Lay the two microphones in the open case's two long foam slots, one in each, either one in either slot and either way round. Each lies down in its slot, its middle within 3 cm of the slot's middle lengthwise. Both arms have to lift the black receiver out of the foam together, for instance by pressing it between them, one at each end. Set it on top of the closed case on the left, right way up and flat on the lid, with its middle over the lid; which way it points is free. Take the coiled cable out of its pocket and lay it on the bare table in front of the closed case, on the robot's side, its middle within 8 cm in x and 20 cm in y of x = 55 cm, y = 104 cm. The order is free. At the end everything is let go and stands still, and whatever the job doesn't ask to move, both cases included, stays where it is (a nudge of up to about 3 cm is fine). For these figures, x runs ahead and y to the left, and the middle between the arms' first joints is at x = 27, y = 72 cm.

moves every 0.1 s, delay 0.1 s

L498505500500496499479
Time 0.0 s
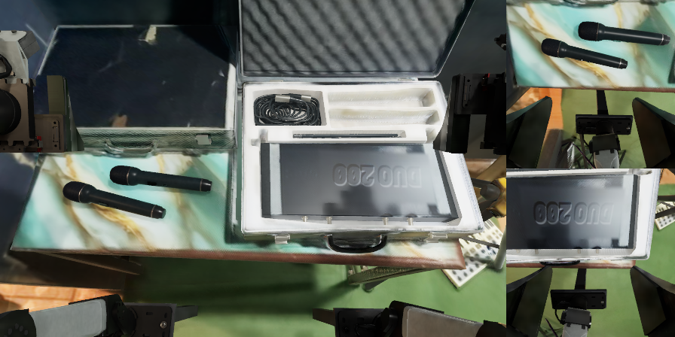C567 R581604305502586550600499497087 L420606306500589546600501498087

L497511500501493499479
L495518500501487498487
L494518499504483497500
L490517500506478498500
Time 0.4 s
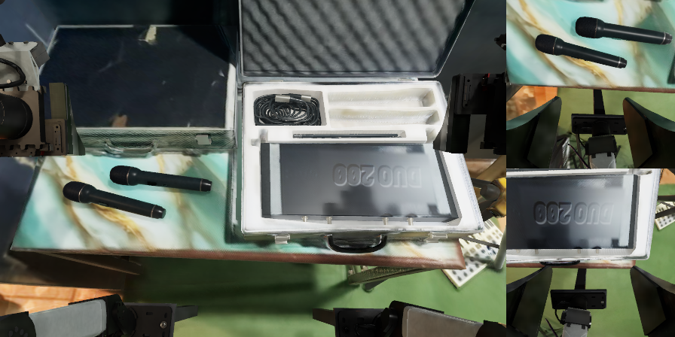C567 R581604305502586550600499497087 L420612306501591542600498503067

L487518501508475498500
L485521502508472498500
L484523504508471498500
L483522505508470498500
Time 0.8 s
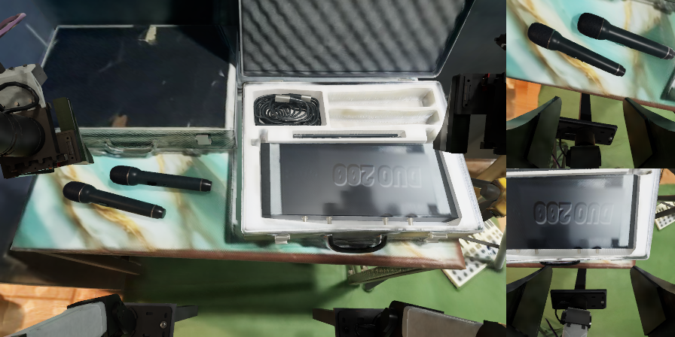C567 R581604305502586550600499497087 L419622305495591542597495523067

L482522506508469498500
L482522505508469498500
L482522505508469499500
L482522505508469499500
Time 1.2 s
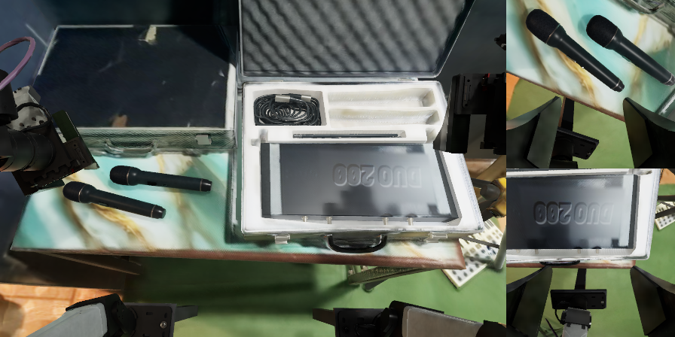C567 R581604305502586550600499497087 L416633305488591541588491547067

L482521505508469499500
L481522504508469499500
L481522504508469499500
L481522504508469499500
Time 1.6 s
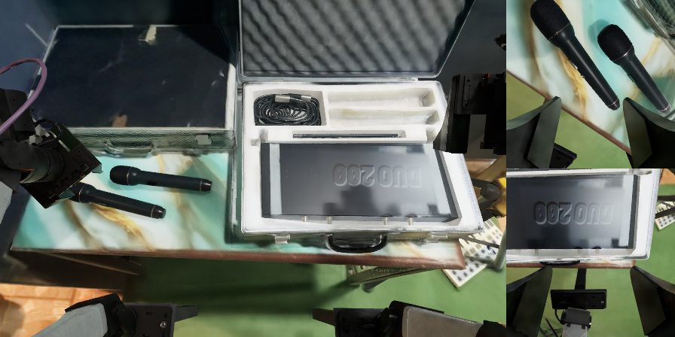C567 R581604305502586550600499497087 L413644305480591537572488568067

L481521504508469499500
L484512505508476500500
L484511504507478501500
L485511504506480501500
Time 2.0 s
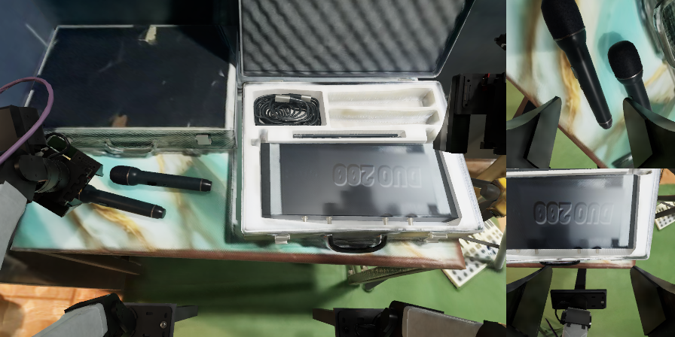C567 R581604305502586550600499497087 L410652305474590535554484583067

L485513502504480501500
L487511501503483501500
L487510501503485501500
L488510500502487501500
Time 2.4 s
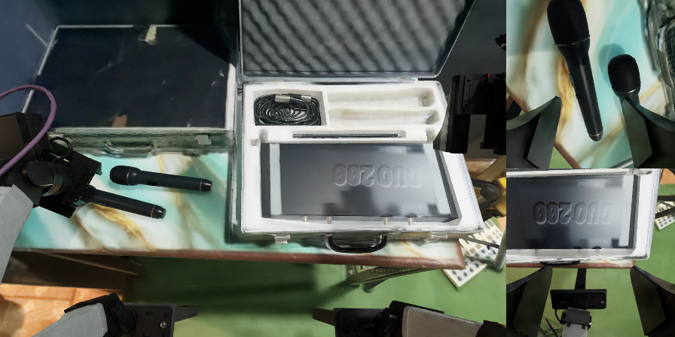C567 R581604305502586550600499497087 L409656306470589534542480589067

L489510499501488501500
L489510499500488501500
L489510498500488501500
L489511497500488501500
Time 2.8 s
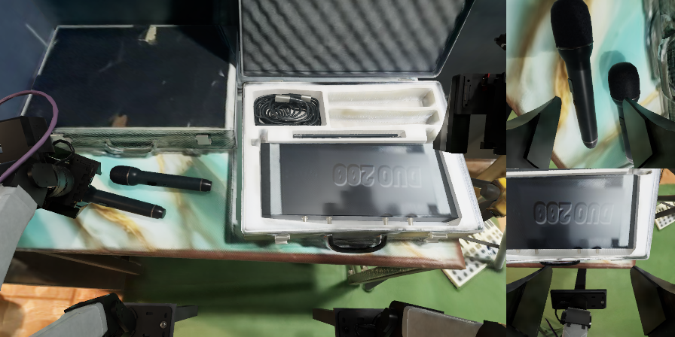C567 R581604305502586550600499497087 L408658306469589533535478591067

L490508497500490501500
L491505497500493501500
L492502498500494502500
L492502497499495502500
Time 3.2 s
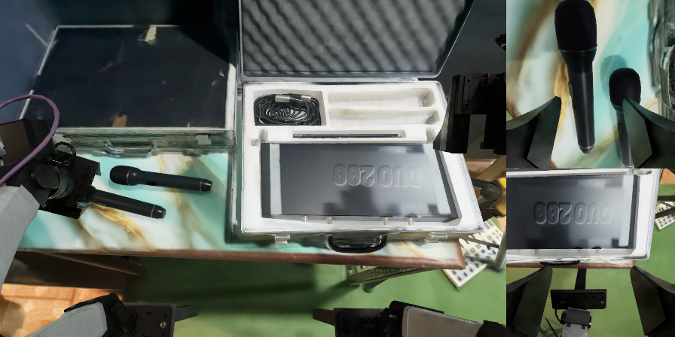C567 R581604305502586550600499497087 L407660306468589532529477593067

L493502497499496502500
L493503496499496502500
L494502497499496502500
L496502497499497501500
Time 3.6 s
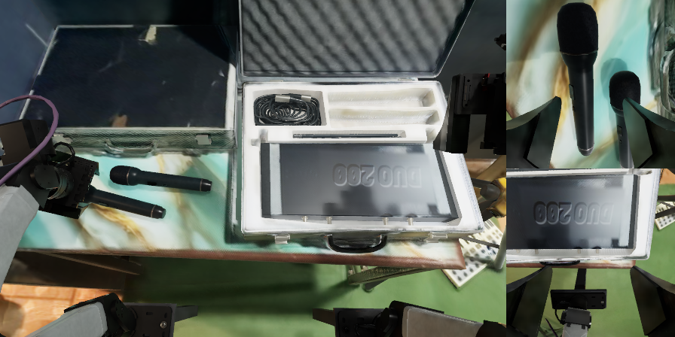C567 R581604305502586550600499497087 L406660306466589531528478593067

L497501499
hold
hold
hold
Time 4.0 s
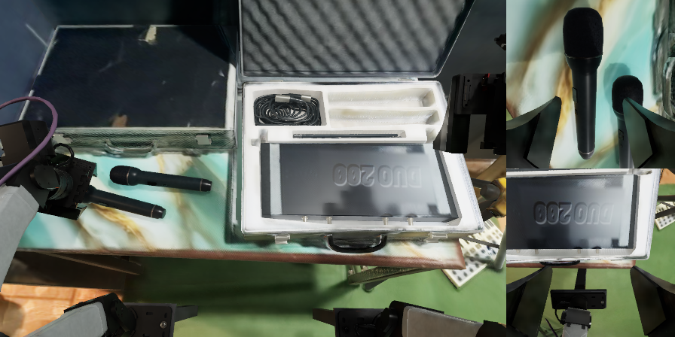C567 R581604305502586550600499497087 L405661306465589530526478594067

hold
L500505500497501499500
L499511500494501498500
L498519501491500497500
L496521503490501497500
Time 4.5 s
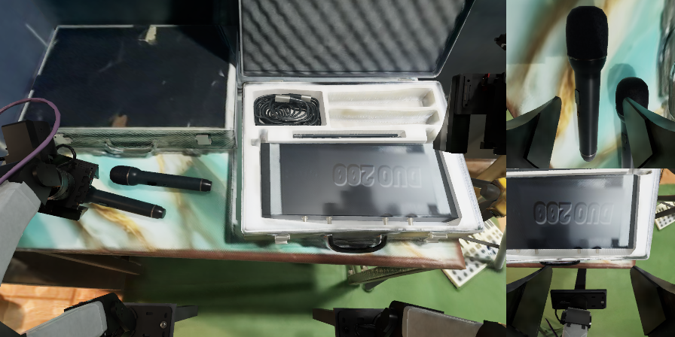C567 R581604305502586550600499497087 L405664305466591525525483595067

L497520505490501497500
L496518508491501497500
L497514509493502498500
L498512508494502498500
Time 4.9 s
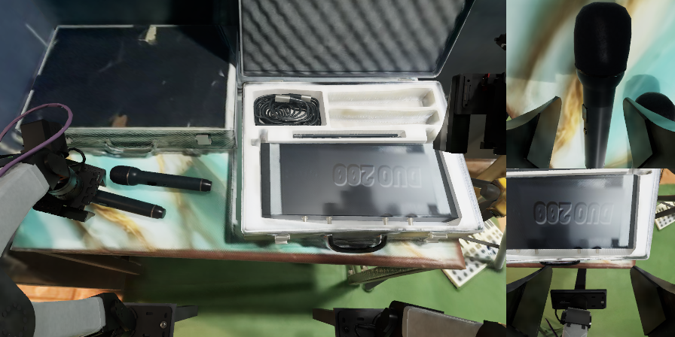C567 R581604305502586550600499497087 L404674304470595512524495597067

L499507507496502498500
L499503508498502499500
L499498507
L499496507
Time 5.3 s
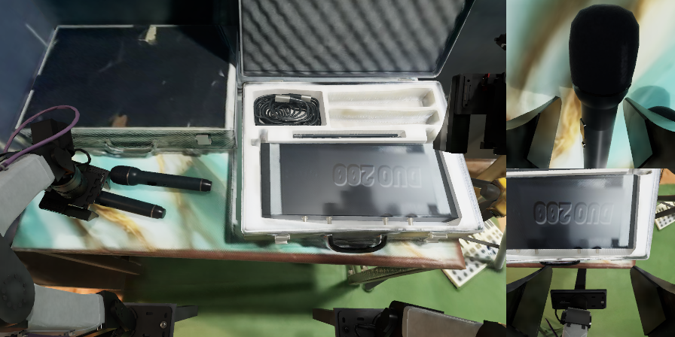C567 R581604305502586550600499497087 L404678305472596506524500597067

L499495507501502500460
L499495506500502500460
L499495506500502500469
L500495505500502500486
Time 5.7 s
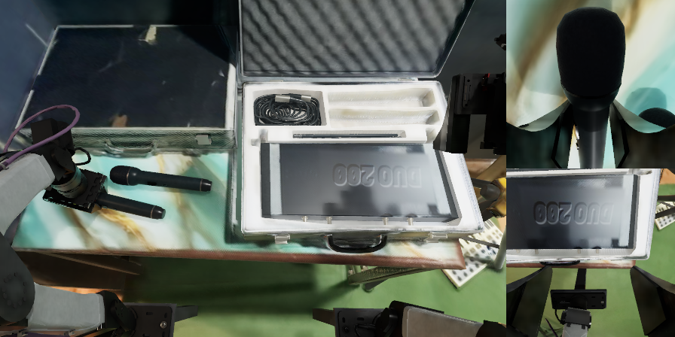C567 R581604305502586550600499497087 L404678306471596507524499597036

L500495503500502500486
L501495502500502500485
L501487501
L501480499
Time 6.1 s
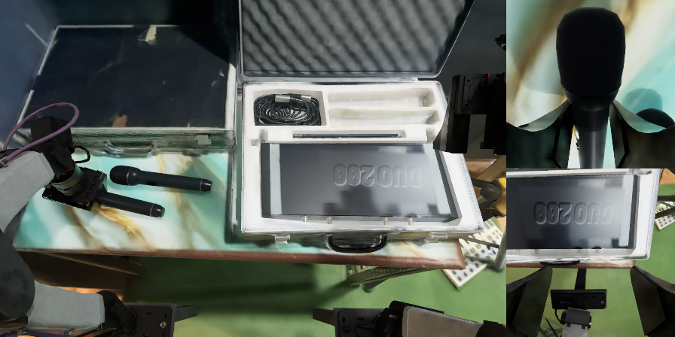C567 R581604305502586550600499497087 L403678307471595508524499597036

L502467497
L502457495
L503448493
L504444492
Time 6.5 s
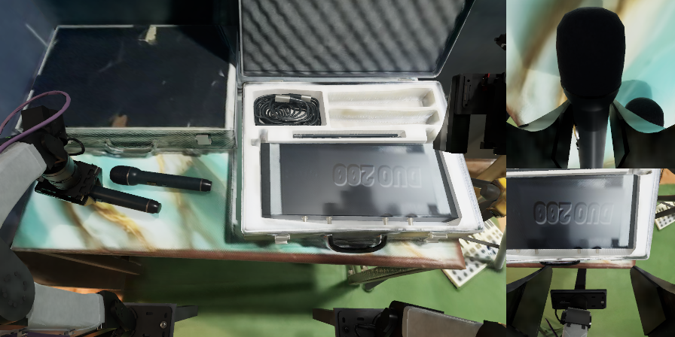C567 R581604305502586550600499497087 L403670308472596507525500597036

L505448489
L513452488503502498490
L520454488505503497490
L526453490508503496490
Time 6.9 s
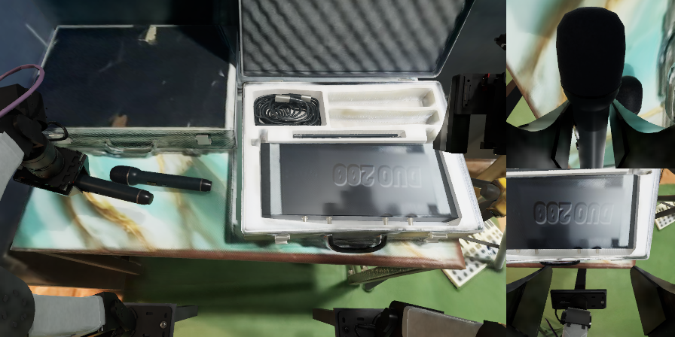C567 R581604305502586550600499497087 L403656308471595510525498597036

R493503501500497501475 L537459497514505495490
R485505502499493502475 L547468503519506493490
R484506502499493502485 L543479503517505493490
R475506504500489504500 L545490504518504491490
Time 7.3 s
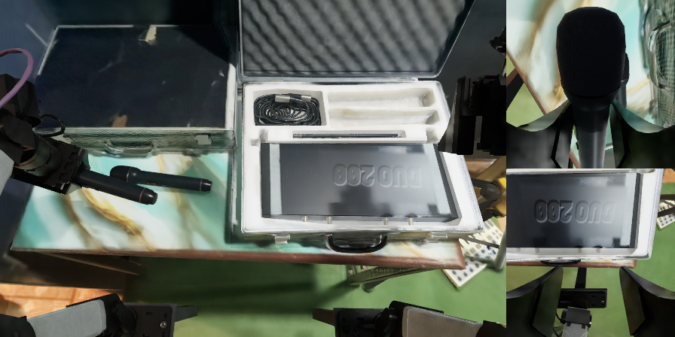C567 R580605305501587549600499499063 L411644307472593522531487594036

R468509506500486505500 L547497507520503491490
R471507506500486505500 L541498510519503491490
R466508506501484506500 L542492516523503491490
R462509507501482507500 L541488522526502491490
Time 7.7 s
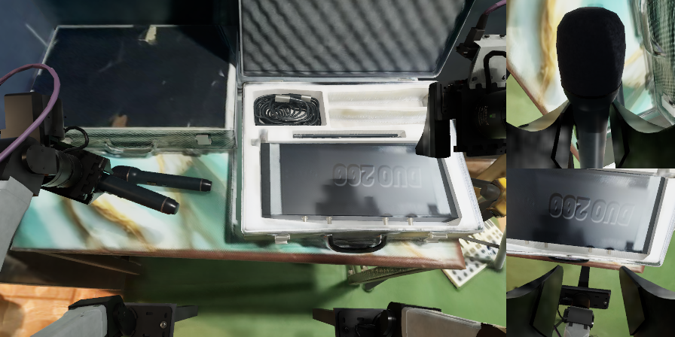C567 R572608306493588546600503509063 L423644305478592533536476590036

R463510507500482507500 L539490520524502492490
R460509507500481507500 L541488520525503491490
R458511509500480508500 L541486523527502490490
R462512508499482507500 L537486522526502491490
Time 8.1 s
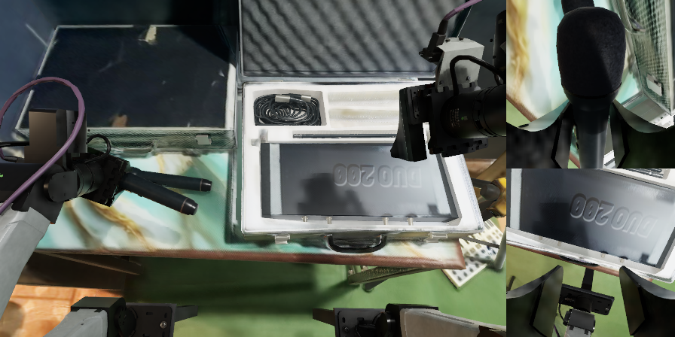C567 R562611307481588544596508525063 L434645307485587547540462584036

R460514508499481508500 L539483523528501491490
R458513508499480508500 L539481526530501491490
R461511507499481507500 L535480525528500491490
R458512507499480508500 L537477526529500489490
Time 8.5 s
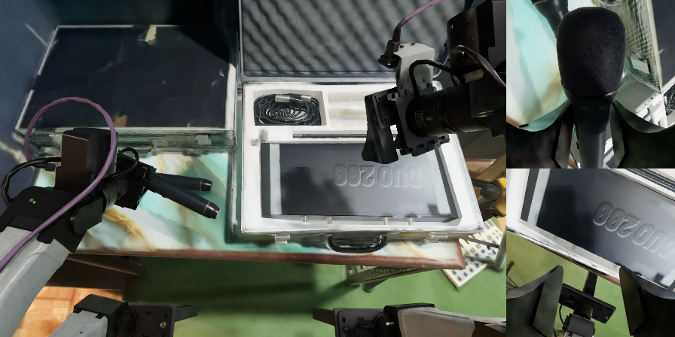C567 R551616309469588537590515541063 L445646308492580560544449574036

R457513507499479509500 L539473528531500488490
R461512505499481508500 L536473526530500489490
R459513505498480508500 L539470525531500487490
R457513505498479509500 L540467527533500486490
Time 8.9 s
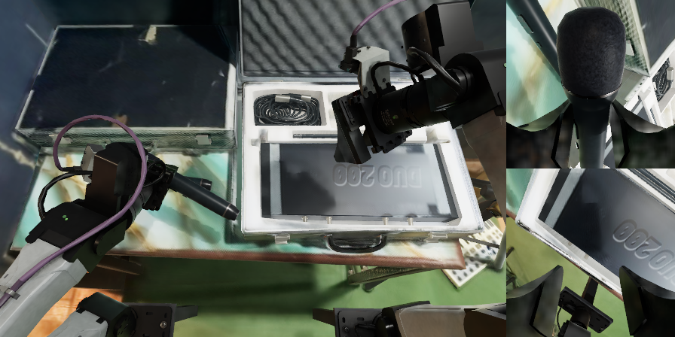C567 R540620311459586529581520555063 L455648310498570571546438563036

R461511504499481508500 L537466525531500486490
R458510505499480509500 L539463525532500485490
R456508505500479510500 L542461526533500484490
R460506505500481509500 L539464523530500484490
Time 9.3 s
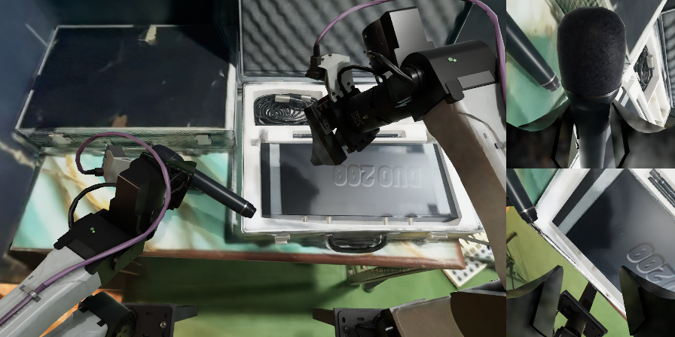C567 R529625312450585518569527567063 L466647313504557582548427548036

R459504505500481510500 L538465522529501483490
R461501505501482510500 L535461521529500482490
R462500504501483510500 L535459519529501482490
R469500502500486508500 L530459515526501483490
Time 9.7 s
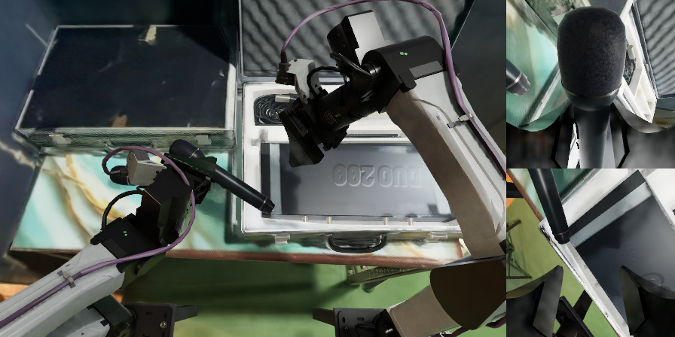C567 R519630314444582507556532577063 L476648316509544589546419535036

R473499501500488508500 L524457513525500484490
R477498501500489507500 L521457511523500485490
R478498500500489507500 L519460509521501485490
R480498499500490506500 L517463507519501486490
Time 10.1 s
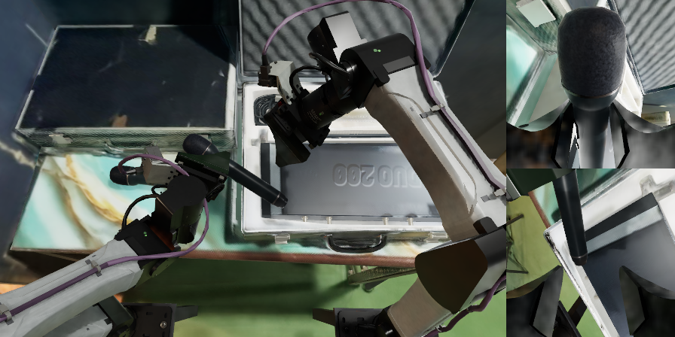C567 R513631315440580502547534581063 L482647319513533594544413524036

R482498498499491506500 L514465505518501486490
R483497497499492505500 L514466504517501487490
R483498497498492505500 L514466503516501487490
R483498496498492505500 L514466502516501487490
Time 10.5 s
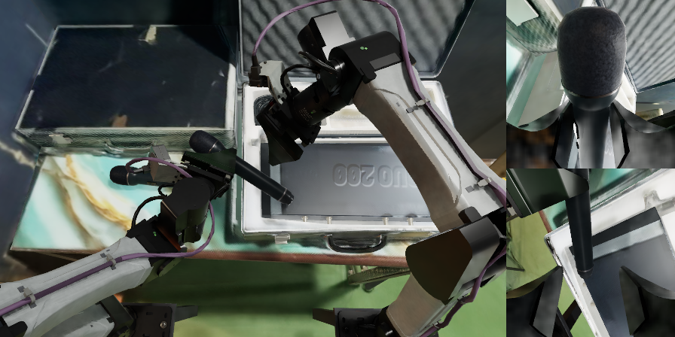C567 R509632316438579499542534584063 L486646320515527595543411518036

R487498495497493505500 L511466501515501487490
R490497494497495504500 L508466501514501487490
R492496494498496504500 L505467500512500487490
R493495494498496503500 L504469500511500488490
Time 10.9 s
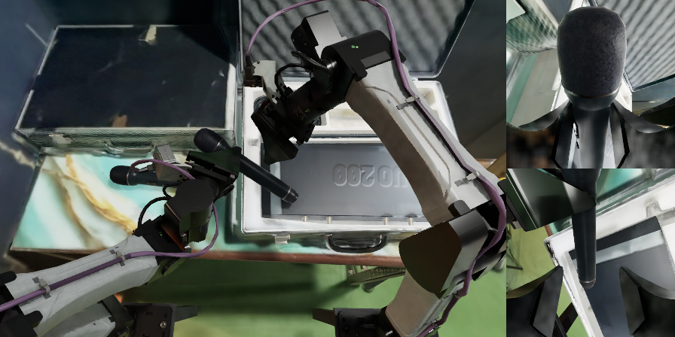C567 R507633317437578497539534586063 L488645321516523596542410514036

R493496494498496503500 L504472499510500489490
R493496493497496503500 L504472499510500488490
R494497493497497503500 L504472499510500489490
R497499494497498502500 L504472501510500489490
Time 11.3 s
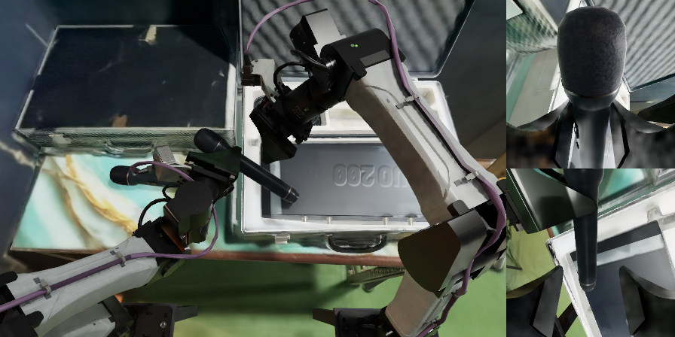C567 R506632317436576496536535587063 L488645321516521596541410513036

R499500496 L503473502509500490490
L503476502508500491490
L502481501506500493490
L501486501504500495490
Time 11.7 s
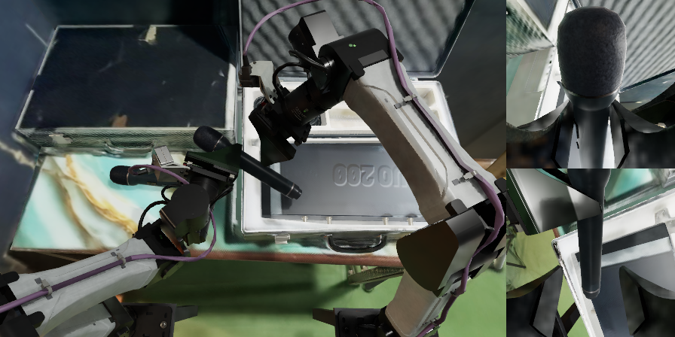C567 R505632316435575493534537586063 L489641321517515597536407508036

L501491500502500497490
L500495500
L500497500
L500498500
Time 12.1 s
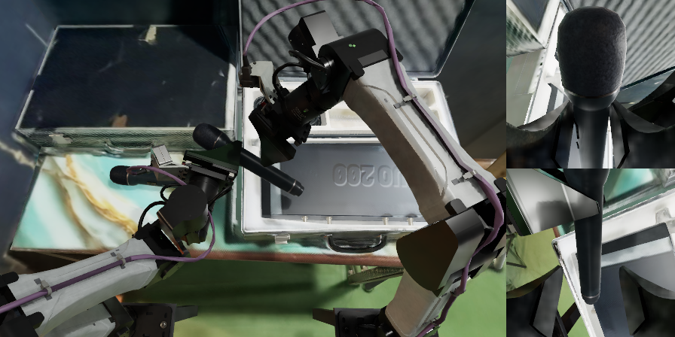C567 R505632315435575493534538586063 L489638321517512598534406506036

hold
hold
hold
hold
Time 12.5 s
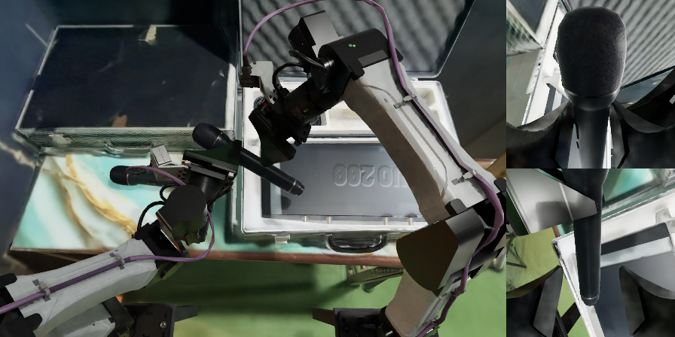C567 R505632315435575493534538586063 L489638321517512598533406505036

hold
R496505500
R492511498
R485520496
R480528494500502499500
R479525497501503499500
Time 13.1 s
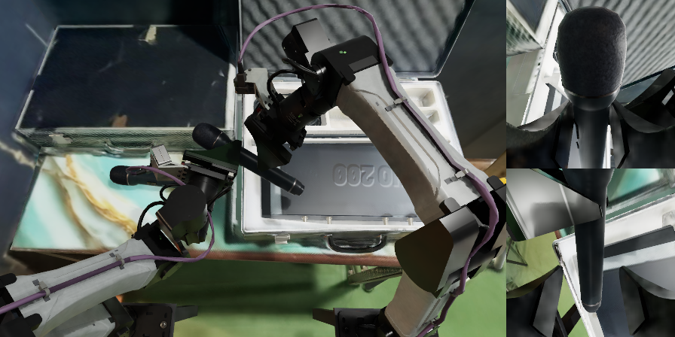C567 R503636313435576490533539586063 L489638321517512598533406505036

R481520501503504500500
R486512505505504501500
R491510506505504500500
R495504506505504500500
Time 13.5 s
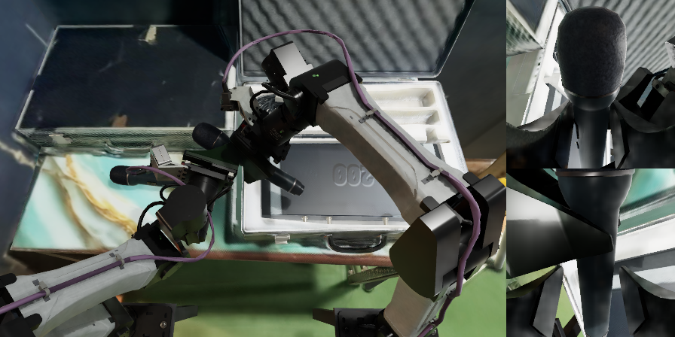C567 R497644311435575488533541585063 L489638321517512598533406505036

R498500506505504500500
R500499505504503499460
R500498504504503500460
R500497504504502500473 L501498500
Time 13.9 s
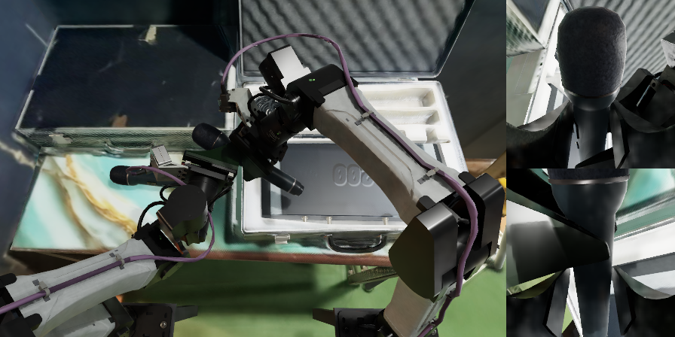C567 R496645312435576490534541585040 L489638321517512598533406506036

R500497502503502500487 L501498500
R500496503503502500487 L501498500
R500496503504502500487 L501498500
R500496503504501500490 L501498500501501499528
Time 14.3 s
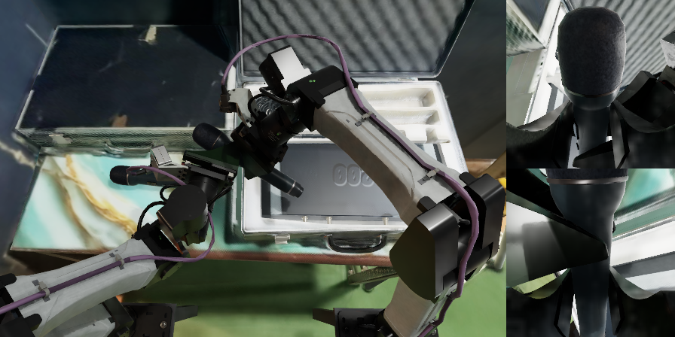C567 R496645312435576491535541584034 L489638321517513598533406506036

R500496503504501500490 L501498500501501500527
R500497503 L501499500500500500522
R498494500 L503506499
R497493499500499503490 L503507499498502502500
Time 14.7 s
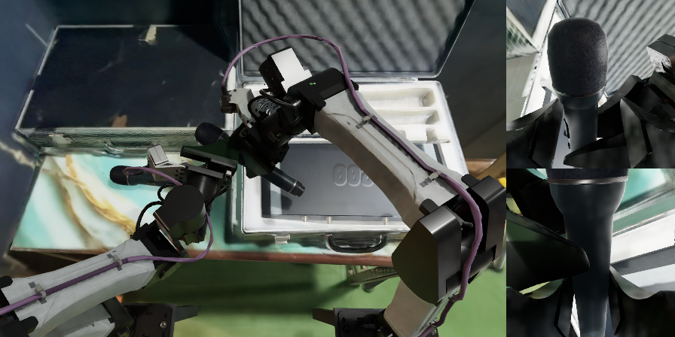C567 R497646313438578494538537585034 L488636321516510598531405505061

R497493498500498503490 L503507499498502502500
R497493498500498503490 L503507499498502502500
R498493504500499503490 L502506492498502502500
R499493509500499503490 L501505485498502502500
R501492521 L497505473497502502500
R503494531 L493506462496501503500
R512502537500497500490 L484516464490499506500
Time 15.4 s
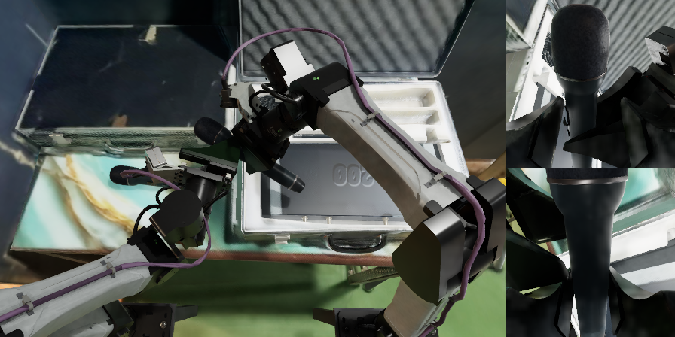C567 R497642316436577497537535586034 L488632318518507598528404502062

R523515537499496496490 L476526473483497509500
R527520526497496495490 L471536485480494512500
R535519520499495493490 L470542493477492514500
R539517517501493492490 L471539498477492514500
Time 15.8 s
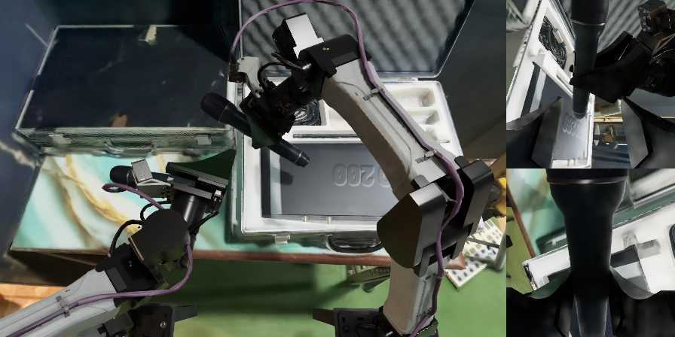C567 R501641328436576500536530588034 L486628309522513597526404507062

R543517520503493492490 L469535500476492513500
R535519515501494492490 L472532499481493511500
R538522515501494491490 L472531498481494510500
R541523515502494490490 L472532497480495510500
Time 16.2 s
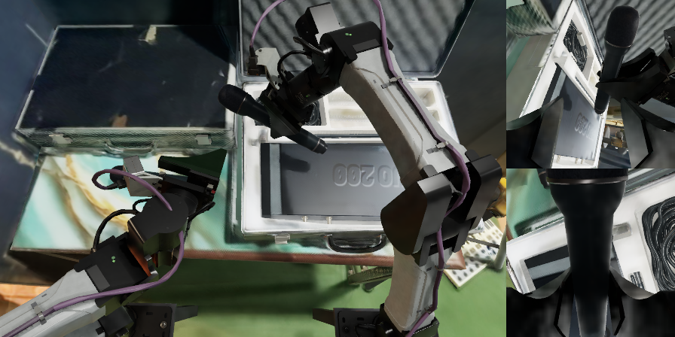C567 R511640334438578503533523592034 L481631309517528594530407522062

R546522518504493490490 L468527499479494510500
R539521514502495491490 L475523497483495508500
R541521516502495490490 L475524495482495509500
R541521516503494490490 L473527495480495509500
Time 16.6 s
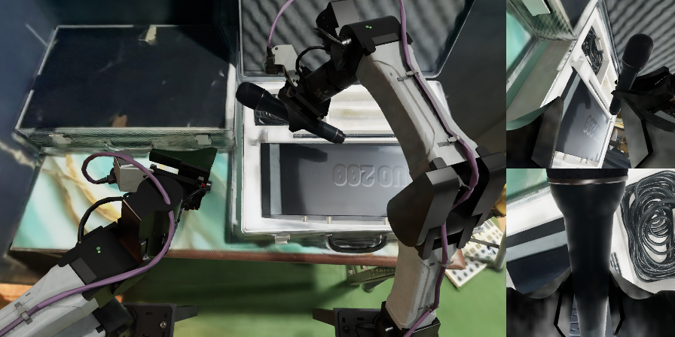C567 R521642339442581507530513595034 L477633310514541590532412535062

R547522519504493490490 L468525497479494509500
R539521513501495491490 L474525496482495509500
R542521515501495491490 L475530493480495510500
R542522515502494490490 L474531493478495510500
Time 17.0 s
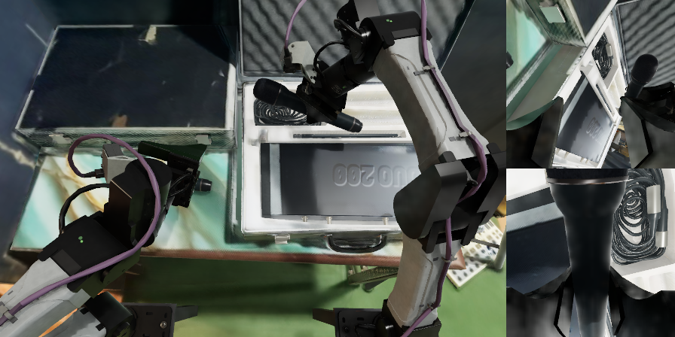C567 R531643345446583512526503596034 L472633311511551585532417546062

R547522517503493490490 L469529495476494510500
R539522512501495491490 L474526494481495509500
R542522514501495491490 L475528491480496509500
R542522515502494490490 L473529489478496510500
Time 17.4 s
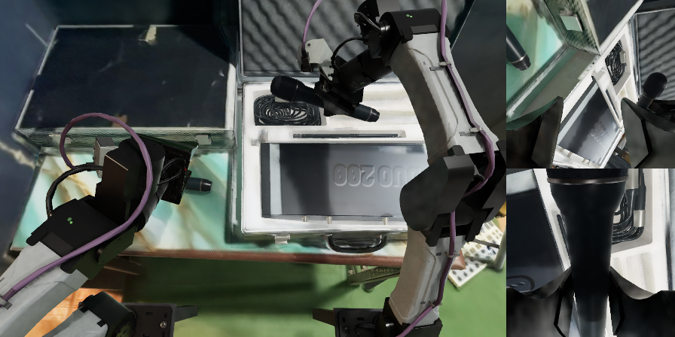C567 R541644350449585516522494597034 L467634312507562578532424557062

R547523518503493490490 L469527492476495510500
R539523512501495491490 L474525490480496509500
R542522513501495491490 L474527487479497510500
R543522515502494491490 L472528486477498510500
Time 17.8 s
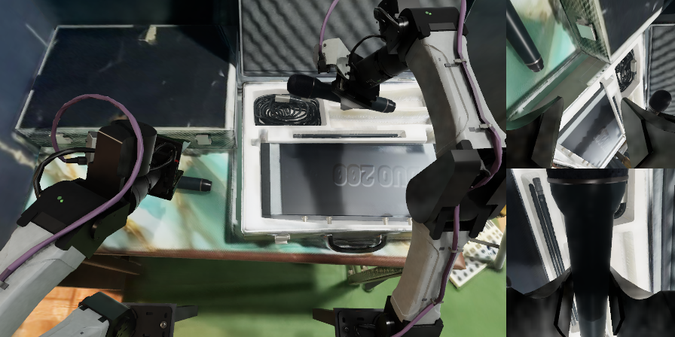C567 R551645355453586521517486598034 L463635314503571570530432567062

R547523519504493490490 L468526489475497511500
R540523513501495492490 L473524487479498510500
R542523514502495491490 L475525483478499510500
R542521518503494491490 L473526482477499510500
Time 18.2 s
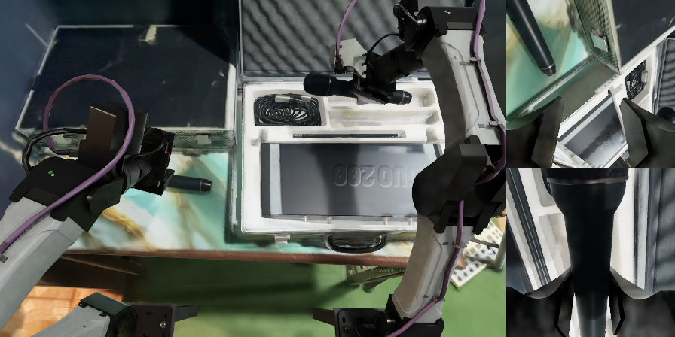C567 R561646359457587525512479597034 L458637315500579561530442576062

R547521521505493490490 L469525485474498510500
R540522516503495492490 L473524484478499509500
R542524514502495492490 L470528482476498509500
R543523517503495491490 L465532481474497509500
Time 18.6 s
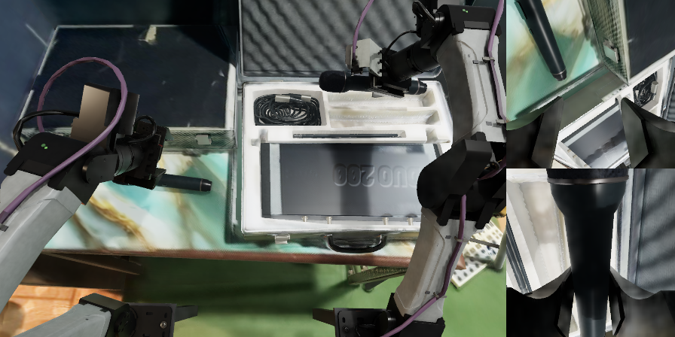C567 R571647364460587530506470595034 L453638316496586551529452583062

R540522519504494492490 L464532484474496509500
R533522511501496493490 L462539485477494508500
R523521505499498495490 L464542484480494506500
R514519502498499496490 L464543486482493506500
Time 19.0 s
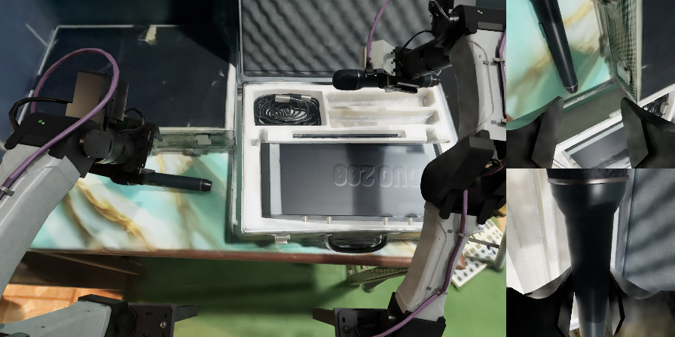C567 R579648369463586534501464593034 L446643319491592539524464590062

R511518502497499497490 L469543485483495505500
R510519501496499497490 L475542485485496505500
R510519500496500497490 L478539484486497504500
R508518498495500497490 L480536484488497504500
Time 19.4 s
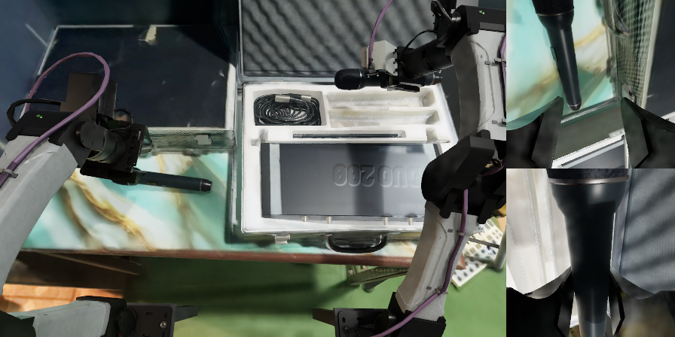C567 R580649370463586535500463593034 L439649320488593534518469593062

R507514496496500498490 L481535484488497504500
R505508496497500499490 L483533483488498504500
R503503497 L484532483488498504500
R502501497 L484531482487498504500
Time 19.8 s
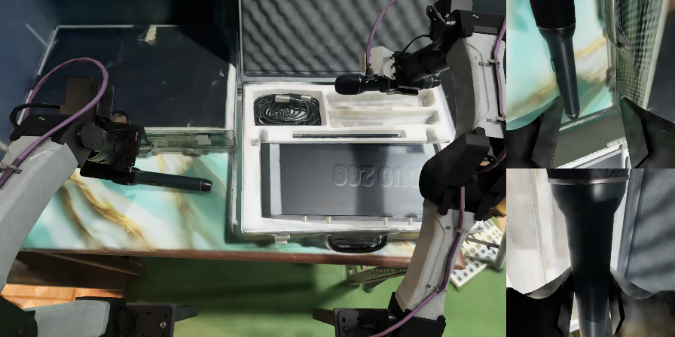C567 R582653370465588532498465594034 L436652322487593534515468594062

R500500498 L484532481487498504500
L484532480487498504500
L485530479487498504500
L487527478487499504500
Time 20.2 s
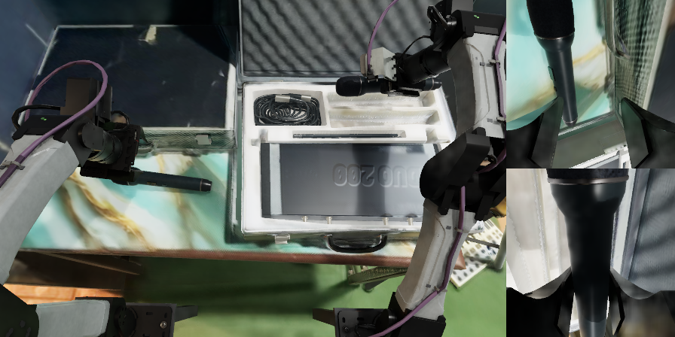C567 R582653369465589531498467594034 L435655323487593533513468594062

L488525477487499504500
L489525476487500504500
L489525476487500504500
L489525476487500504500
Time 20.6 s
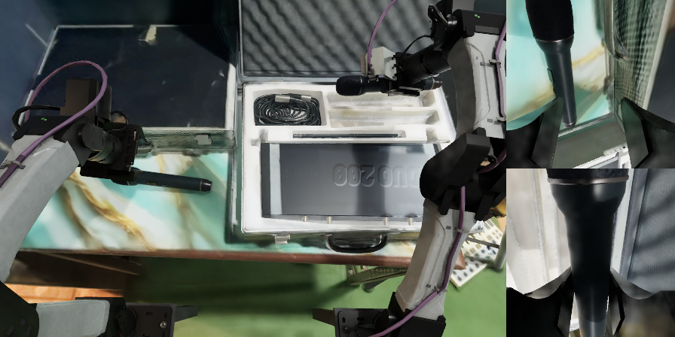C567 R582653369465588531498466594034 L434655323486593533513469594062

L490521479488500504500
L492513484491500503500
L494506488494500503500
L496503491496499503500
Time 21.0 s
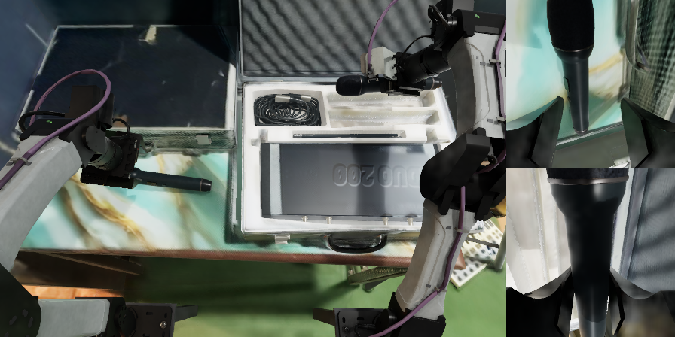C567 R582653369465588531498466594034 L432660320485595526513476596062

L497502494498499502500
L499501497
hold
hold
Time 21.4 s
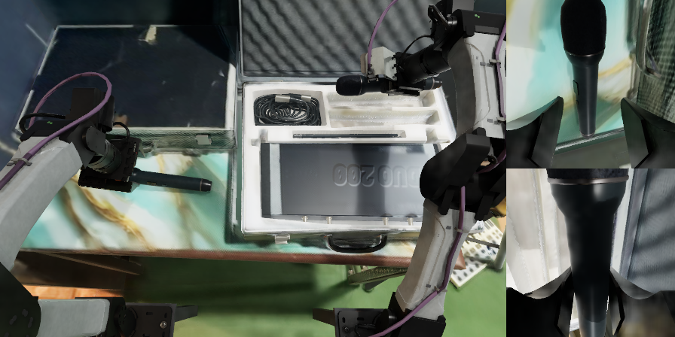C567 R582653369465588531498466594034 L431661318483596523514479597062

L501498501
L501498501
L501498501
L501498501
L501498501
L501498501
L501498501
L501499501
R500506502499501499490 L500504501498500500505
R500512503498502497490 L499511502496500500505
R500520505496502496490 L498519502493500500500
R501526506495503494490 L497528502490500500500
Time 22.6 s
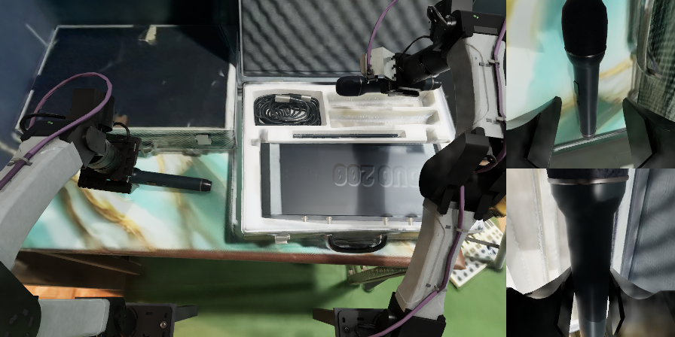C567 R582654369466589530499467594034 L431662317483596522514481597066

R500529506495503495490 L497531504489500500500
R498530503494502496490 L497530506489500499500
R500525503496502497490 L497524509492499499500
R501522503497502497490 L497519511494499499500
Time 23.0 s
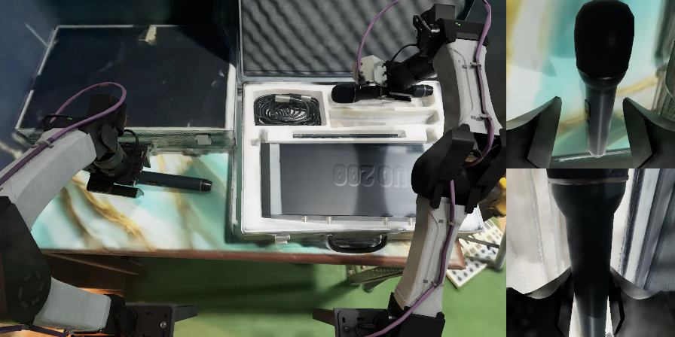C567 R582663370468591525499473596034 L431673316483598508513494599067

R502516503498501497490 L498514510496500500500
R501514502498501498490 L498511510497500500500
R500512502 L498506509
R500507502 L498503509
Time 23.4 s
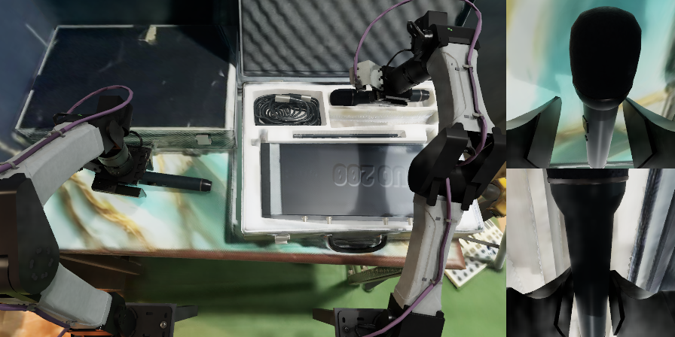C567 R582668371469592523499476597034 L431677316483598502513500599067

R500503501499501498514 L498501508500500500460
R500502500499501498509 L498501508500500500460
R500502500499501498507 L498502507500500500469
R500502500500501498505 L498502505500500500485
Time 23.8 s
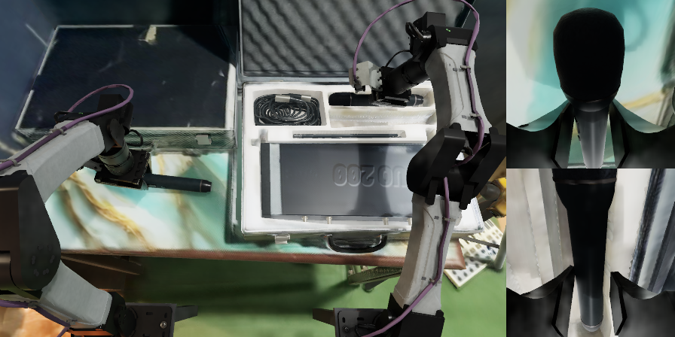C567 R582668371469592522499476597037 L431677317483598503513500599036

R500502500500501498505 L498502503500500500485
R500502500500501499505 L498502502500500499485
R500496500501501499505 L499493501
R500490499 L499484500
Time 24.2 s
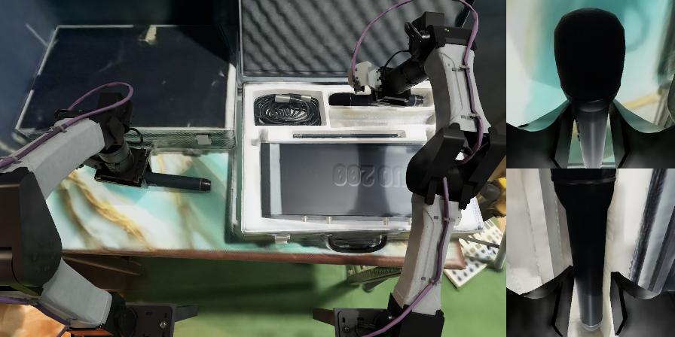C567 R582669371470593522499476597037 L431677318483598502513500599036

R500478498504501499500 L501469499
R500465497506501499500 L502455497
R497449489507501499500 L503438494
R495432482508502500500 L503426490
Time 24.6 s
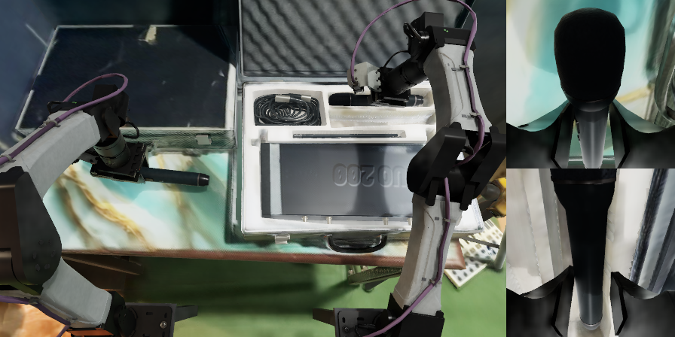C567 R582668371471593523499476597037 L430672320483598502512500599036

R484428475506503503524 L508424487504502499490
R485435477505503503524 L508441484504502499490
R476459472498503505512 L512449481505503499490
R470486466490503507500 L515451483505504498490
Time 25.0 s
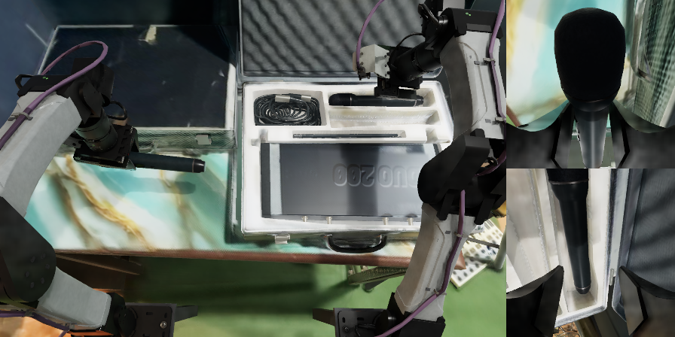C567 R580649369473590534502465594061 L430656321483598505512497599036

R475499467488502507500 L514457488506504498490
R471494465488503508500 L520459493512505497490
R468483464490504509500 L525465493515506497490
R462478460489505510500 L530469493517507496490
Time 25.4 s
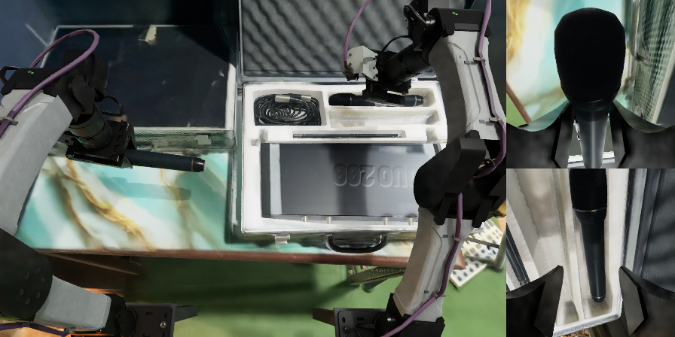C567 R572650363470592527506474596062 L432648320483598509514493599036

R468480465491503509500 L526476494515506496490
R467483464490504509500 L526482499516505495490
R467487462488505510500 L527485503519505494490
R463487458487506511500 L532486505521506493490
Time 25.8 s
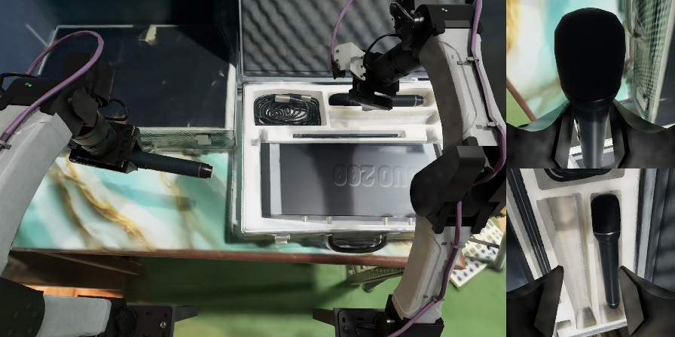C567 R562646357466591523512480597062 L437645317484597518521485597036

R469486464489504509500 L528483506520505493490
R468483463489504509500 L528479510522505493490
R467483463489505510500 L530480512523505492490
R463483459487505511500 L534481510525506492490
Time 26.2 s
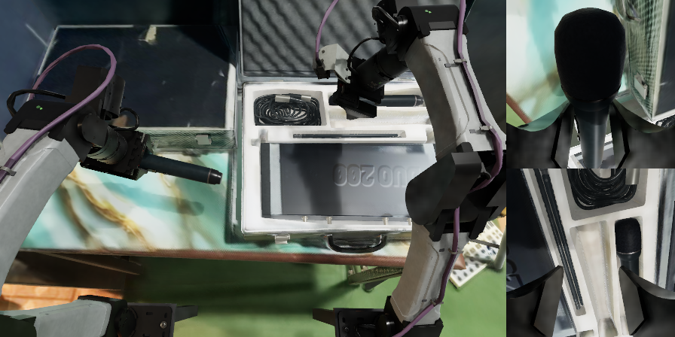C567 R552645350462591517517489598062 L442645316487595529526474593036

R470484463489504509500 L529480510522504492490
R469484463489504509500 L528477512523504492490
R469484461487505510500 L528476515525504492490
R464484458486506511500 L532477514527505492490
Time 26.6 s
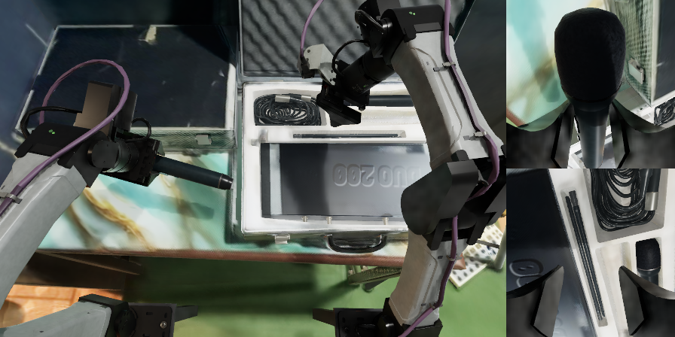C567 R542642344457589512522498598062 L448646315492591540530464588036

R471484464488504509500 L527475514524504492490
R470484462488504509500 L526472516525503492490
R469483462488505510500 L527471518527503491490
R464482458487506511500 L531471516529505491490
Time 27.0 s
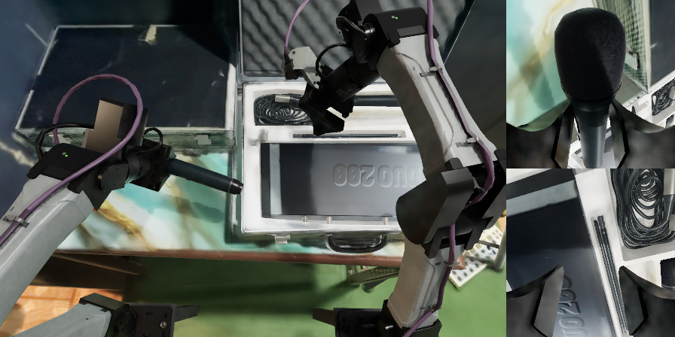C567 R532640337452587506526508596062 L454647315496586551534453582036

R471483466490504509500 L527470515525504491490
R470482468490505510500 L527466518527503490490
R469483469490506510500 L529465519528503490490
R464483465488506511500 L532465517530505489490
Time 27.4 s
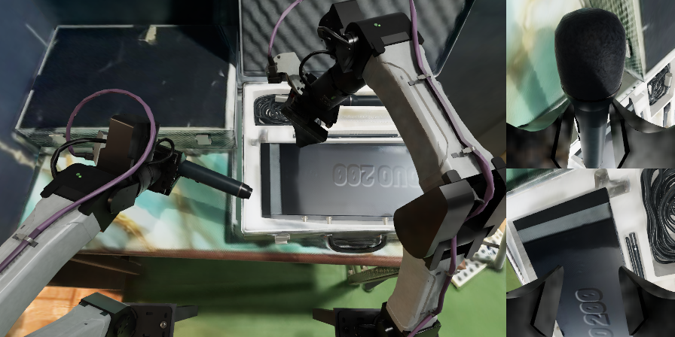C567 R522638329447585500531519593062 L460648315500580560538444574036

R470483471491504510500 L528464516527504489490
R470481472491504510500 L529460518529504488490
R470482471491505511500 L532457519532504488490
R469482470491505510500 L534457517532505488490
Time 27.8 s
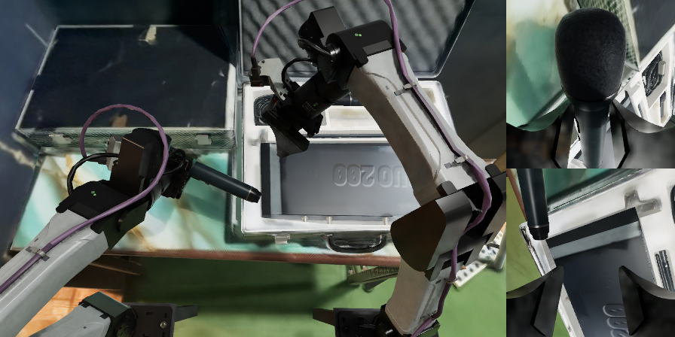C567 R512636322442581496534529590062 L465650316505572569540435565036

R477484476493503509500 L539455517535507487490
R488485486496502507500 L541451518538508485490
R497488492498501506500 L535449517535506486490
R500490492498500505500 L534446517534506485490
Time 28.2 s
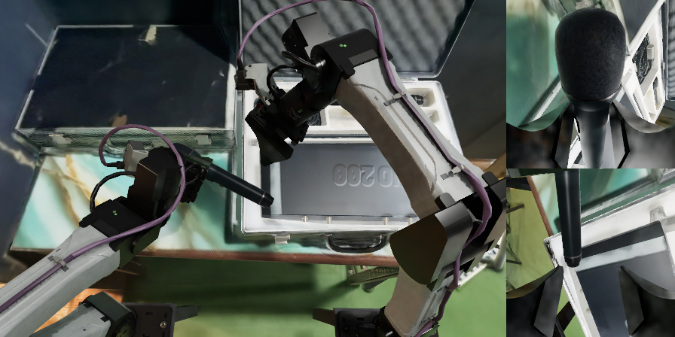C567 R505635317438578494536535587062 L473652316513560579543425550036

R501490492499500504500 L532445518534505485490
R502490492499500504500 L532449515532505486490
R501491493499499503500 L528453511528505487490
R501493496 L525451510526504487490
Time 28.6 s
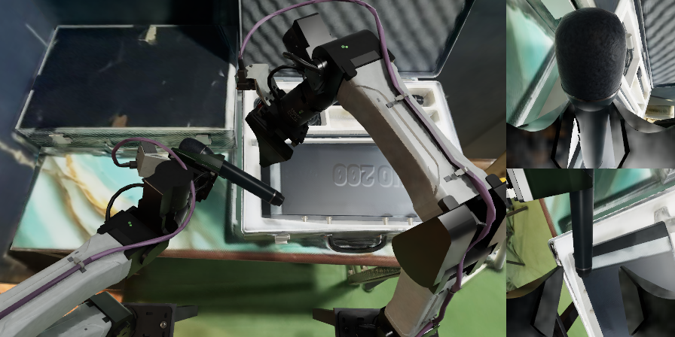C567 R505633316437577493535537586062 L480650318519547586543417535036

R502497498 L523448510526504486490
R503500499 L522451508524504486490
R502500500 L522453506523504486490
L521453505523504486490
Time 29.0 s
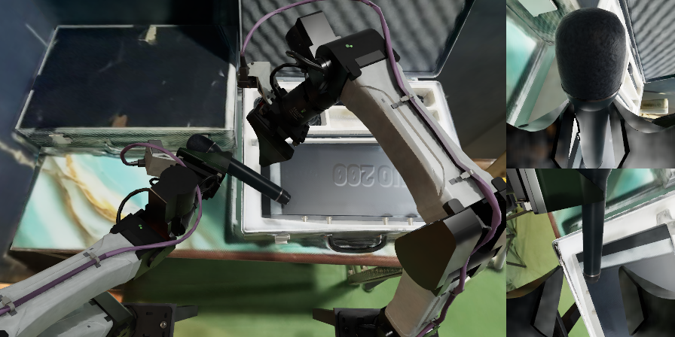C567 R504632315435576493534537586062 L483649320523538590543413526036

L521453504523504487490
L517453503520503487490
L513454502518503488490
L510455501516502488490
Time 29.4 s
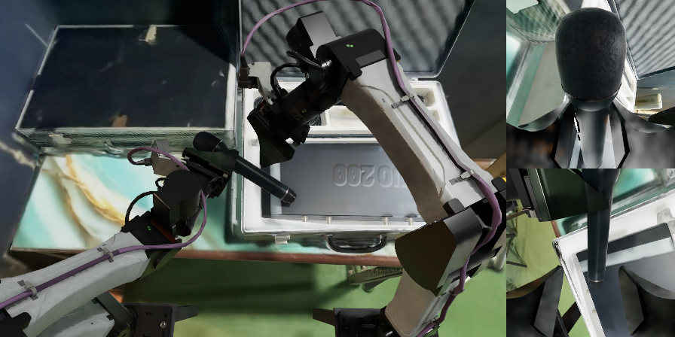C567 R505632315435576493534538586062 L487649321526531591542411519036

L510457500515502488490
L509458500515502488490
L509459500514502489490
L509460500514502489490
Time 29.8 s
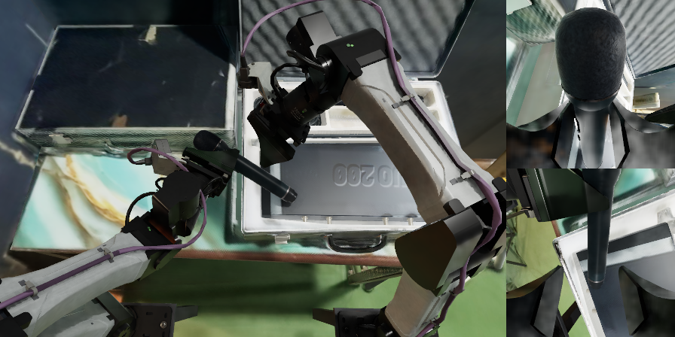C567 R505632315435576492534538586062 L487648321527529592541410516036

L507461501513501489490
L505464502511500490490
L503469503509500492490
L502477503507500494490
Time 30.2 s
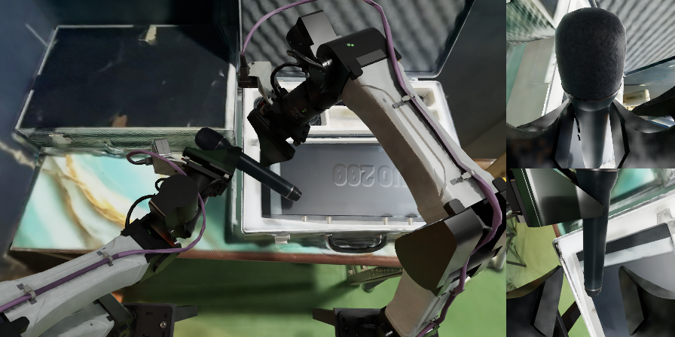C567 R505632315435576493534537586062 L489643320529522593537408510036

L502485503505500496490
L501492502503500497490
L501496501
hold
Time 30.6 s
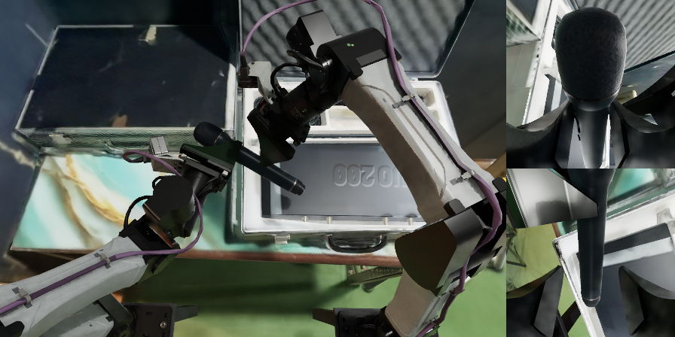C567 R505632315435576493534537586062 L489638321530515594532406505036

L500503500
L500503500
L500503500
L500503500
L500503500
L500503500
L500503500
L500503500
R495506500 L500503500
R490511500500501500500 L500503500
R483520500500503499500 L500503500
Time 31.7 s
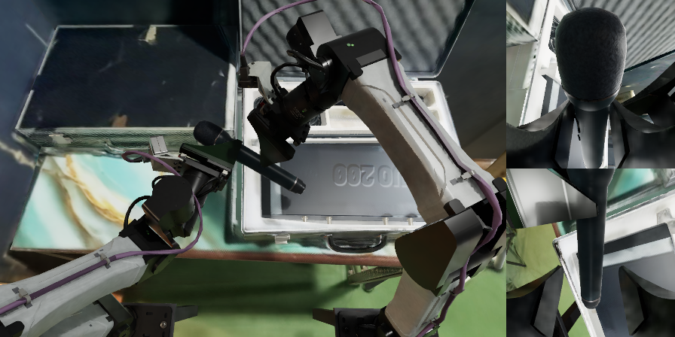C567 R505632315435576493534537586062 L489637321530515594532405504036

R477528499499503498500 L500503500
R474528499500503498500 L500503500
R475524503502504499500 L500503500
R481521505501504499500 L500503500
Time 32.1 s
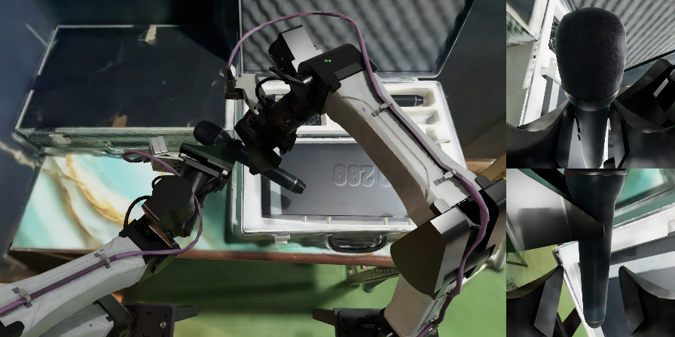C567 R499638313436577492535538586062 L489637321530515594532405504036

R486519506501504499500 L500503500
R491514506501504499500 L500502500
R495514504500503499500
R497513502499502499460
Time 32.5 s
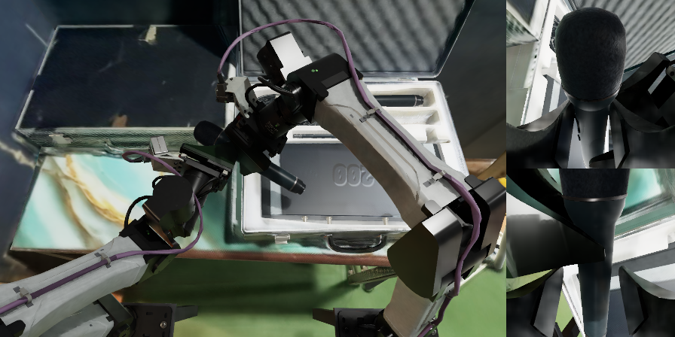C567 R495640314436577495537536586062 L489637321530515594532405505036

R497512501499502499460
R497512500499501499474
R496511498498501499486
R497509499498501499486
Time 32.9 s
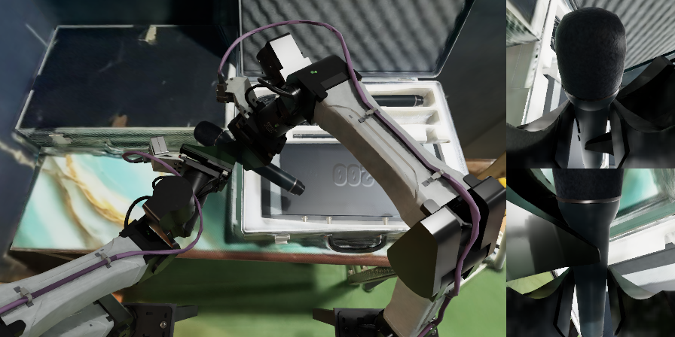C567 R495641315436577496537536586035 L489638321530515594532406505036

R498507499499501499486 L501498501
R498506500 L501497501500500500527
R498506500 L501497501500500500527
R499503500 L501495501501500499521
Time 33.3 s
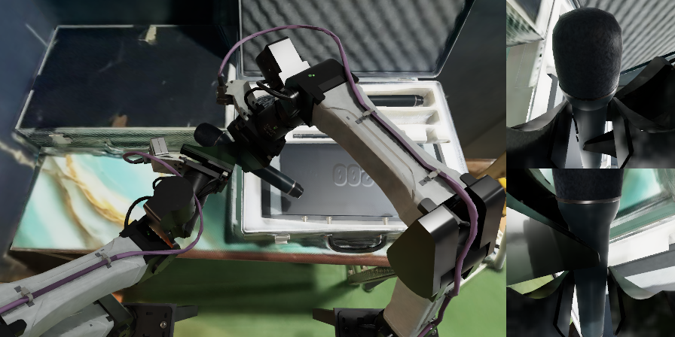C567 R495643314437578495539537584035 L488639321529516594533406506051

R497495501 L503497499
R497493501501499503490 L504497499
R497493501501499503490 L504497499
R497493501 L504497499
R499493506 L502496494
R500493512 L500495488
R505493523 L497494479
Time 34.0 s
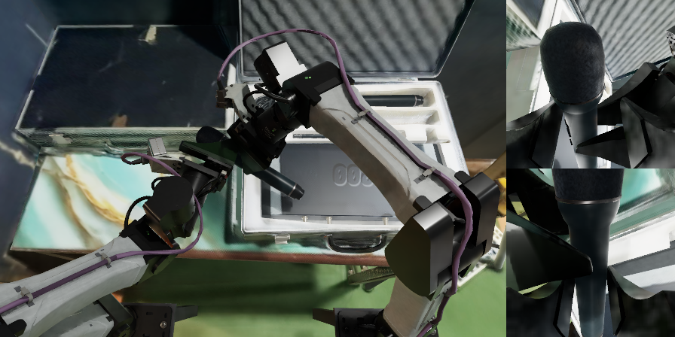C567 R495645314439579495540537584035 L488638321528516595533406506062

R510495534 L495496470
R523501539503498499490 L496501466499503501500
R537506540505497496490 L497507466497503502500
R538503527505496496490 L494523473494502505500
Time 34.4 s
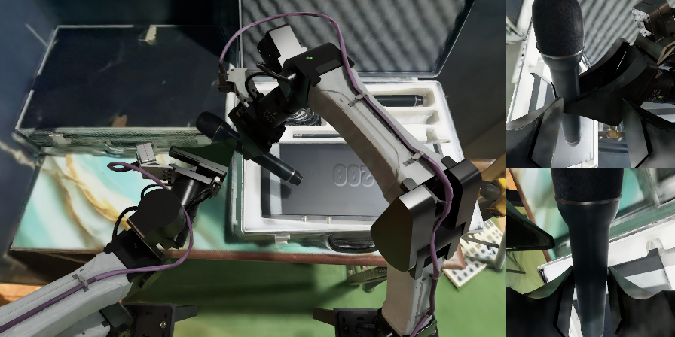C567 R496644324437577495538536585035 L488628315530507595526403498062

R544498517505494495490 L487540482490498510500
R547495512506492494490 L486547486489497512500
R551497513507491493490 L486545487489496512500
R542500508505493494490 L485543491490495511500
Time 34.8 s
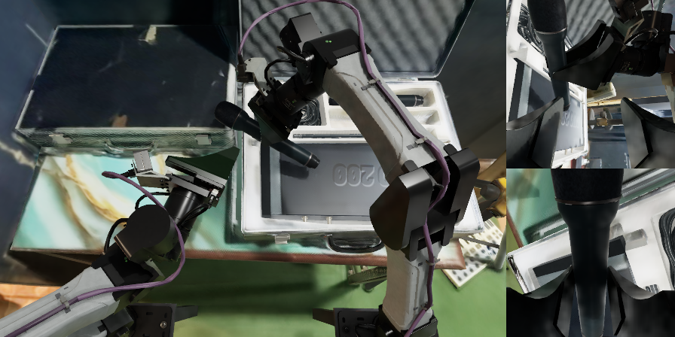C567 R506645332439579498535529589035 L489625309535504594523403495062

R544501506505493493490 L485542495490495511500
R546501506505492493490 L486543498490494511500
R552502508506492492490 L486543498490495511500
R545501506504494493490 L486541498491495511500
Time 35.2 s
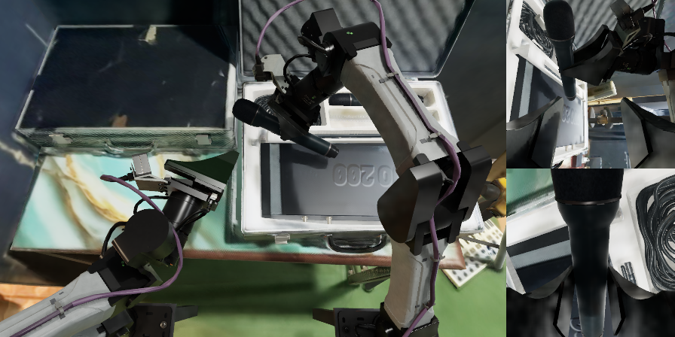C567 R517646336443582500531522593035 L488625308535505594523403496062

R547500507505494493490 L487541498491495511500
R547501506505492493490 L488535498492495510500
R551501507506491492490 L492523499494497507500
R543500505504493493490 L496513499497498504500
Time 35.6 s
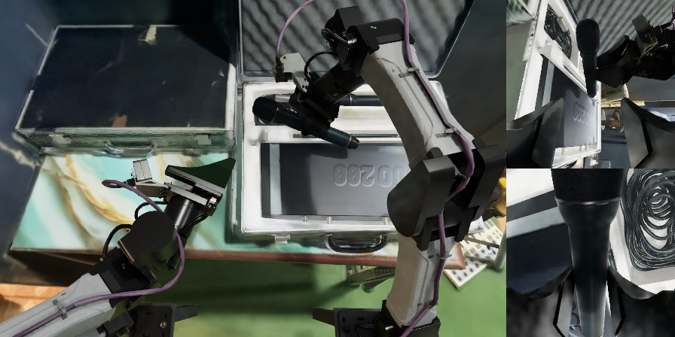C567 R528648340447585503527514595035 L486633307531512594530405502062

R546500505504493493490 L498506499
R547500505505492493490 L499503499
R551500505505491492490
R544500503504493493490
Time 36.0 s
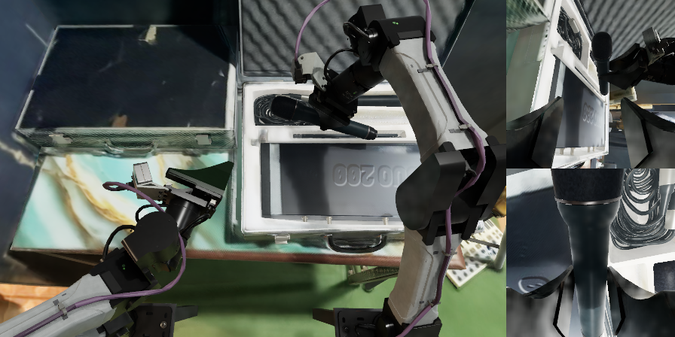C567 R539649344451587506521506598035 L484636307529515594533406505062

R545500503504493492490 L501498500
R546501503504492492490 L501498500
R552501505505491492490 L501498500
R544500502503493493490 L501498500
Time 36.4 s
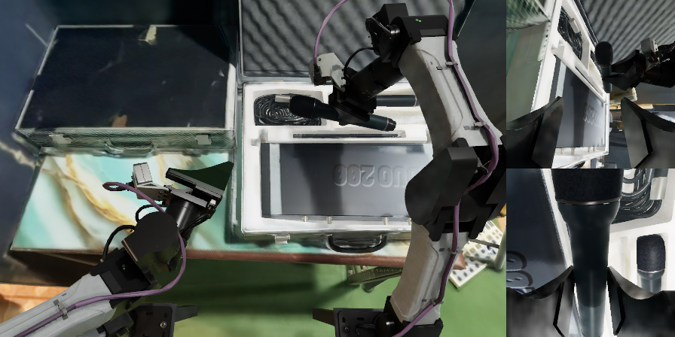C567 R550650347455589509516498599035 L484636307529515594533406505062

R547500502503493493490 L501498500
R546500502504492492490 L501498500
R546500503504492492490 L501498500
R542500501503493493490 L501498500
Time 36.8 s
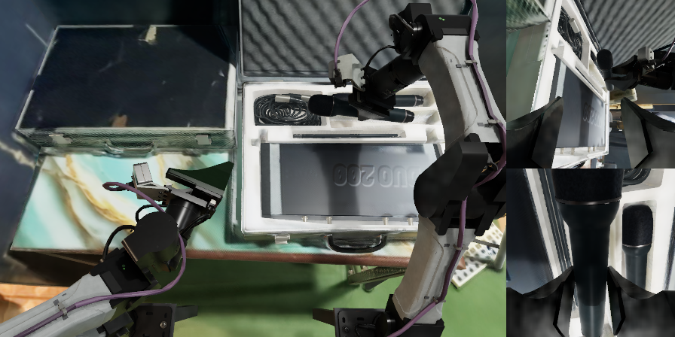C567 R562651351459590513510490599035 L484636307529515594533406505062

R539499501503494493490 L501498500
R534498499502494494490 L501498500
R529497498501495495490 L501498500
R527497498501496495490 L501498500
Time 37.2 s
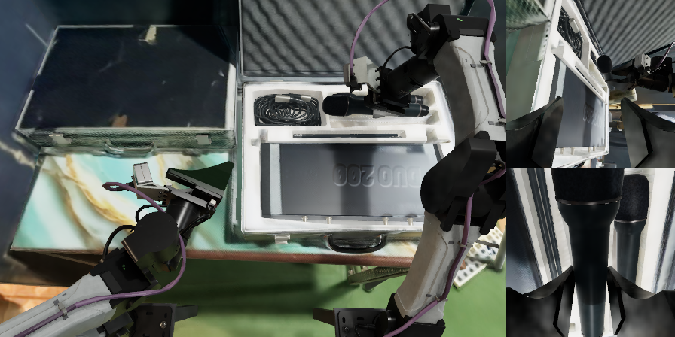C567 R571653354462591516505485599035 L484636307529515594533406505062

R525498495500497496490
R523498493499497496490
R522498494499498496490
R522498494499498496490
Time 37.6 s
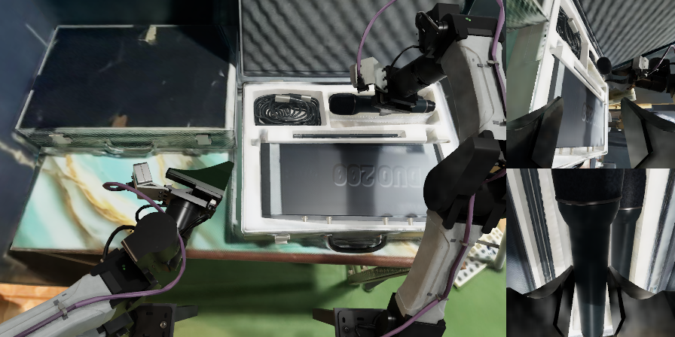C567 R574653355463591517501482598035 L485635307530515594532405505062

R522498494499498496490
R520496494499498497490
R518496494499499497490
R515496492498499497490
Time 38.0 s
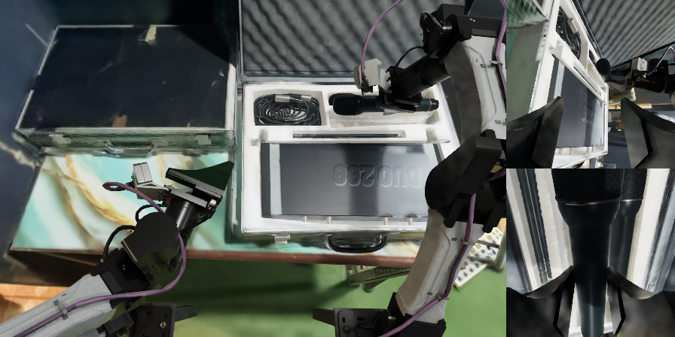C567 R577653356464591518500481598035 L485635307530515594532405505062

R513496491498500497490
R512496491497500497490
R512496491497500498490
R511496491498500498490
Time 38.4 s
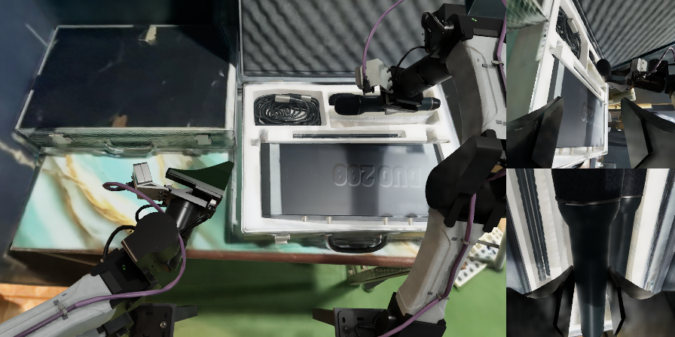C567 R578653356464592518499481598035 L485635307530515594532405505062

R508498493
R504500494
R499500496
R498499497
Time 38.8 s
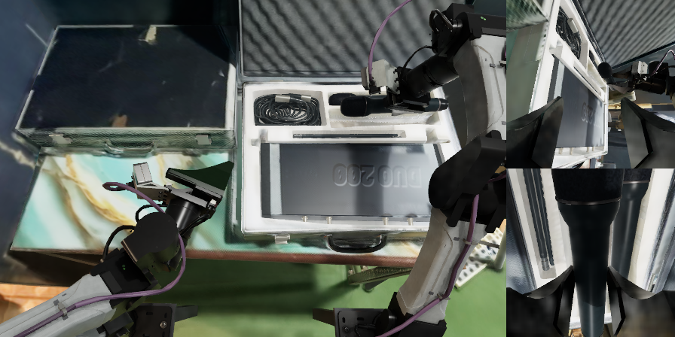C567 R581653354466593516499482598035 L485635307530515594532405505062

R498499498
R498499499
R498499499
R498499499
hold
R499498500
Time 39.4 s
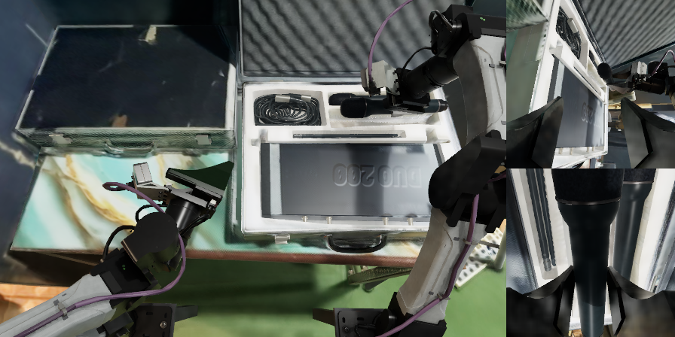C567 R581653354466593515499483599035 L485635307530515594532405505062

R500496501
R500495501
R500495501
R498501502500500500490
R497506503498500500490
R496513504496500500490
R496520505494500500490
R495529504493500500490
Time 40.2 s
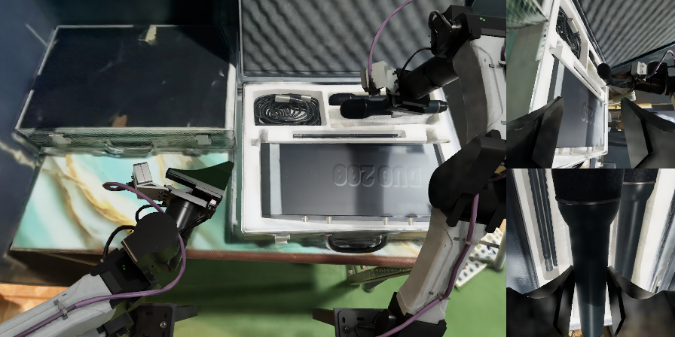C567 R581653354466593515499483599035 L485635307530515594532405505062

R495538502490500501490
R496538500490501501490
R498536499490501501490
R498529500492501500490
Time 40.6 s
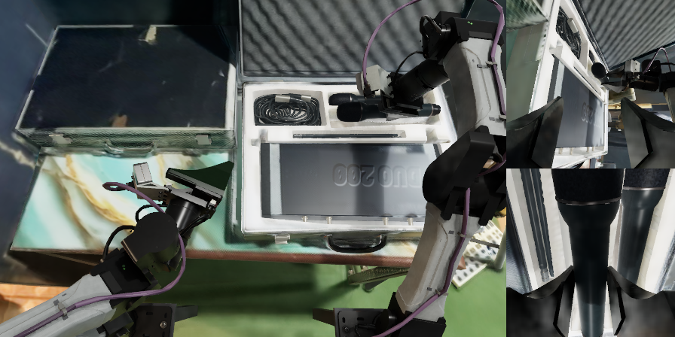C567 R580659355465593510498488599035 L485635307530515594532405505062

R498523500494501500490
R498517500495501500490
R498515500496501500490
R498515500496501500514
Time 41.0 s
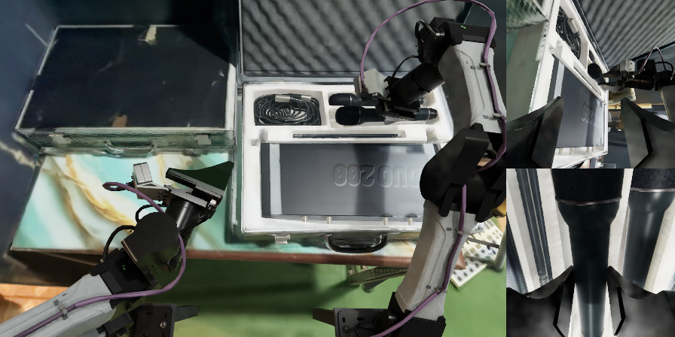C567 R580662355465593508498491600035 L485635307530515594532405505062

R497515500495501500508
R497515500496501500506
R498515504
R498517502497500500500
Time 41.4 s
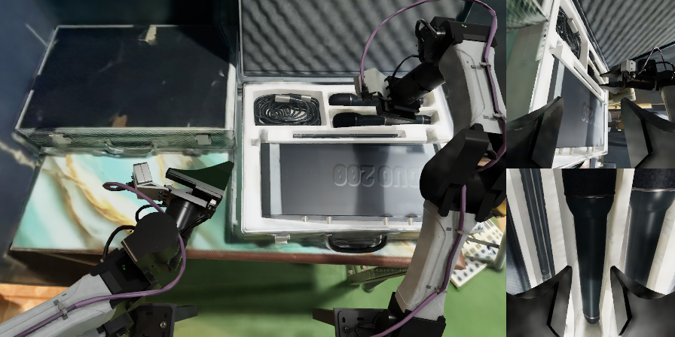C567 R580662354465593507499492600042 L485635307530515594532405505062

R498516502
R499512503
R501499503502500499500 L503501499498502502476
R501489503504499499500 L506502498497503504476
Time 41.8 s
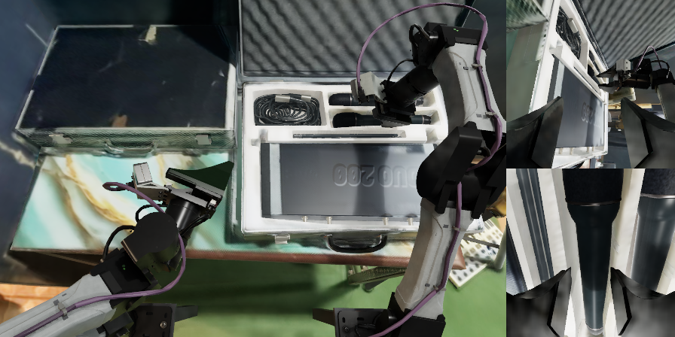C567 R579666353464593504500496600042 L485635307530515594532405505058

R501477500506499499500 L511504495494505507485
R501464499508499498500 L516505493493507510500
R501451492510501498500 L519508492491509513500
R500439486513502498500 L519514491489510516500
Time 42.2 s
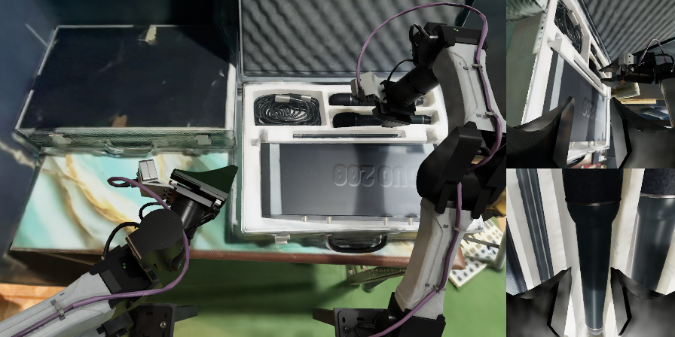C567 R579665353465593504500495600042 L488634306533519592536407506039

R500436484513503499500 L516518491489509516500
R499447476512510501489 L518521488488511519500
R498465469509517504489 L521523486487512522500
R497481463506523508493 L524522485486514524500
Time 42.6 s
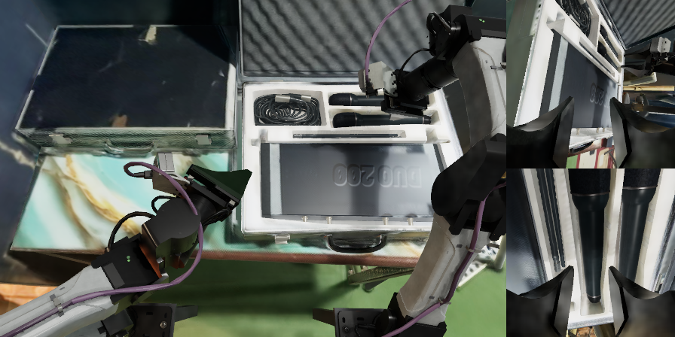C567 R579651349467593516503484599035 L494636304539531587546412511039

R497482469508526509500 L525523483485515525500
R497482474510528510500 L522525482484515526500
R499483475510529510500 L520527480484515526500
R499483475510530511500 L519527480484515526500
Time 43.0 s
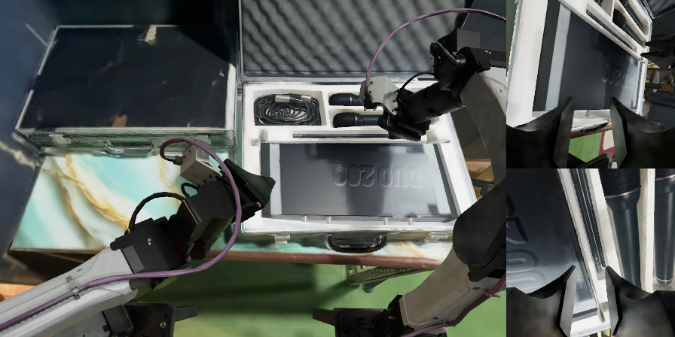C567 R576651337466591524526484595032 L505638300543548576563423513039

R499484475510530511500 L517527479484515526500
R498485474510530511500 L517526479484515526500
R498485474510529511500 L515526478484516527500
R498486474510529511500 L514526478484516527500
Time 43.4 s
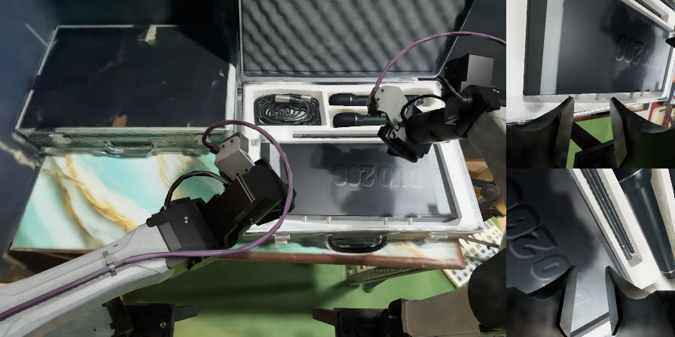C567 R575651327468587537552483584032 L515642296542566563578439512039

R499487474510530511500 L512526477483516527500
R500489473509530510500 L511526476483516527500
R502489473509530510500 L509525476483516528500
R503490473509531509500 L506525475484516527500
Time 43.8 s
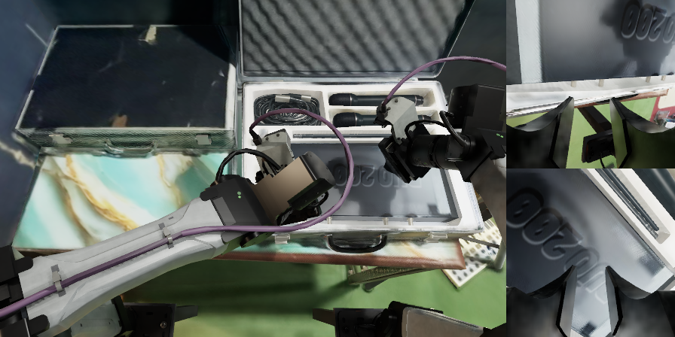C567 R573650317472582549573486566032 L525645293536580548589456507039

R504492473508531508500 L502524476484515527500
R504493472508531508500 L492521479487511522500
R504494472508531508500 L485517484491507517500
R504495471508531508500 L479514486493504513500
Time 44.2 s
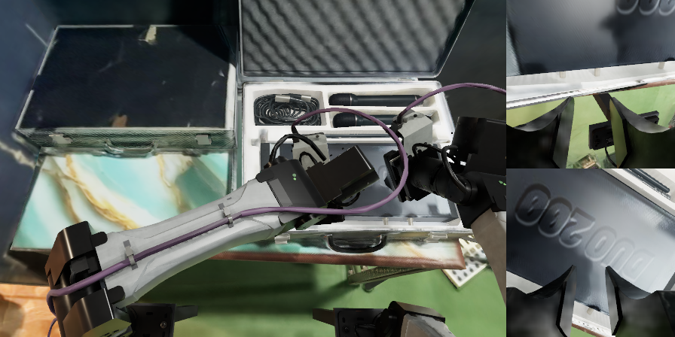C567 R572649307480578559590490543032 L532649289528589535595470499039

R503495472507531508500 L482510490495503510500
R502499470507531508500 L486509493496503508500
R502503469507529508500 L487508494497503508500
R504504475505524506500 L489507495497502507500
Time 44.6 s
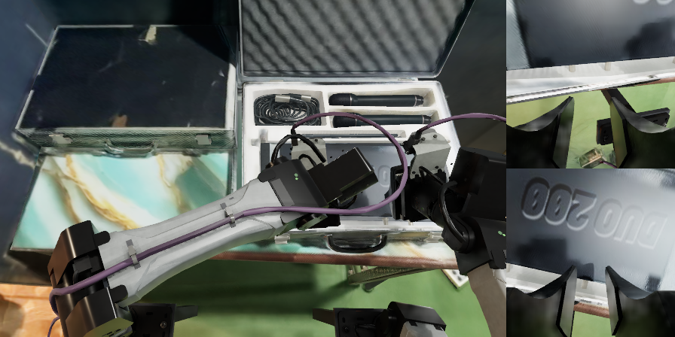C567 R571649298491574567598496518032 L530650287525591532597474498039

R505508480504517504500 L492506497498501505500
R506513483502512502500 L495505498499500503500
R505517482501508501500 L497503499
R505513486502506500500
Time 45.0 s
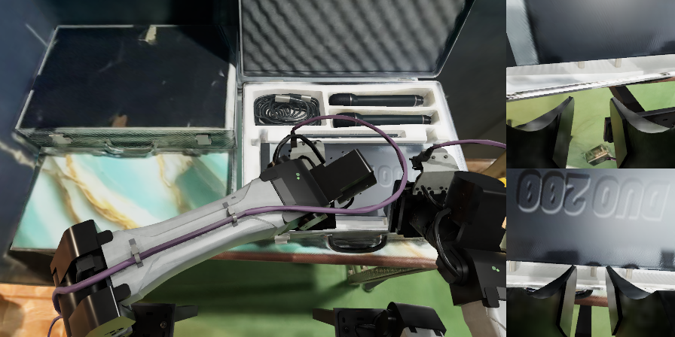C567 R571651292497572569600500503032 L527651286521593530598479497039

R504510488502505499500
R505510489502505499500
R505509490502505499500
R504509490502504499500
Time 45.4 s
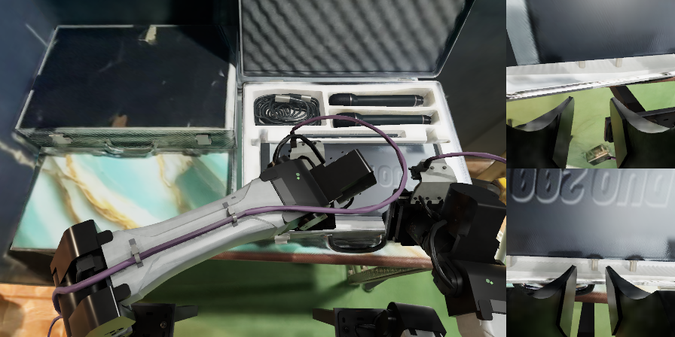C567 R571654289499572569600501501032 L527651286521593530598479497039

R505509490502504499500
R504508492502504499500
R505506494502503499500
R505504495501503499500
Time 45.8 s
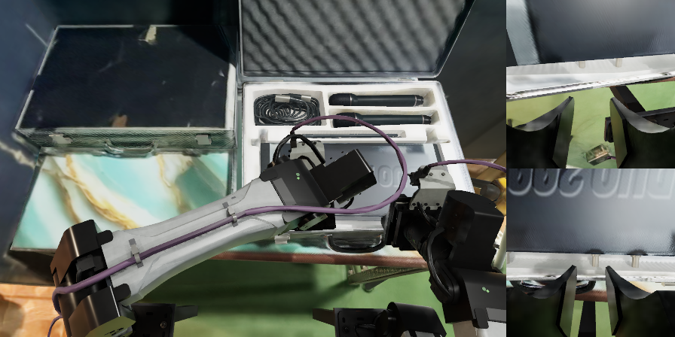C567 R571656288499572570600501500032 L527651286521593530598479497039

R505503496501503499500 L499502500
R504503496502503499500
R504502496502503499500
R504502497502502499500
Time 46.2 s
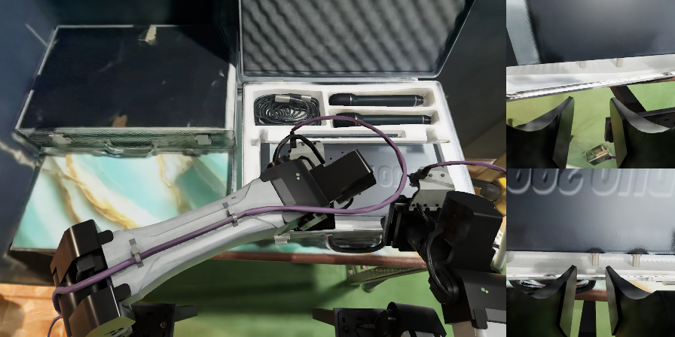C567 R571657287499572570600501500032 L527651286521593530598479497039

R503501498
R503501499
R502501500
hold
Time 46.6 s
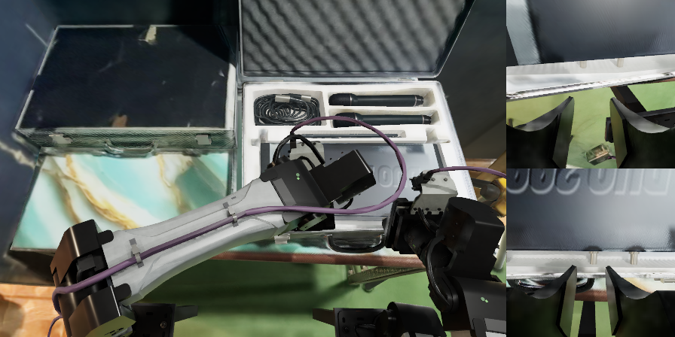C567 R571656287501570572600501498032 L527651286520593530598479497039

hold
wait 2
R502506503500501500500 L500503501500500501500
R503512505 L500507502499499502500
R503514506 L501509503
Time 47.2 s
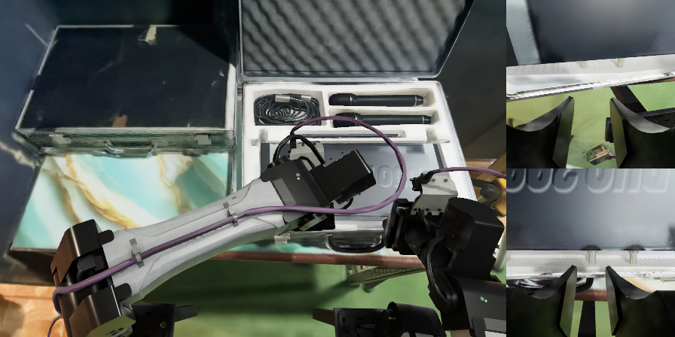C567 R572658286501570571600501498032 L527652286520593530598480497039

R502511509 L501510503499499503500
R501510507 L502507504
R500512505 L503506505499498501500
R499514503 L503505506500498501500
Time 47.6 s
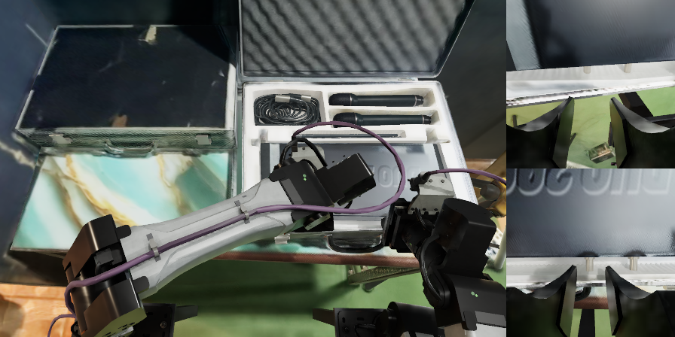C567 R573661288502569573600500497032 L527656286516595528599484498039

R499515501 L504504506500498501500
R499516500497500500500 L504500506
R498517498496500500500 L504495507
R500516501495499500500 L504492506501498498500
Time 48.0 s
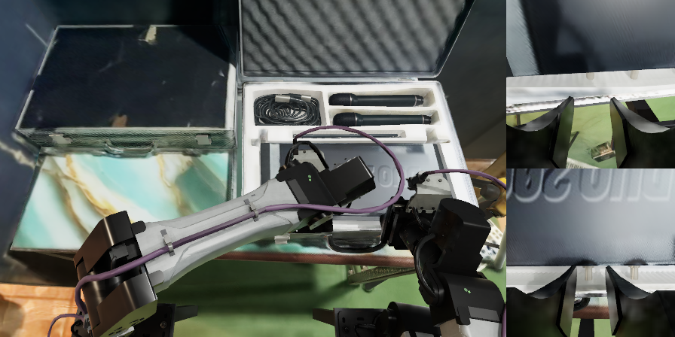C567 R573662290503567574600500497032 L527660286513595527599487498039

R502516505495499500500 L504492506501498498500
R502516506496499500500 L504492506501498498500
R500513506496499501500 L504492506501498498500
R499511503492500502500 L503493505
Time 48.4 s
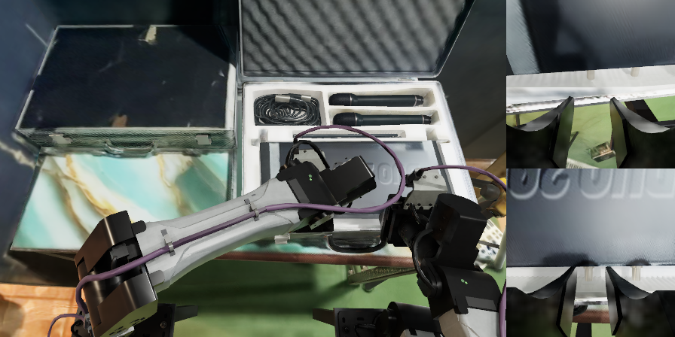C567 R573664292502568573600499498031 L527659286514595527599486498039

R499511503486500502500 L501496503
R499511501481500502500 L500499502
R499511500480500502500
R500510499480501501500
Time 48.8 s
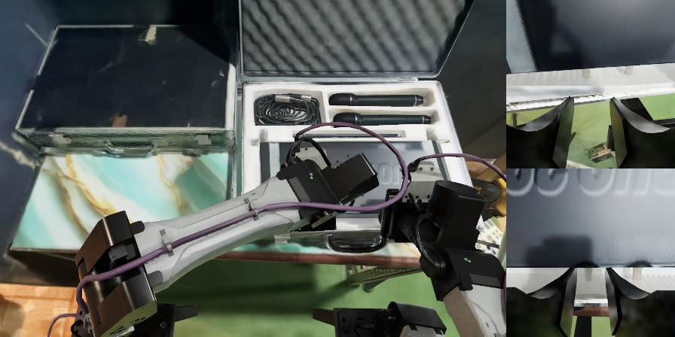C567 R573665292501578563600500499031 L528658286515595527599485499039

R500509499480501500500
R500510499481501500500
R500511499482501500500
R499511500486501500500
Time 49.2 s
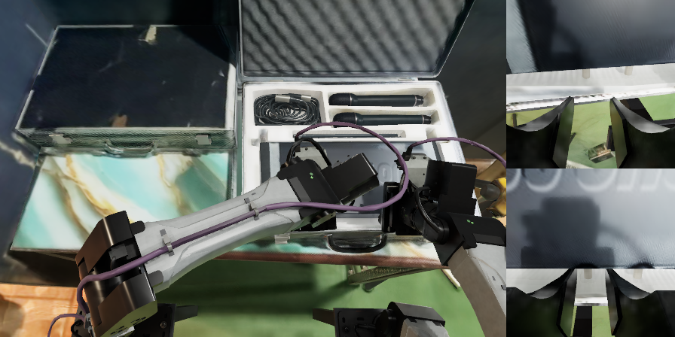C567 R573666291500589546600501499031 L528658287515595527599485499039

R499511501489501499500
R499511501493501499469
R499510502496501499469
R497508500497502501481
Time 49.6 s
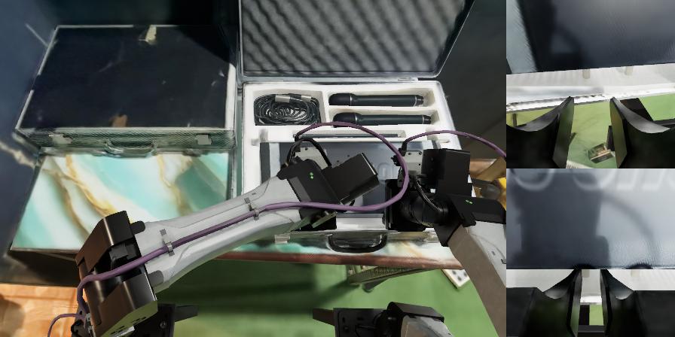C567 R574667291500593538600500500015 L528658287515595527599485499039

R500500500500500500491
R500500500500500500491
R500500500500500500491
hold
R500503499499501499491 L500500500
R500505499497502499491 L499500500
R500499499494502499491
R500493498490502499491
R501487499487502499491
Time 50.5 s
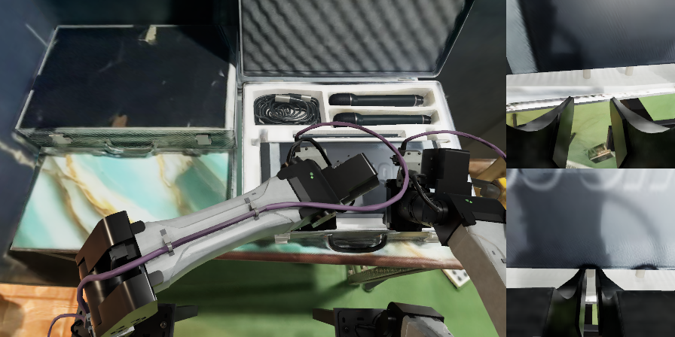C567 R573667290499593536600502499010 L528658287515595527599485499039

R501482499485502499491
R501476500486501499491
R501472501486501499491
R501472502487501498491 L499501504
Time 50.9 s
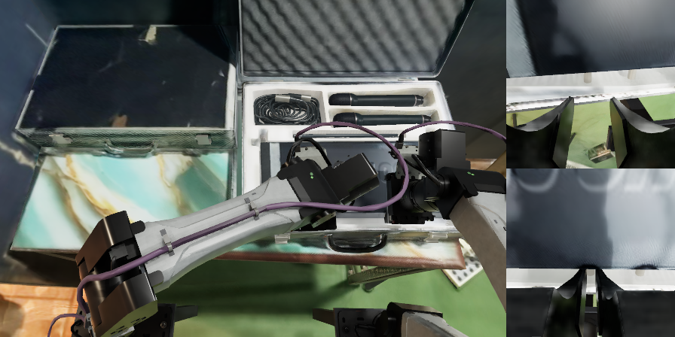C567 R573664290498597522600502498010 L528658287515595527599485499039

R500474502488501498491 L499502507500498500500
R500480502492501498491 L500502507
R500482503494500499491 L501501508
R500483504494500499491 L503501508501499499500
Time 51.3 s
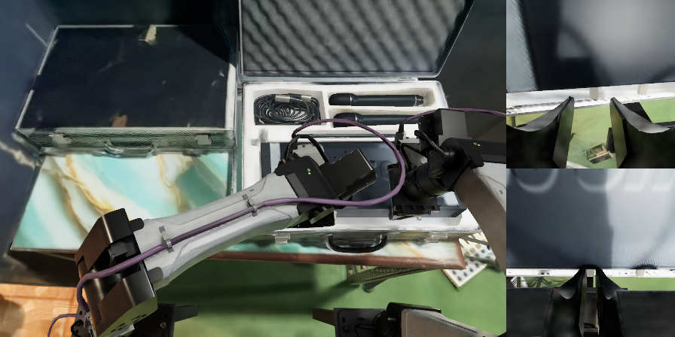C567 R573659290499599511600502498010 L527658288514595528599485501039

R500484505496500499491 L503500506
R500486505497500499491 L503499505
R500488504 L503499503
R500489505 L503499503500500499462
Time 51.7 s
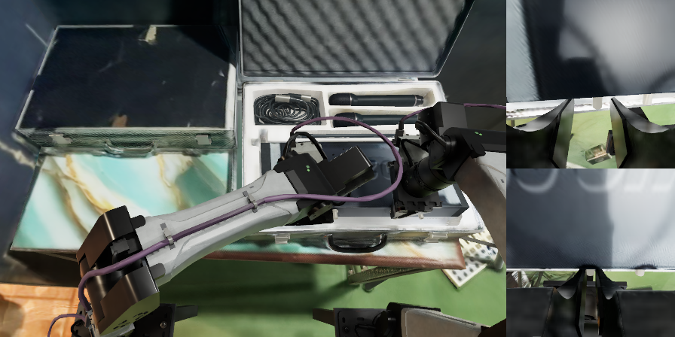C567 R573657291499600507600502498010 L527659289514595528599485502039

R500490505 L503500502500500500462
R500490505 L503500502500500500480
R500490505 L498500502501500502492
R500491505 L498501502501500502492
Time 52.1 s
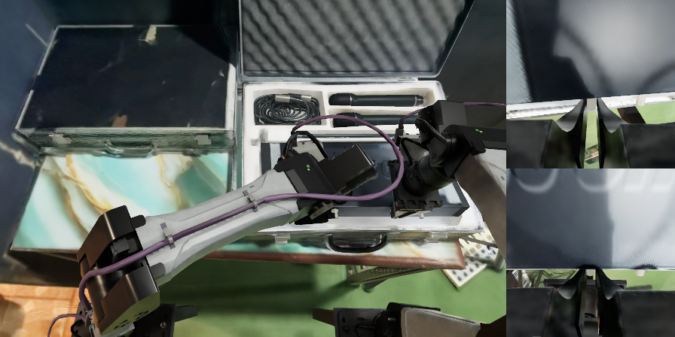C567 R573656291499600506600502498010 L529658290516595528598483503009

R500492504 L498502502501501502492
R500493504 L498500502
R500494504 L499498502502501500492
R500495504 L499495501
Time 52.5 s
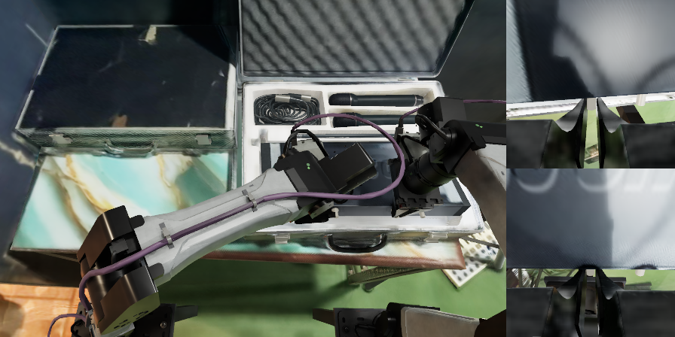C567 R573655291499600504600501498010 L529657290516595528598483503009

R500496504 L499496502
R500496504 L499496501
R500496504 L499496501
R500497504 L499497501
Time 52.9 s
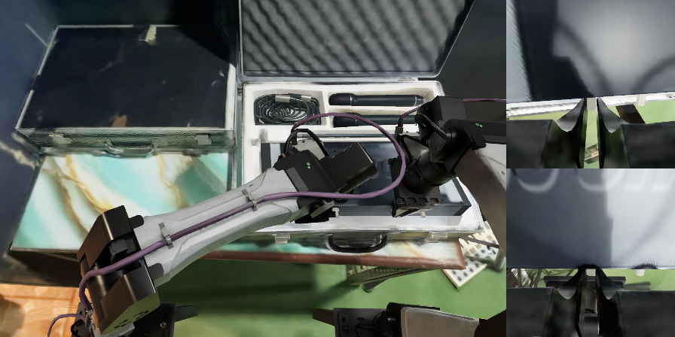C567 R573655291499600504600501498010 L529657290516595528598483503009

R500497504 L499497501
R500498503 L499497501
R500498503 L499498501
R500498502 L499498501
R500498502 L498498501
R500498501 L498498501
R500499501 L497499500
L497499500
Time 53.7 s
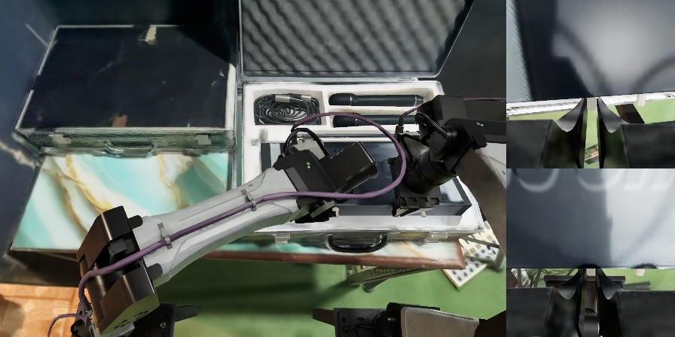C567 R573654291500600504600501498010 L529656290516595528598482503010

L498499500
L498499500
L498499500
R500496502499500500491 L498493500497501502492
R500492502498500500491 L498488500493500503492
R500489503496500500491 L499482502492500502492
R500493502493500500491 L499484502490500502492
R500502500493500500521 L499493500490500502492
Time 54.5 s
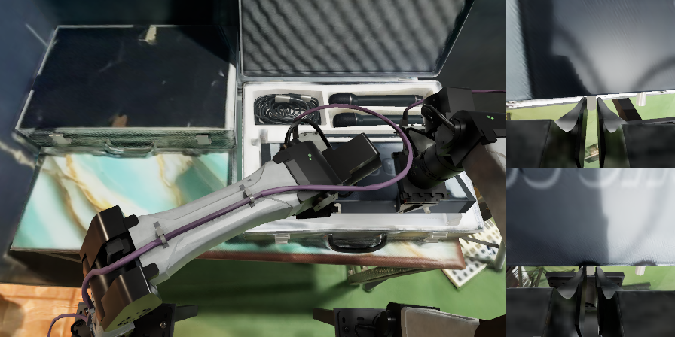C567 R573649292500600506600500498010 L529651291516595528599483503010

R500510498492500500521 L499500498491500502492
R500516495491500500518 L499504497493500501492
R499524484486499501500 L501497500495499499492
R498526480484499501500 L503492501496498497492
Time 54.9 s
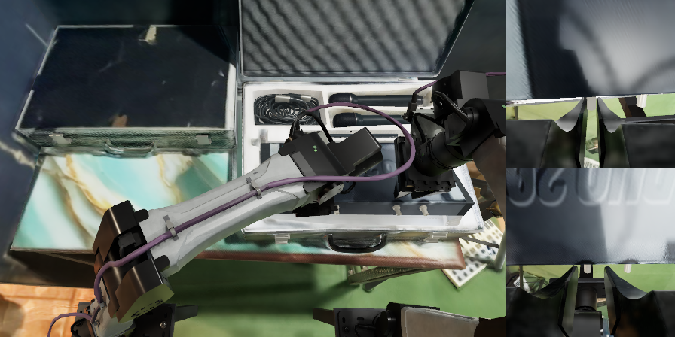C567 R574644298501599514600500496029 L528653291512597523599487502010

R498526480484499501500 L503491501497498497492
R498525480484499501500 L503491501497498497492
R498518476486499501500 L503493501498498497492
R498506475491499500500 L503494501499498497492
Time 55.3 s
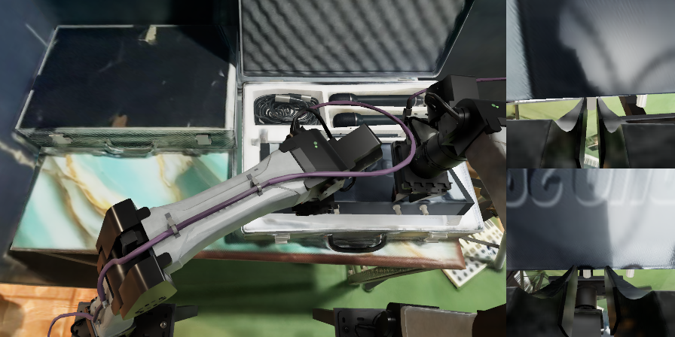C567 R574648296500600508600500496030 L528652291511597520599488502010

R499499471493501502540 L503491502500498496492
R500494466495503504540 L503490502501498496492
R502493471498508508525 L503486503500498497492
R503492481503512511500 L503483505500498497492
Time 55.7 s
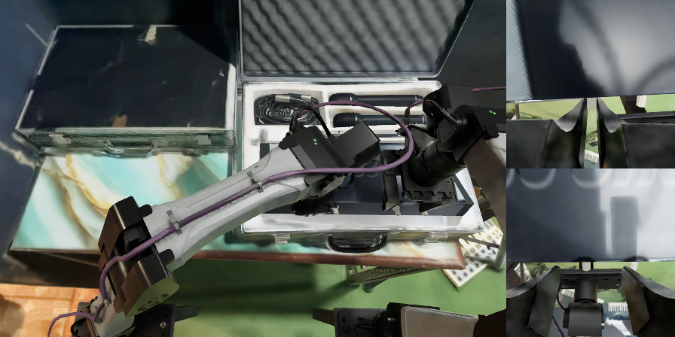C567 R574649291500600503600500495069 L528652291512598518599488503010

R503492490506515515500 L503483505499498498492
R499494494508516518500 L503489504498499499492
R498495497509517519500 L504496501496501501492
R496494500511518520500 L504499499495502502492
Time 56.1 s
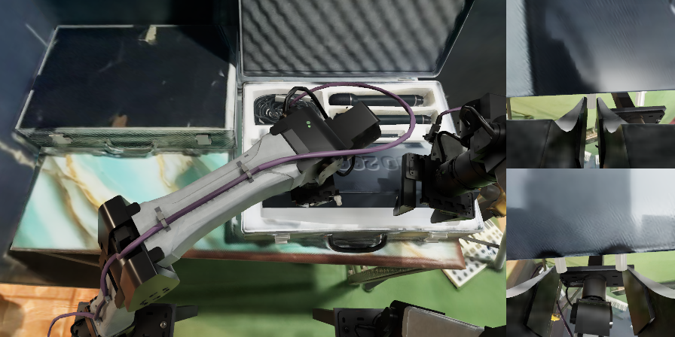C567 R578648287491599507597510479070 L528645294514597518598484507010

R497493504513518519500 L504502498496502502492
R497492507515518519500 L504505496498502502492
R497492508515518519500 L504507495
R497491509516519519500 L505507495
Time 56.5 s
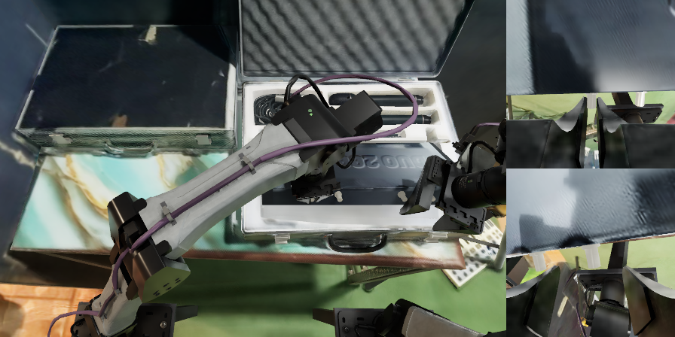C567 R580648286479596518588527460070 L527643295513598516599486508010

R498490510516519519500 L505507495
R498490510516519519500 L505507495
R499489511517518518500 L505507495
R499488511517518518500 L505507495
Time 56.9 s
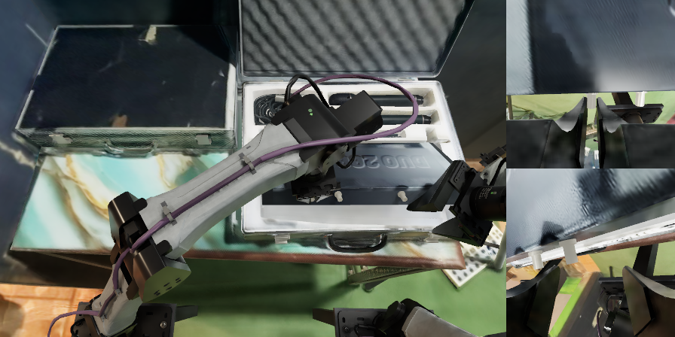C567 R583648286470590532572544446070 L527643295513598516599486508009

R500487511517518518500 L505507495
R501486512517519518500 L503507497
R501486512518519518500 L503506498
R502485512518519517500 L503506498
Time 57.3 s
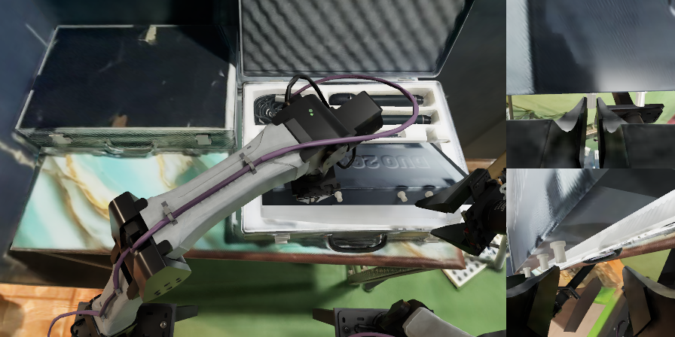C567 R585647286465581547551559437070 L527643295513598515599486508009

R503484512518519516500 L503506498
R504483512518519516500 L502504499
R504483511518519516500 L501503500
R505483511518520516500 L501502500
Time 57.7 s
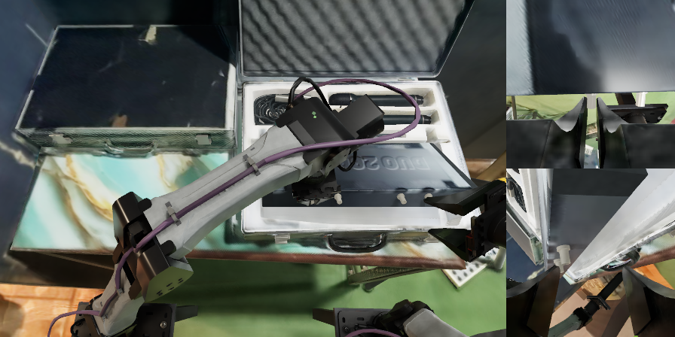C567 R586647287465571562528571435070 L527644294511598515599488507010

R505482511518519515500 L501501501
R506482511518517514500 L501501501
R504482510515511510500
R503483509513506506500
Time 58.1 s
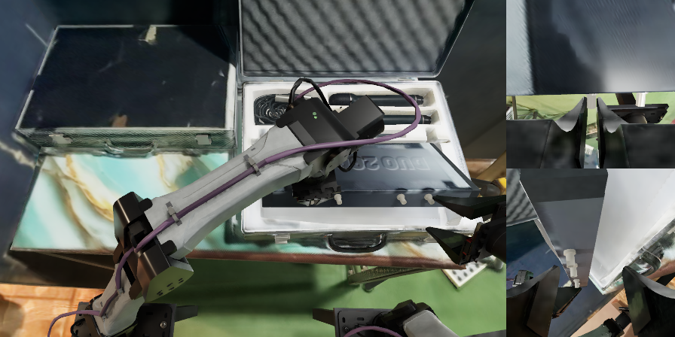C567 R588647288470560574504578438070 L527644294511598515599488507010

R501484507511502502500
R499486505510501501500
R498487504509501501500
R498488504508500501500
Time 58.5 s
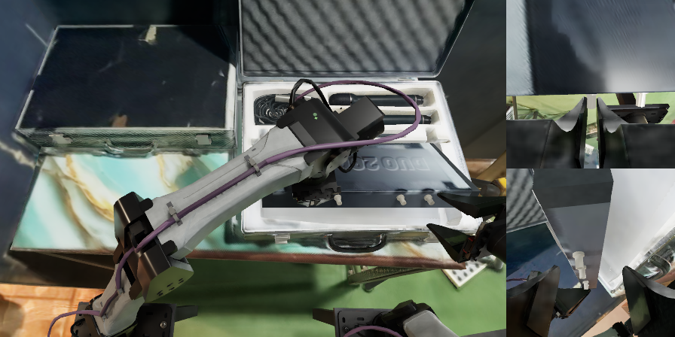C567 R589645289471557577499580440070 L527645294511598514599488507010

R499489503507500500500 L502499501
R499492502505500500500 L502499501
R499495501503500500500 L502498501
R499498501 L502498501
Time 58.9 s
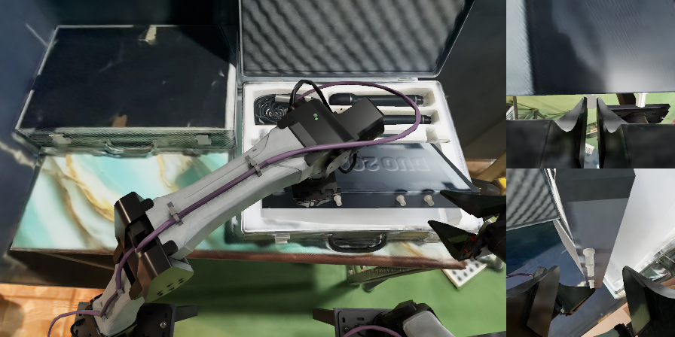C567 R589643290471552580499584445070 L527645293511598514599488506010

L502498501
L502498501
L502498501
L502498501
R498506503 L502498501
R495510506499499500500 L502499501
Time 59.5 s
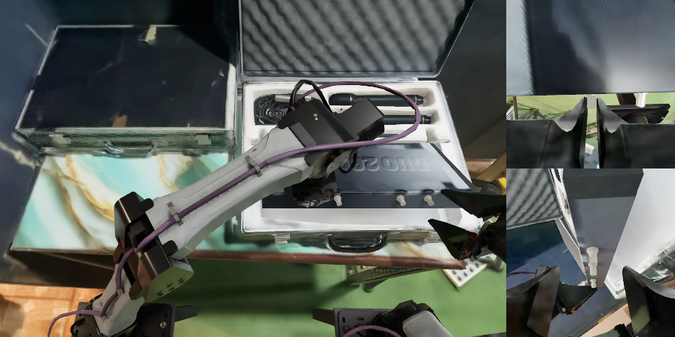C567 R588642290471551581498584446070 L527645293511598514599488506010

R493515511499498499500 L502498501
R492518516499498497500 L502499501
R494518521499499496500 L502499501
R497518524499501496500 L502499501
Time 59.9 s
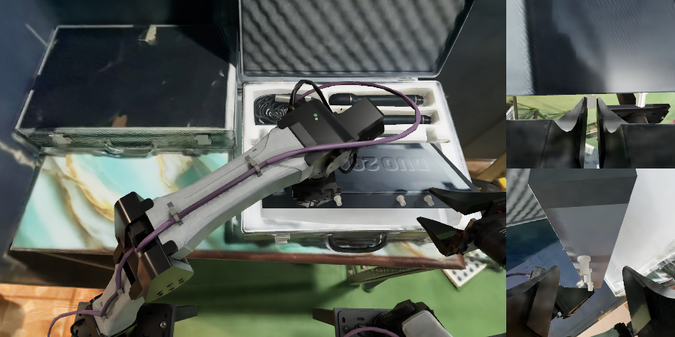C567 R584647293467550580498584446070 L527645293511598514599488506010

R501516526499502495500 L502499501
R503515527499503495500 L502499501
R506513523499504495500 L502499501
R507512520499504496500 L502499501
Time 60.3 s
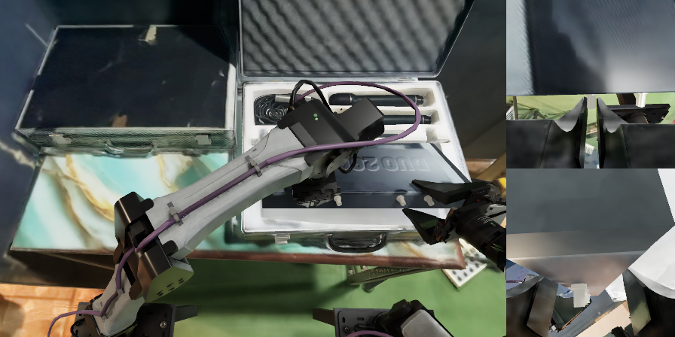C567 R581651299466551579500584446070 L527645293511598514599488506010

R509509513499504496500 L501499501
R508507509499504496500 L501499501
R508506506498503496460 L502499501
R506507504498502496460 L502499501
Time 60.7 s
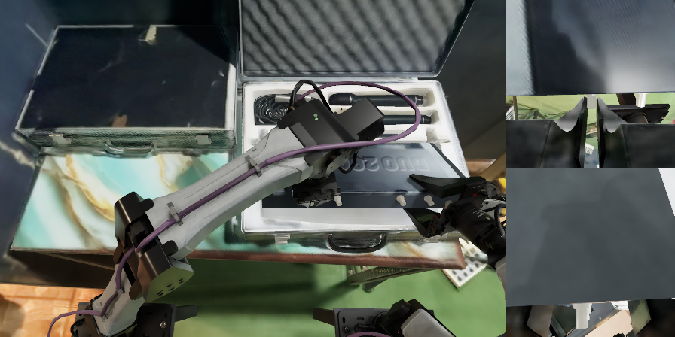C567 R581653302468550580499584446062 L527645293511598514599488506010

R505506504498502496465 L501499501
R505507503497502496476 L501498501
R505507503497502496476 L501498501
R504506502498501497476 L501498500
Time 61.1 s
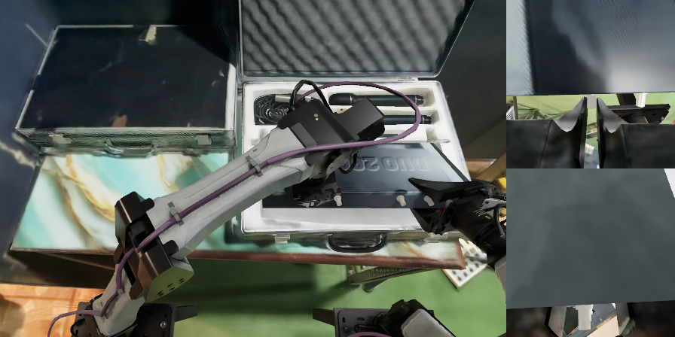C567 R581652303468550581499585447045 L528645294511598514599488506010

R504505501497501497490 L501499500500500499522
R504503501497501498490 L501501499500500499522
R504503501497501498490 L499498494500500499518
R504503501498501498490 L490497484498501503500
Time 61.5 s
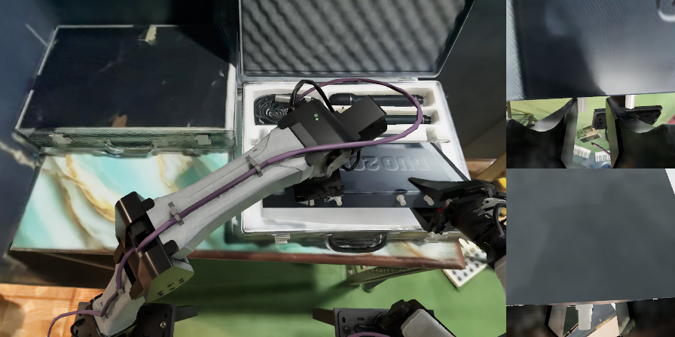C567 R582652303468550581499585447045 L530645295514598517599484507030

R504503501497501498490 L486493476499502504540
R504503501497501498490 L482488468500504505540
R504503501497501498490 L477490468502509509525
R504503501497501498490 L472497475505513514500
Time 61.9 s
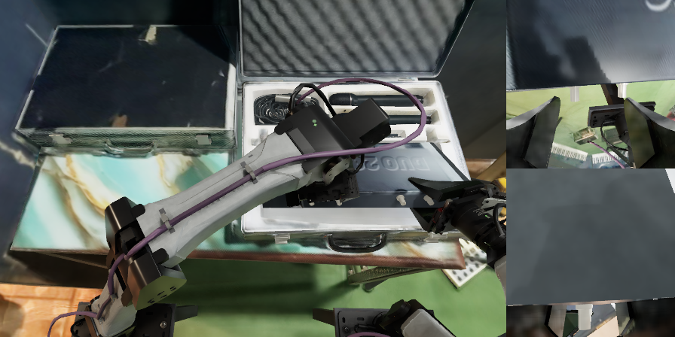C567 R582652303468550581499585447045 L532641292520596519598479506070

R504503501498501498490 L467507486509516518500
R504503501497501498490 L463514492511519522500
R504503501497501498490 L462514494513522524500
R504503501497501498490 L463509495514524523500
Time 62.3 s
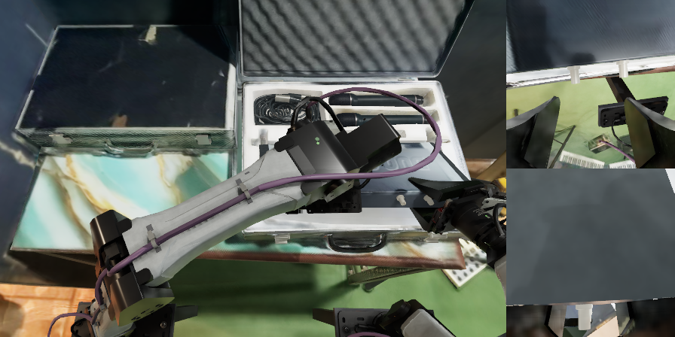C567 R582652303468550581499585447045 L531640289518595526598483493070

R504503501498501498490 L463507496515525523500
R504503501497501498490 L462506496516525523500
R504503501497501498490 L463505498517525523500
R504503501497501498490 L463505499517525523500
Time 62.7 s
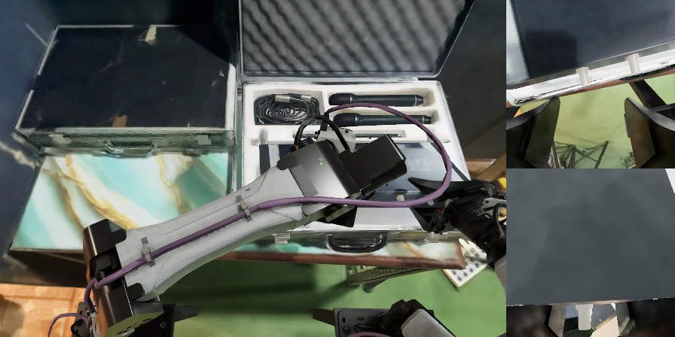C567 R582652303468550581499585447045 L528641289515592537596495472070

R504503501498501498490 L464505500517524523500
R504503501497501498490 L465505501517524524500
R504503501497501498490 L466505502518524524500
R504503501498501498490 L466505502518524524500
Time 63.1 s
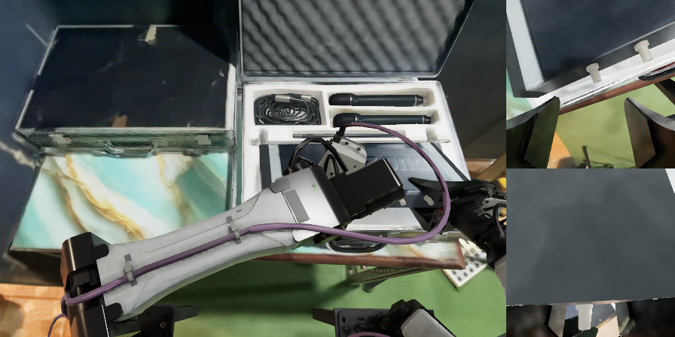C567 R582652303468550581499585447045 L525642289516586548588510454070

R504503501497501498490 L466505502518524524500
R503503501497501498490 L467503503519524523500
R504503501497501498490 L469502504519524523500
R504503501497501498490 L469502504519523523500
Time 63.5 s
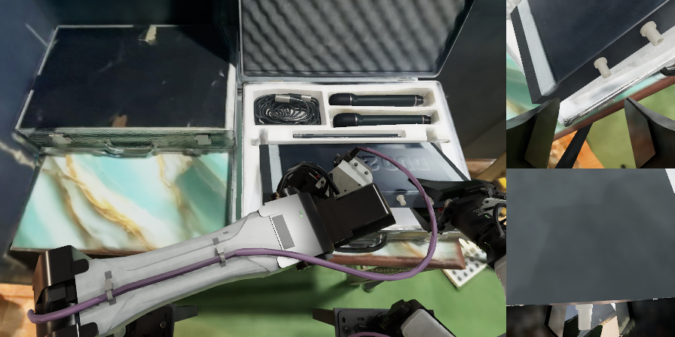C567 R582652303468550581499585447045 L521642289519579558575527440070

R504503501498501498490 L471502505519523523500
R504503501497501498490 L471503504519523523500
R504503501497501498490 L472503504520523523500
R504503501497501498490 L473503504520523523500
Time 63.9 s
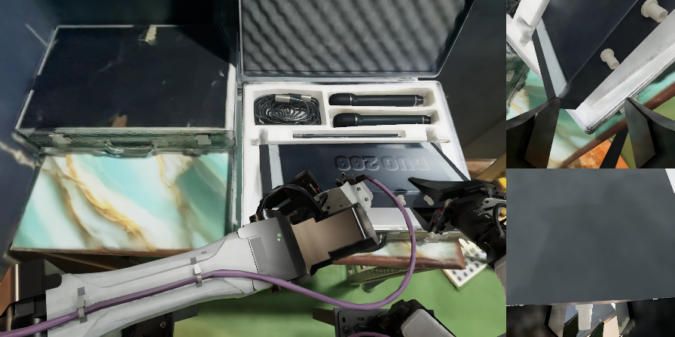C567 R582652303468550581499585447045 L518642290525571566559543432070

R504503501497501498490 L474503504520522522500
R504503501497501498490 L475503504520522522500
R504503501497501498490 L476503504521522522500
R503503501497501498490 L477503504521522522500
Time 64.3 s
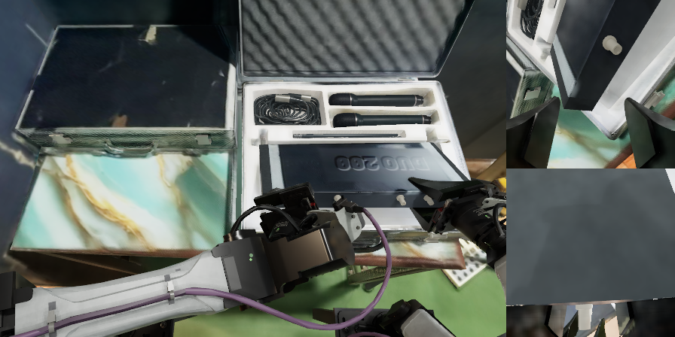C567 R582652303468550581499585447045 L514643291533562571539560430070

R504503501497501498490 L478503503521522522500
R504503501497501498490 L479504503521521522500
R504503501497501498490 L480504502520521521500
R504503501497501498490 L482505502519520520500
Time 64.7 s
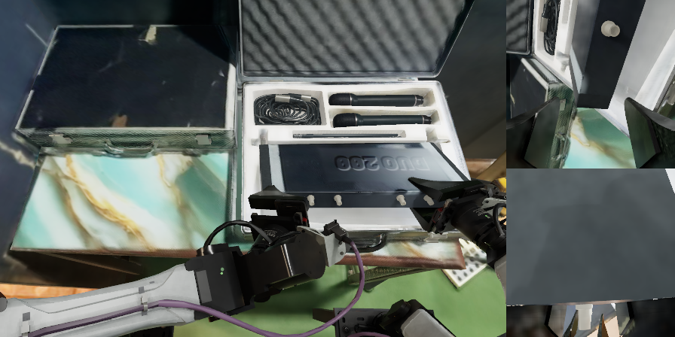C567 R582652303468550581499585447045 L511642292542553574519574436070

R504503501497501498490 L485505501513514517500
R504503501497501498490 L489507500508510515500
R504503501497501498490 L490509499505506513500
R504502501498501498490 L488514498503504513500
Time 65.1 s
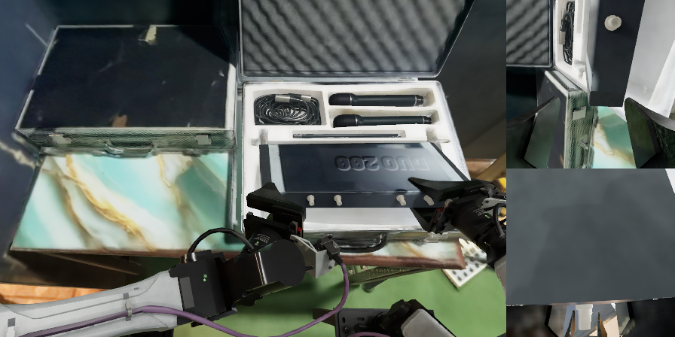C567 R582652303468550581499585447045 L510640292548545575508583444070

R504503501497501498490 L486516497501503513500
R503503501497501498490 L485517497501503513500
R504502501497501498490 L486516497500502511500
R504502501498501498490 L489512498500501509500
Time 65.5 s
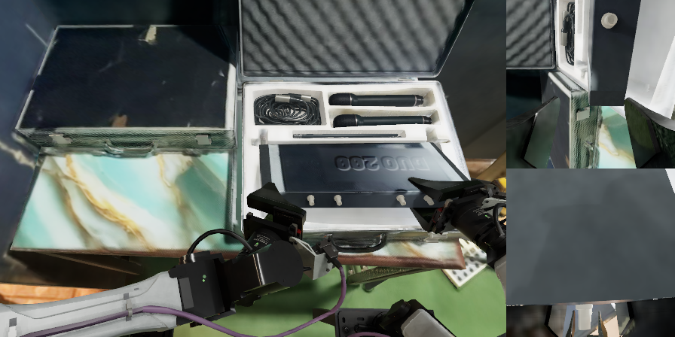C567 R582652303468550581499585447045 L509641292548546575503584446070

R504502501498501498490 L493507498499500506500
R504503501497501498490 L496504499499500504500
R503503501497501498490 L497502499
R503503501498501498490
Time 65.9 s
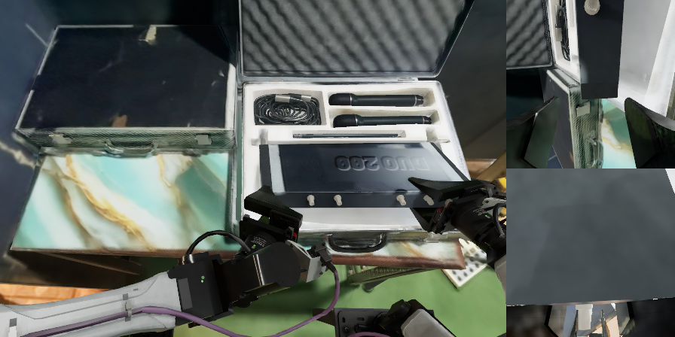C567 R582652303468550581499585447045 L507644292545549574497584446070

R504502501498501498490
R504502501498501498490 L501498501
R503502501498501498490 L502498501
R504503501497501498490 L502498501
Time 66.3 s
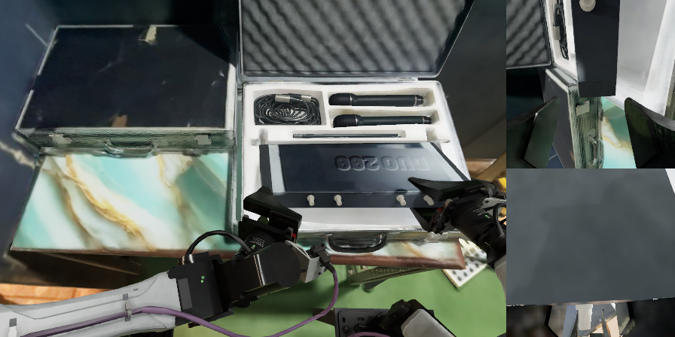C567 R582652303468550581499585447045 L506644292545550574496584446070

R504503501497501498490 L502498500
R503503501497501498490 L502498500
R503502501498501498490 L502498501
R504503501497501498490 L502498501
R503502501498501498490 L506501503501499497500
R503502501498501498490 L511505505501498496500
R502502500497501498490 L516510513501498496500
R502502500497501498490 L519517519500498497500
R502502500498501498490 L520517524
R501501500498501498490 L521513527501499497500
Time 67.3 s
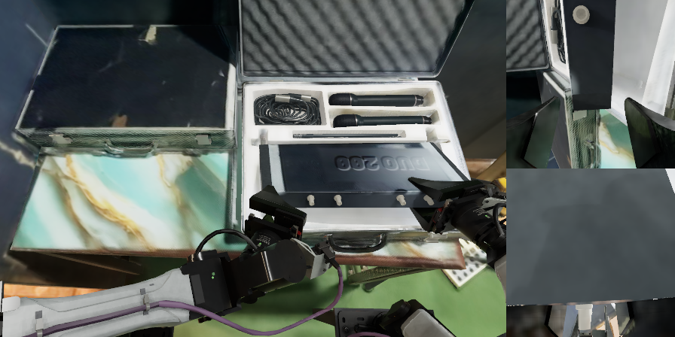C567 R582652303468550581499585447045 L509648294544550575497584445070

R501501500497501498490 L521507523501500496500
R500501500497501498490 L519506518501501497500
R500501500498501498490 L514503512501502497500
R500501500498501498490 L510502508
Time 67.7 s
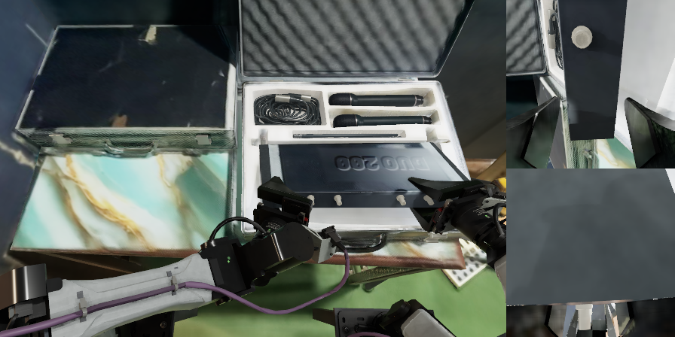C567 R582652303468550581499585447045 L513651300544549575500584445070

R500501500497502498490 L508502506501501499460
R500501500497502498490 L507503505500501499460
R500501500498501498490 L506504505500501500465
L506502505501500499476
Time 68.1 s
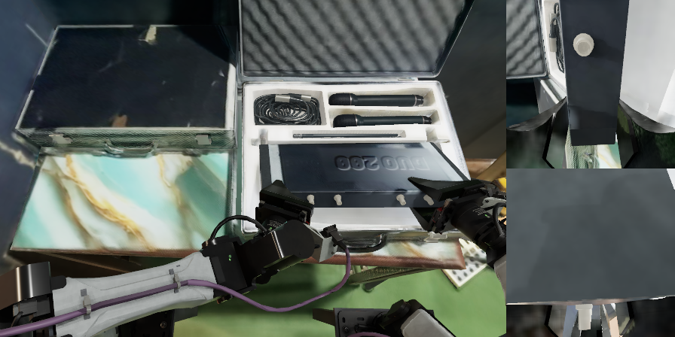C567 R582652303469550581499585447045 L514651300545549575500584445046

L506502505501500499476
L506502505500500499476
R500497498 L505497503501500499490
R500493495499502499490 L505493502
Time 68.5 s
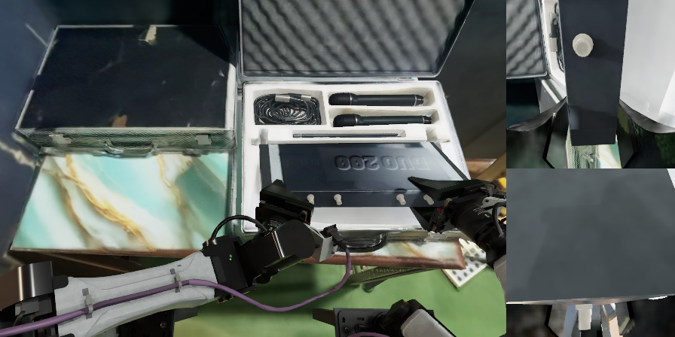C567 R582652303469550581500585447045 L514651300545549575499584446045

R500484491501502500490 L505484499503501499490
R500475488503502500490 L505475496504502499490
R499467488510502502490 L505466496511502499490
R498461489517500503490 L503458497517501498490
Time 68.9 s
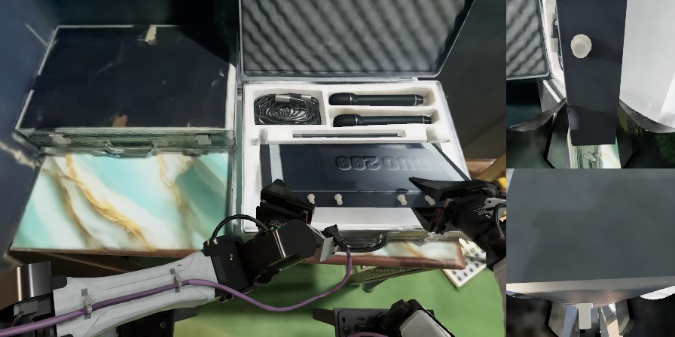C567 R582651302473553580501584445045 L514650300544549575497584447045

R497458495525498503490 L502455499524500497490
R496453502532496503490 L501451501530500497490
R496446507538495502490 L501445504535499496490
R498438510542494501490 L502438505539499495490
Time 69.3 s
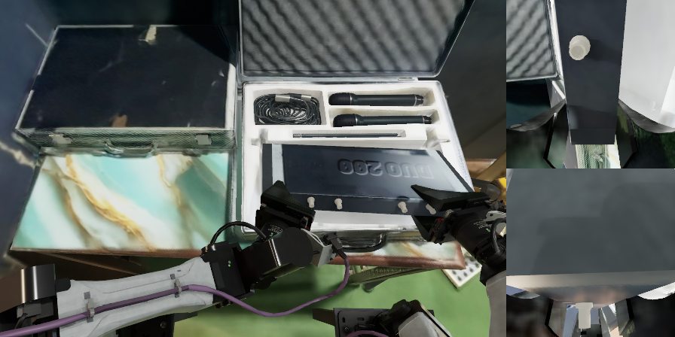C567 R582652298477548585497587450045 L513650300545543578494589454044

R500431511544493499490 L504435505539498494490
R501424510544492497490 L505435502537498492490
R500425507538490496490 L505438501530498491490
R498431503531489496490 L503444499524498491490
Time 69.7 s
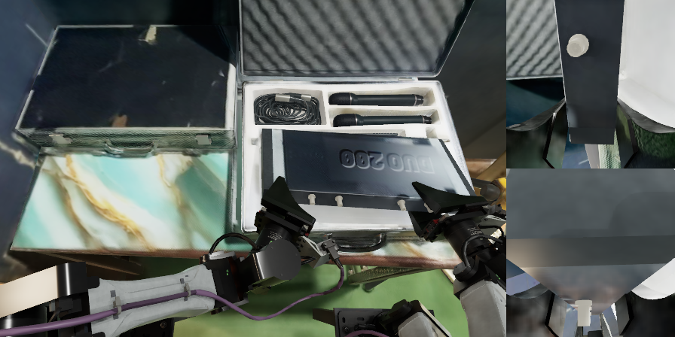C567 R582650301480529594494595469045 L514645302546525585491597477045

R496440499525489496490 L501453497517498491490
R495447496520489495490 L500462495512498491490
R494454495517489495490 L500468494510499491490
R494458494516490495490 L500471494508499491490
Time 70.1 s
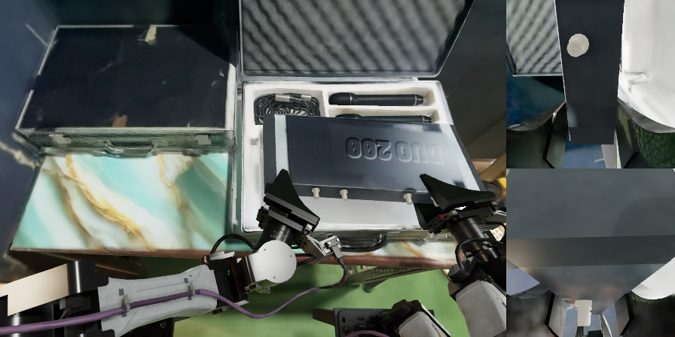C567 R583644303480519596493598480045 L515639303546515587491599488045

R494459494515490495490 L500473495508499491490
R495462495514491495490 L500475497506500491490
R494467496512492495490 L500480498505500492490
R494472497510493495490 L500483500503500492490
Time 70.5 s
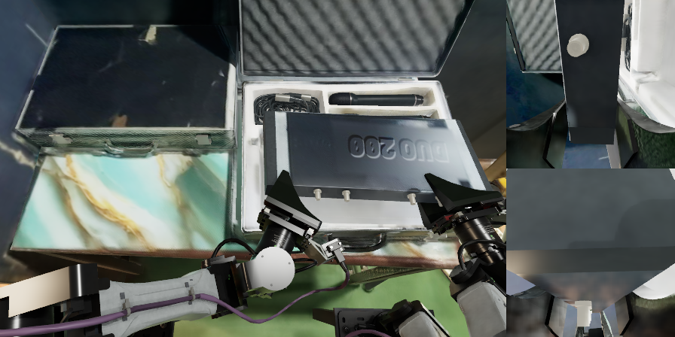C567 R583640302478513597493599485045 L515636301546510588492599493045

R494477498508493495490 L500487500502500493490
R495482499506494495490 L501491500500501494490
R496488500505496495490 L501495500499501496490
R496494499503497497490 L502498499499502497490
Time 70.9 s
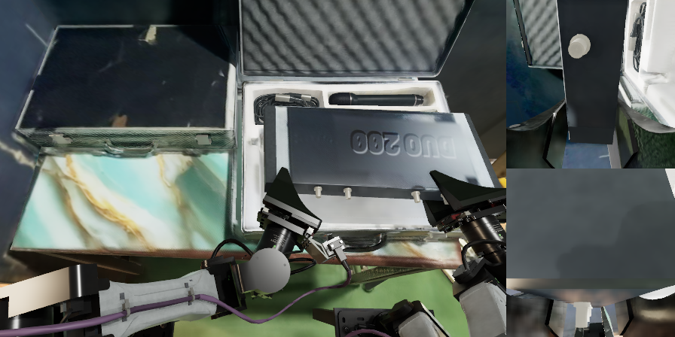C567 R582635302474508596496599491044 L514632301545505589496600496045

R497498499502498497490 L502501500498502498490
L503502500
L503503500
L503503500
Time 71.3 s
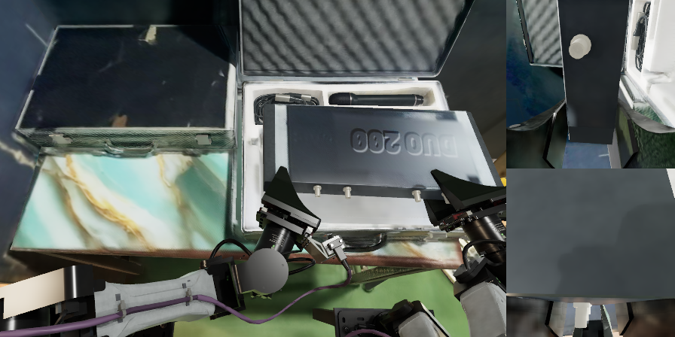C567 R582634302473506596496600492044 L514631301544504589498600496045

L503503500
L503503500
L503502500
L503502500
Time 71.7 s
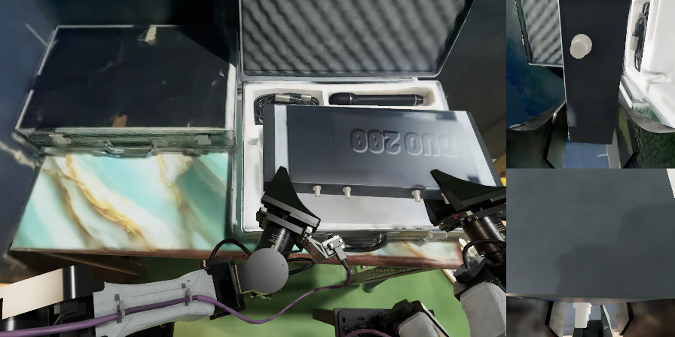C567 R582634302472506596497600492044 L514631301544505589498600495045

L503502500
L503501500
L503501500
L503501500
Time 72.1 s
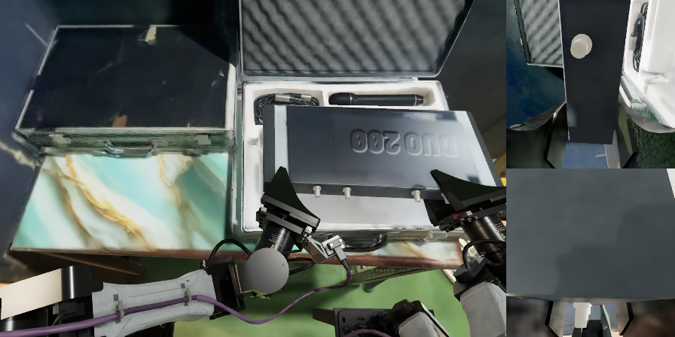C567 R582634302472506596497600493044 L514632301545505589499600495045

L503501499
L503501499
R496501506 L499500505
R493501511 L495501511
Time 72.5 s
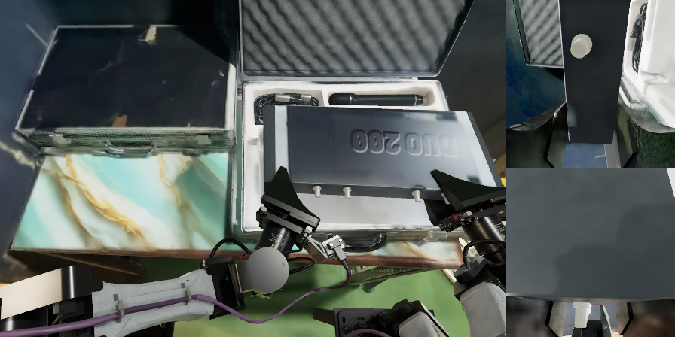C567 R582634302473506596497600492044 L514632302545506589499600494045

R487501522 L489501521501501501490
R482501530502500499490 L484501528
R478501536 L480499533503501501490
R477499539504501499490 L480497535504502501490
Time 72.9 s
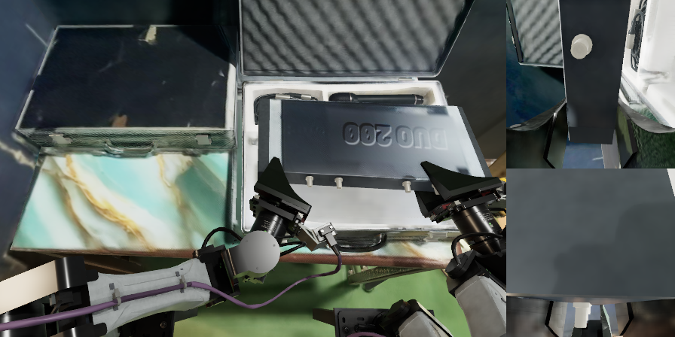C567 R579636308474509596497599490044 L510634308545508589499600492045

R479495535505501499490 L483493531506502501490
R477490535506500498490 L480489531507502500490
R474486535508500498490 L477485531509501500490
R471484537509500498490 L473484533510501500490
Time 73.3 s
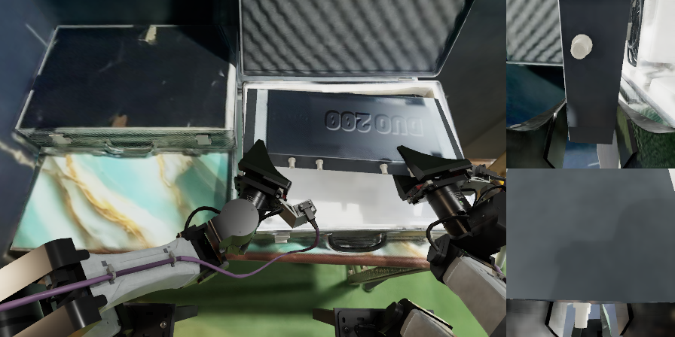C567 R571640318474513596497599486044 L503638320546512588499599488045

R479483528510501498490 L482481522511501500490
R476480524511501498490 L479478519512501500490
R471477523513502498490 L472475519513500499490
R463475528514502498490 L464474522514500499490
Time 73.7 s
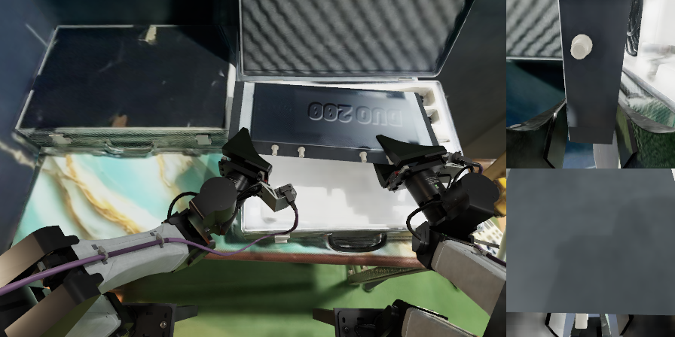C567 R563643325474516595497598483044 L495641328547514587498599485045

R472473523515501498490 L474470514515500499490
R471469519516501498490 L473466510517500499490
R468467515517502498490 L468465508517500499490
R458467516518502498490 L459465508517500499490
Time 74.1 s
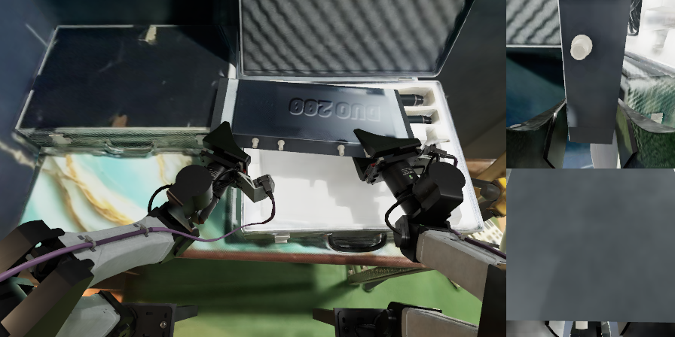C567 R553645330473518595498598481044 L485643333547515587498599483045

R469468515517502498490 L471465505517500499490
R470468513518503498490 L471466505517501499490
R468469512518503498490 L467466505517500499490
R459469513518503498490 L459466505517501499490
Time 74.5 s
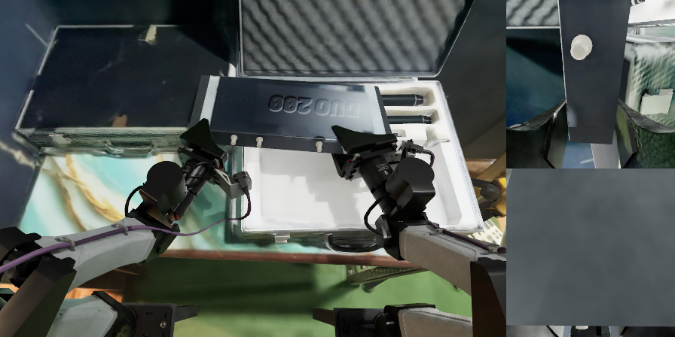C567 R542645332472518594498598481044 L474644335547515587499599484045

R469469512518503498490 L470466503516501499490
R470469511518504498490 L471466503516501499490
R468470510517504498490 L468466504516500499490
R460470512518504498490 L461467504517501499490
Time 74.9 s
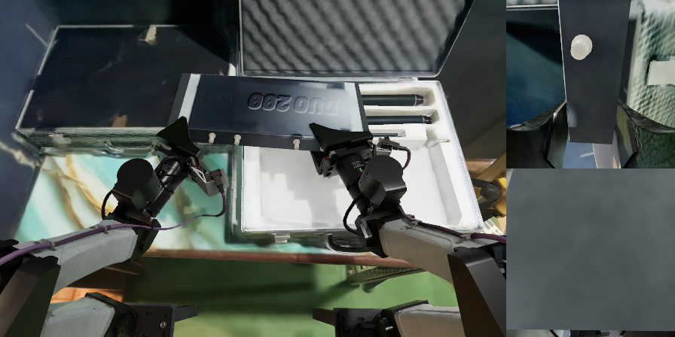C567 R530645334471516594499598483045 L462644336547514587499599485045

R469471510517504498490 L471466502517501499490
R470472509517504498490 L471466503517501499490
R469473508516505499490 L468466504517501499490
R460474510516505499490 L462466504517502499490
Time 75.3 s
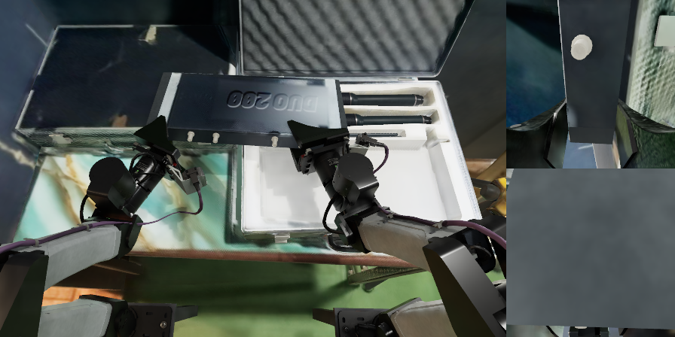C567 R519645336471515595501599485045 L451644337547513588500599485044

R470474509516505499490 L471465503517501500490
R472476508515505499490 L473466504517502500490
R471477507515506499490 L470467505518502500490
R462478509515506499490 L463468506518503500490
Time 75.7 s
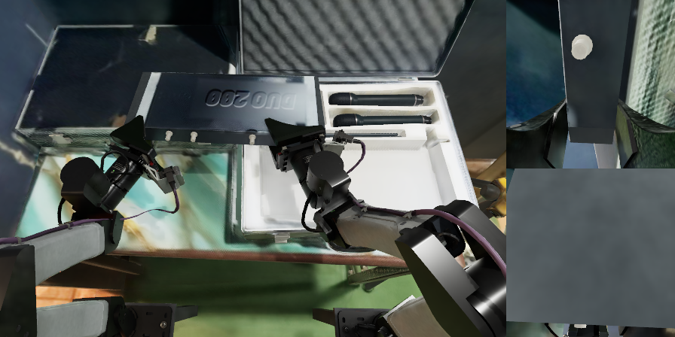C567 R507645337470513594502599487045 L439645338546512588501599486044

R471478508514506500490 L473467506517502500490
R473479507513507500490 L475467506516503500490
R473481507512507500490 L472468508516503501490
R463482508512507500490 L464469509516504501490
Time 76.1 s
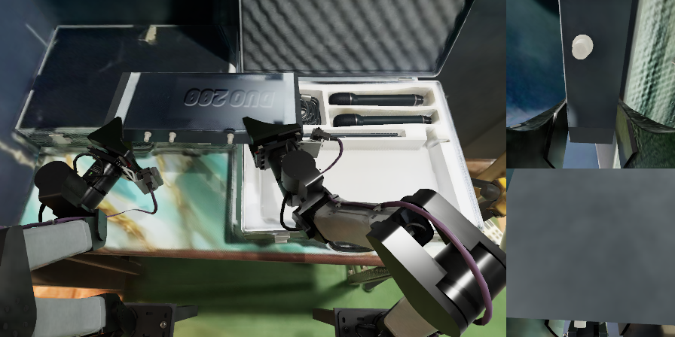C567 R495645338469511594504599490045 L427645338544510589503599488044

R472483506511506501490 L474469508515504501490
R473485505510506501490 L475470507514504502490
R471488504509507501490 L471472506513504502490
R462490505508506501490 L462476507513504501490
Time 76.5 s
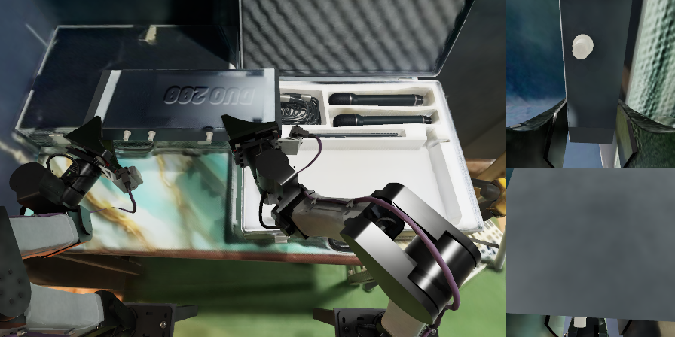C567 R484644340468508595504600493045 L416645339543507590504599491044

R471492503507506500490 L473477505512504501490
R472495502506506500490 L474480504511504501490
R471498503505506501490 L471481504510503501490
R461500504505506501490 L462484505509503502490
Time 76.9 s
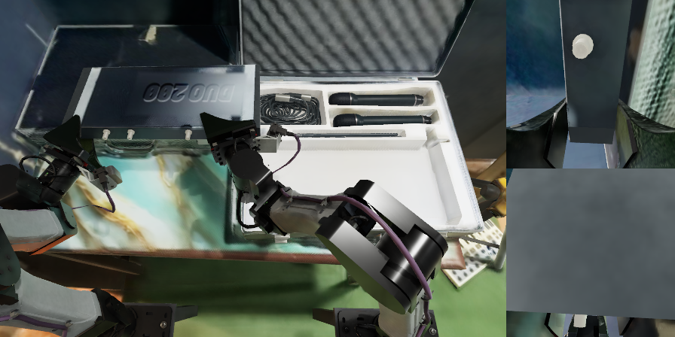C567 R473643341468505595505600497045 L405645339544503590505600494045

R470501501504505501490 L473485503508503502490
R473509500502506500490 L475492502507503502490
R477514501501506500490 L477497503506503501490
R474518502501506500490 L474501504505503501490
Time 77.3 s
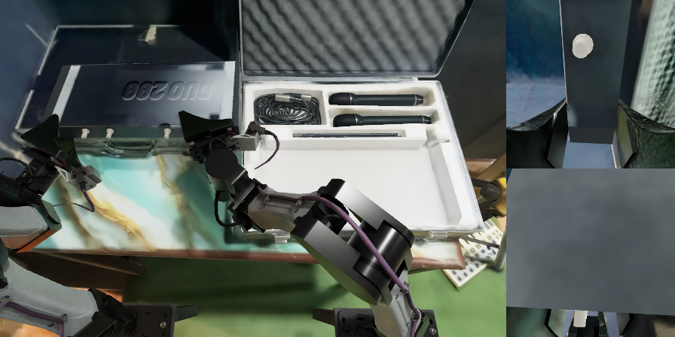C567 R462642342468502595505600500045 L394645340543500590505600497045

R482517500501505501490 L483499502505502502490
R491519499500506501490 L491501502504502502490
R497521499500506501490 L497502503504502502490
R497524499500506501490 L497504503504502502490
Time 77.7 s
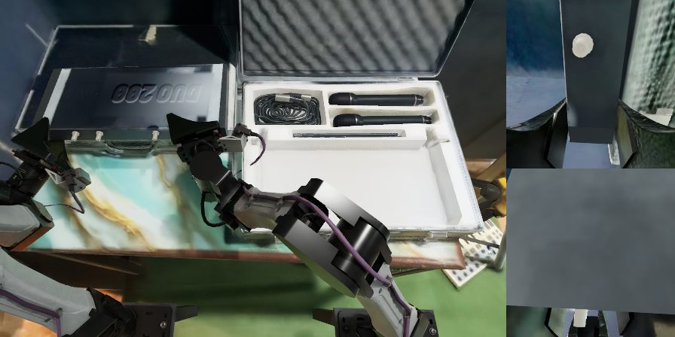C567 R455646342467502595505600500045 L387648340543500590506600498045

R498524498500506501490 L498504502504502502490
R498523498500506501490 L498504501503502502490
R499520497499506500490 L499503501503502501490
R499521497499505500490 L500505501
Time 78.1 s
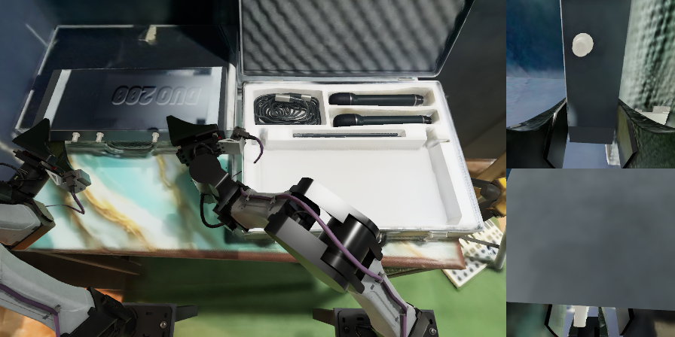C567 R454648343468500595503600501045 L386649340544499590504600499045

R500523497498505499490 L500507501
R499525497498505499490 L500509501501501501490
R499526497498505499490 L499511501
R500525497498505499490 L500510500
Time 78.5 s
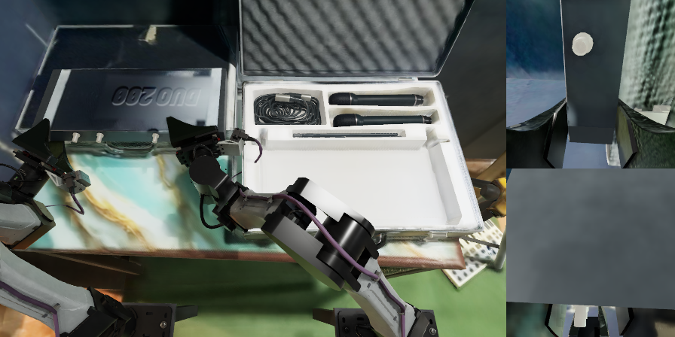C567 R454650343468500595502600501045 L386650341545498589503600500045

R500524497498505498490 L500510500
R501522496498505498490 L501509500
R501522496498505498490 L501509500
R501522496498505498490 L501509500
R501522496498505498490 L501509500
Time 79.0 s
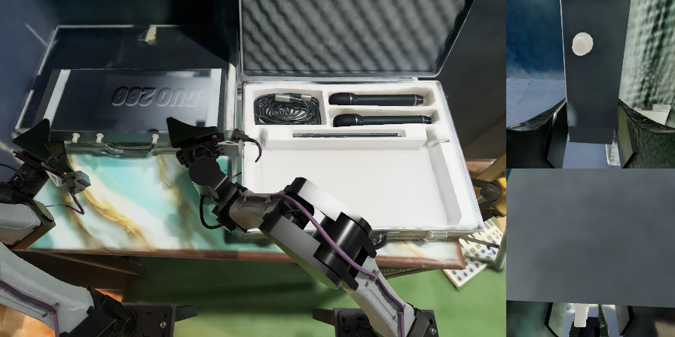C567 R454650343469499595501600501045 L386650341545498589502600501045

R501521497498504497490 L501509500
R501520497497502497490 L501508500
R501518498496501496490 L501507500
R501518498496500496490 L501506500
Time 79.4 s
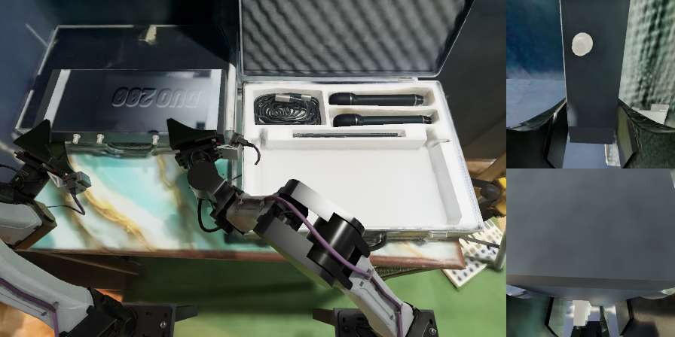C567 R454651343472497596500600503045 L386651341545497589502600502045

R501517498496500496490 L501505500
R501517498496500496490 L501505500
R501516498496500496490 L501505500
R501516498496500496490 L501505500
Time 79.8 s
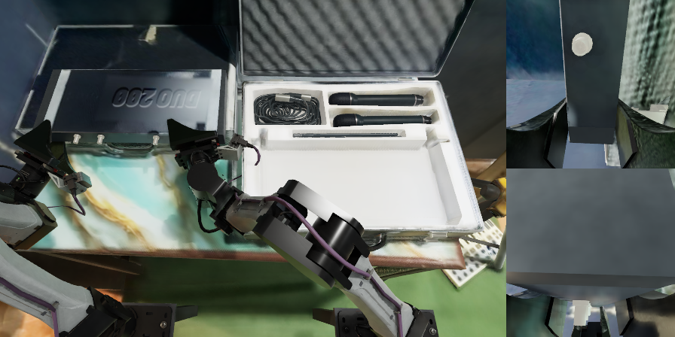C567 R454651342473497596500600503045 L386651341546497589501600502044

R500515499496500496490 L501504500
R500515499496500496490 L501504500
R500515499497499496490 L500504500
R500514499497499496490 L500504500
R500514499497499496490 L500504500
R500514499497499496490 L500504500
R500514499497499496490 L500504500
R500513499497499496490 L500504500
R500513499497499496490 L500503500
R500512499497499497490 L500504500
R500511499498499497490 L500503500
R500511499498499497490 L500503500
R500511499498499497490 L500503500
R500510499498499497490 L500503500
R501510499498499497490 L500503500
R500510499498499497490 L500503500
R500510499498499497490 L500503500
R500510499498500497490 L500502500
R500510499498499497490 L500502500
R500510499498499497490 L500502500
R500510499498499497490 L500502500
R500510499498500497490
R500510499498499497490 L500502500
R501510499498499497490 L500502500
R500510499498499497490 L500502500
R500510499498500497490 L500502500
R500510499498499497540 L500502500499500499540
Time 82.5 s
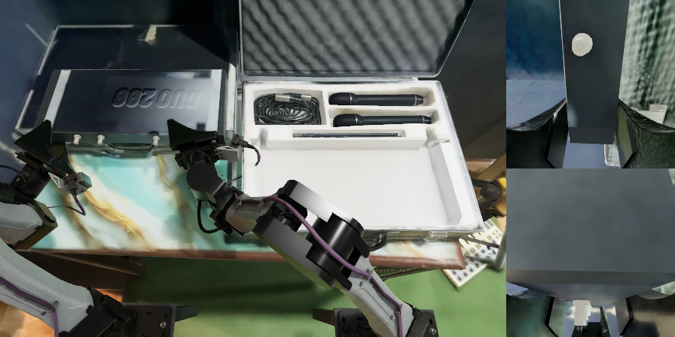C567 R454651342473497596500600503044 L386651341546497589501600502044

R500510499498500497540 L500502500499500499540
R501507500499500497532 L499500500500499500533
R507496506501504502500 L493494499503497503500
R510491509503506502500 L491492499504496503500
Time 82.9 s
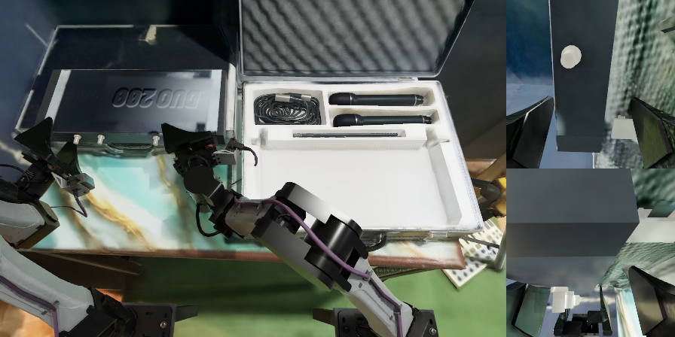C567 R451656339468503595503600498084 L388654341548500587506600497083

R510491509504506501500 L491492499504496503500
R510492509503506500500 L493492500504497503500
R509492502503505500500 L495494493502497503500
R507491493503505500500 L495497487500497502500
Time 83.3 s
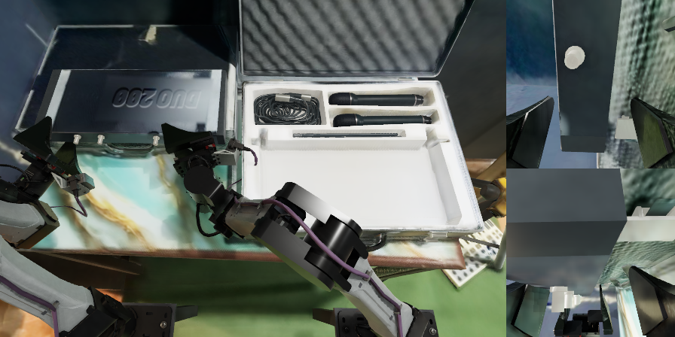C567 R451656339467503595503600497084 L388653341548499587504600499083

R507491479503504501500 L495499475498498501500
R508491469503505501500 L494496467498499502500
R508489460503505500500 L498494464497499500500
R508486456503505500500 L504496464495500498500
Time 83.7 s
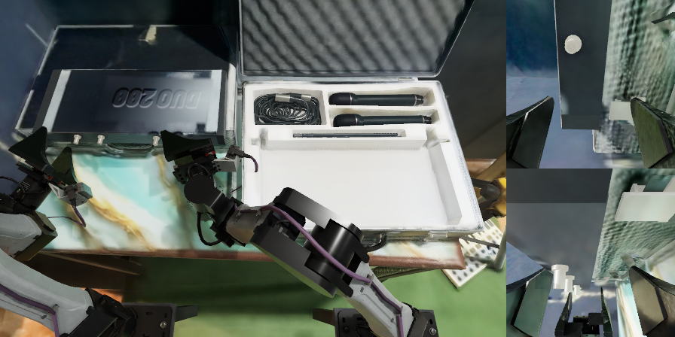C567 R451657333467503594504600498085 L386654333544501590504600497083

R509482461504505501500 L508499469494500496500
R500500500500500500500 L500500500500500500500
R500500500500500500500 L500500500500500500500
R498498510 L498501502
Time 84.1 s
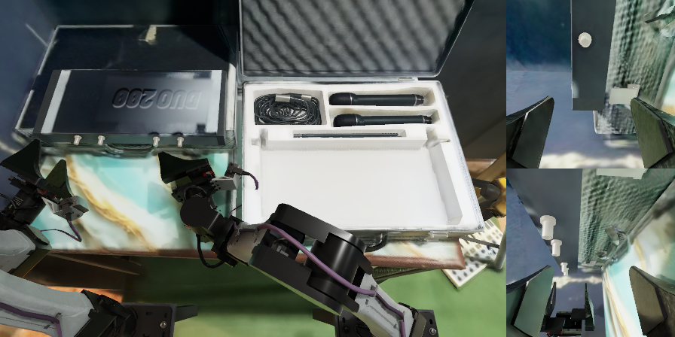C567 R451661323466508593512599495085 L387653326542503591505600494083

R497493509502500503500 L500497500
R497490509502500505500 L500497500
R497488509503501506500 L500497500
R497487509503501506500 L500497500
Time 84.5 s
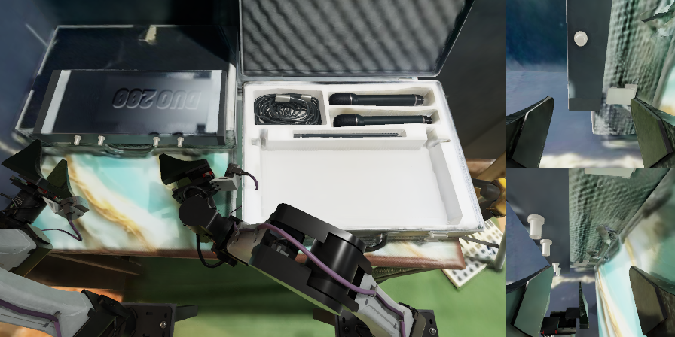C567 R451663323465511593515599494085 L386653326542503591505600494083

R497486509503501506500 L500497500
R498486509503501506500 L500497500
R498486507503500506500 L500497500
R499488505503500506500 L500497500
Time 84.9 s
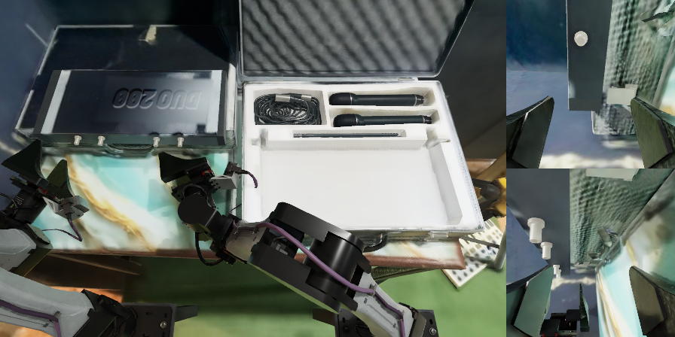C567 R451663324466511593514599494085 L386653326542503591505600495083

R499489504503500505500
R499490503502500505500
R500493502502500503500
R500495501
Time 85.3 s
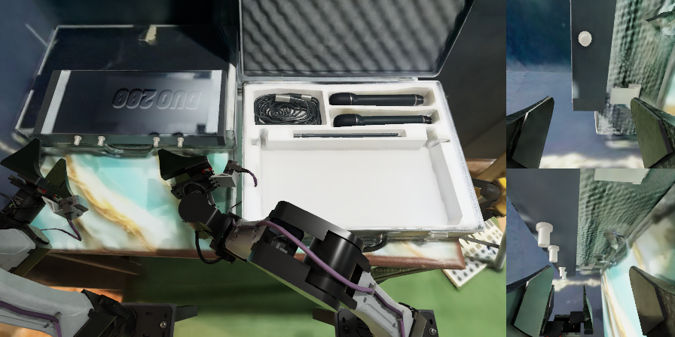C567 R450661325466508594512599495085 L386652326542502591504600495083

R500496501
hold
hold
hold
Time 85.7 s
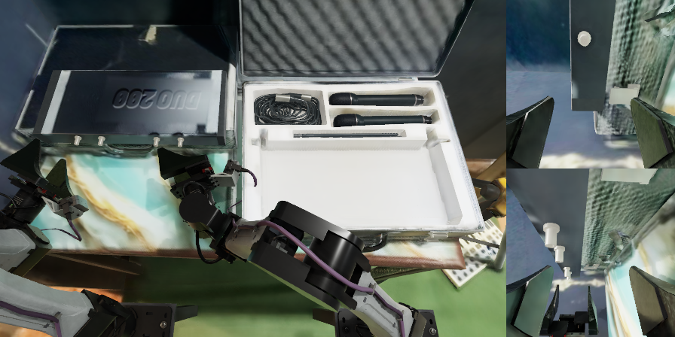C567 R450659326466506594509600497085 L386653326542503591505600495083

R500502500
R500502500
R500491496 L503499499498499498500
R501481492 L505498497497498496500
R507472490502499499500 L507498495495498494500
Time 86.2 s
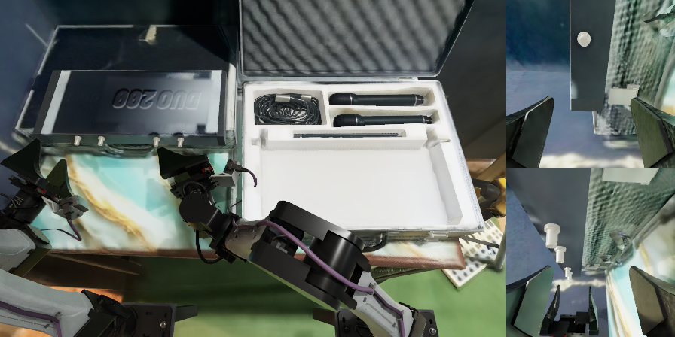C567 R450659326466506594509600497085 L387652326542503591506600494083

R513464488506499499500 L507499495494497492500
R517453487509498499500 L507501496493497491500
R521441489512500501500 L508503496493497491500
R527433496514500496500 L513504498491494486500
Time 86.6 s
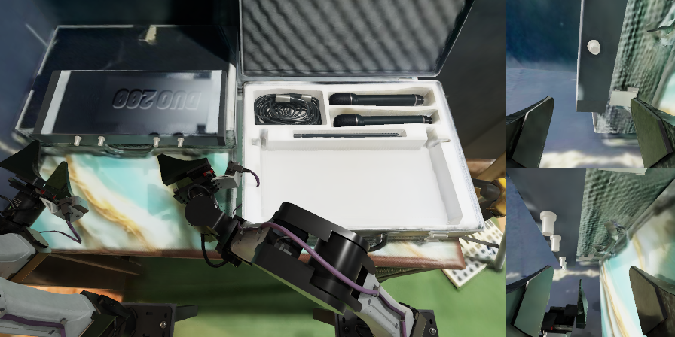C567 R451660322459508591514599498085 L389650323541504591511599490083

R532425503515498492500 L517505500489491482500
R523431505513498495500 L513505501491492485500
R515435498512492492500 L509504502491491484500
R510445490510487487500 L508505501489488482500
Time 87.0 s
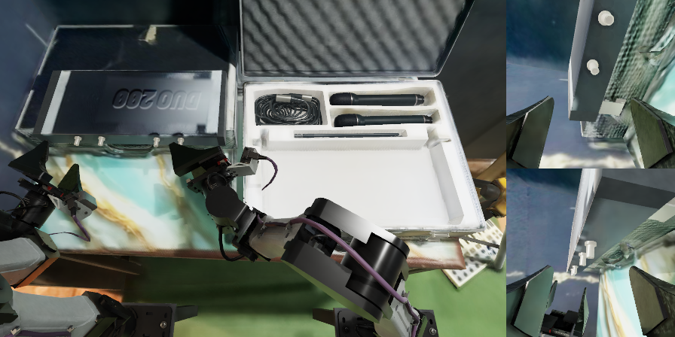C567 R461649326461502592523597508085 L395649323537507593524596483083

R513449488510484482500 L515505501488487479500
R516444490511483481500 L517503501487486478500
R518450492511483479500 L514506500486485477500
R516460490510481477500 L513509499485484475500
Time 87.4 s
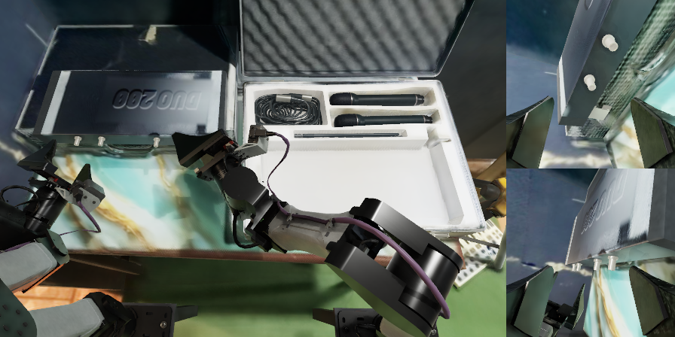C567 R466639327451502587537591519085 L402648323530510595541588477083

R516471491509481476460 L513511499485484475500
R516476493509480476460 L513512498484484475500
R516478496510480477460 L512512498484483475500
R516474498511480478479 L512511498484483475500
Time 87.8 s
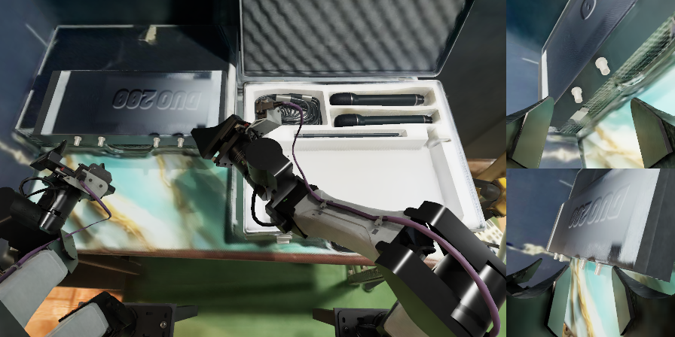C567 R474638331441512580555579529042 L409648323523516596561574473083

R515471501513479480486 L512509499484483476500
R515471502513479481500 L511505500485483476500
R515472503514479481500 L510498502487482478500
R515476504514479480500 L510495503488482478500
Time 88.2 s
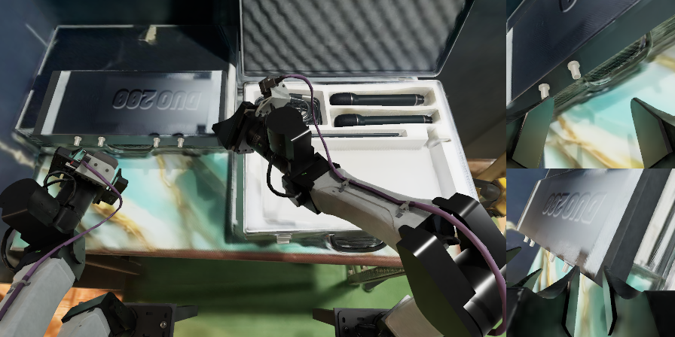C567 R482640337434522571566563541025 L416651321516528594579553470083

R515481504513479479500 L511494503489482479500
R515487505512479478500 L511494503489482479500
R516495506510479477500 L512492503489483479500
R516500505509479477500 L513490503490483479500
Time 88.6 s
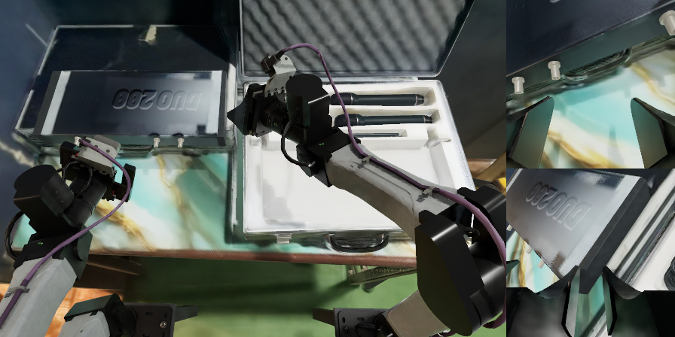C567 R489639344428529563569544558025 L422652320511540591592532476083

R517501504509480477500 L513489504491483479500
R518499504509480477500 L514490504491483480500
R518497505510480477500 L511491513493485483477
R518496506510480477500 L509493522494487486477
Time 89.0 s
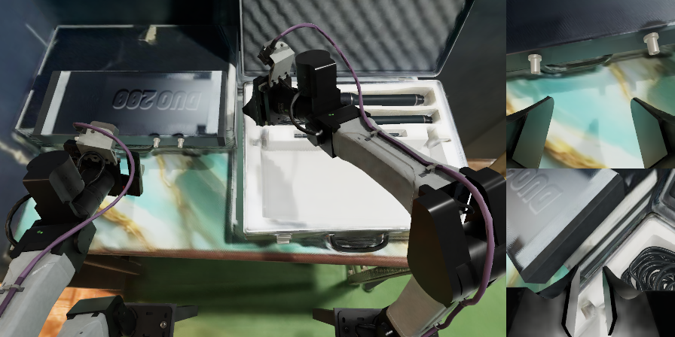C567 R497644352427542555567524570025 L428651319508549587598510486080

R519498505509480477500 L504497530497491491485
R519499505508480477500 L501497533500494495500
R520499504508480477500 L499493535503496498500
R521499504508481477500 L500486539506497499500
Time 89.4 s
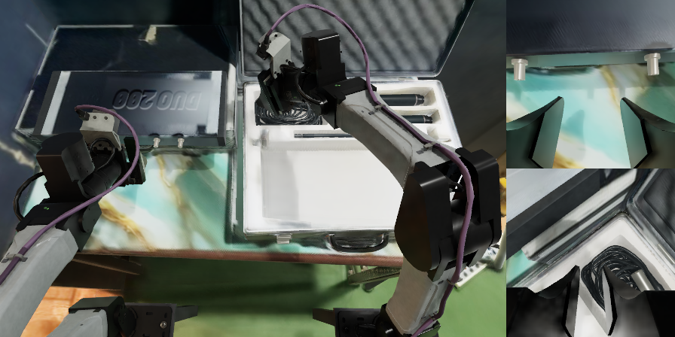C567 R504648360431553548559503581025 L430655324506557582600500493061

R521498503507481477500 L500480543508498500500
R521497504507481477500 L500479544509499501500
R514493498505486483500 L500480536509499501500
R514493495504488483500 L501482533509499501500
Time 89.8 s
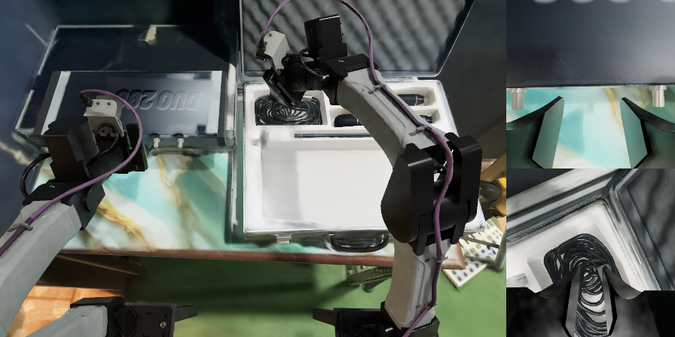C567 R511652367435564542544486589025 L430655331505558581600499494061

R514492495504489484500 L501483531508499501500
R513489500505490485500 L500484533508499501500
R512489497504492488500 L501482532509500501500
R511488495503493489500 L502480533510501501500
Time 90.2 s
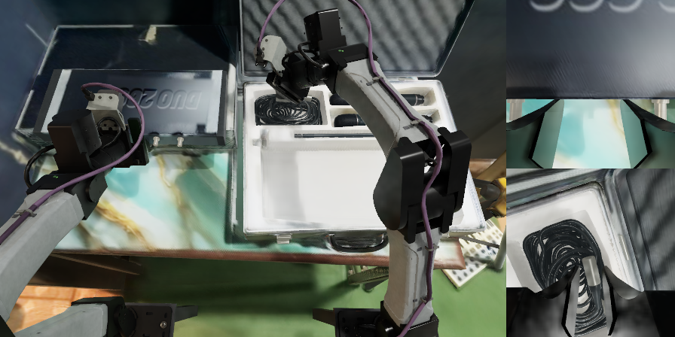C567 R515654369440570539532477592025 L430656334504559581600499496061

R508487494503494491500 L502479533511501501500
R506485496503495491500 L502478534511501501500
R506484496502495492500 L502477534511501501500
R506484496502495492500 L502477534511501501500
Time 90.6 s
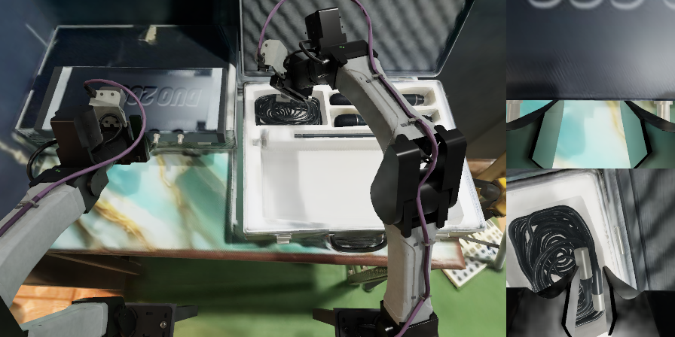C567 R518656371444574537525472593025 L430657336504560580600499496061

R507484495502496492500 L502476535512501501500
R505484492501497494500 L503476533512501501500
R503483491501498496500 L503477530512501501500
R501482491501498497500 L503477529512501501500
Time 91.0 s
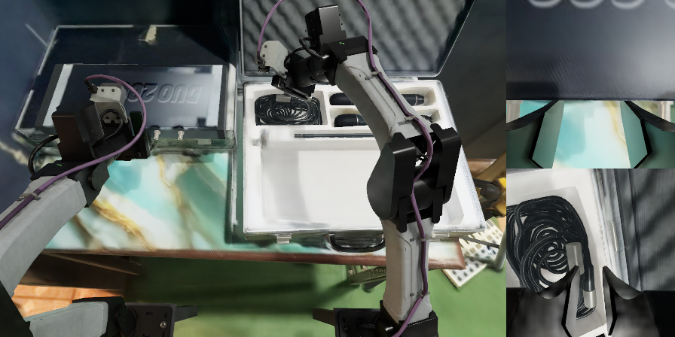C567 R520657373447576537521469593025 L430657338504560580600499496061

R499481491 L503476528512501501500
R499481490 L503476528512501501500
R499481490 L502476528512501501500
R498481491 L502476526512501501500
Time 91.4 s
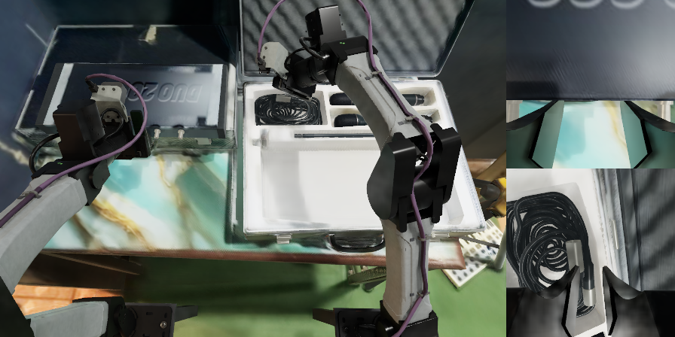C567 R520658372448577536519469593025 L430657339504560580600499496061

R498480494 L501478521511500501500
R498480497 L501480517510500501500
R497480498503500501500 L500482514509500501500
R497482499503500501500 L499483513509500501500
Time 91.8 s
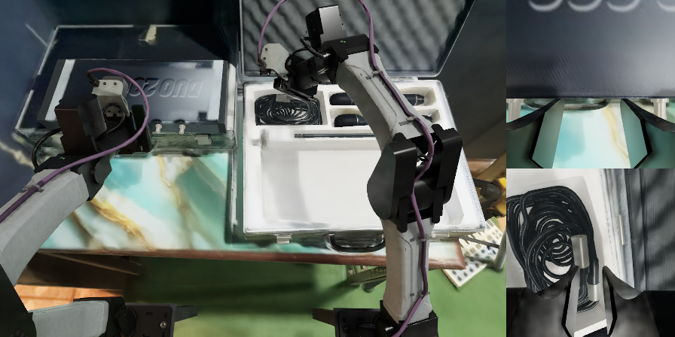C567 R521657371449579535519471594025 L430655341504558581600499495061

R497486500 L499484512508500500500
R497493500 L499486510507500500500
R497501499 L500493505504501500500
R498504499 L500502498
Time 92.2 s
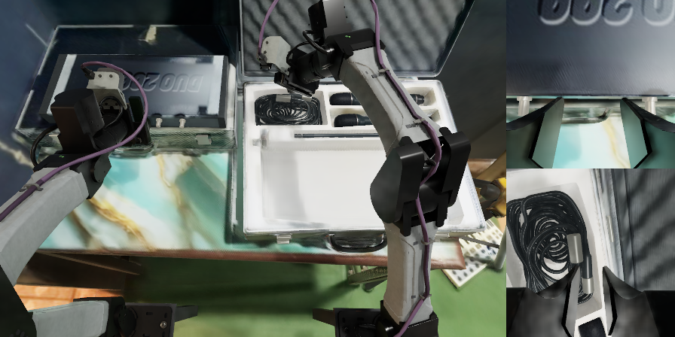C567 R521652371449577538519468593025 L430650346504550586600500496061

R499504500 L500509493496501500500
R500504500 L500511492495500500500
R500504500 L499511492495500500500
R500504500 L499511492495500500500
R500504500 L499511492495500500500
R500504500 L499510492495500500500
R500504500 L499510493495500500500
R500504500 L500510493495500500500
R500504500 L500510493495500500500
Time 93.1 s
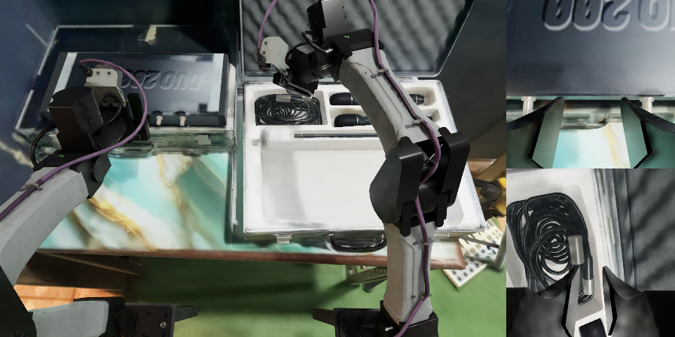C567 R520652371448577537519468593025 L430649347504549587600500496061

R500504500 L500508494496500500500
R500503500 L500506495
R500503500 L500504497
R500503500 L500503498
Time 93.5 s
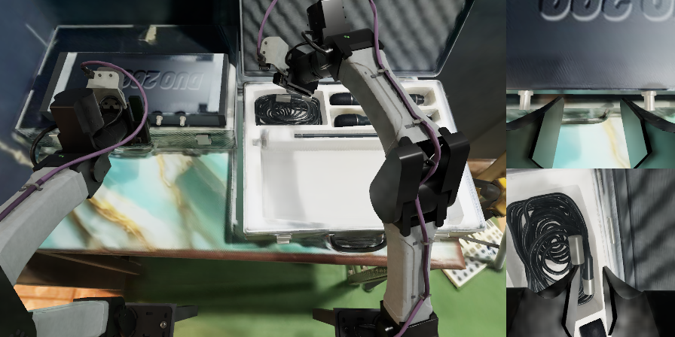C567 R520652371448577537519468593025 L430650345504551586600500496061

R500503500 L500502499
R500503500
R500503500
R500503500
R500503500
R500503500
R500503500
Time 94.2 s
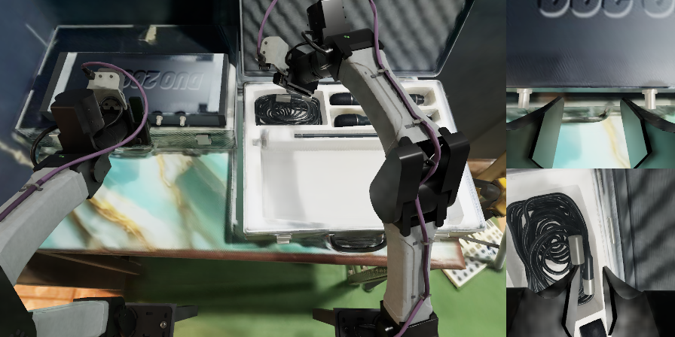C567 R520652371448577537519468593025 L430651345504552585600500496061

R500503500
R500503500
R500503500
R500507500499500499500 L500497493
R500511500498500499500 L499495485
R500517500497499498500 L497489473
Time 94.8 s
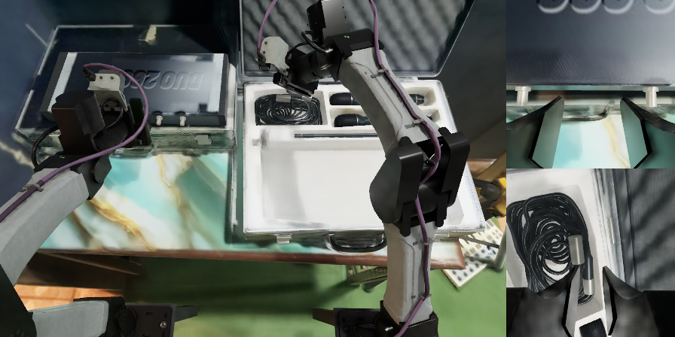C567 R520652371449577537519468593025 L430652344504553585600500496061

R499523499495499497500 L494480466501500500500
R499524499495499496500 L486474466498500500500
R499520499496499496500 L477475469494500500500
R500512500497499497500 L473481472490501500500
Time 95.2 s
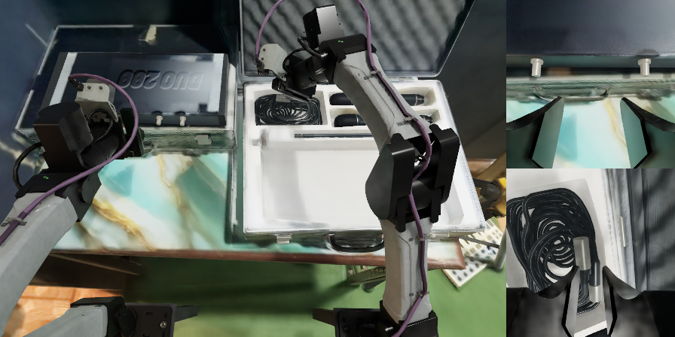C567 R520659370450580534519472594025 L428646335503552586600500496061

R500508501498499498500 L473477475489502500500
R500508501498499498500 L474471477489503500500
R501512500497499498500 L474468475489503499500
R501511500498499498500 L483476479491504499500
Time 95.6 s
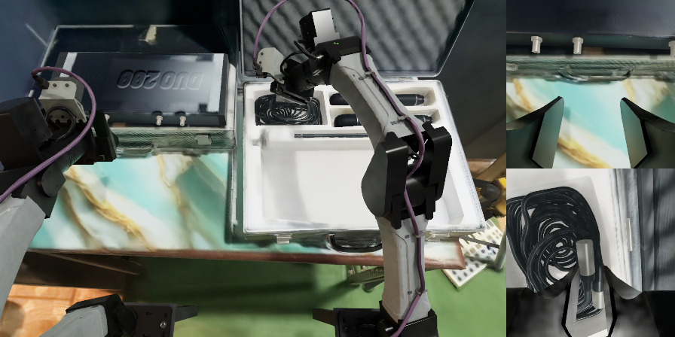C567 R520661370451581532518474595025 L417640328500560580600501499061

R501513500498499498500 L484480477491504499500
R501512501498499498500 L483481476489504498500
R501513501498499498500 L476474475489503498500
R500512501498499498500 L482478482491503498500
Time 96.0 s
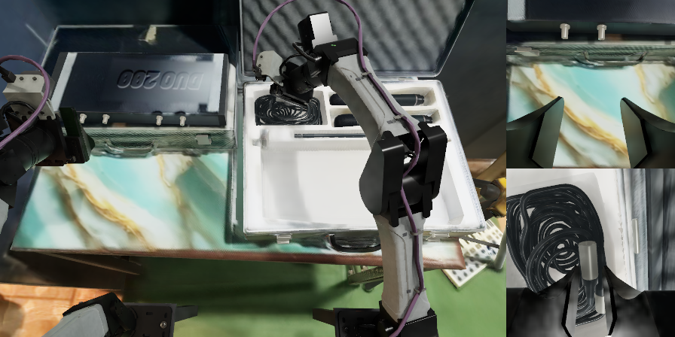C567 R520664370452582530518475595025 L408632323500566575600502499061

R500513500498499498500 L484485480489504497500
R501515500497499498500 L484488476487504496500
R501517500497499498500 L476482475487503497500
R501517500497499498500 L484485479490503497500
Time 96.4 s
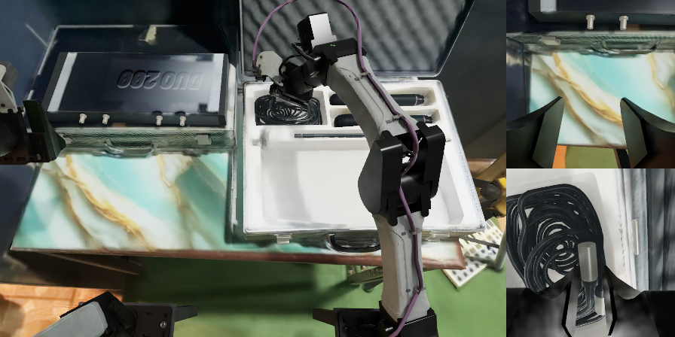C567 R520664371452582530518475595025 L399625318499571570600502499061

R501517499497499498500 L487486478489504497500
R501516499497499498500 L486486476488504496500
R501516499497499498500 L483484478489503496500
R501516499497499498475 L483484478489502496500
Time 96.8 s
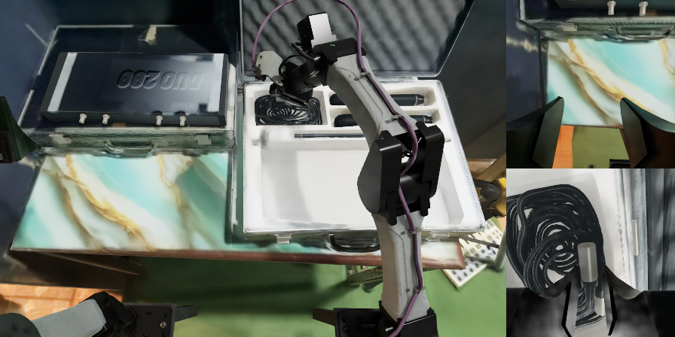C567 R520665371452582530518476595025 L391618314498576565600503499061

R501516499497499498475 L487487476489503495500
R501513499498499498487 L494492481491503495500
R502508500499499499490 L502499486493503494500
R502500500501500500490 L509503490495503494500
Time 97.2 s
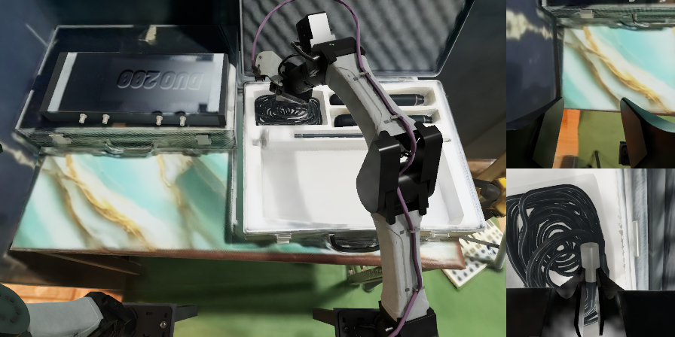C567 R520665371452583530517476595010 L384613309497581559600504499061

R501492500502500500491 L508502494497502495500
R501482500504500501491 L506500497498501495500
R501471500506500501491 L505499498499501496500
R501461498508500502491 L504499498499500496500
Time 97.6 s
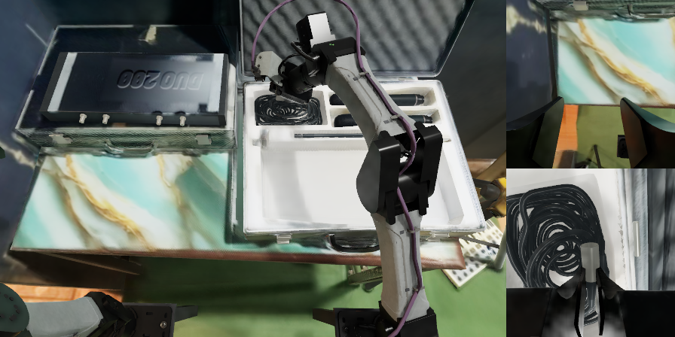C567 R520665371452583530517476596010 L385614308500582557600502497061

R501450497509500502491 L502500498
R501451497509500502491
R501444496510500503491
R500437495511499503491
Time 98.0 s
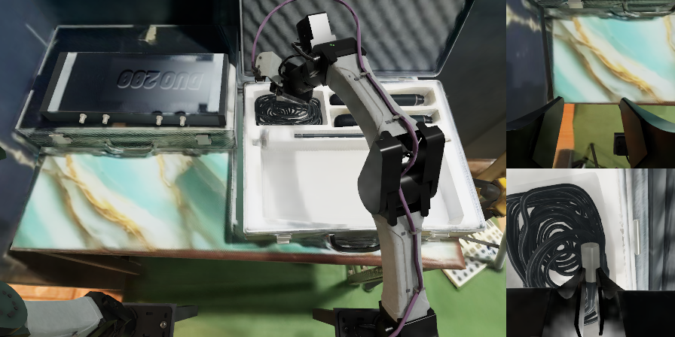C567 R520664370453583530517475595010 L386614307503583556600499497061

R499432495512499504491
R498434497513499504491
R498438497512499504491
R498443496511499504491
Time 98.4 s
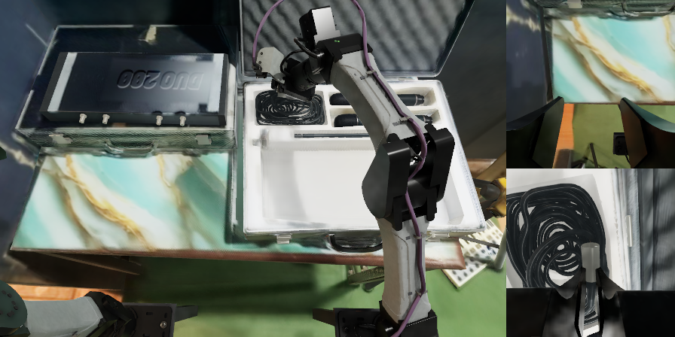C567 R521659369453582532517473595010 L386614307503583556600499497061

R498445496510499504491
R498445496510499504491
R498443495511499504491
R498441495511499504491
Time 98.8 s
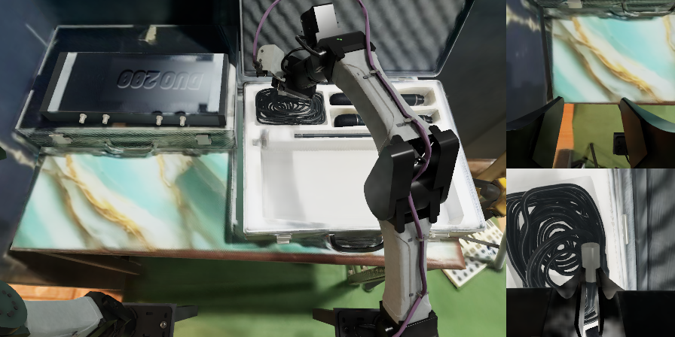C567 R521657369453581533517471594010 L386614307503583556600499497061

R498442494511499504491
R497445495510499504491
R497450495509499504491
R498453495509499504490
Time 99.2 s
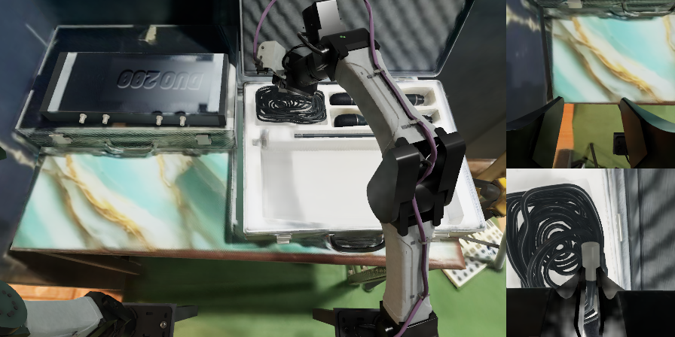C567 R521653369452580535517469594006 L386614307503583556600499497061

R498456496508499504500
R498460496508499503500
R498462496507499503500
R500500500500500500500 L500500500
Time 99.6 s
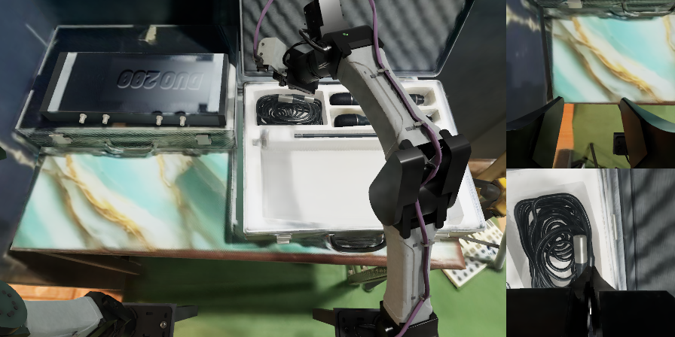C567 R521649369452579537517467593000 L386614307503583556600499497061

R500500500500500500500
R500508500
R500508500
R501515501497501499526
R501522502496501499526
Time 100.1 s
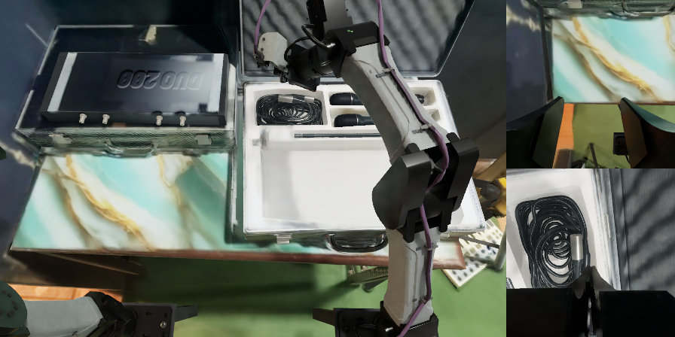C567 R521646369451578539517465592003 L386614307503583556600499497061

R502532503494502499520
R503540503493502499500
R503542504492503499500
R503544505492503499500
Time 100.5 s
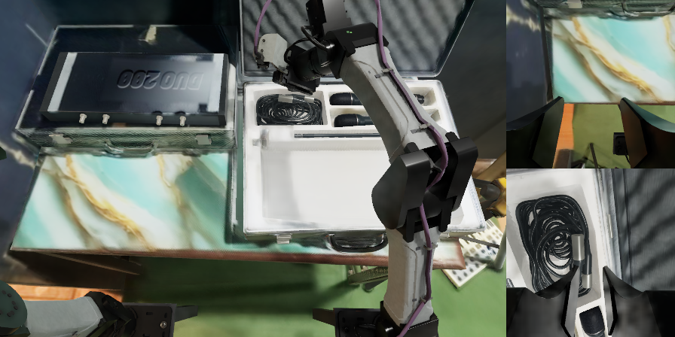C567 R521648368451579538517466592026 L386614307503583556600499497061

R503541506493503499500
R504537506494503499500
R504534506495503499500
R504532506495503499500
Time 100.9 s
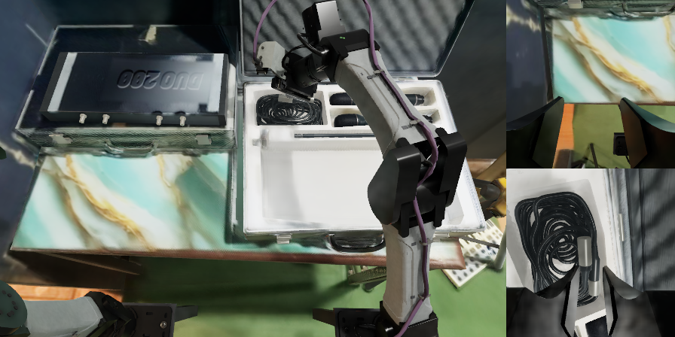C567 R521654368452581535518470594026 L386614307503583556600499497061

R505532505495503499500
R506533505494503499500
R506533505495503499500
R505532505495503499500
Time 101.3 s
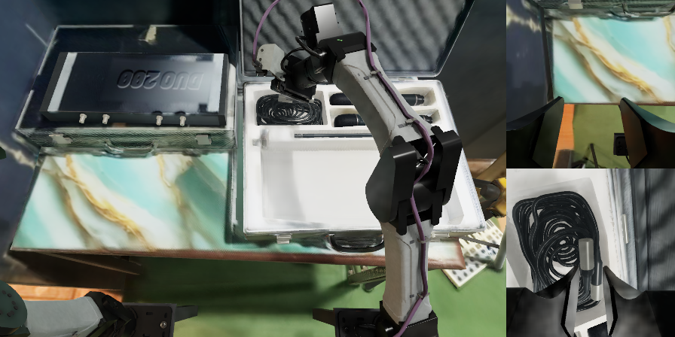C567 R521657369453581534519472594026 L386614307503583556600499497061

R504527505496502499500
R504525504496502499500
R504524504496502499500
R504522504497502499500
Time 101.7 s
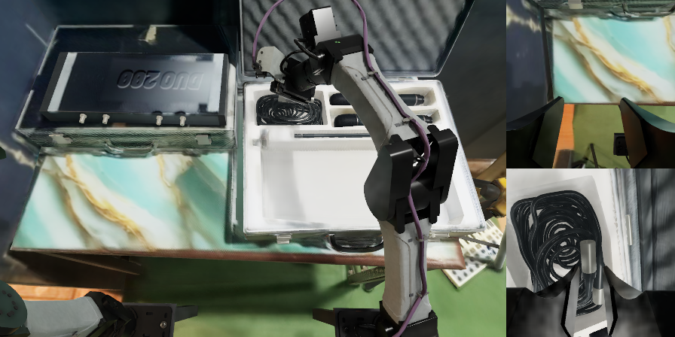C567 R520658369453582533519473594026 L386614307503583556600499497061

R504522504497502499500
R504519504497502499500
R504512503
R504503503
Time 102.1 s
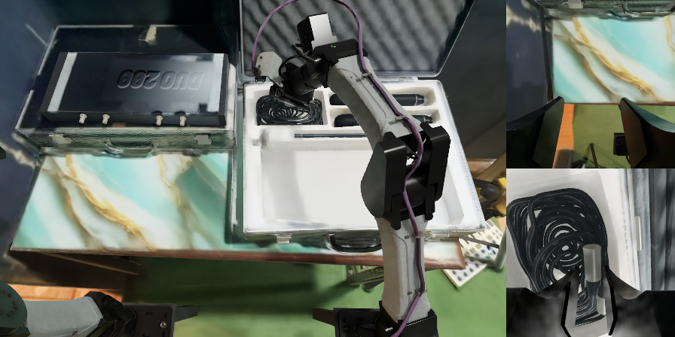C567 R520664369453583531519476595026 L386614307503583556600499497061

R503497502
R503497502
R503497502
R503497502
R502498502
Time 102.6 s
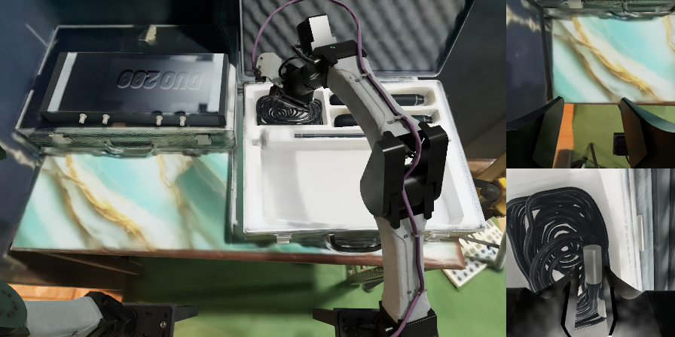C567 R521664369454583531520476595026 L386614307503583556600499497061

hold
hold
R499502498
R499502497
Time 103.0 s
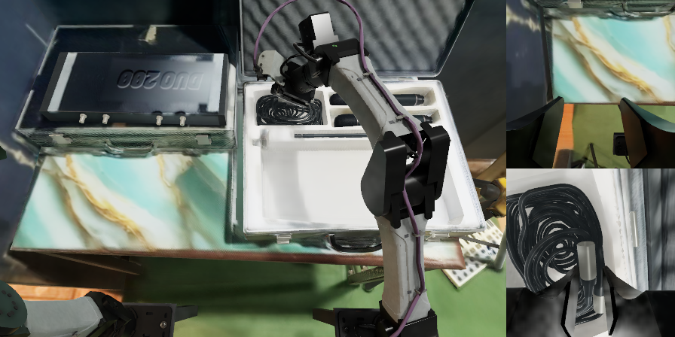C567 R522664370454583532521475594026 L386614307503583556600499497061

R499501498
R499501498
R498501498
R498501498
R499501498
R499504497
R499508497498499500500
R499511497
R499513497497499499500
R500514496497499499500
R500516496496499499500
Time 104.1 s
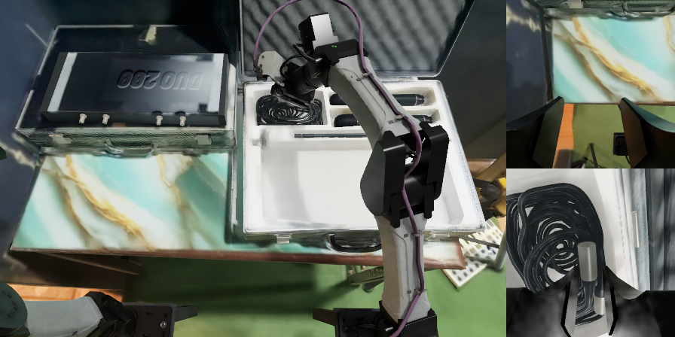C567 R522664370454583532521475595026 L386614307503583556600499497061

R500519496496499499500
R500519495496500499500
R500519495496500499500
R500519495496499499500
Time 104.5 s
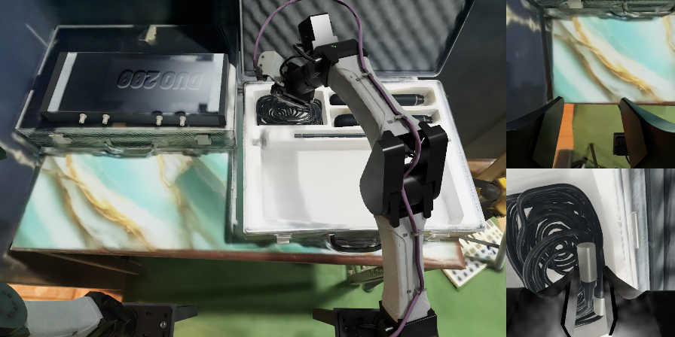C567 R522665370454583532521475595026 L386614307503583556600499497061

R500519495496499499474
R500518495496499499474
R500519493495500499485
R501518494495500499491
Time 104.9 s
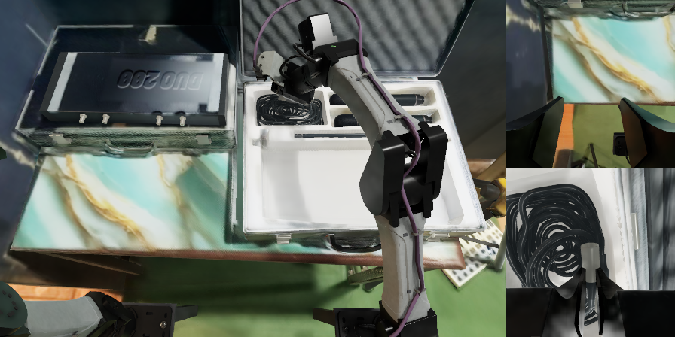C567 R521665371454583532520475595010 L386614307503583556600499497061

R501518495496500499491
R501517495496500499491
R501517495496500499491
R501517495496500499491
R501517495496500499491
R501517495496500499491
R501517495496500499491
R501517495496500499491
R501517495496500499491
R501517495496500499491
R501517495496500499491
R501517495496500499491
R501517495496500499491
R501516495496501499491
R501517495496501499491
R501513495496501499491
R502510495497501500491
R502504495
R501499495499501500491
R501491495500500501491
R501485496502500501491
R501476496503500501491
R501468496505501502491
R500459496507501502491
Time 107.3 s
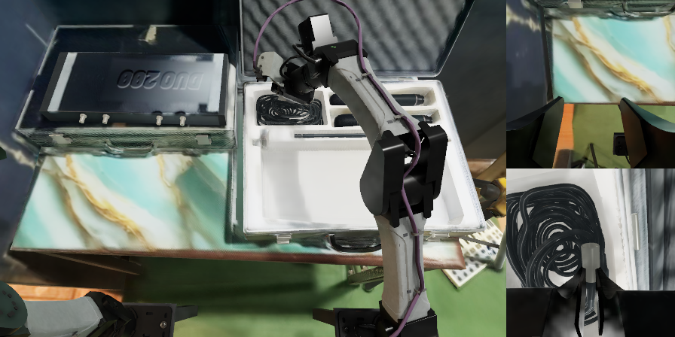C567 R521665371454583532520475595010 L386614307503583556600499497061

R500451496508500503491
R500443496509500503491
R500435495510500503491
R500427493512500504491
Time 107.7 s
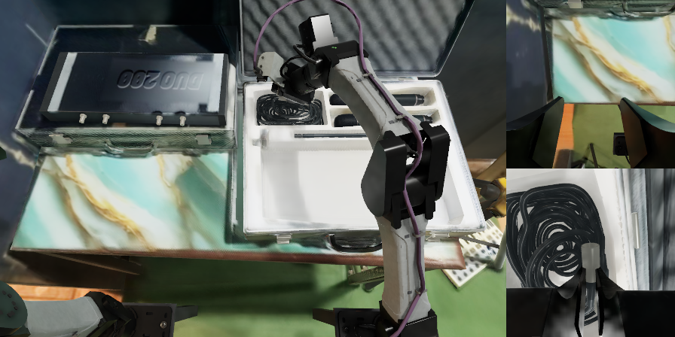C567 R522664370454583532520474595010 L386614307503583556600499497061

R500429495512500504491
R500422494513500504491
R499426495513500504491
R499423493513500504491
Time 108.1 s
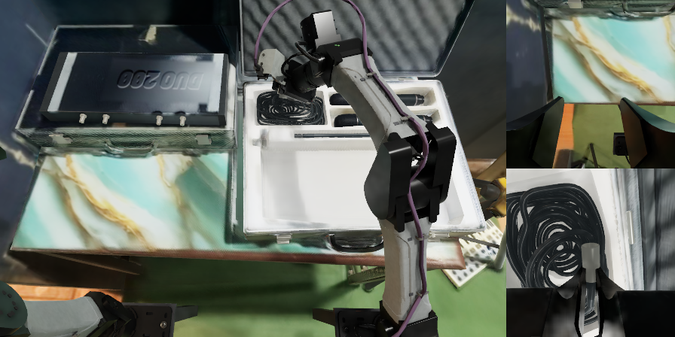C567 R522660370453582534520472594010 L386614307503583556600499497061

R500429493512500504491
R501427492512500504491
R501432492512500504491
R501436492511500504491
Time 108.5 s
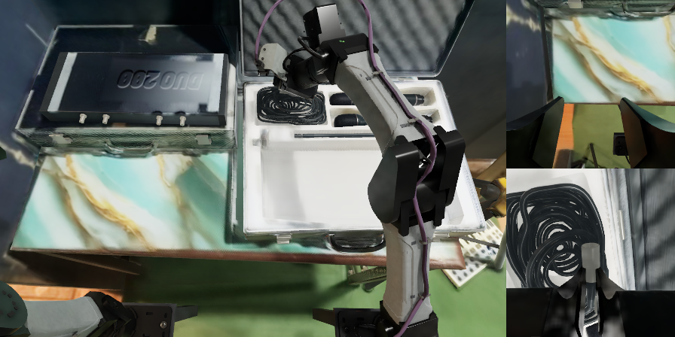C567 R522656369453580536520470593010 L386614307503583556600499497061

R501440493510500503491
R500442493509500503491
R500443493509500503491
R500443494510500504491
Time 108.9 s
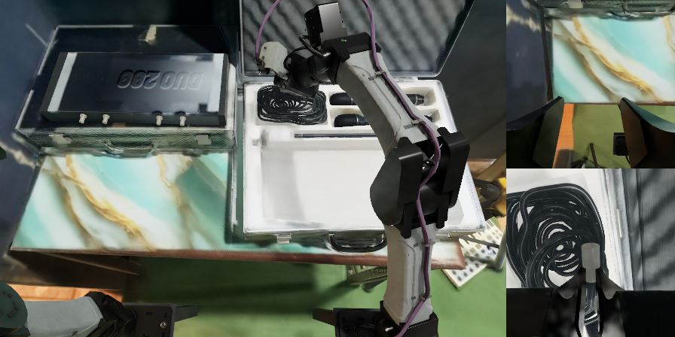C567 R522654369453580537521469593010 L386614307503583556600499497061

R499444495510500504491
R498451498510500504491
R497465503509500503491
R497481504506500502491
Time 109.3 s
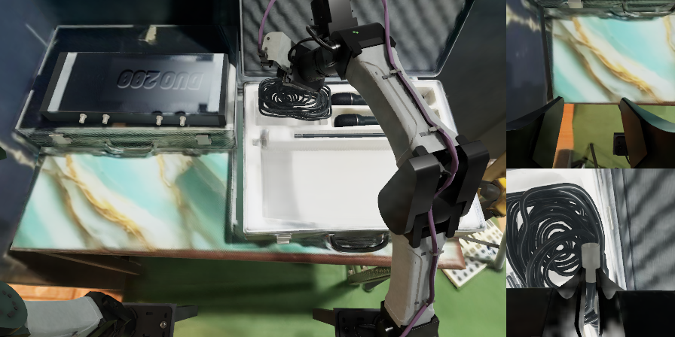C567 R523643367452578541521465591010 L386614307503583556600499497061

R497493505503499502491
R497498506
R497498505
R497497505
R497497505
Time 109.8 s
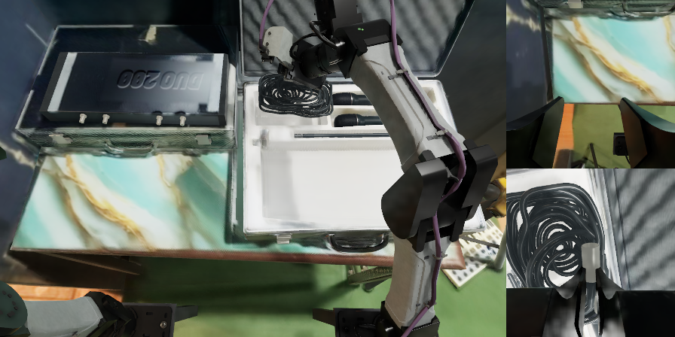C567 R523641366452577542522464591010 L386614307503583556600499497061

R497498505
R498498504
R499500503
R499502502
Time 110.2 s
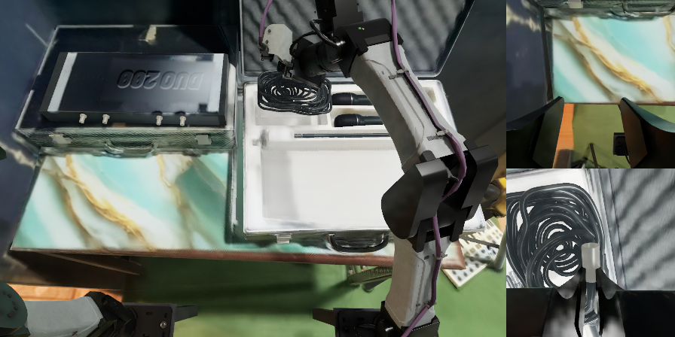C567 R522639367450575544522462590010 L386614307503583556600499497061

R500504501
R501504501
R501504501
R500504501
R500505500
R500506500
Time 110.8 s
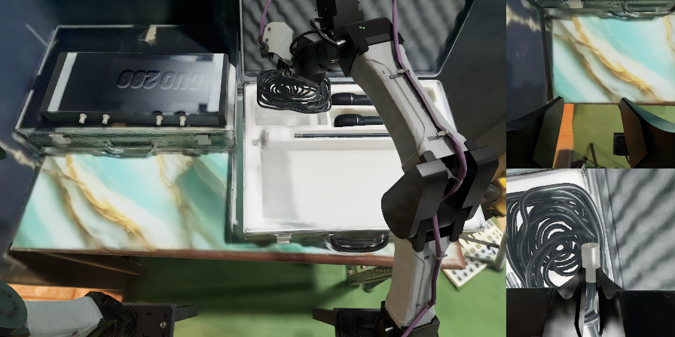C567 R522638368450574544522461590010 L386614307503583556600499497061

R501506500
R500506499
R500506499
R500504499
R501504499
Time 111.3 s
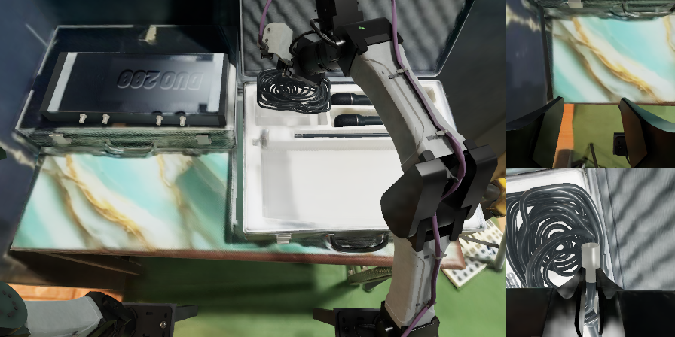C567 R522639368450575544522462590010 L386614307503583556600499497061

R501503499
R500503499
R500502499
R499503490
R498503481498500499491
R495502466497499498491
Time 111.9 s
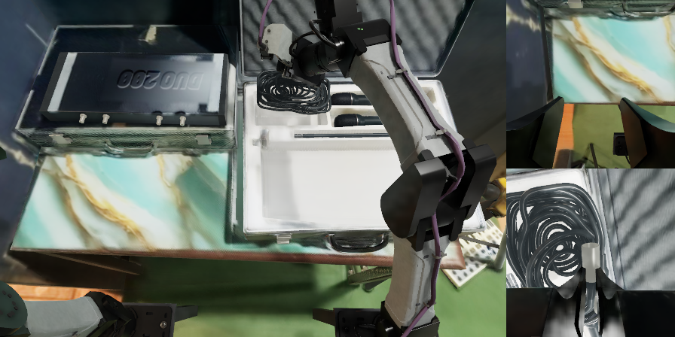C567 R522642367450576542522463591010 L386614307503583556600499497061

R492486457
R492469467505499501491
R493462468507500501491
R495468468507501501491
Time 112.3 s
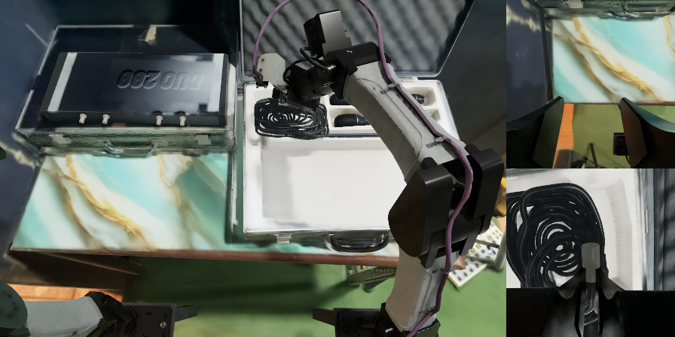C567 R519647355451580535518470594010 L386614307503583556600499497061

R497480459503501499491
R495485454501500499491
R494483455501501499491
R496483454502501499491
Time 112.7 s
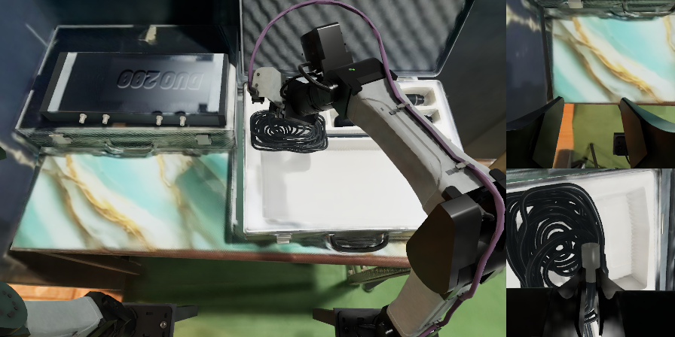C567 R517646343450580533515471594010 L386614307503583556600499497061

R499483468503502499491
R497484469503502499491
R494487467502502499491
R492491458500502498491
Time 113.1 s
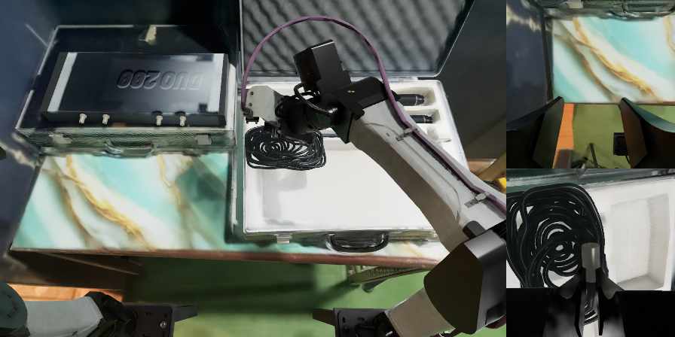C567 R514644332449581531513472595010 L386614307503583556600499497061

R495489467
R490488472502503499491
R485491473501504498491
R479494468500503498491
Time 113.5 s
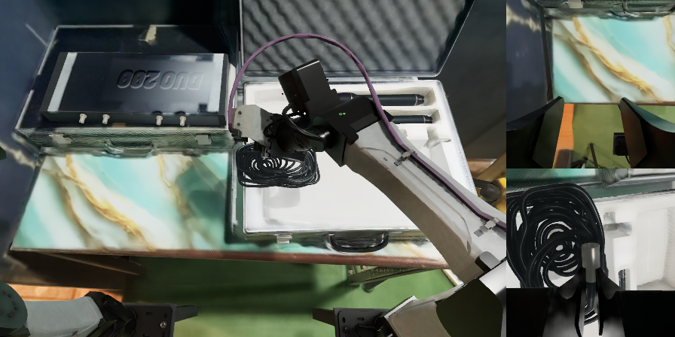C567 R509644322450582528511474596010 L386614307503583556600499497061

R470494471500503498491
R469493478501504499491
R468493486502505499491
R479492496503506499491
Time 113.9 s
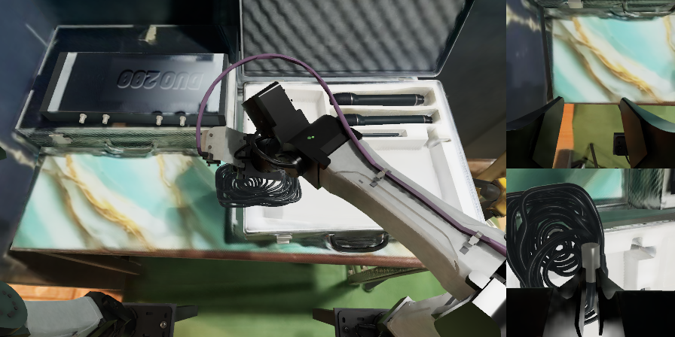C567 R497645312450583524507476597010 L386614307503583556600499497061

R475494504503506499491
R471496507503506499491
R462497507503505499491
R472496503502504499491
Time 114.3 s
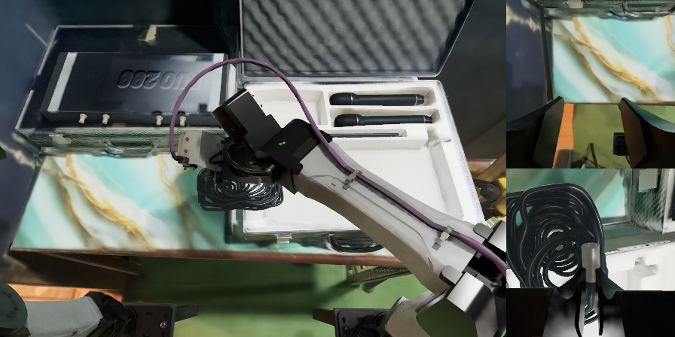C567 R487646311451584525508476597010 L386614307503583556600499497061

R472495503502504500491
R471494505502505499491
R463495505502505499491
R474498501501504498491
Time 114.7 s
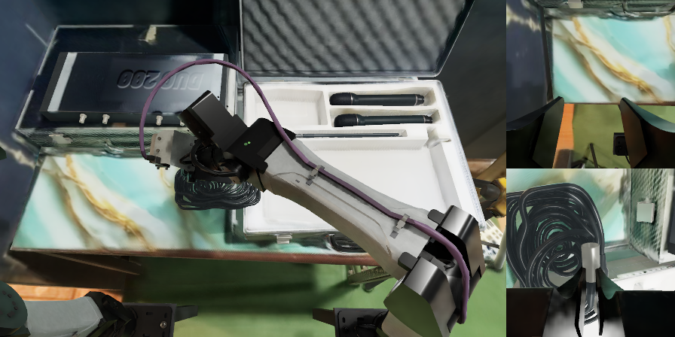C567 R475646313449583525508476597010 L386614307503583556600499497061

R477501498500504497491
R477501499500505496491
R467499502501505497491
R477500499501504496491
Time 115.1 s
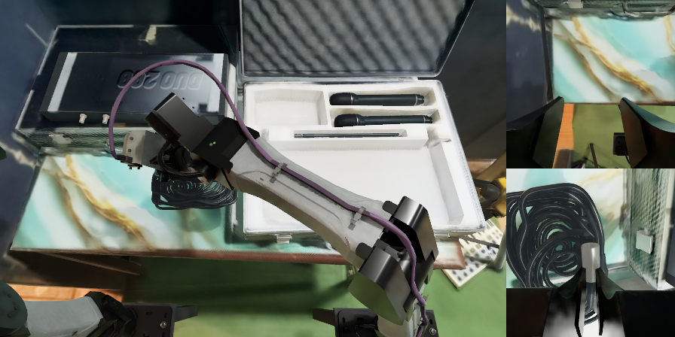C567 R463647313449582525508476597010 L386614307503583556600499497061

R479504497500504496491
R479507498500504495491
R471508501500505496491
R481508499500504496491
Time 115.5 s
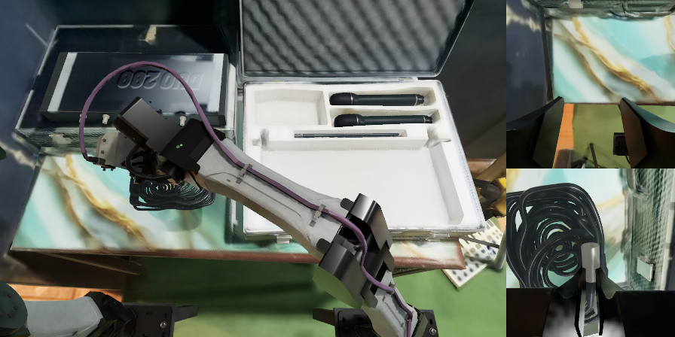C567 R451649313448582524508476597010 L386614307503583556600499497061

R486516496500504495491
R489522496500504494491
R482525500501504496491
R484534500501504496491
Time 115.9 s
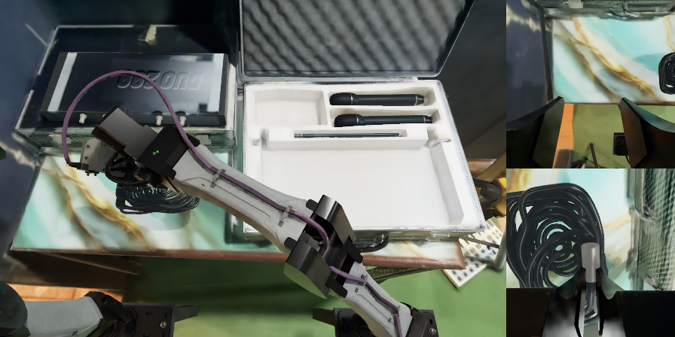C567 R443655313449583523507477597010 L386614307503583556600499497061

R490539498501504496491
R495528501502504497491
R495525504503504499491
R494526505504504499491
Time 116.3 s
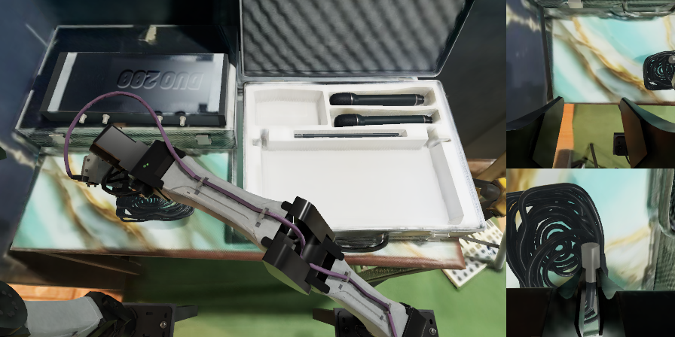C567 R439666311451585522507479598010 L386614307503583556600499497061

R496526504503504499491
R497525502503504498491
R499517501503503498491
R500511502503503498491
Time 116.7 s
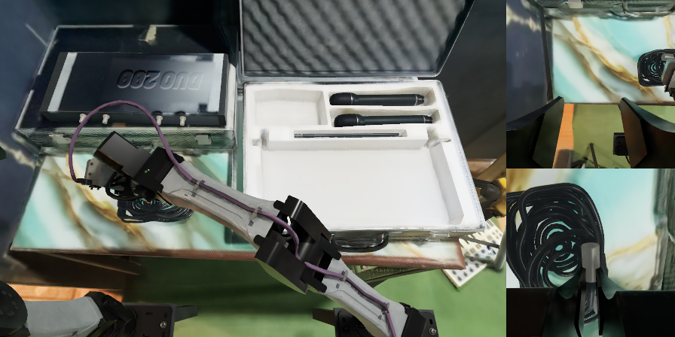C567 R437671312451584523508478597010 L386614307503583556600499497061

R502511501502503498514
R502511501501503497514
R503511500501503497511
R506512501501503496500
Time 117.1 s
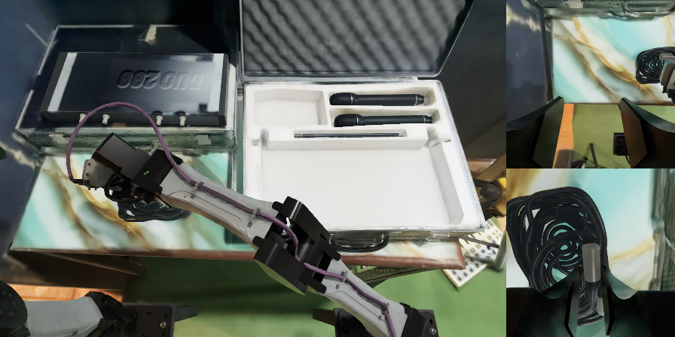C567 R436671312449583524508477597022 L386614307503583556600499497061

R506511501501503496500
R506511500500502496500
R506507499500502497500
R506503499
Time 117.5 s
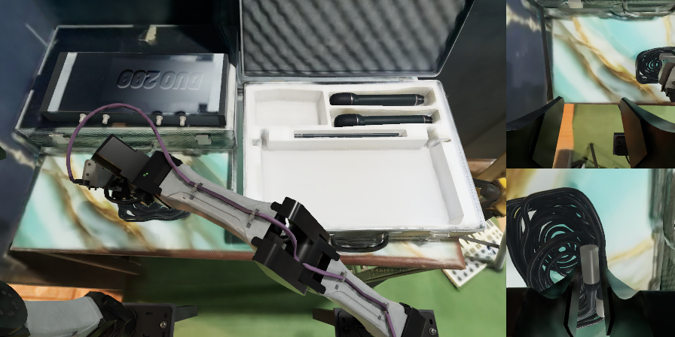C567 R436672313450583526510475596023 L386614307503583556600499497061

R506495499500501499500
R506488499500500500500
R506478499501500502500
R506468499502500503500
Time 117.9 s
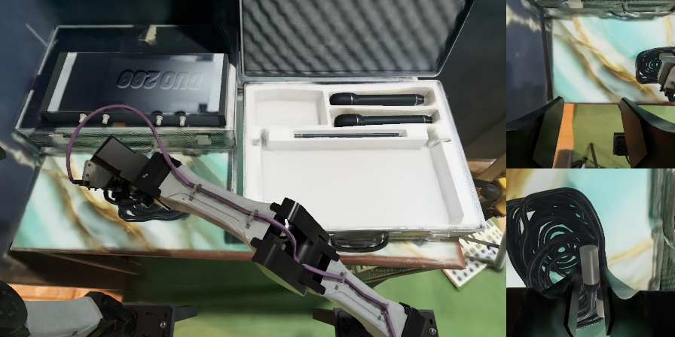C567 R436672313450582527510474596023 L386614307503583556600499497061

R512457496502500504500
R518447494502501504500
R528436491502501504540
R532429490502501505540
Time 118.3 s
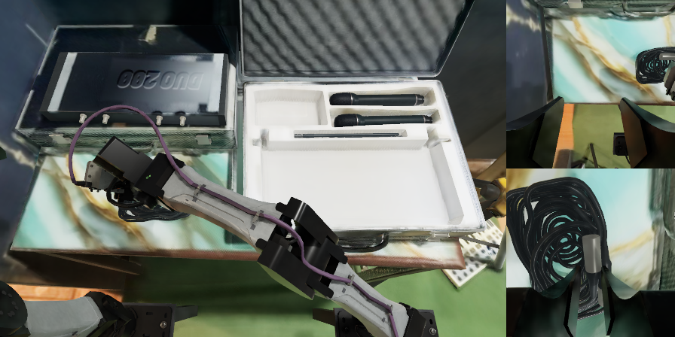C567 R439669311451583527510475596030 L386614307503583556600499497061

R539424487503501506532
R542423485503501507509
R545426485504501507505
R544429488504502507500
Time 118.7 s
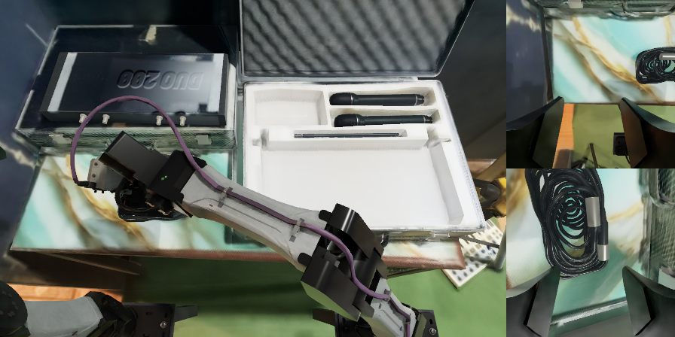C567 R449654305449581528511474596070 L386614307503583556600499497061

R532447493503501506500
R520463497502501504500
R513478499
R511484499
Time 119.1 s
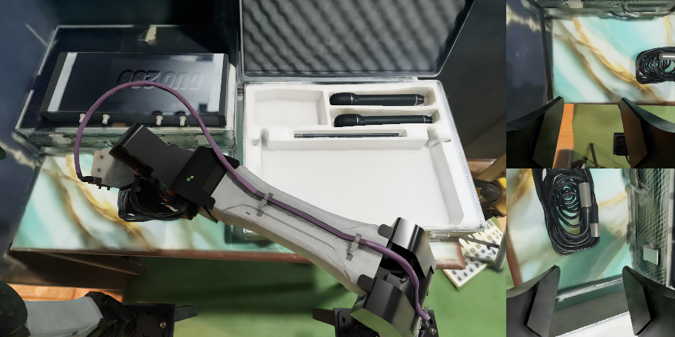C567 R456642303446578531514471595070 L386614307503583556600499497061

R511484499
R511484499
R510484500
R506484500
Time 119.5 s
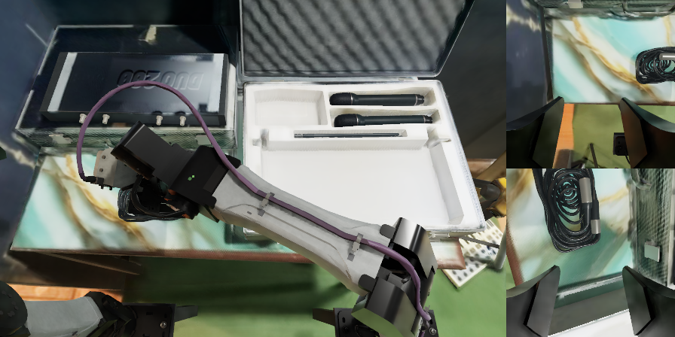C567 R457642303447579531514472595070 L386614307503583556600499497061

R503487499
R500494499
hold
R498501499
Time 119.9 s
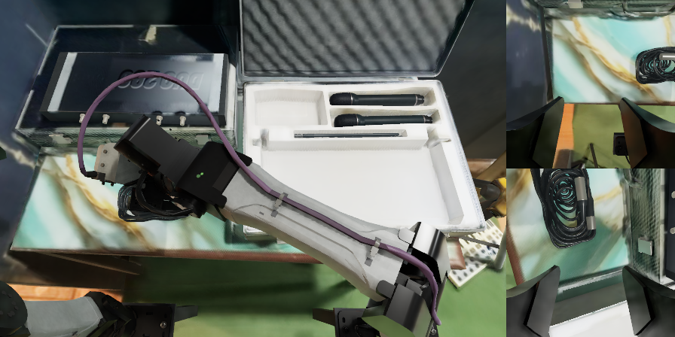C567 R459638303446577532515471595070 L386614307503583556600499497061

R498501500
R498501500
R498501500
R498501500
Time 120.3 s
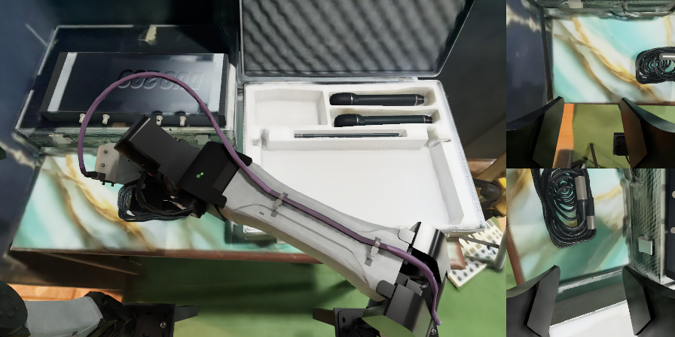C567 R459638303446578532515471595070 L386614307503583556600499497061

hold
hold
hold
hold
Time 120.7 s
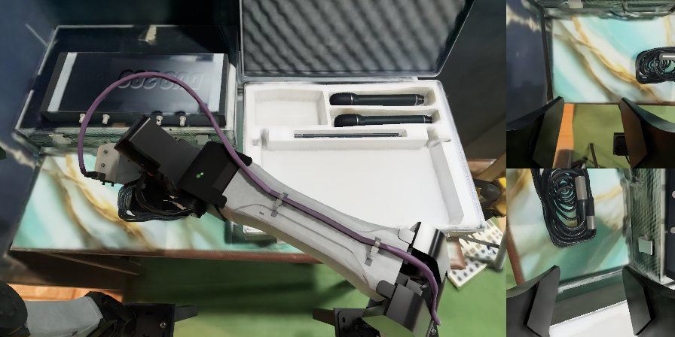C567 R459638303446578532515471595070 L386614307503583556600499497061

hold
hold
hold
hold
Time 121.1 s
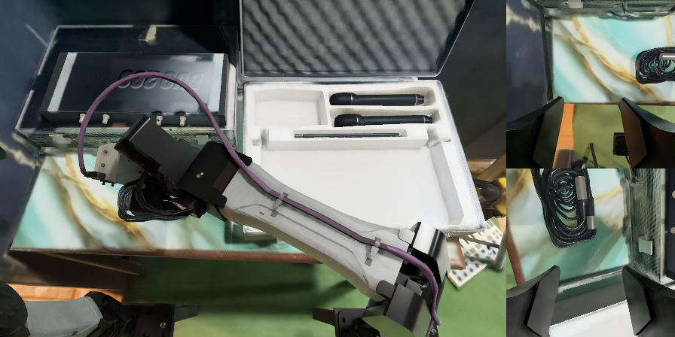C567 R459638303446578532515471595070 L386614307503583556600499497061

done
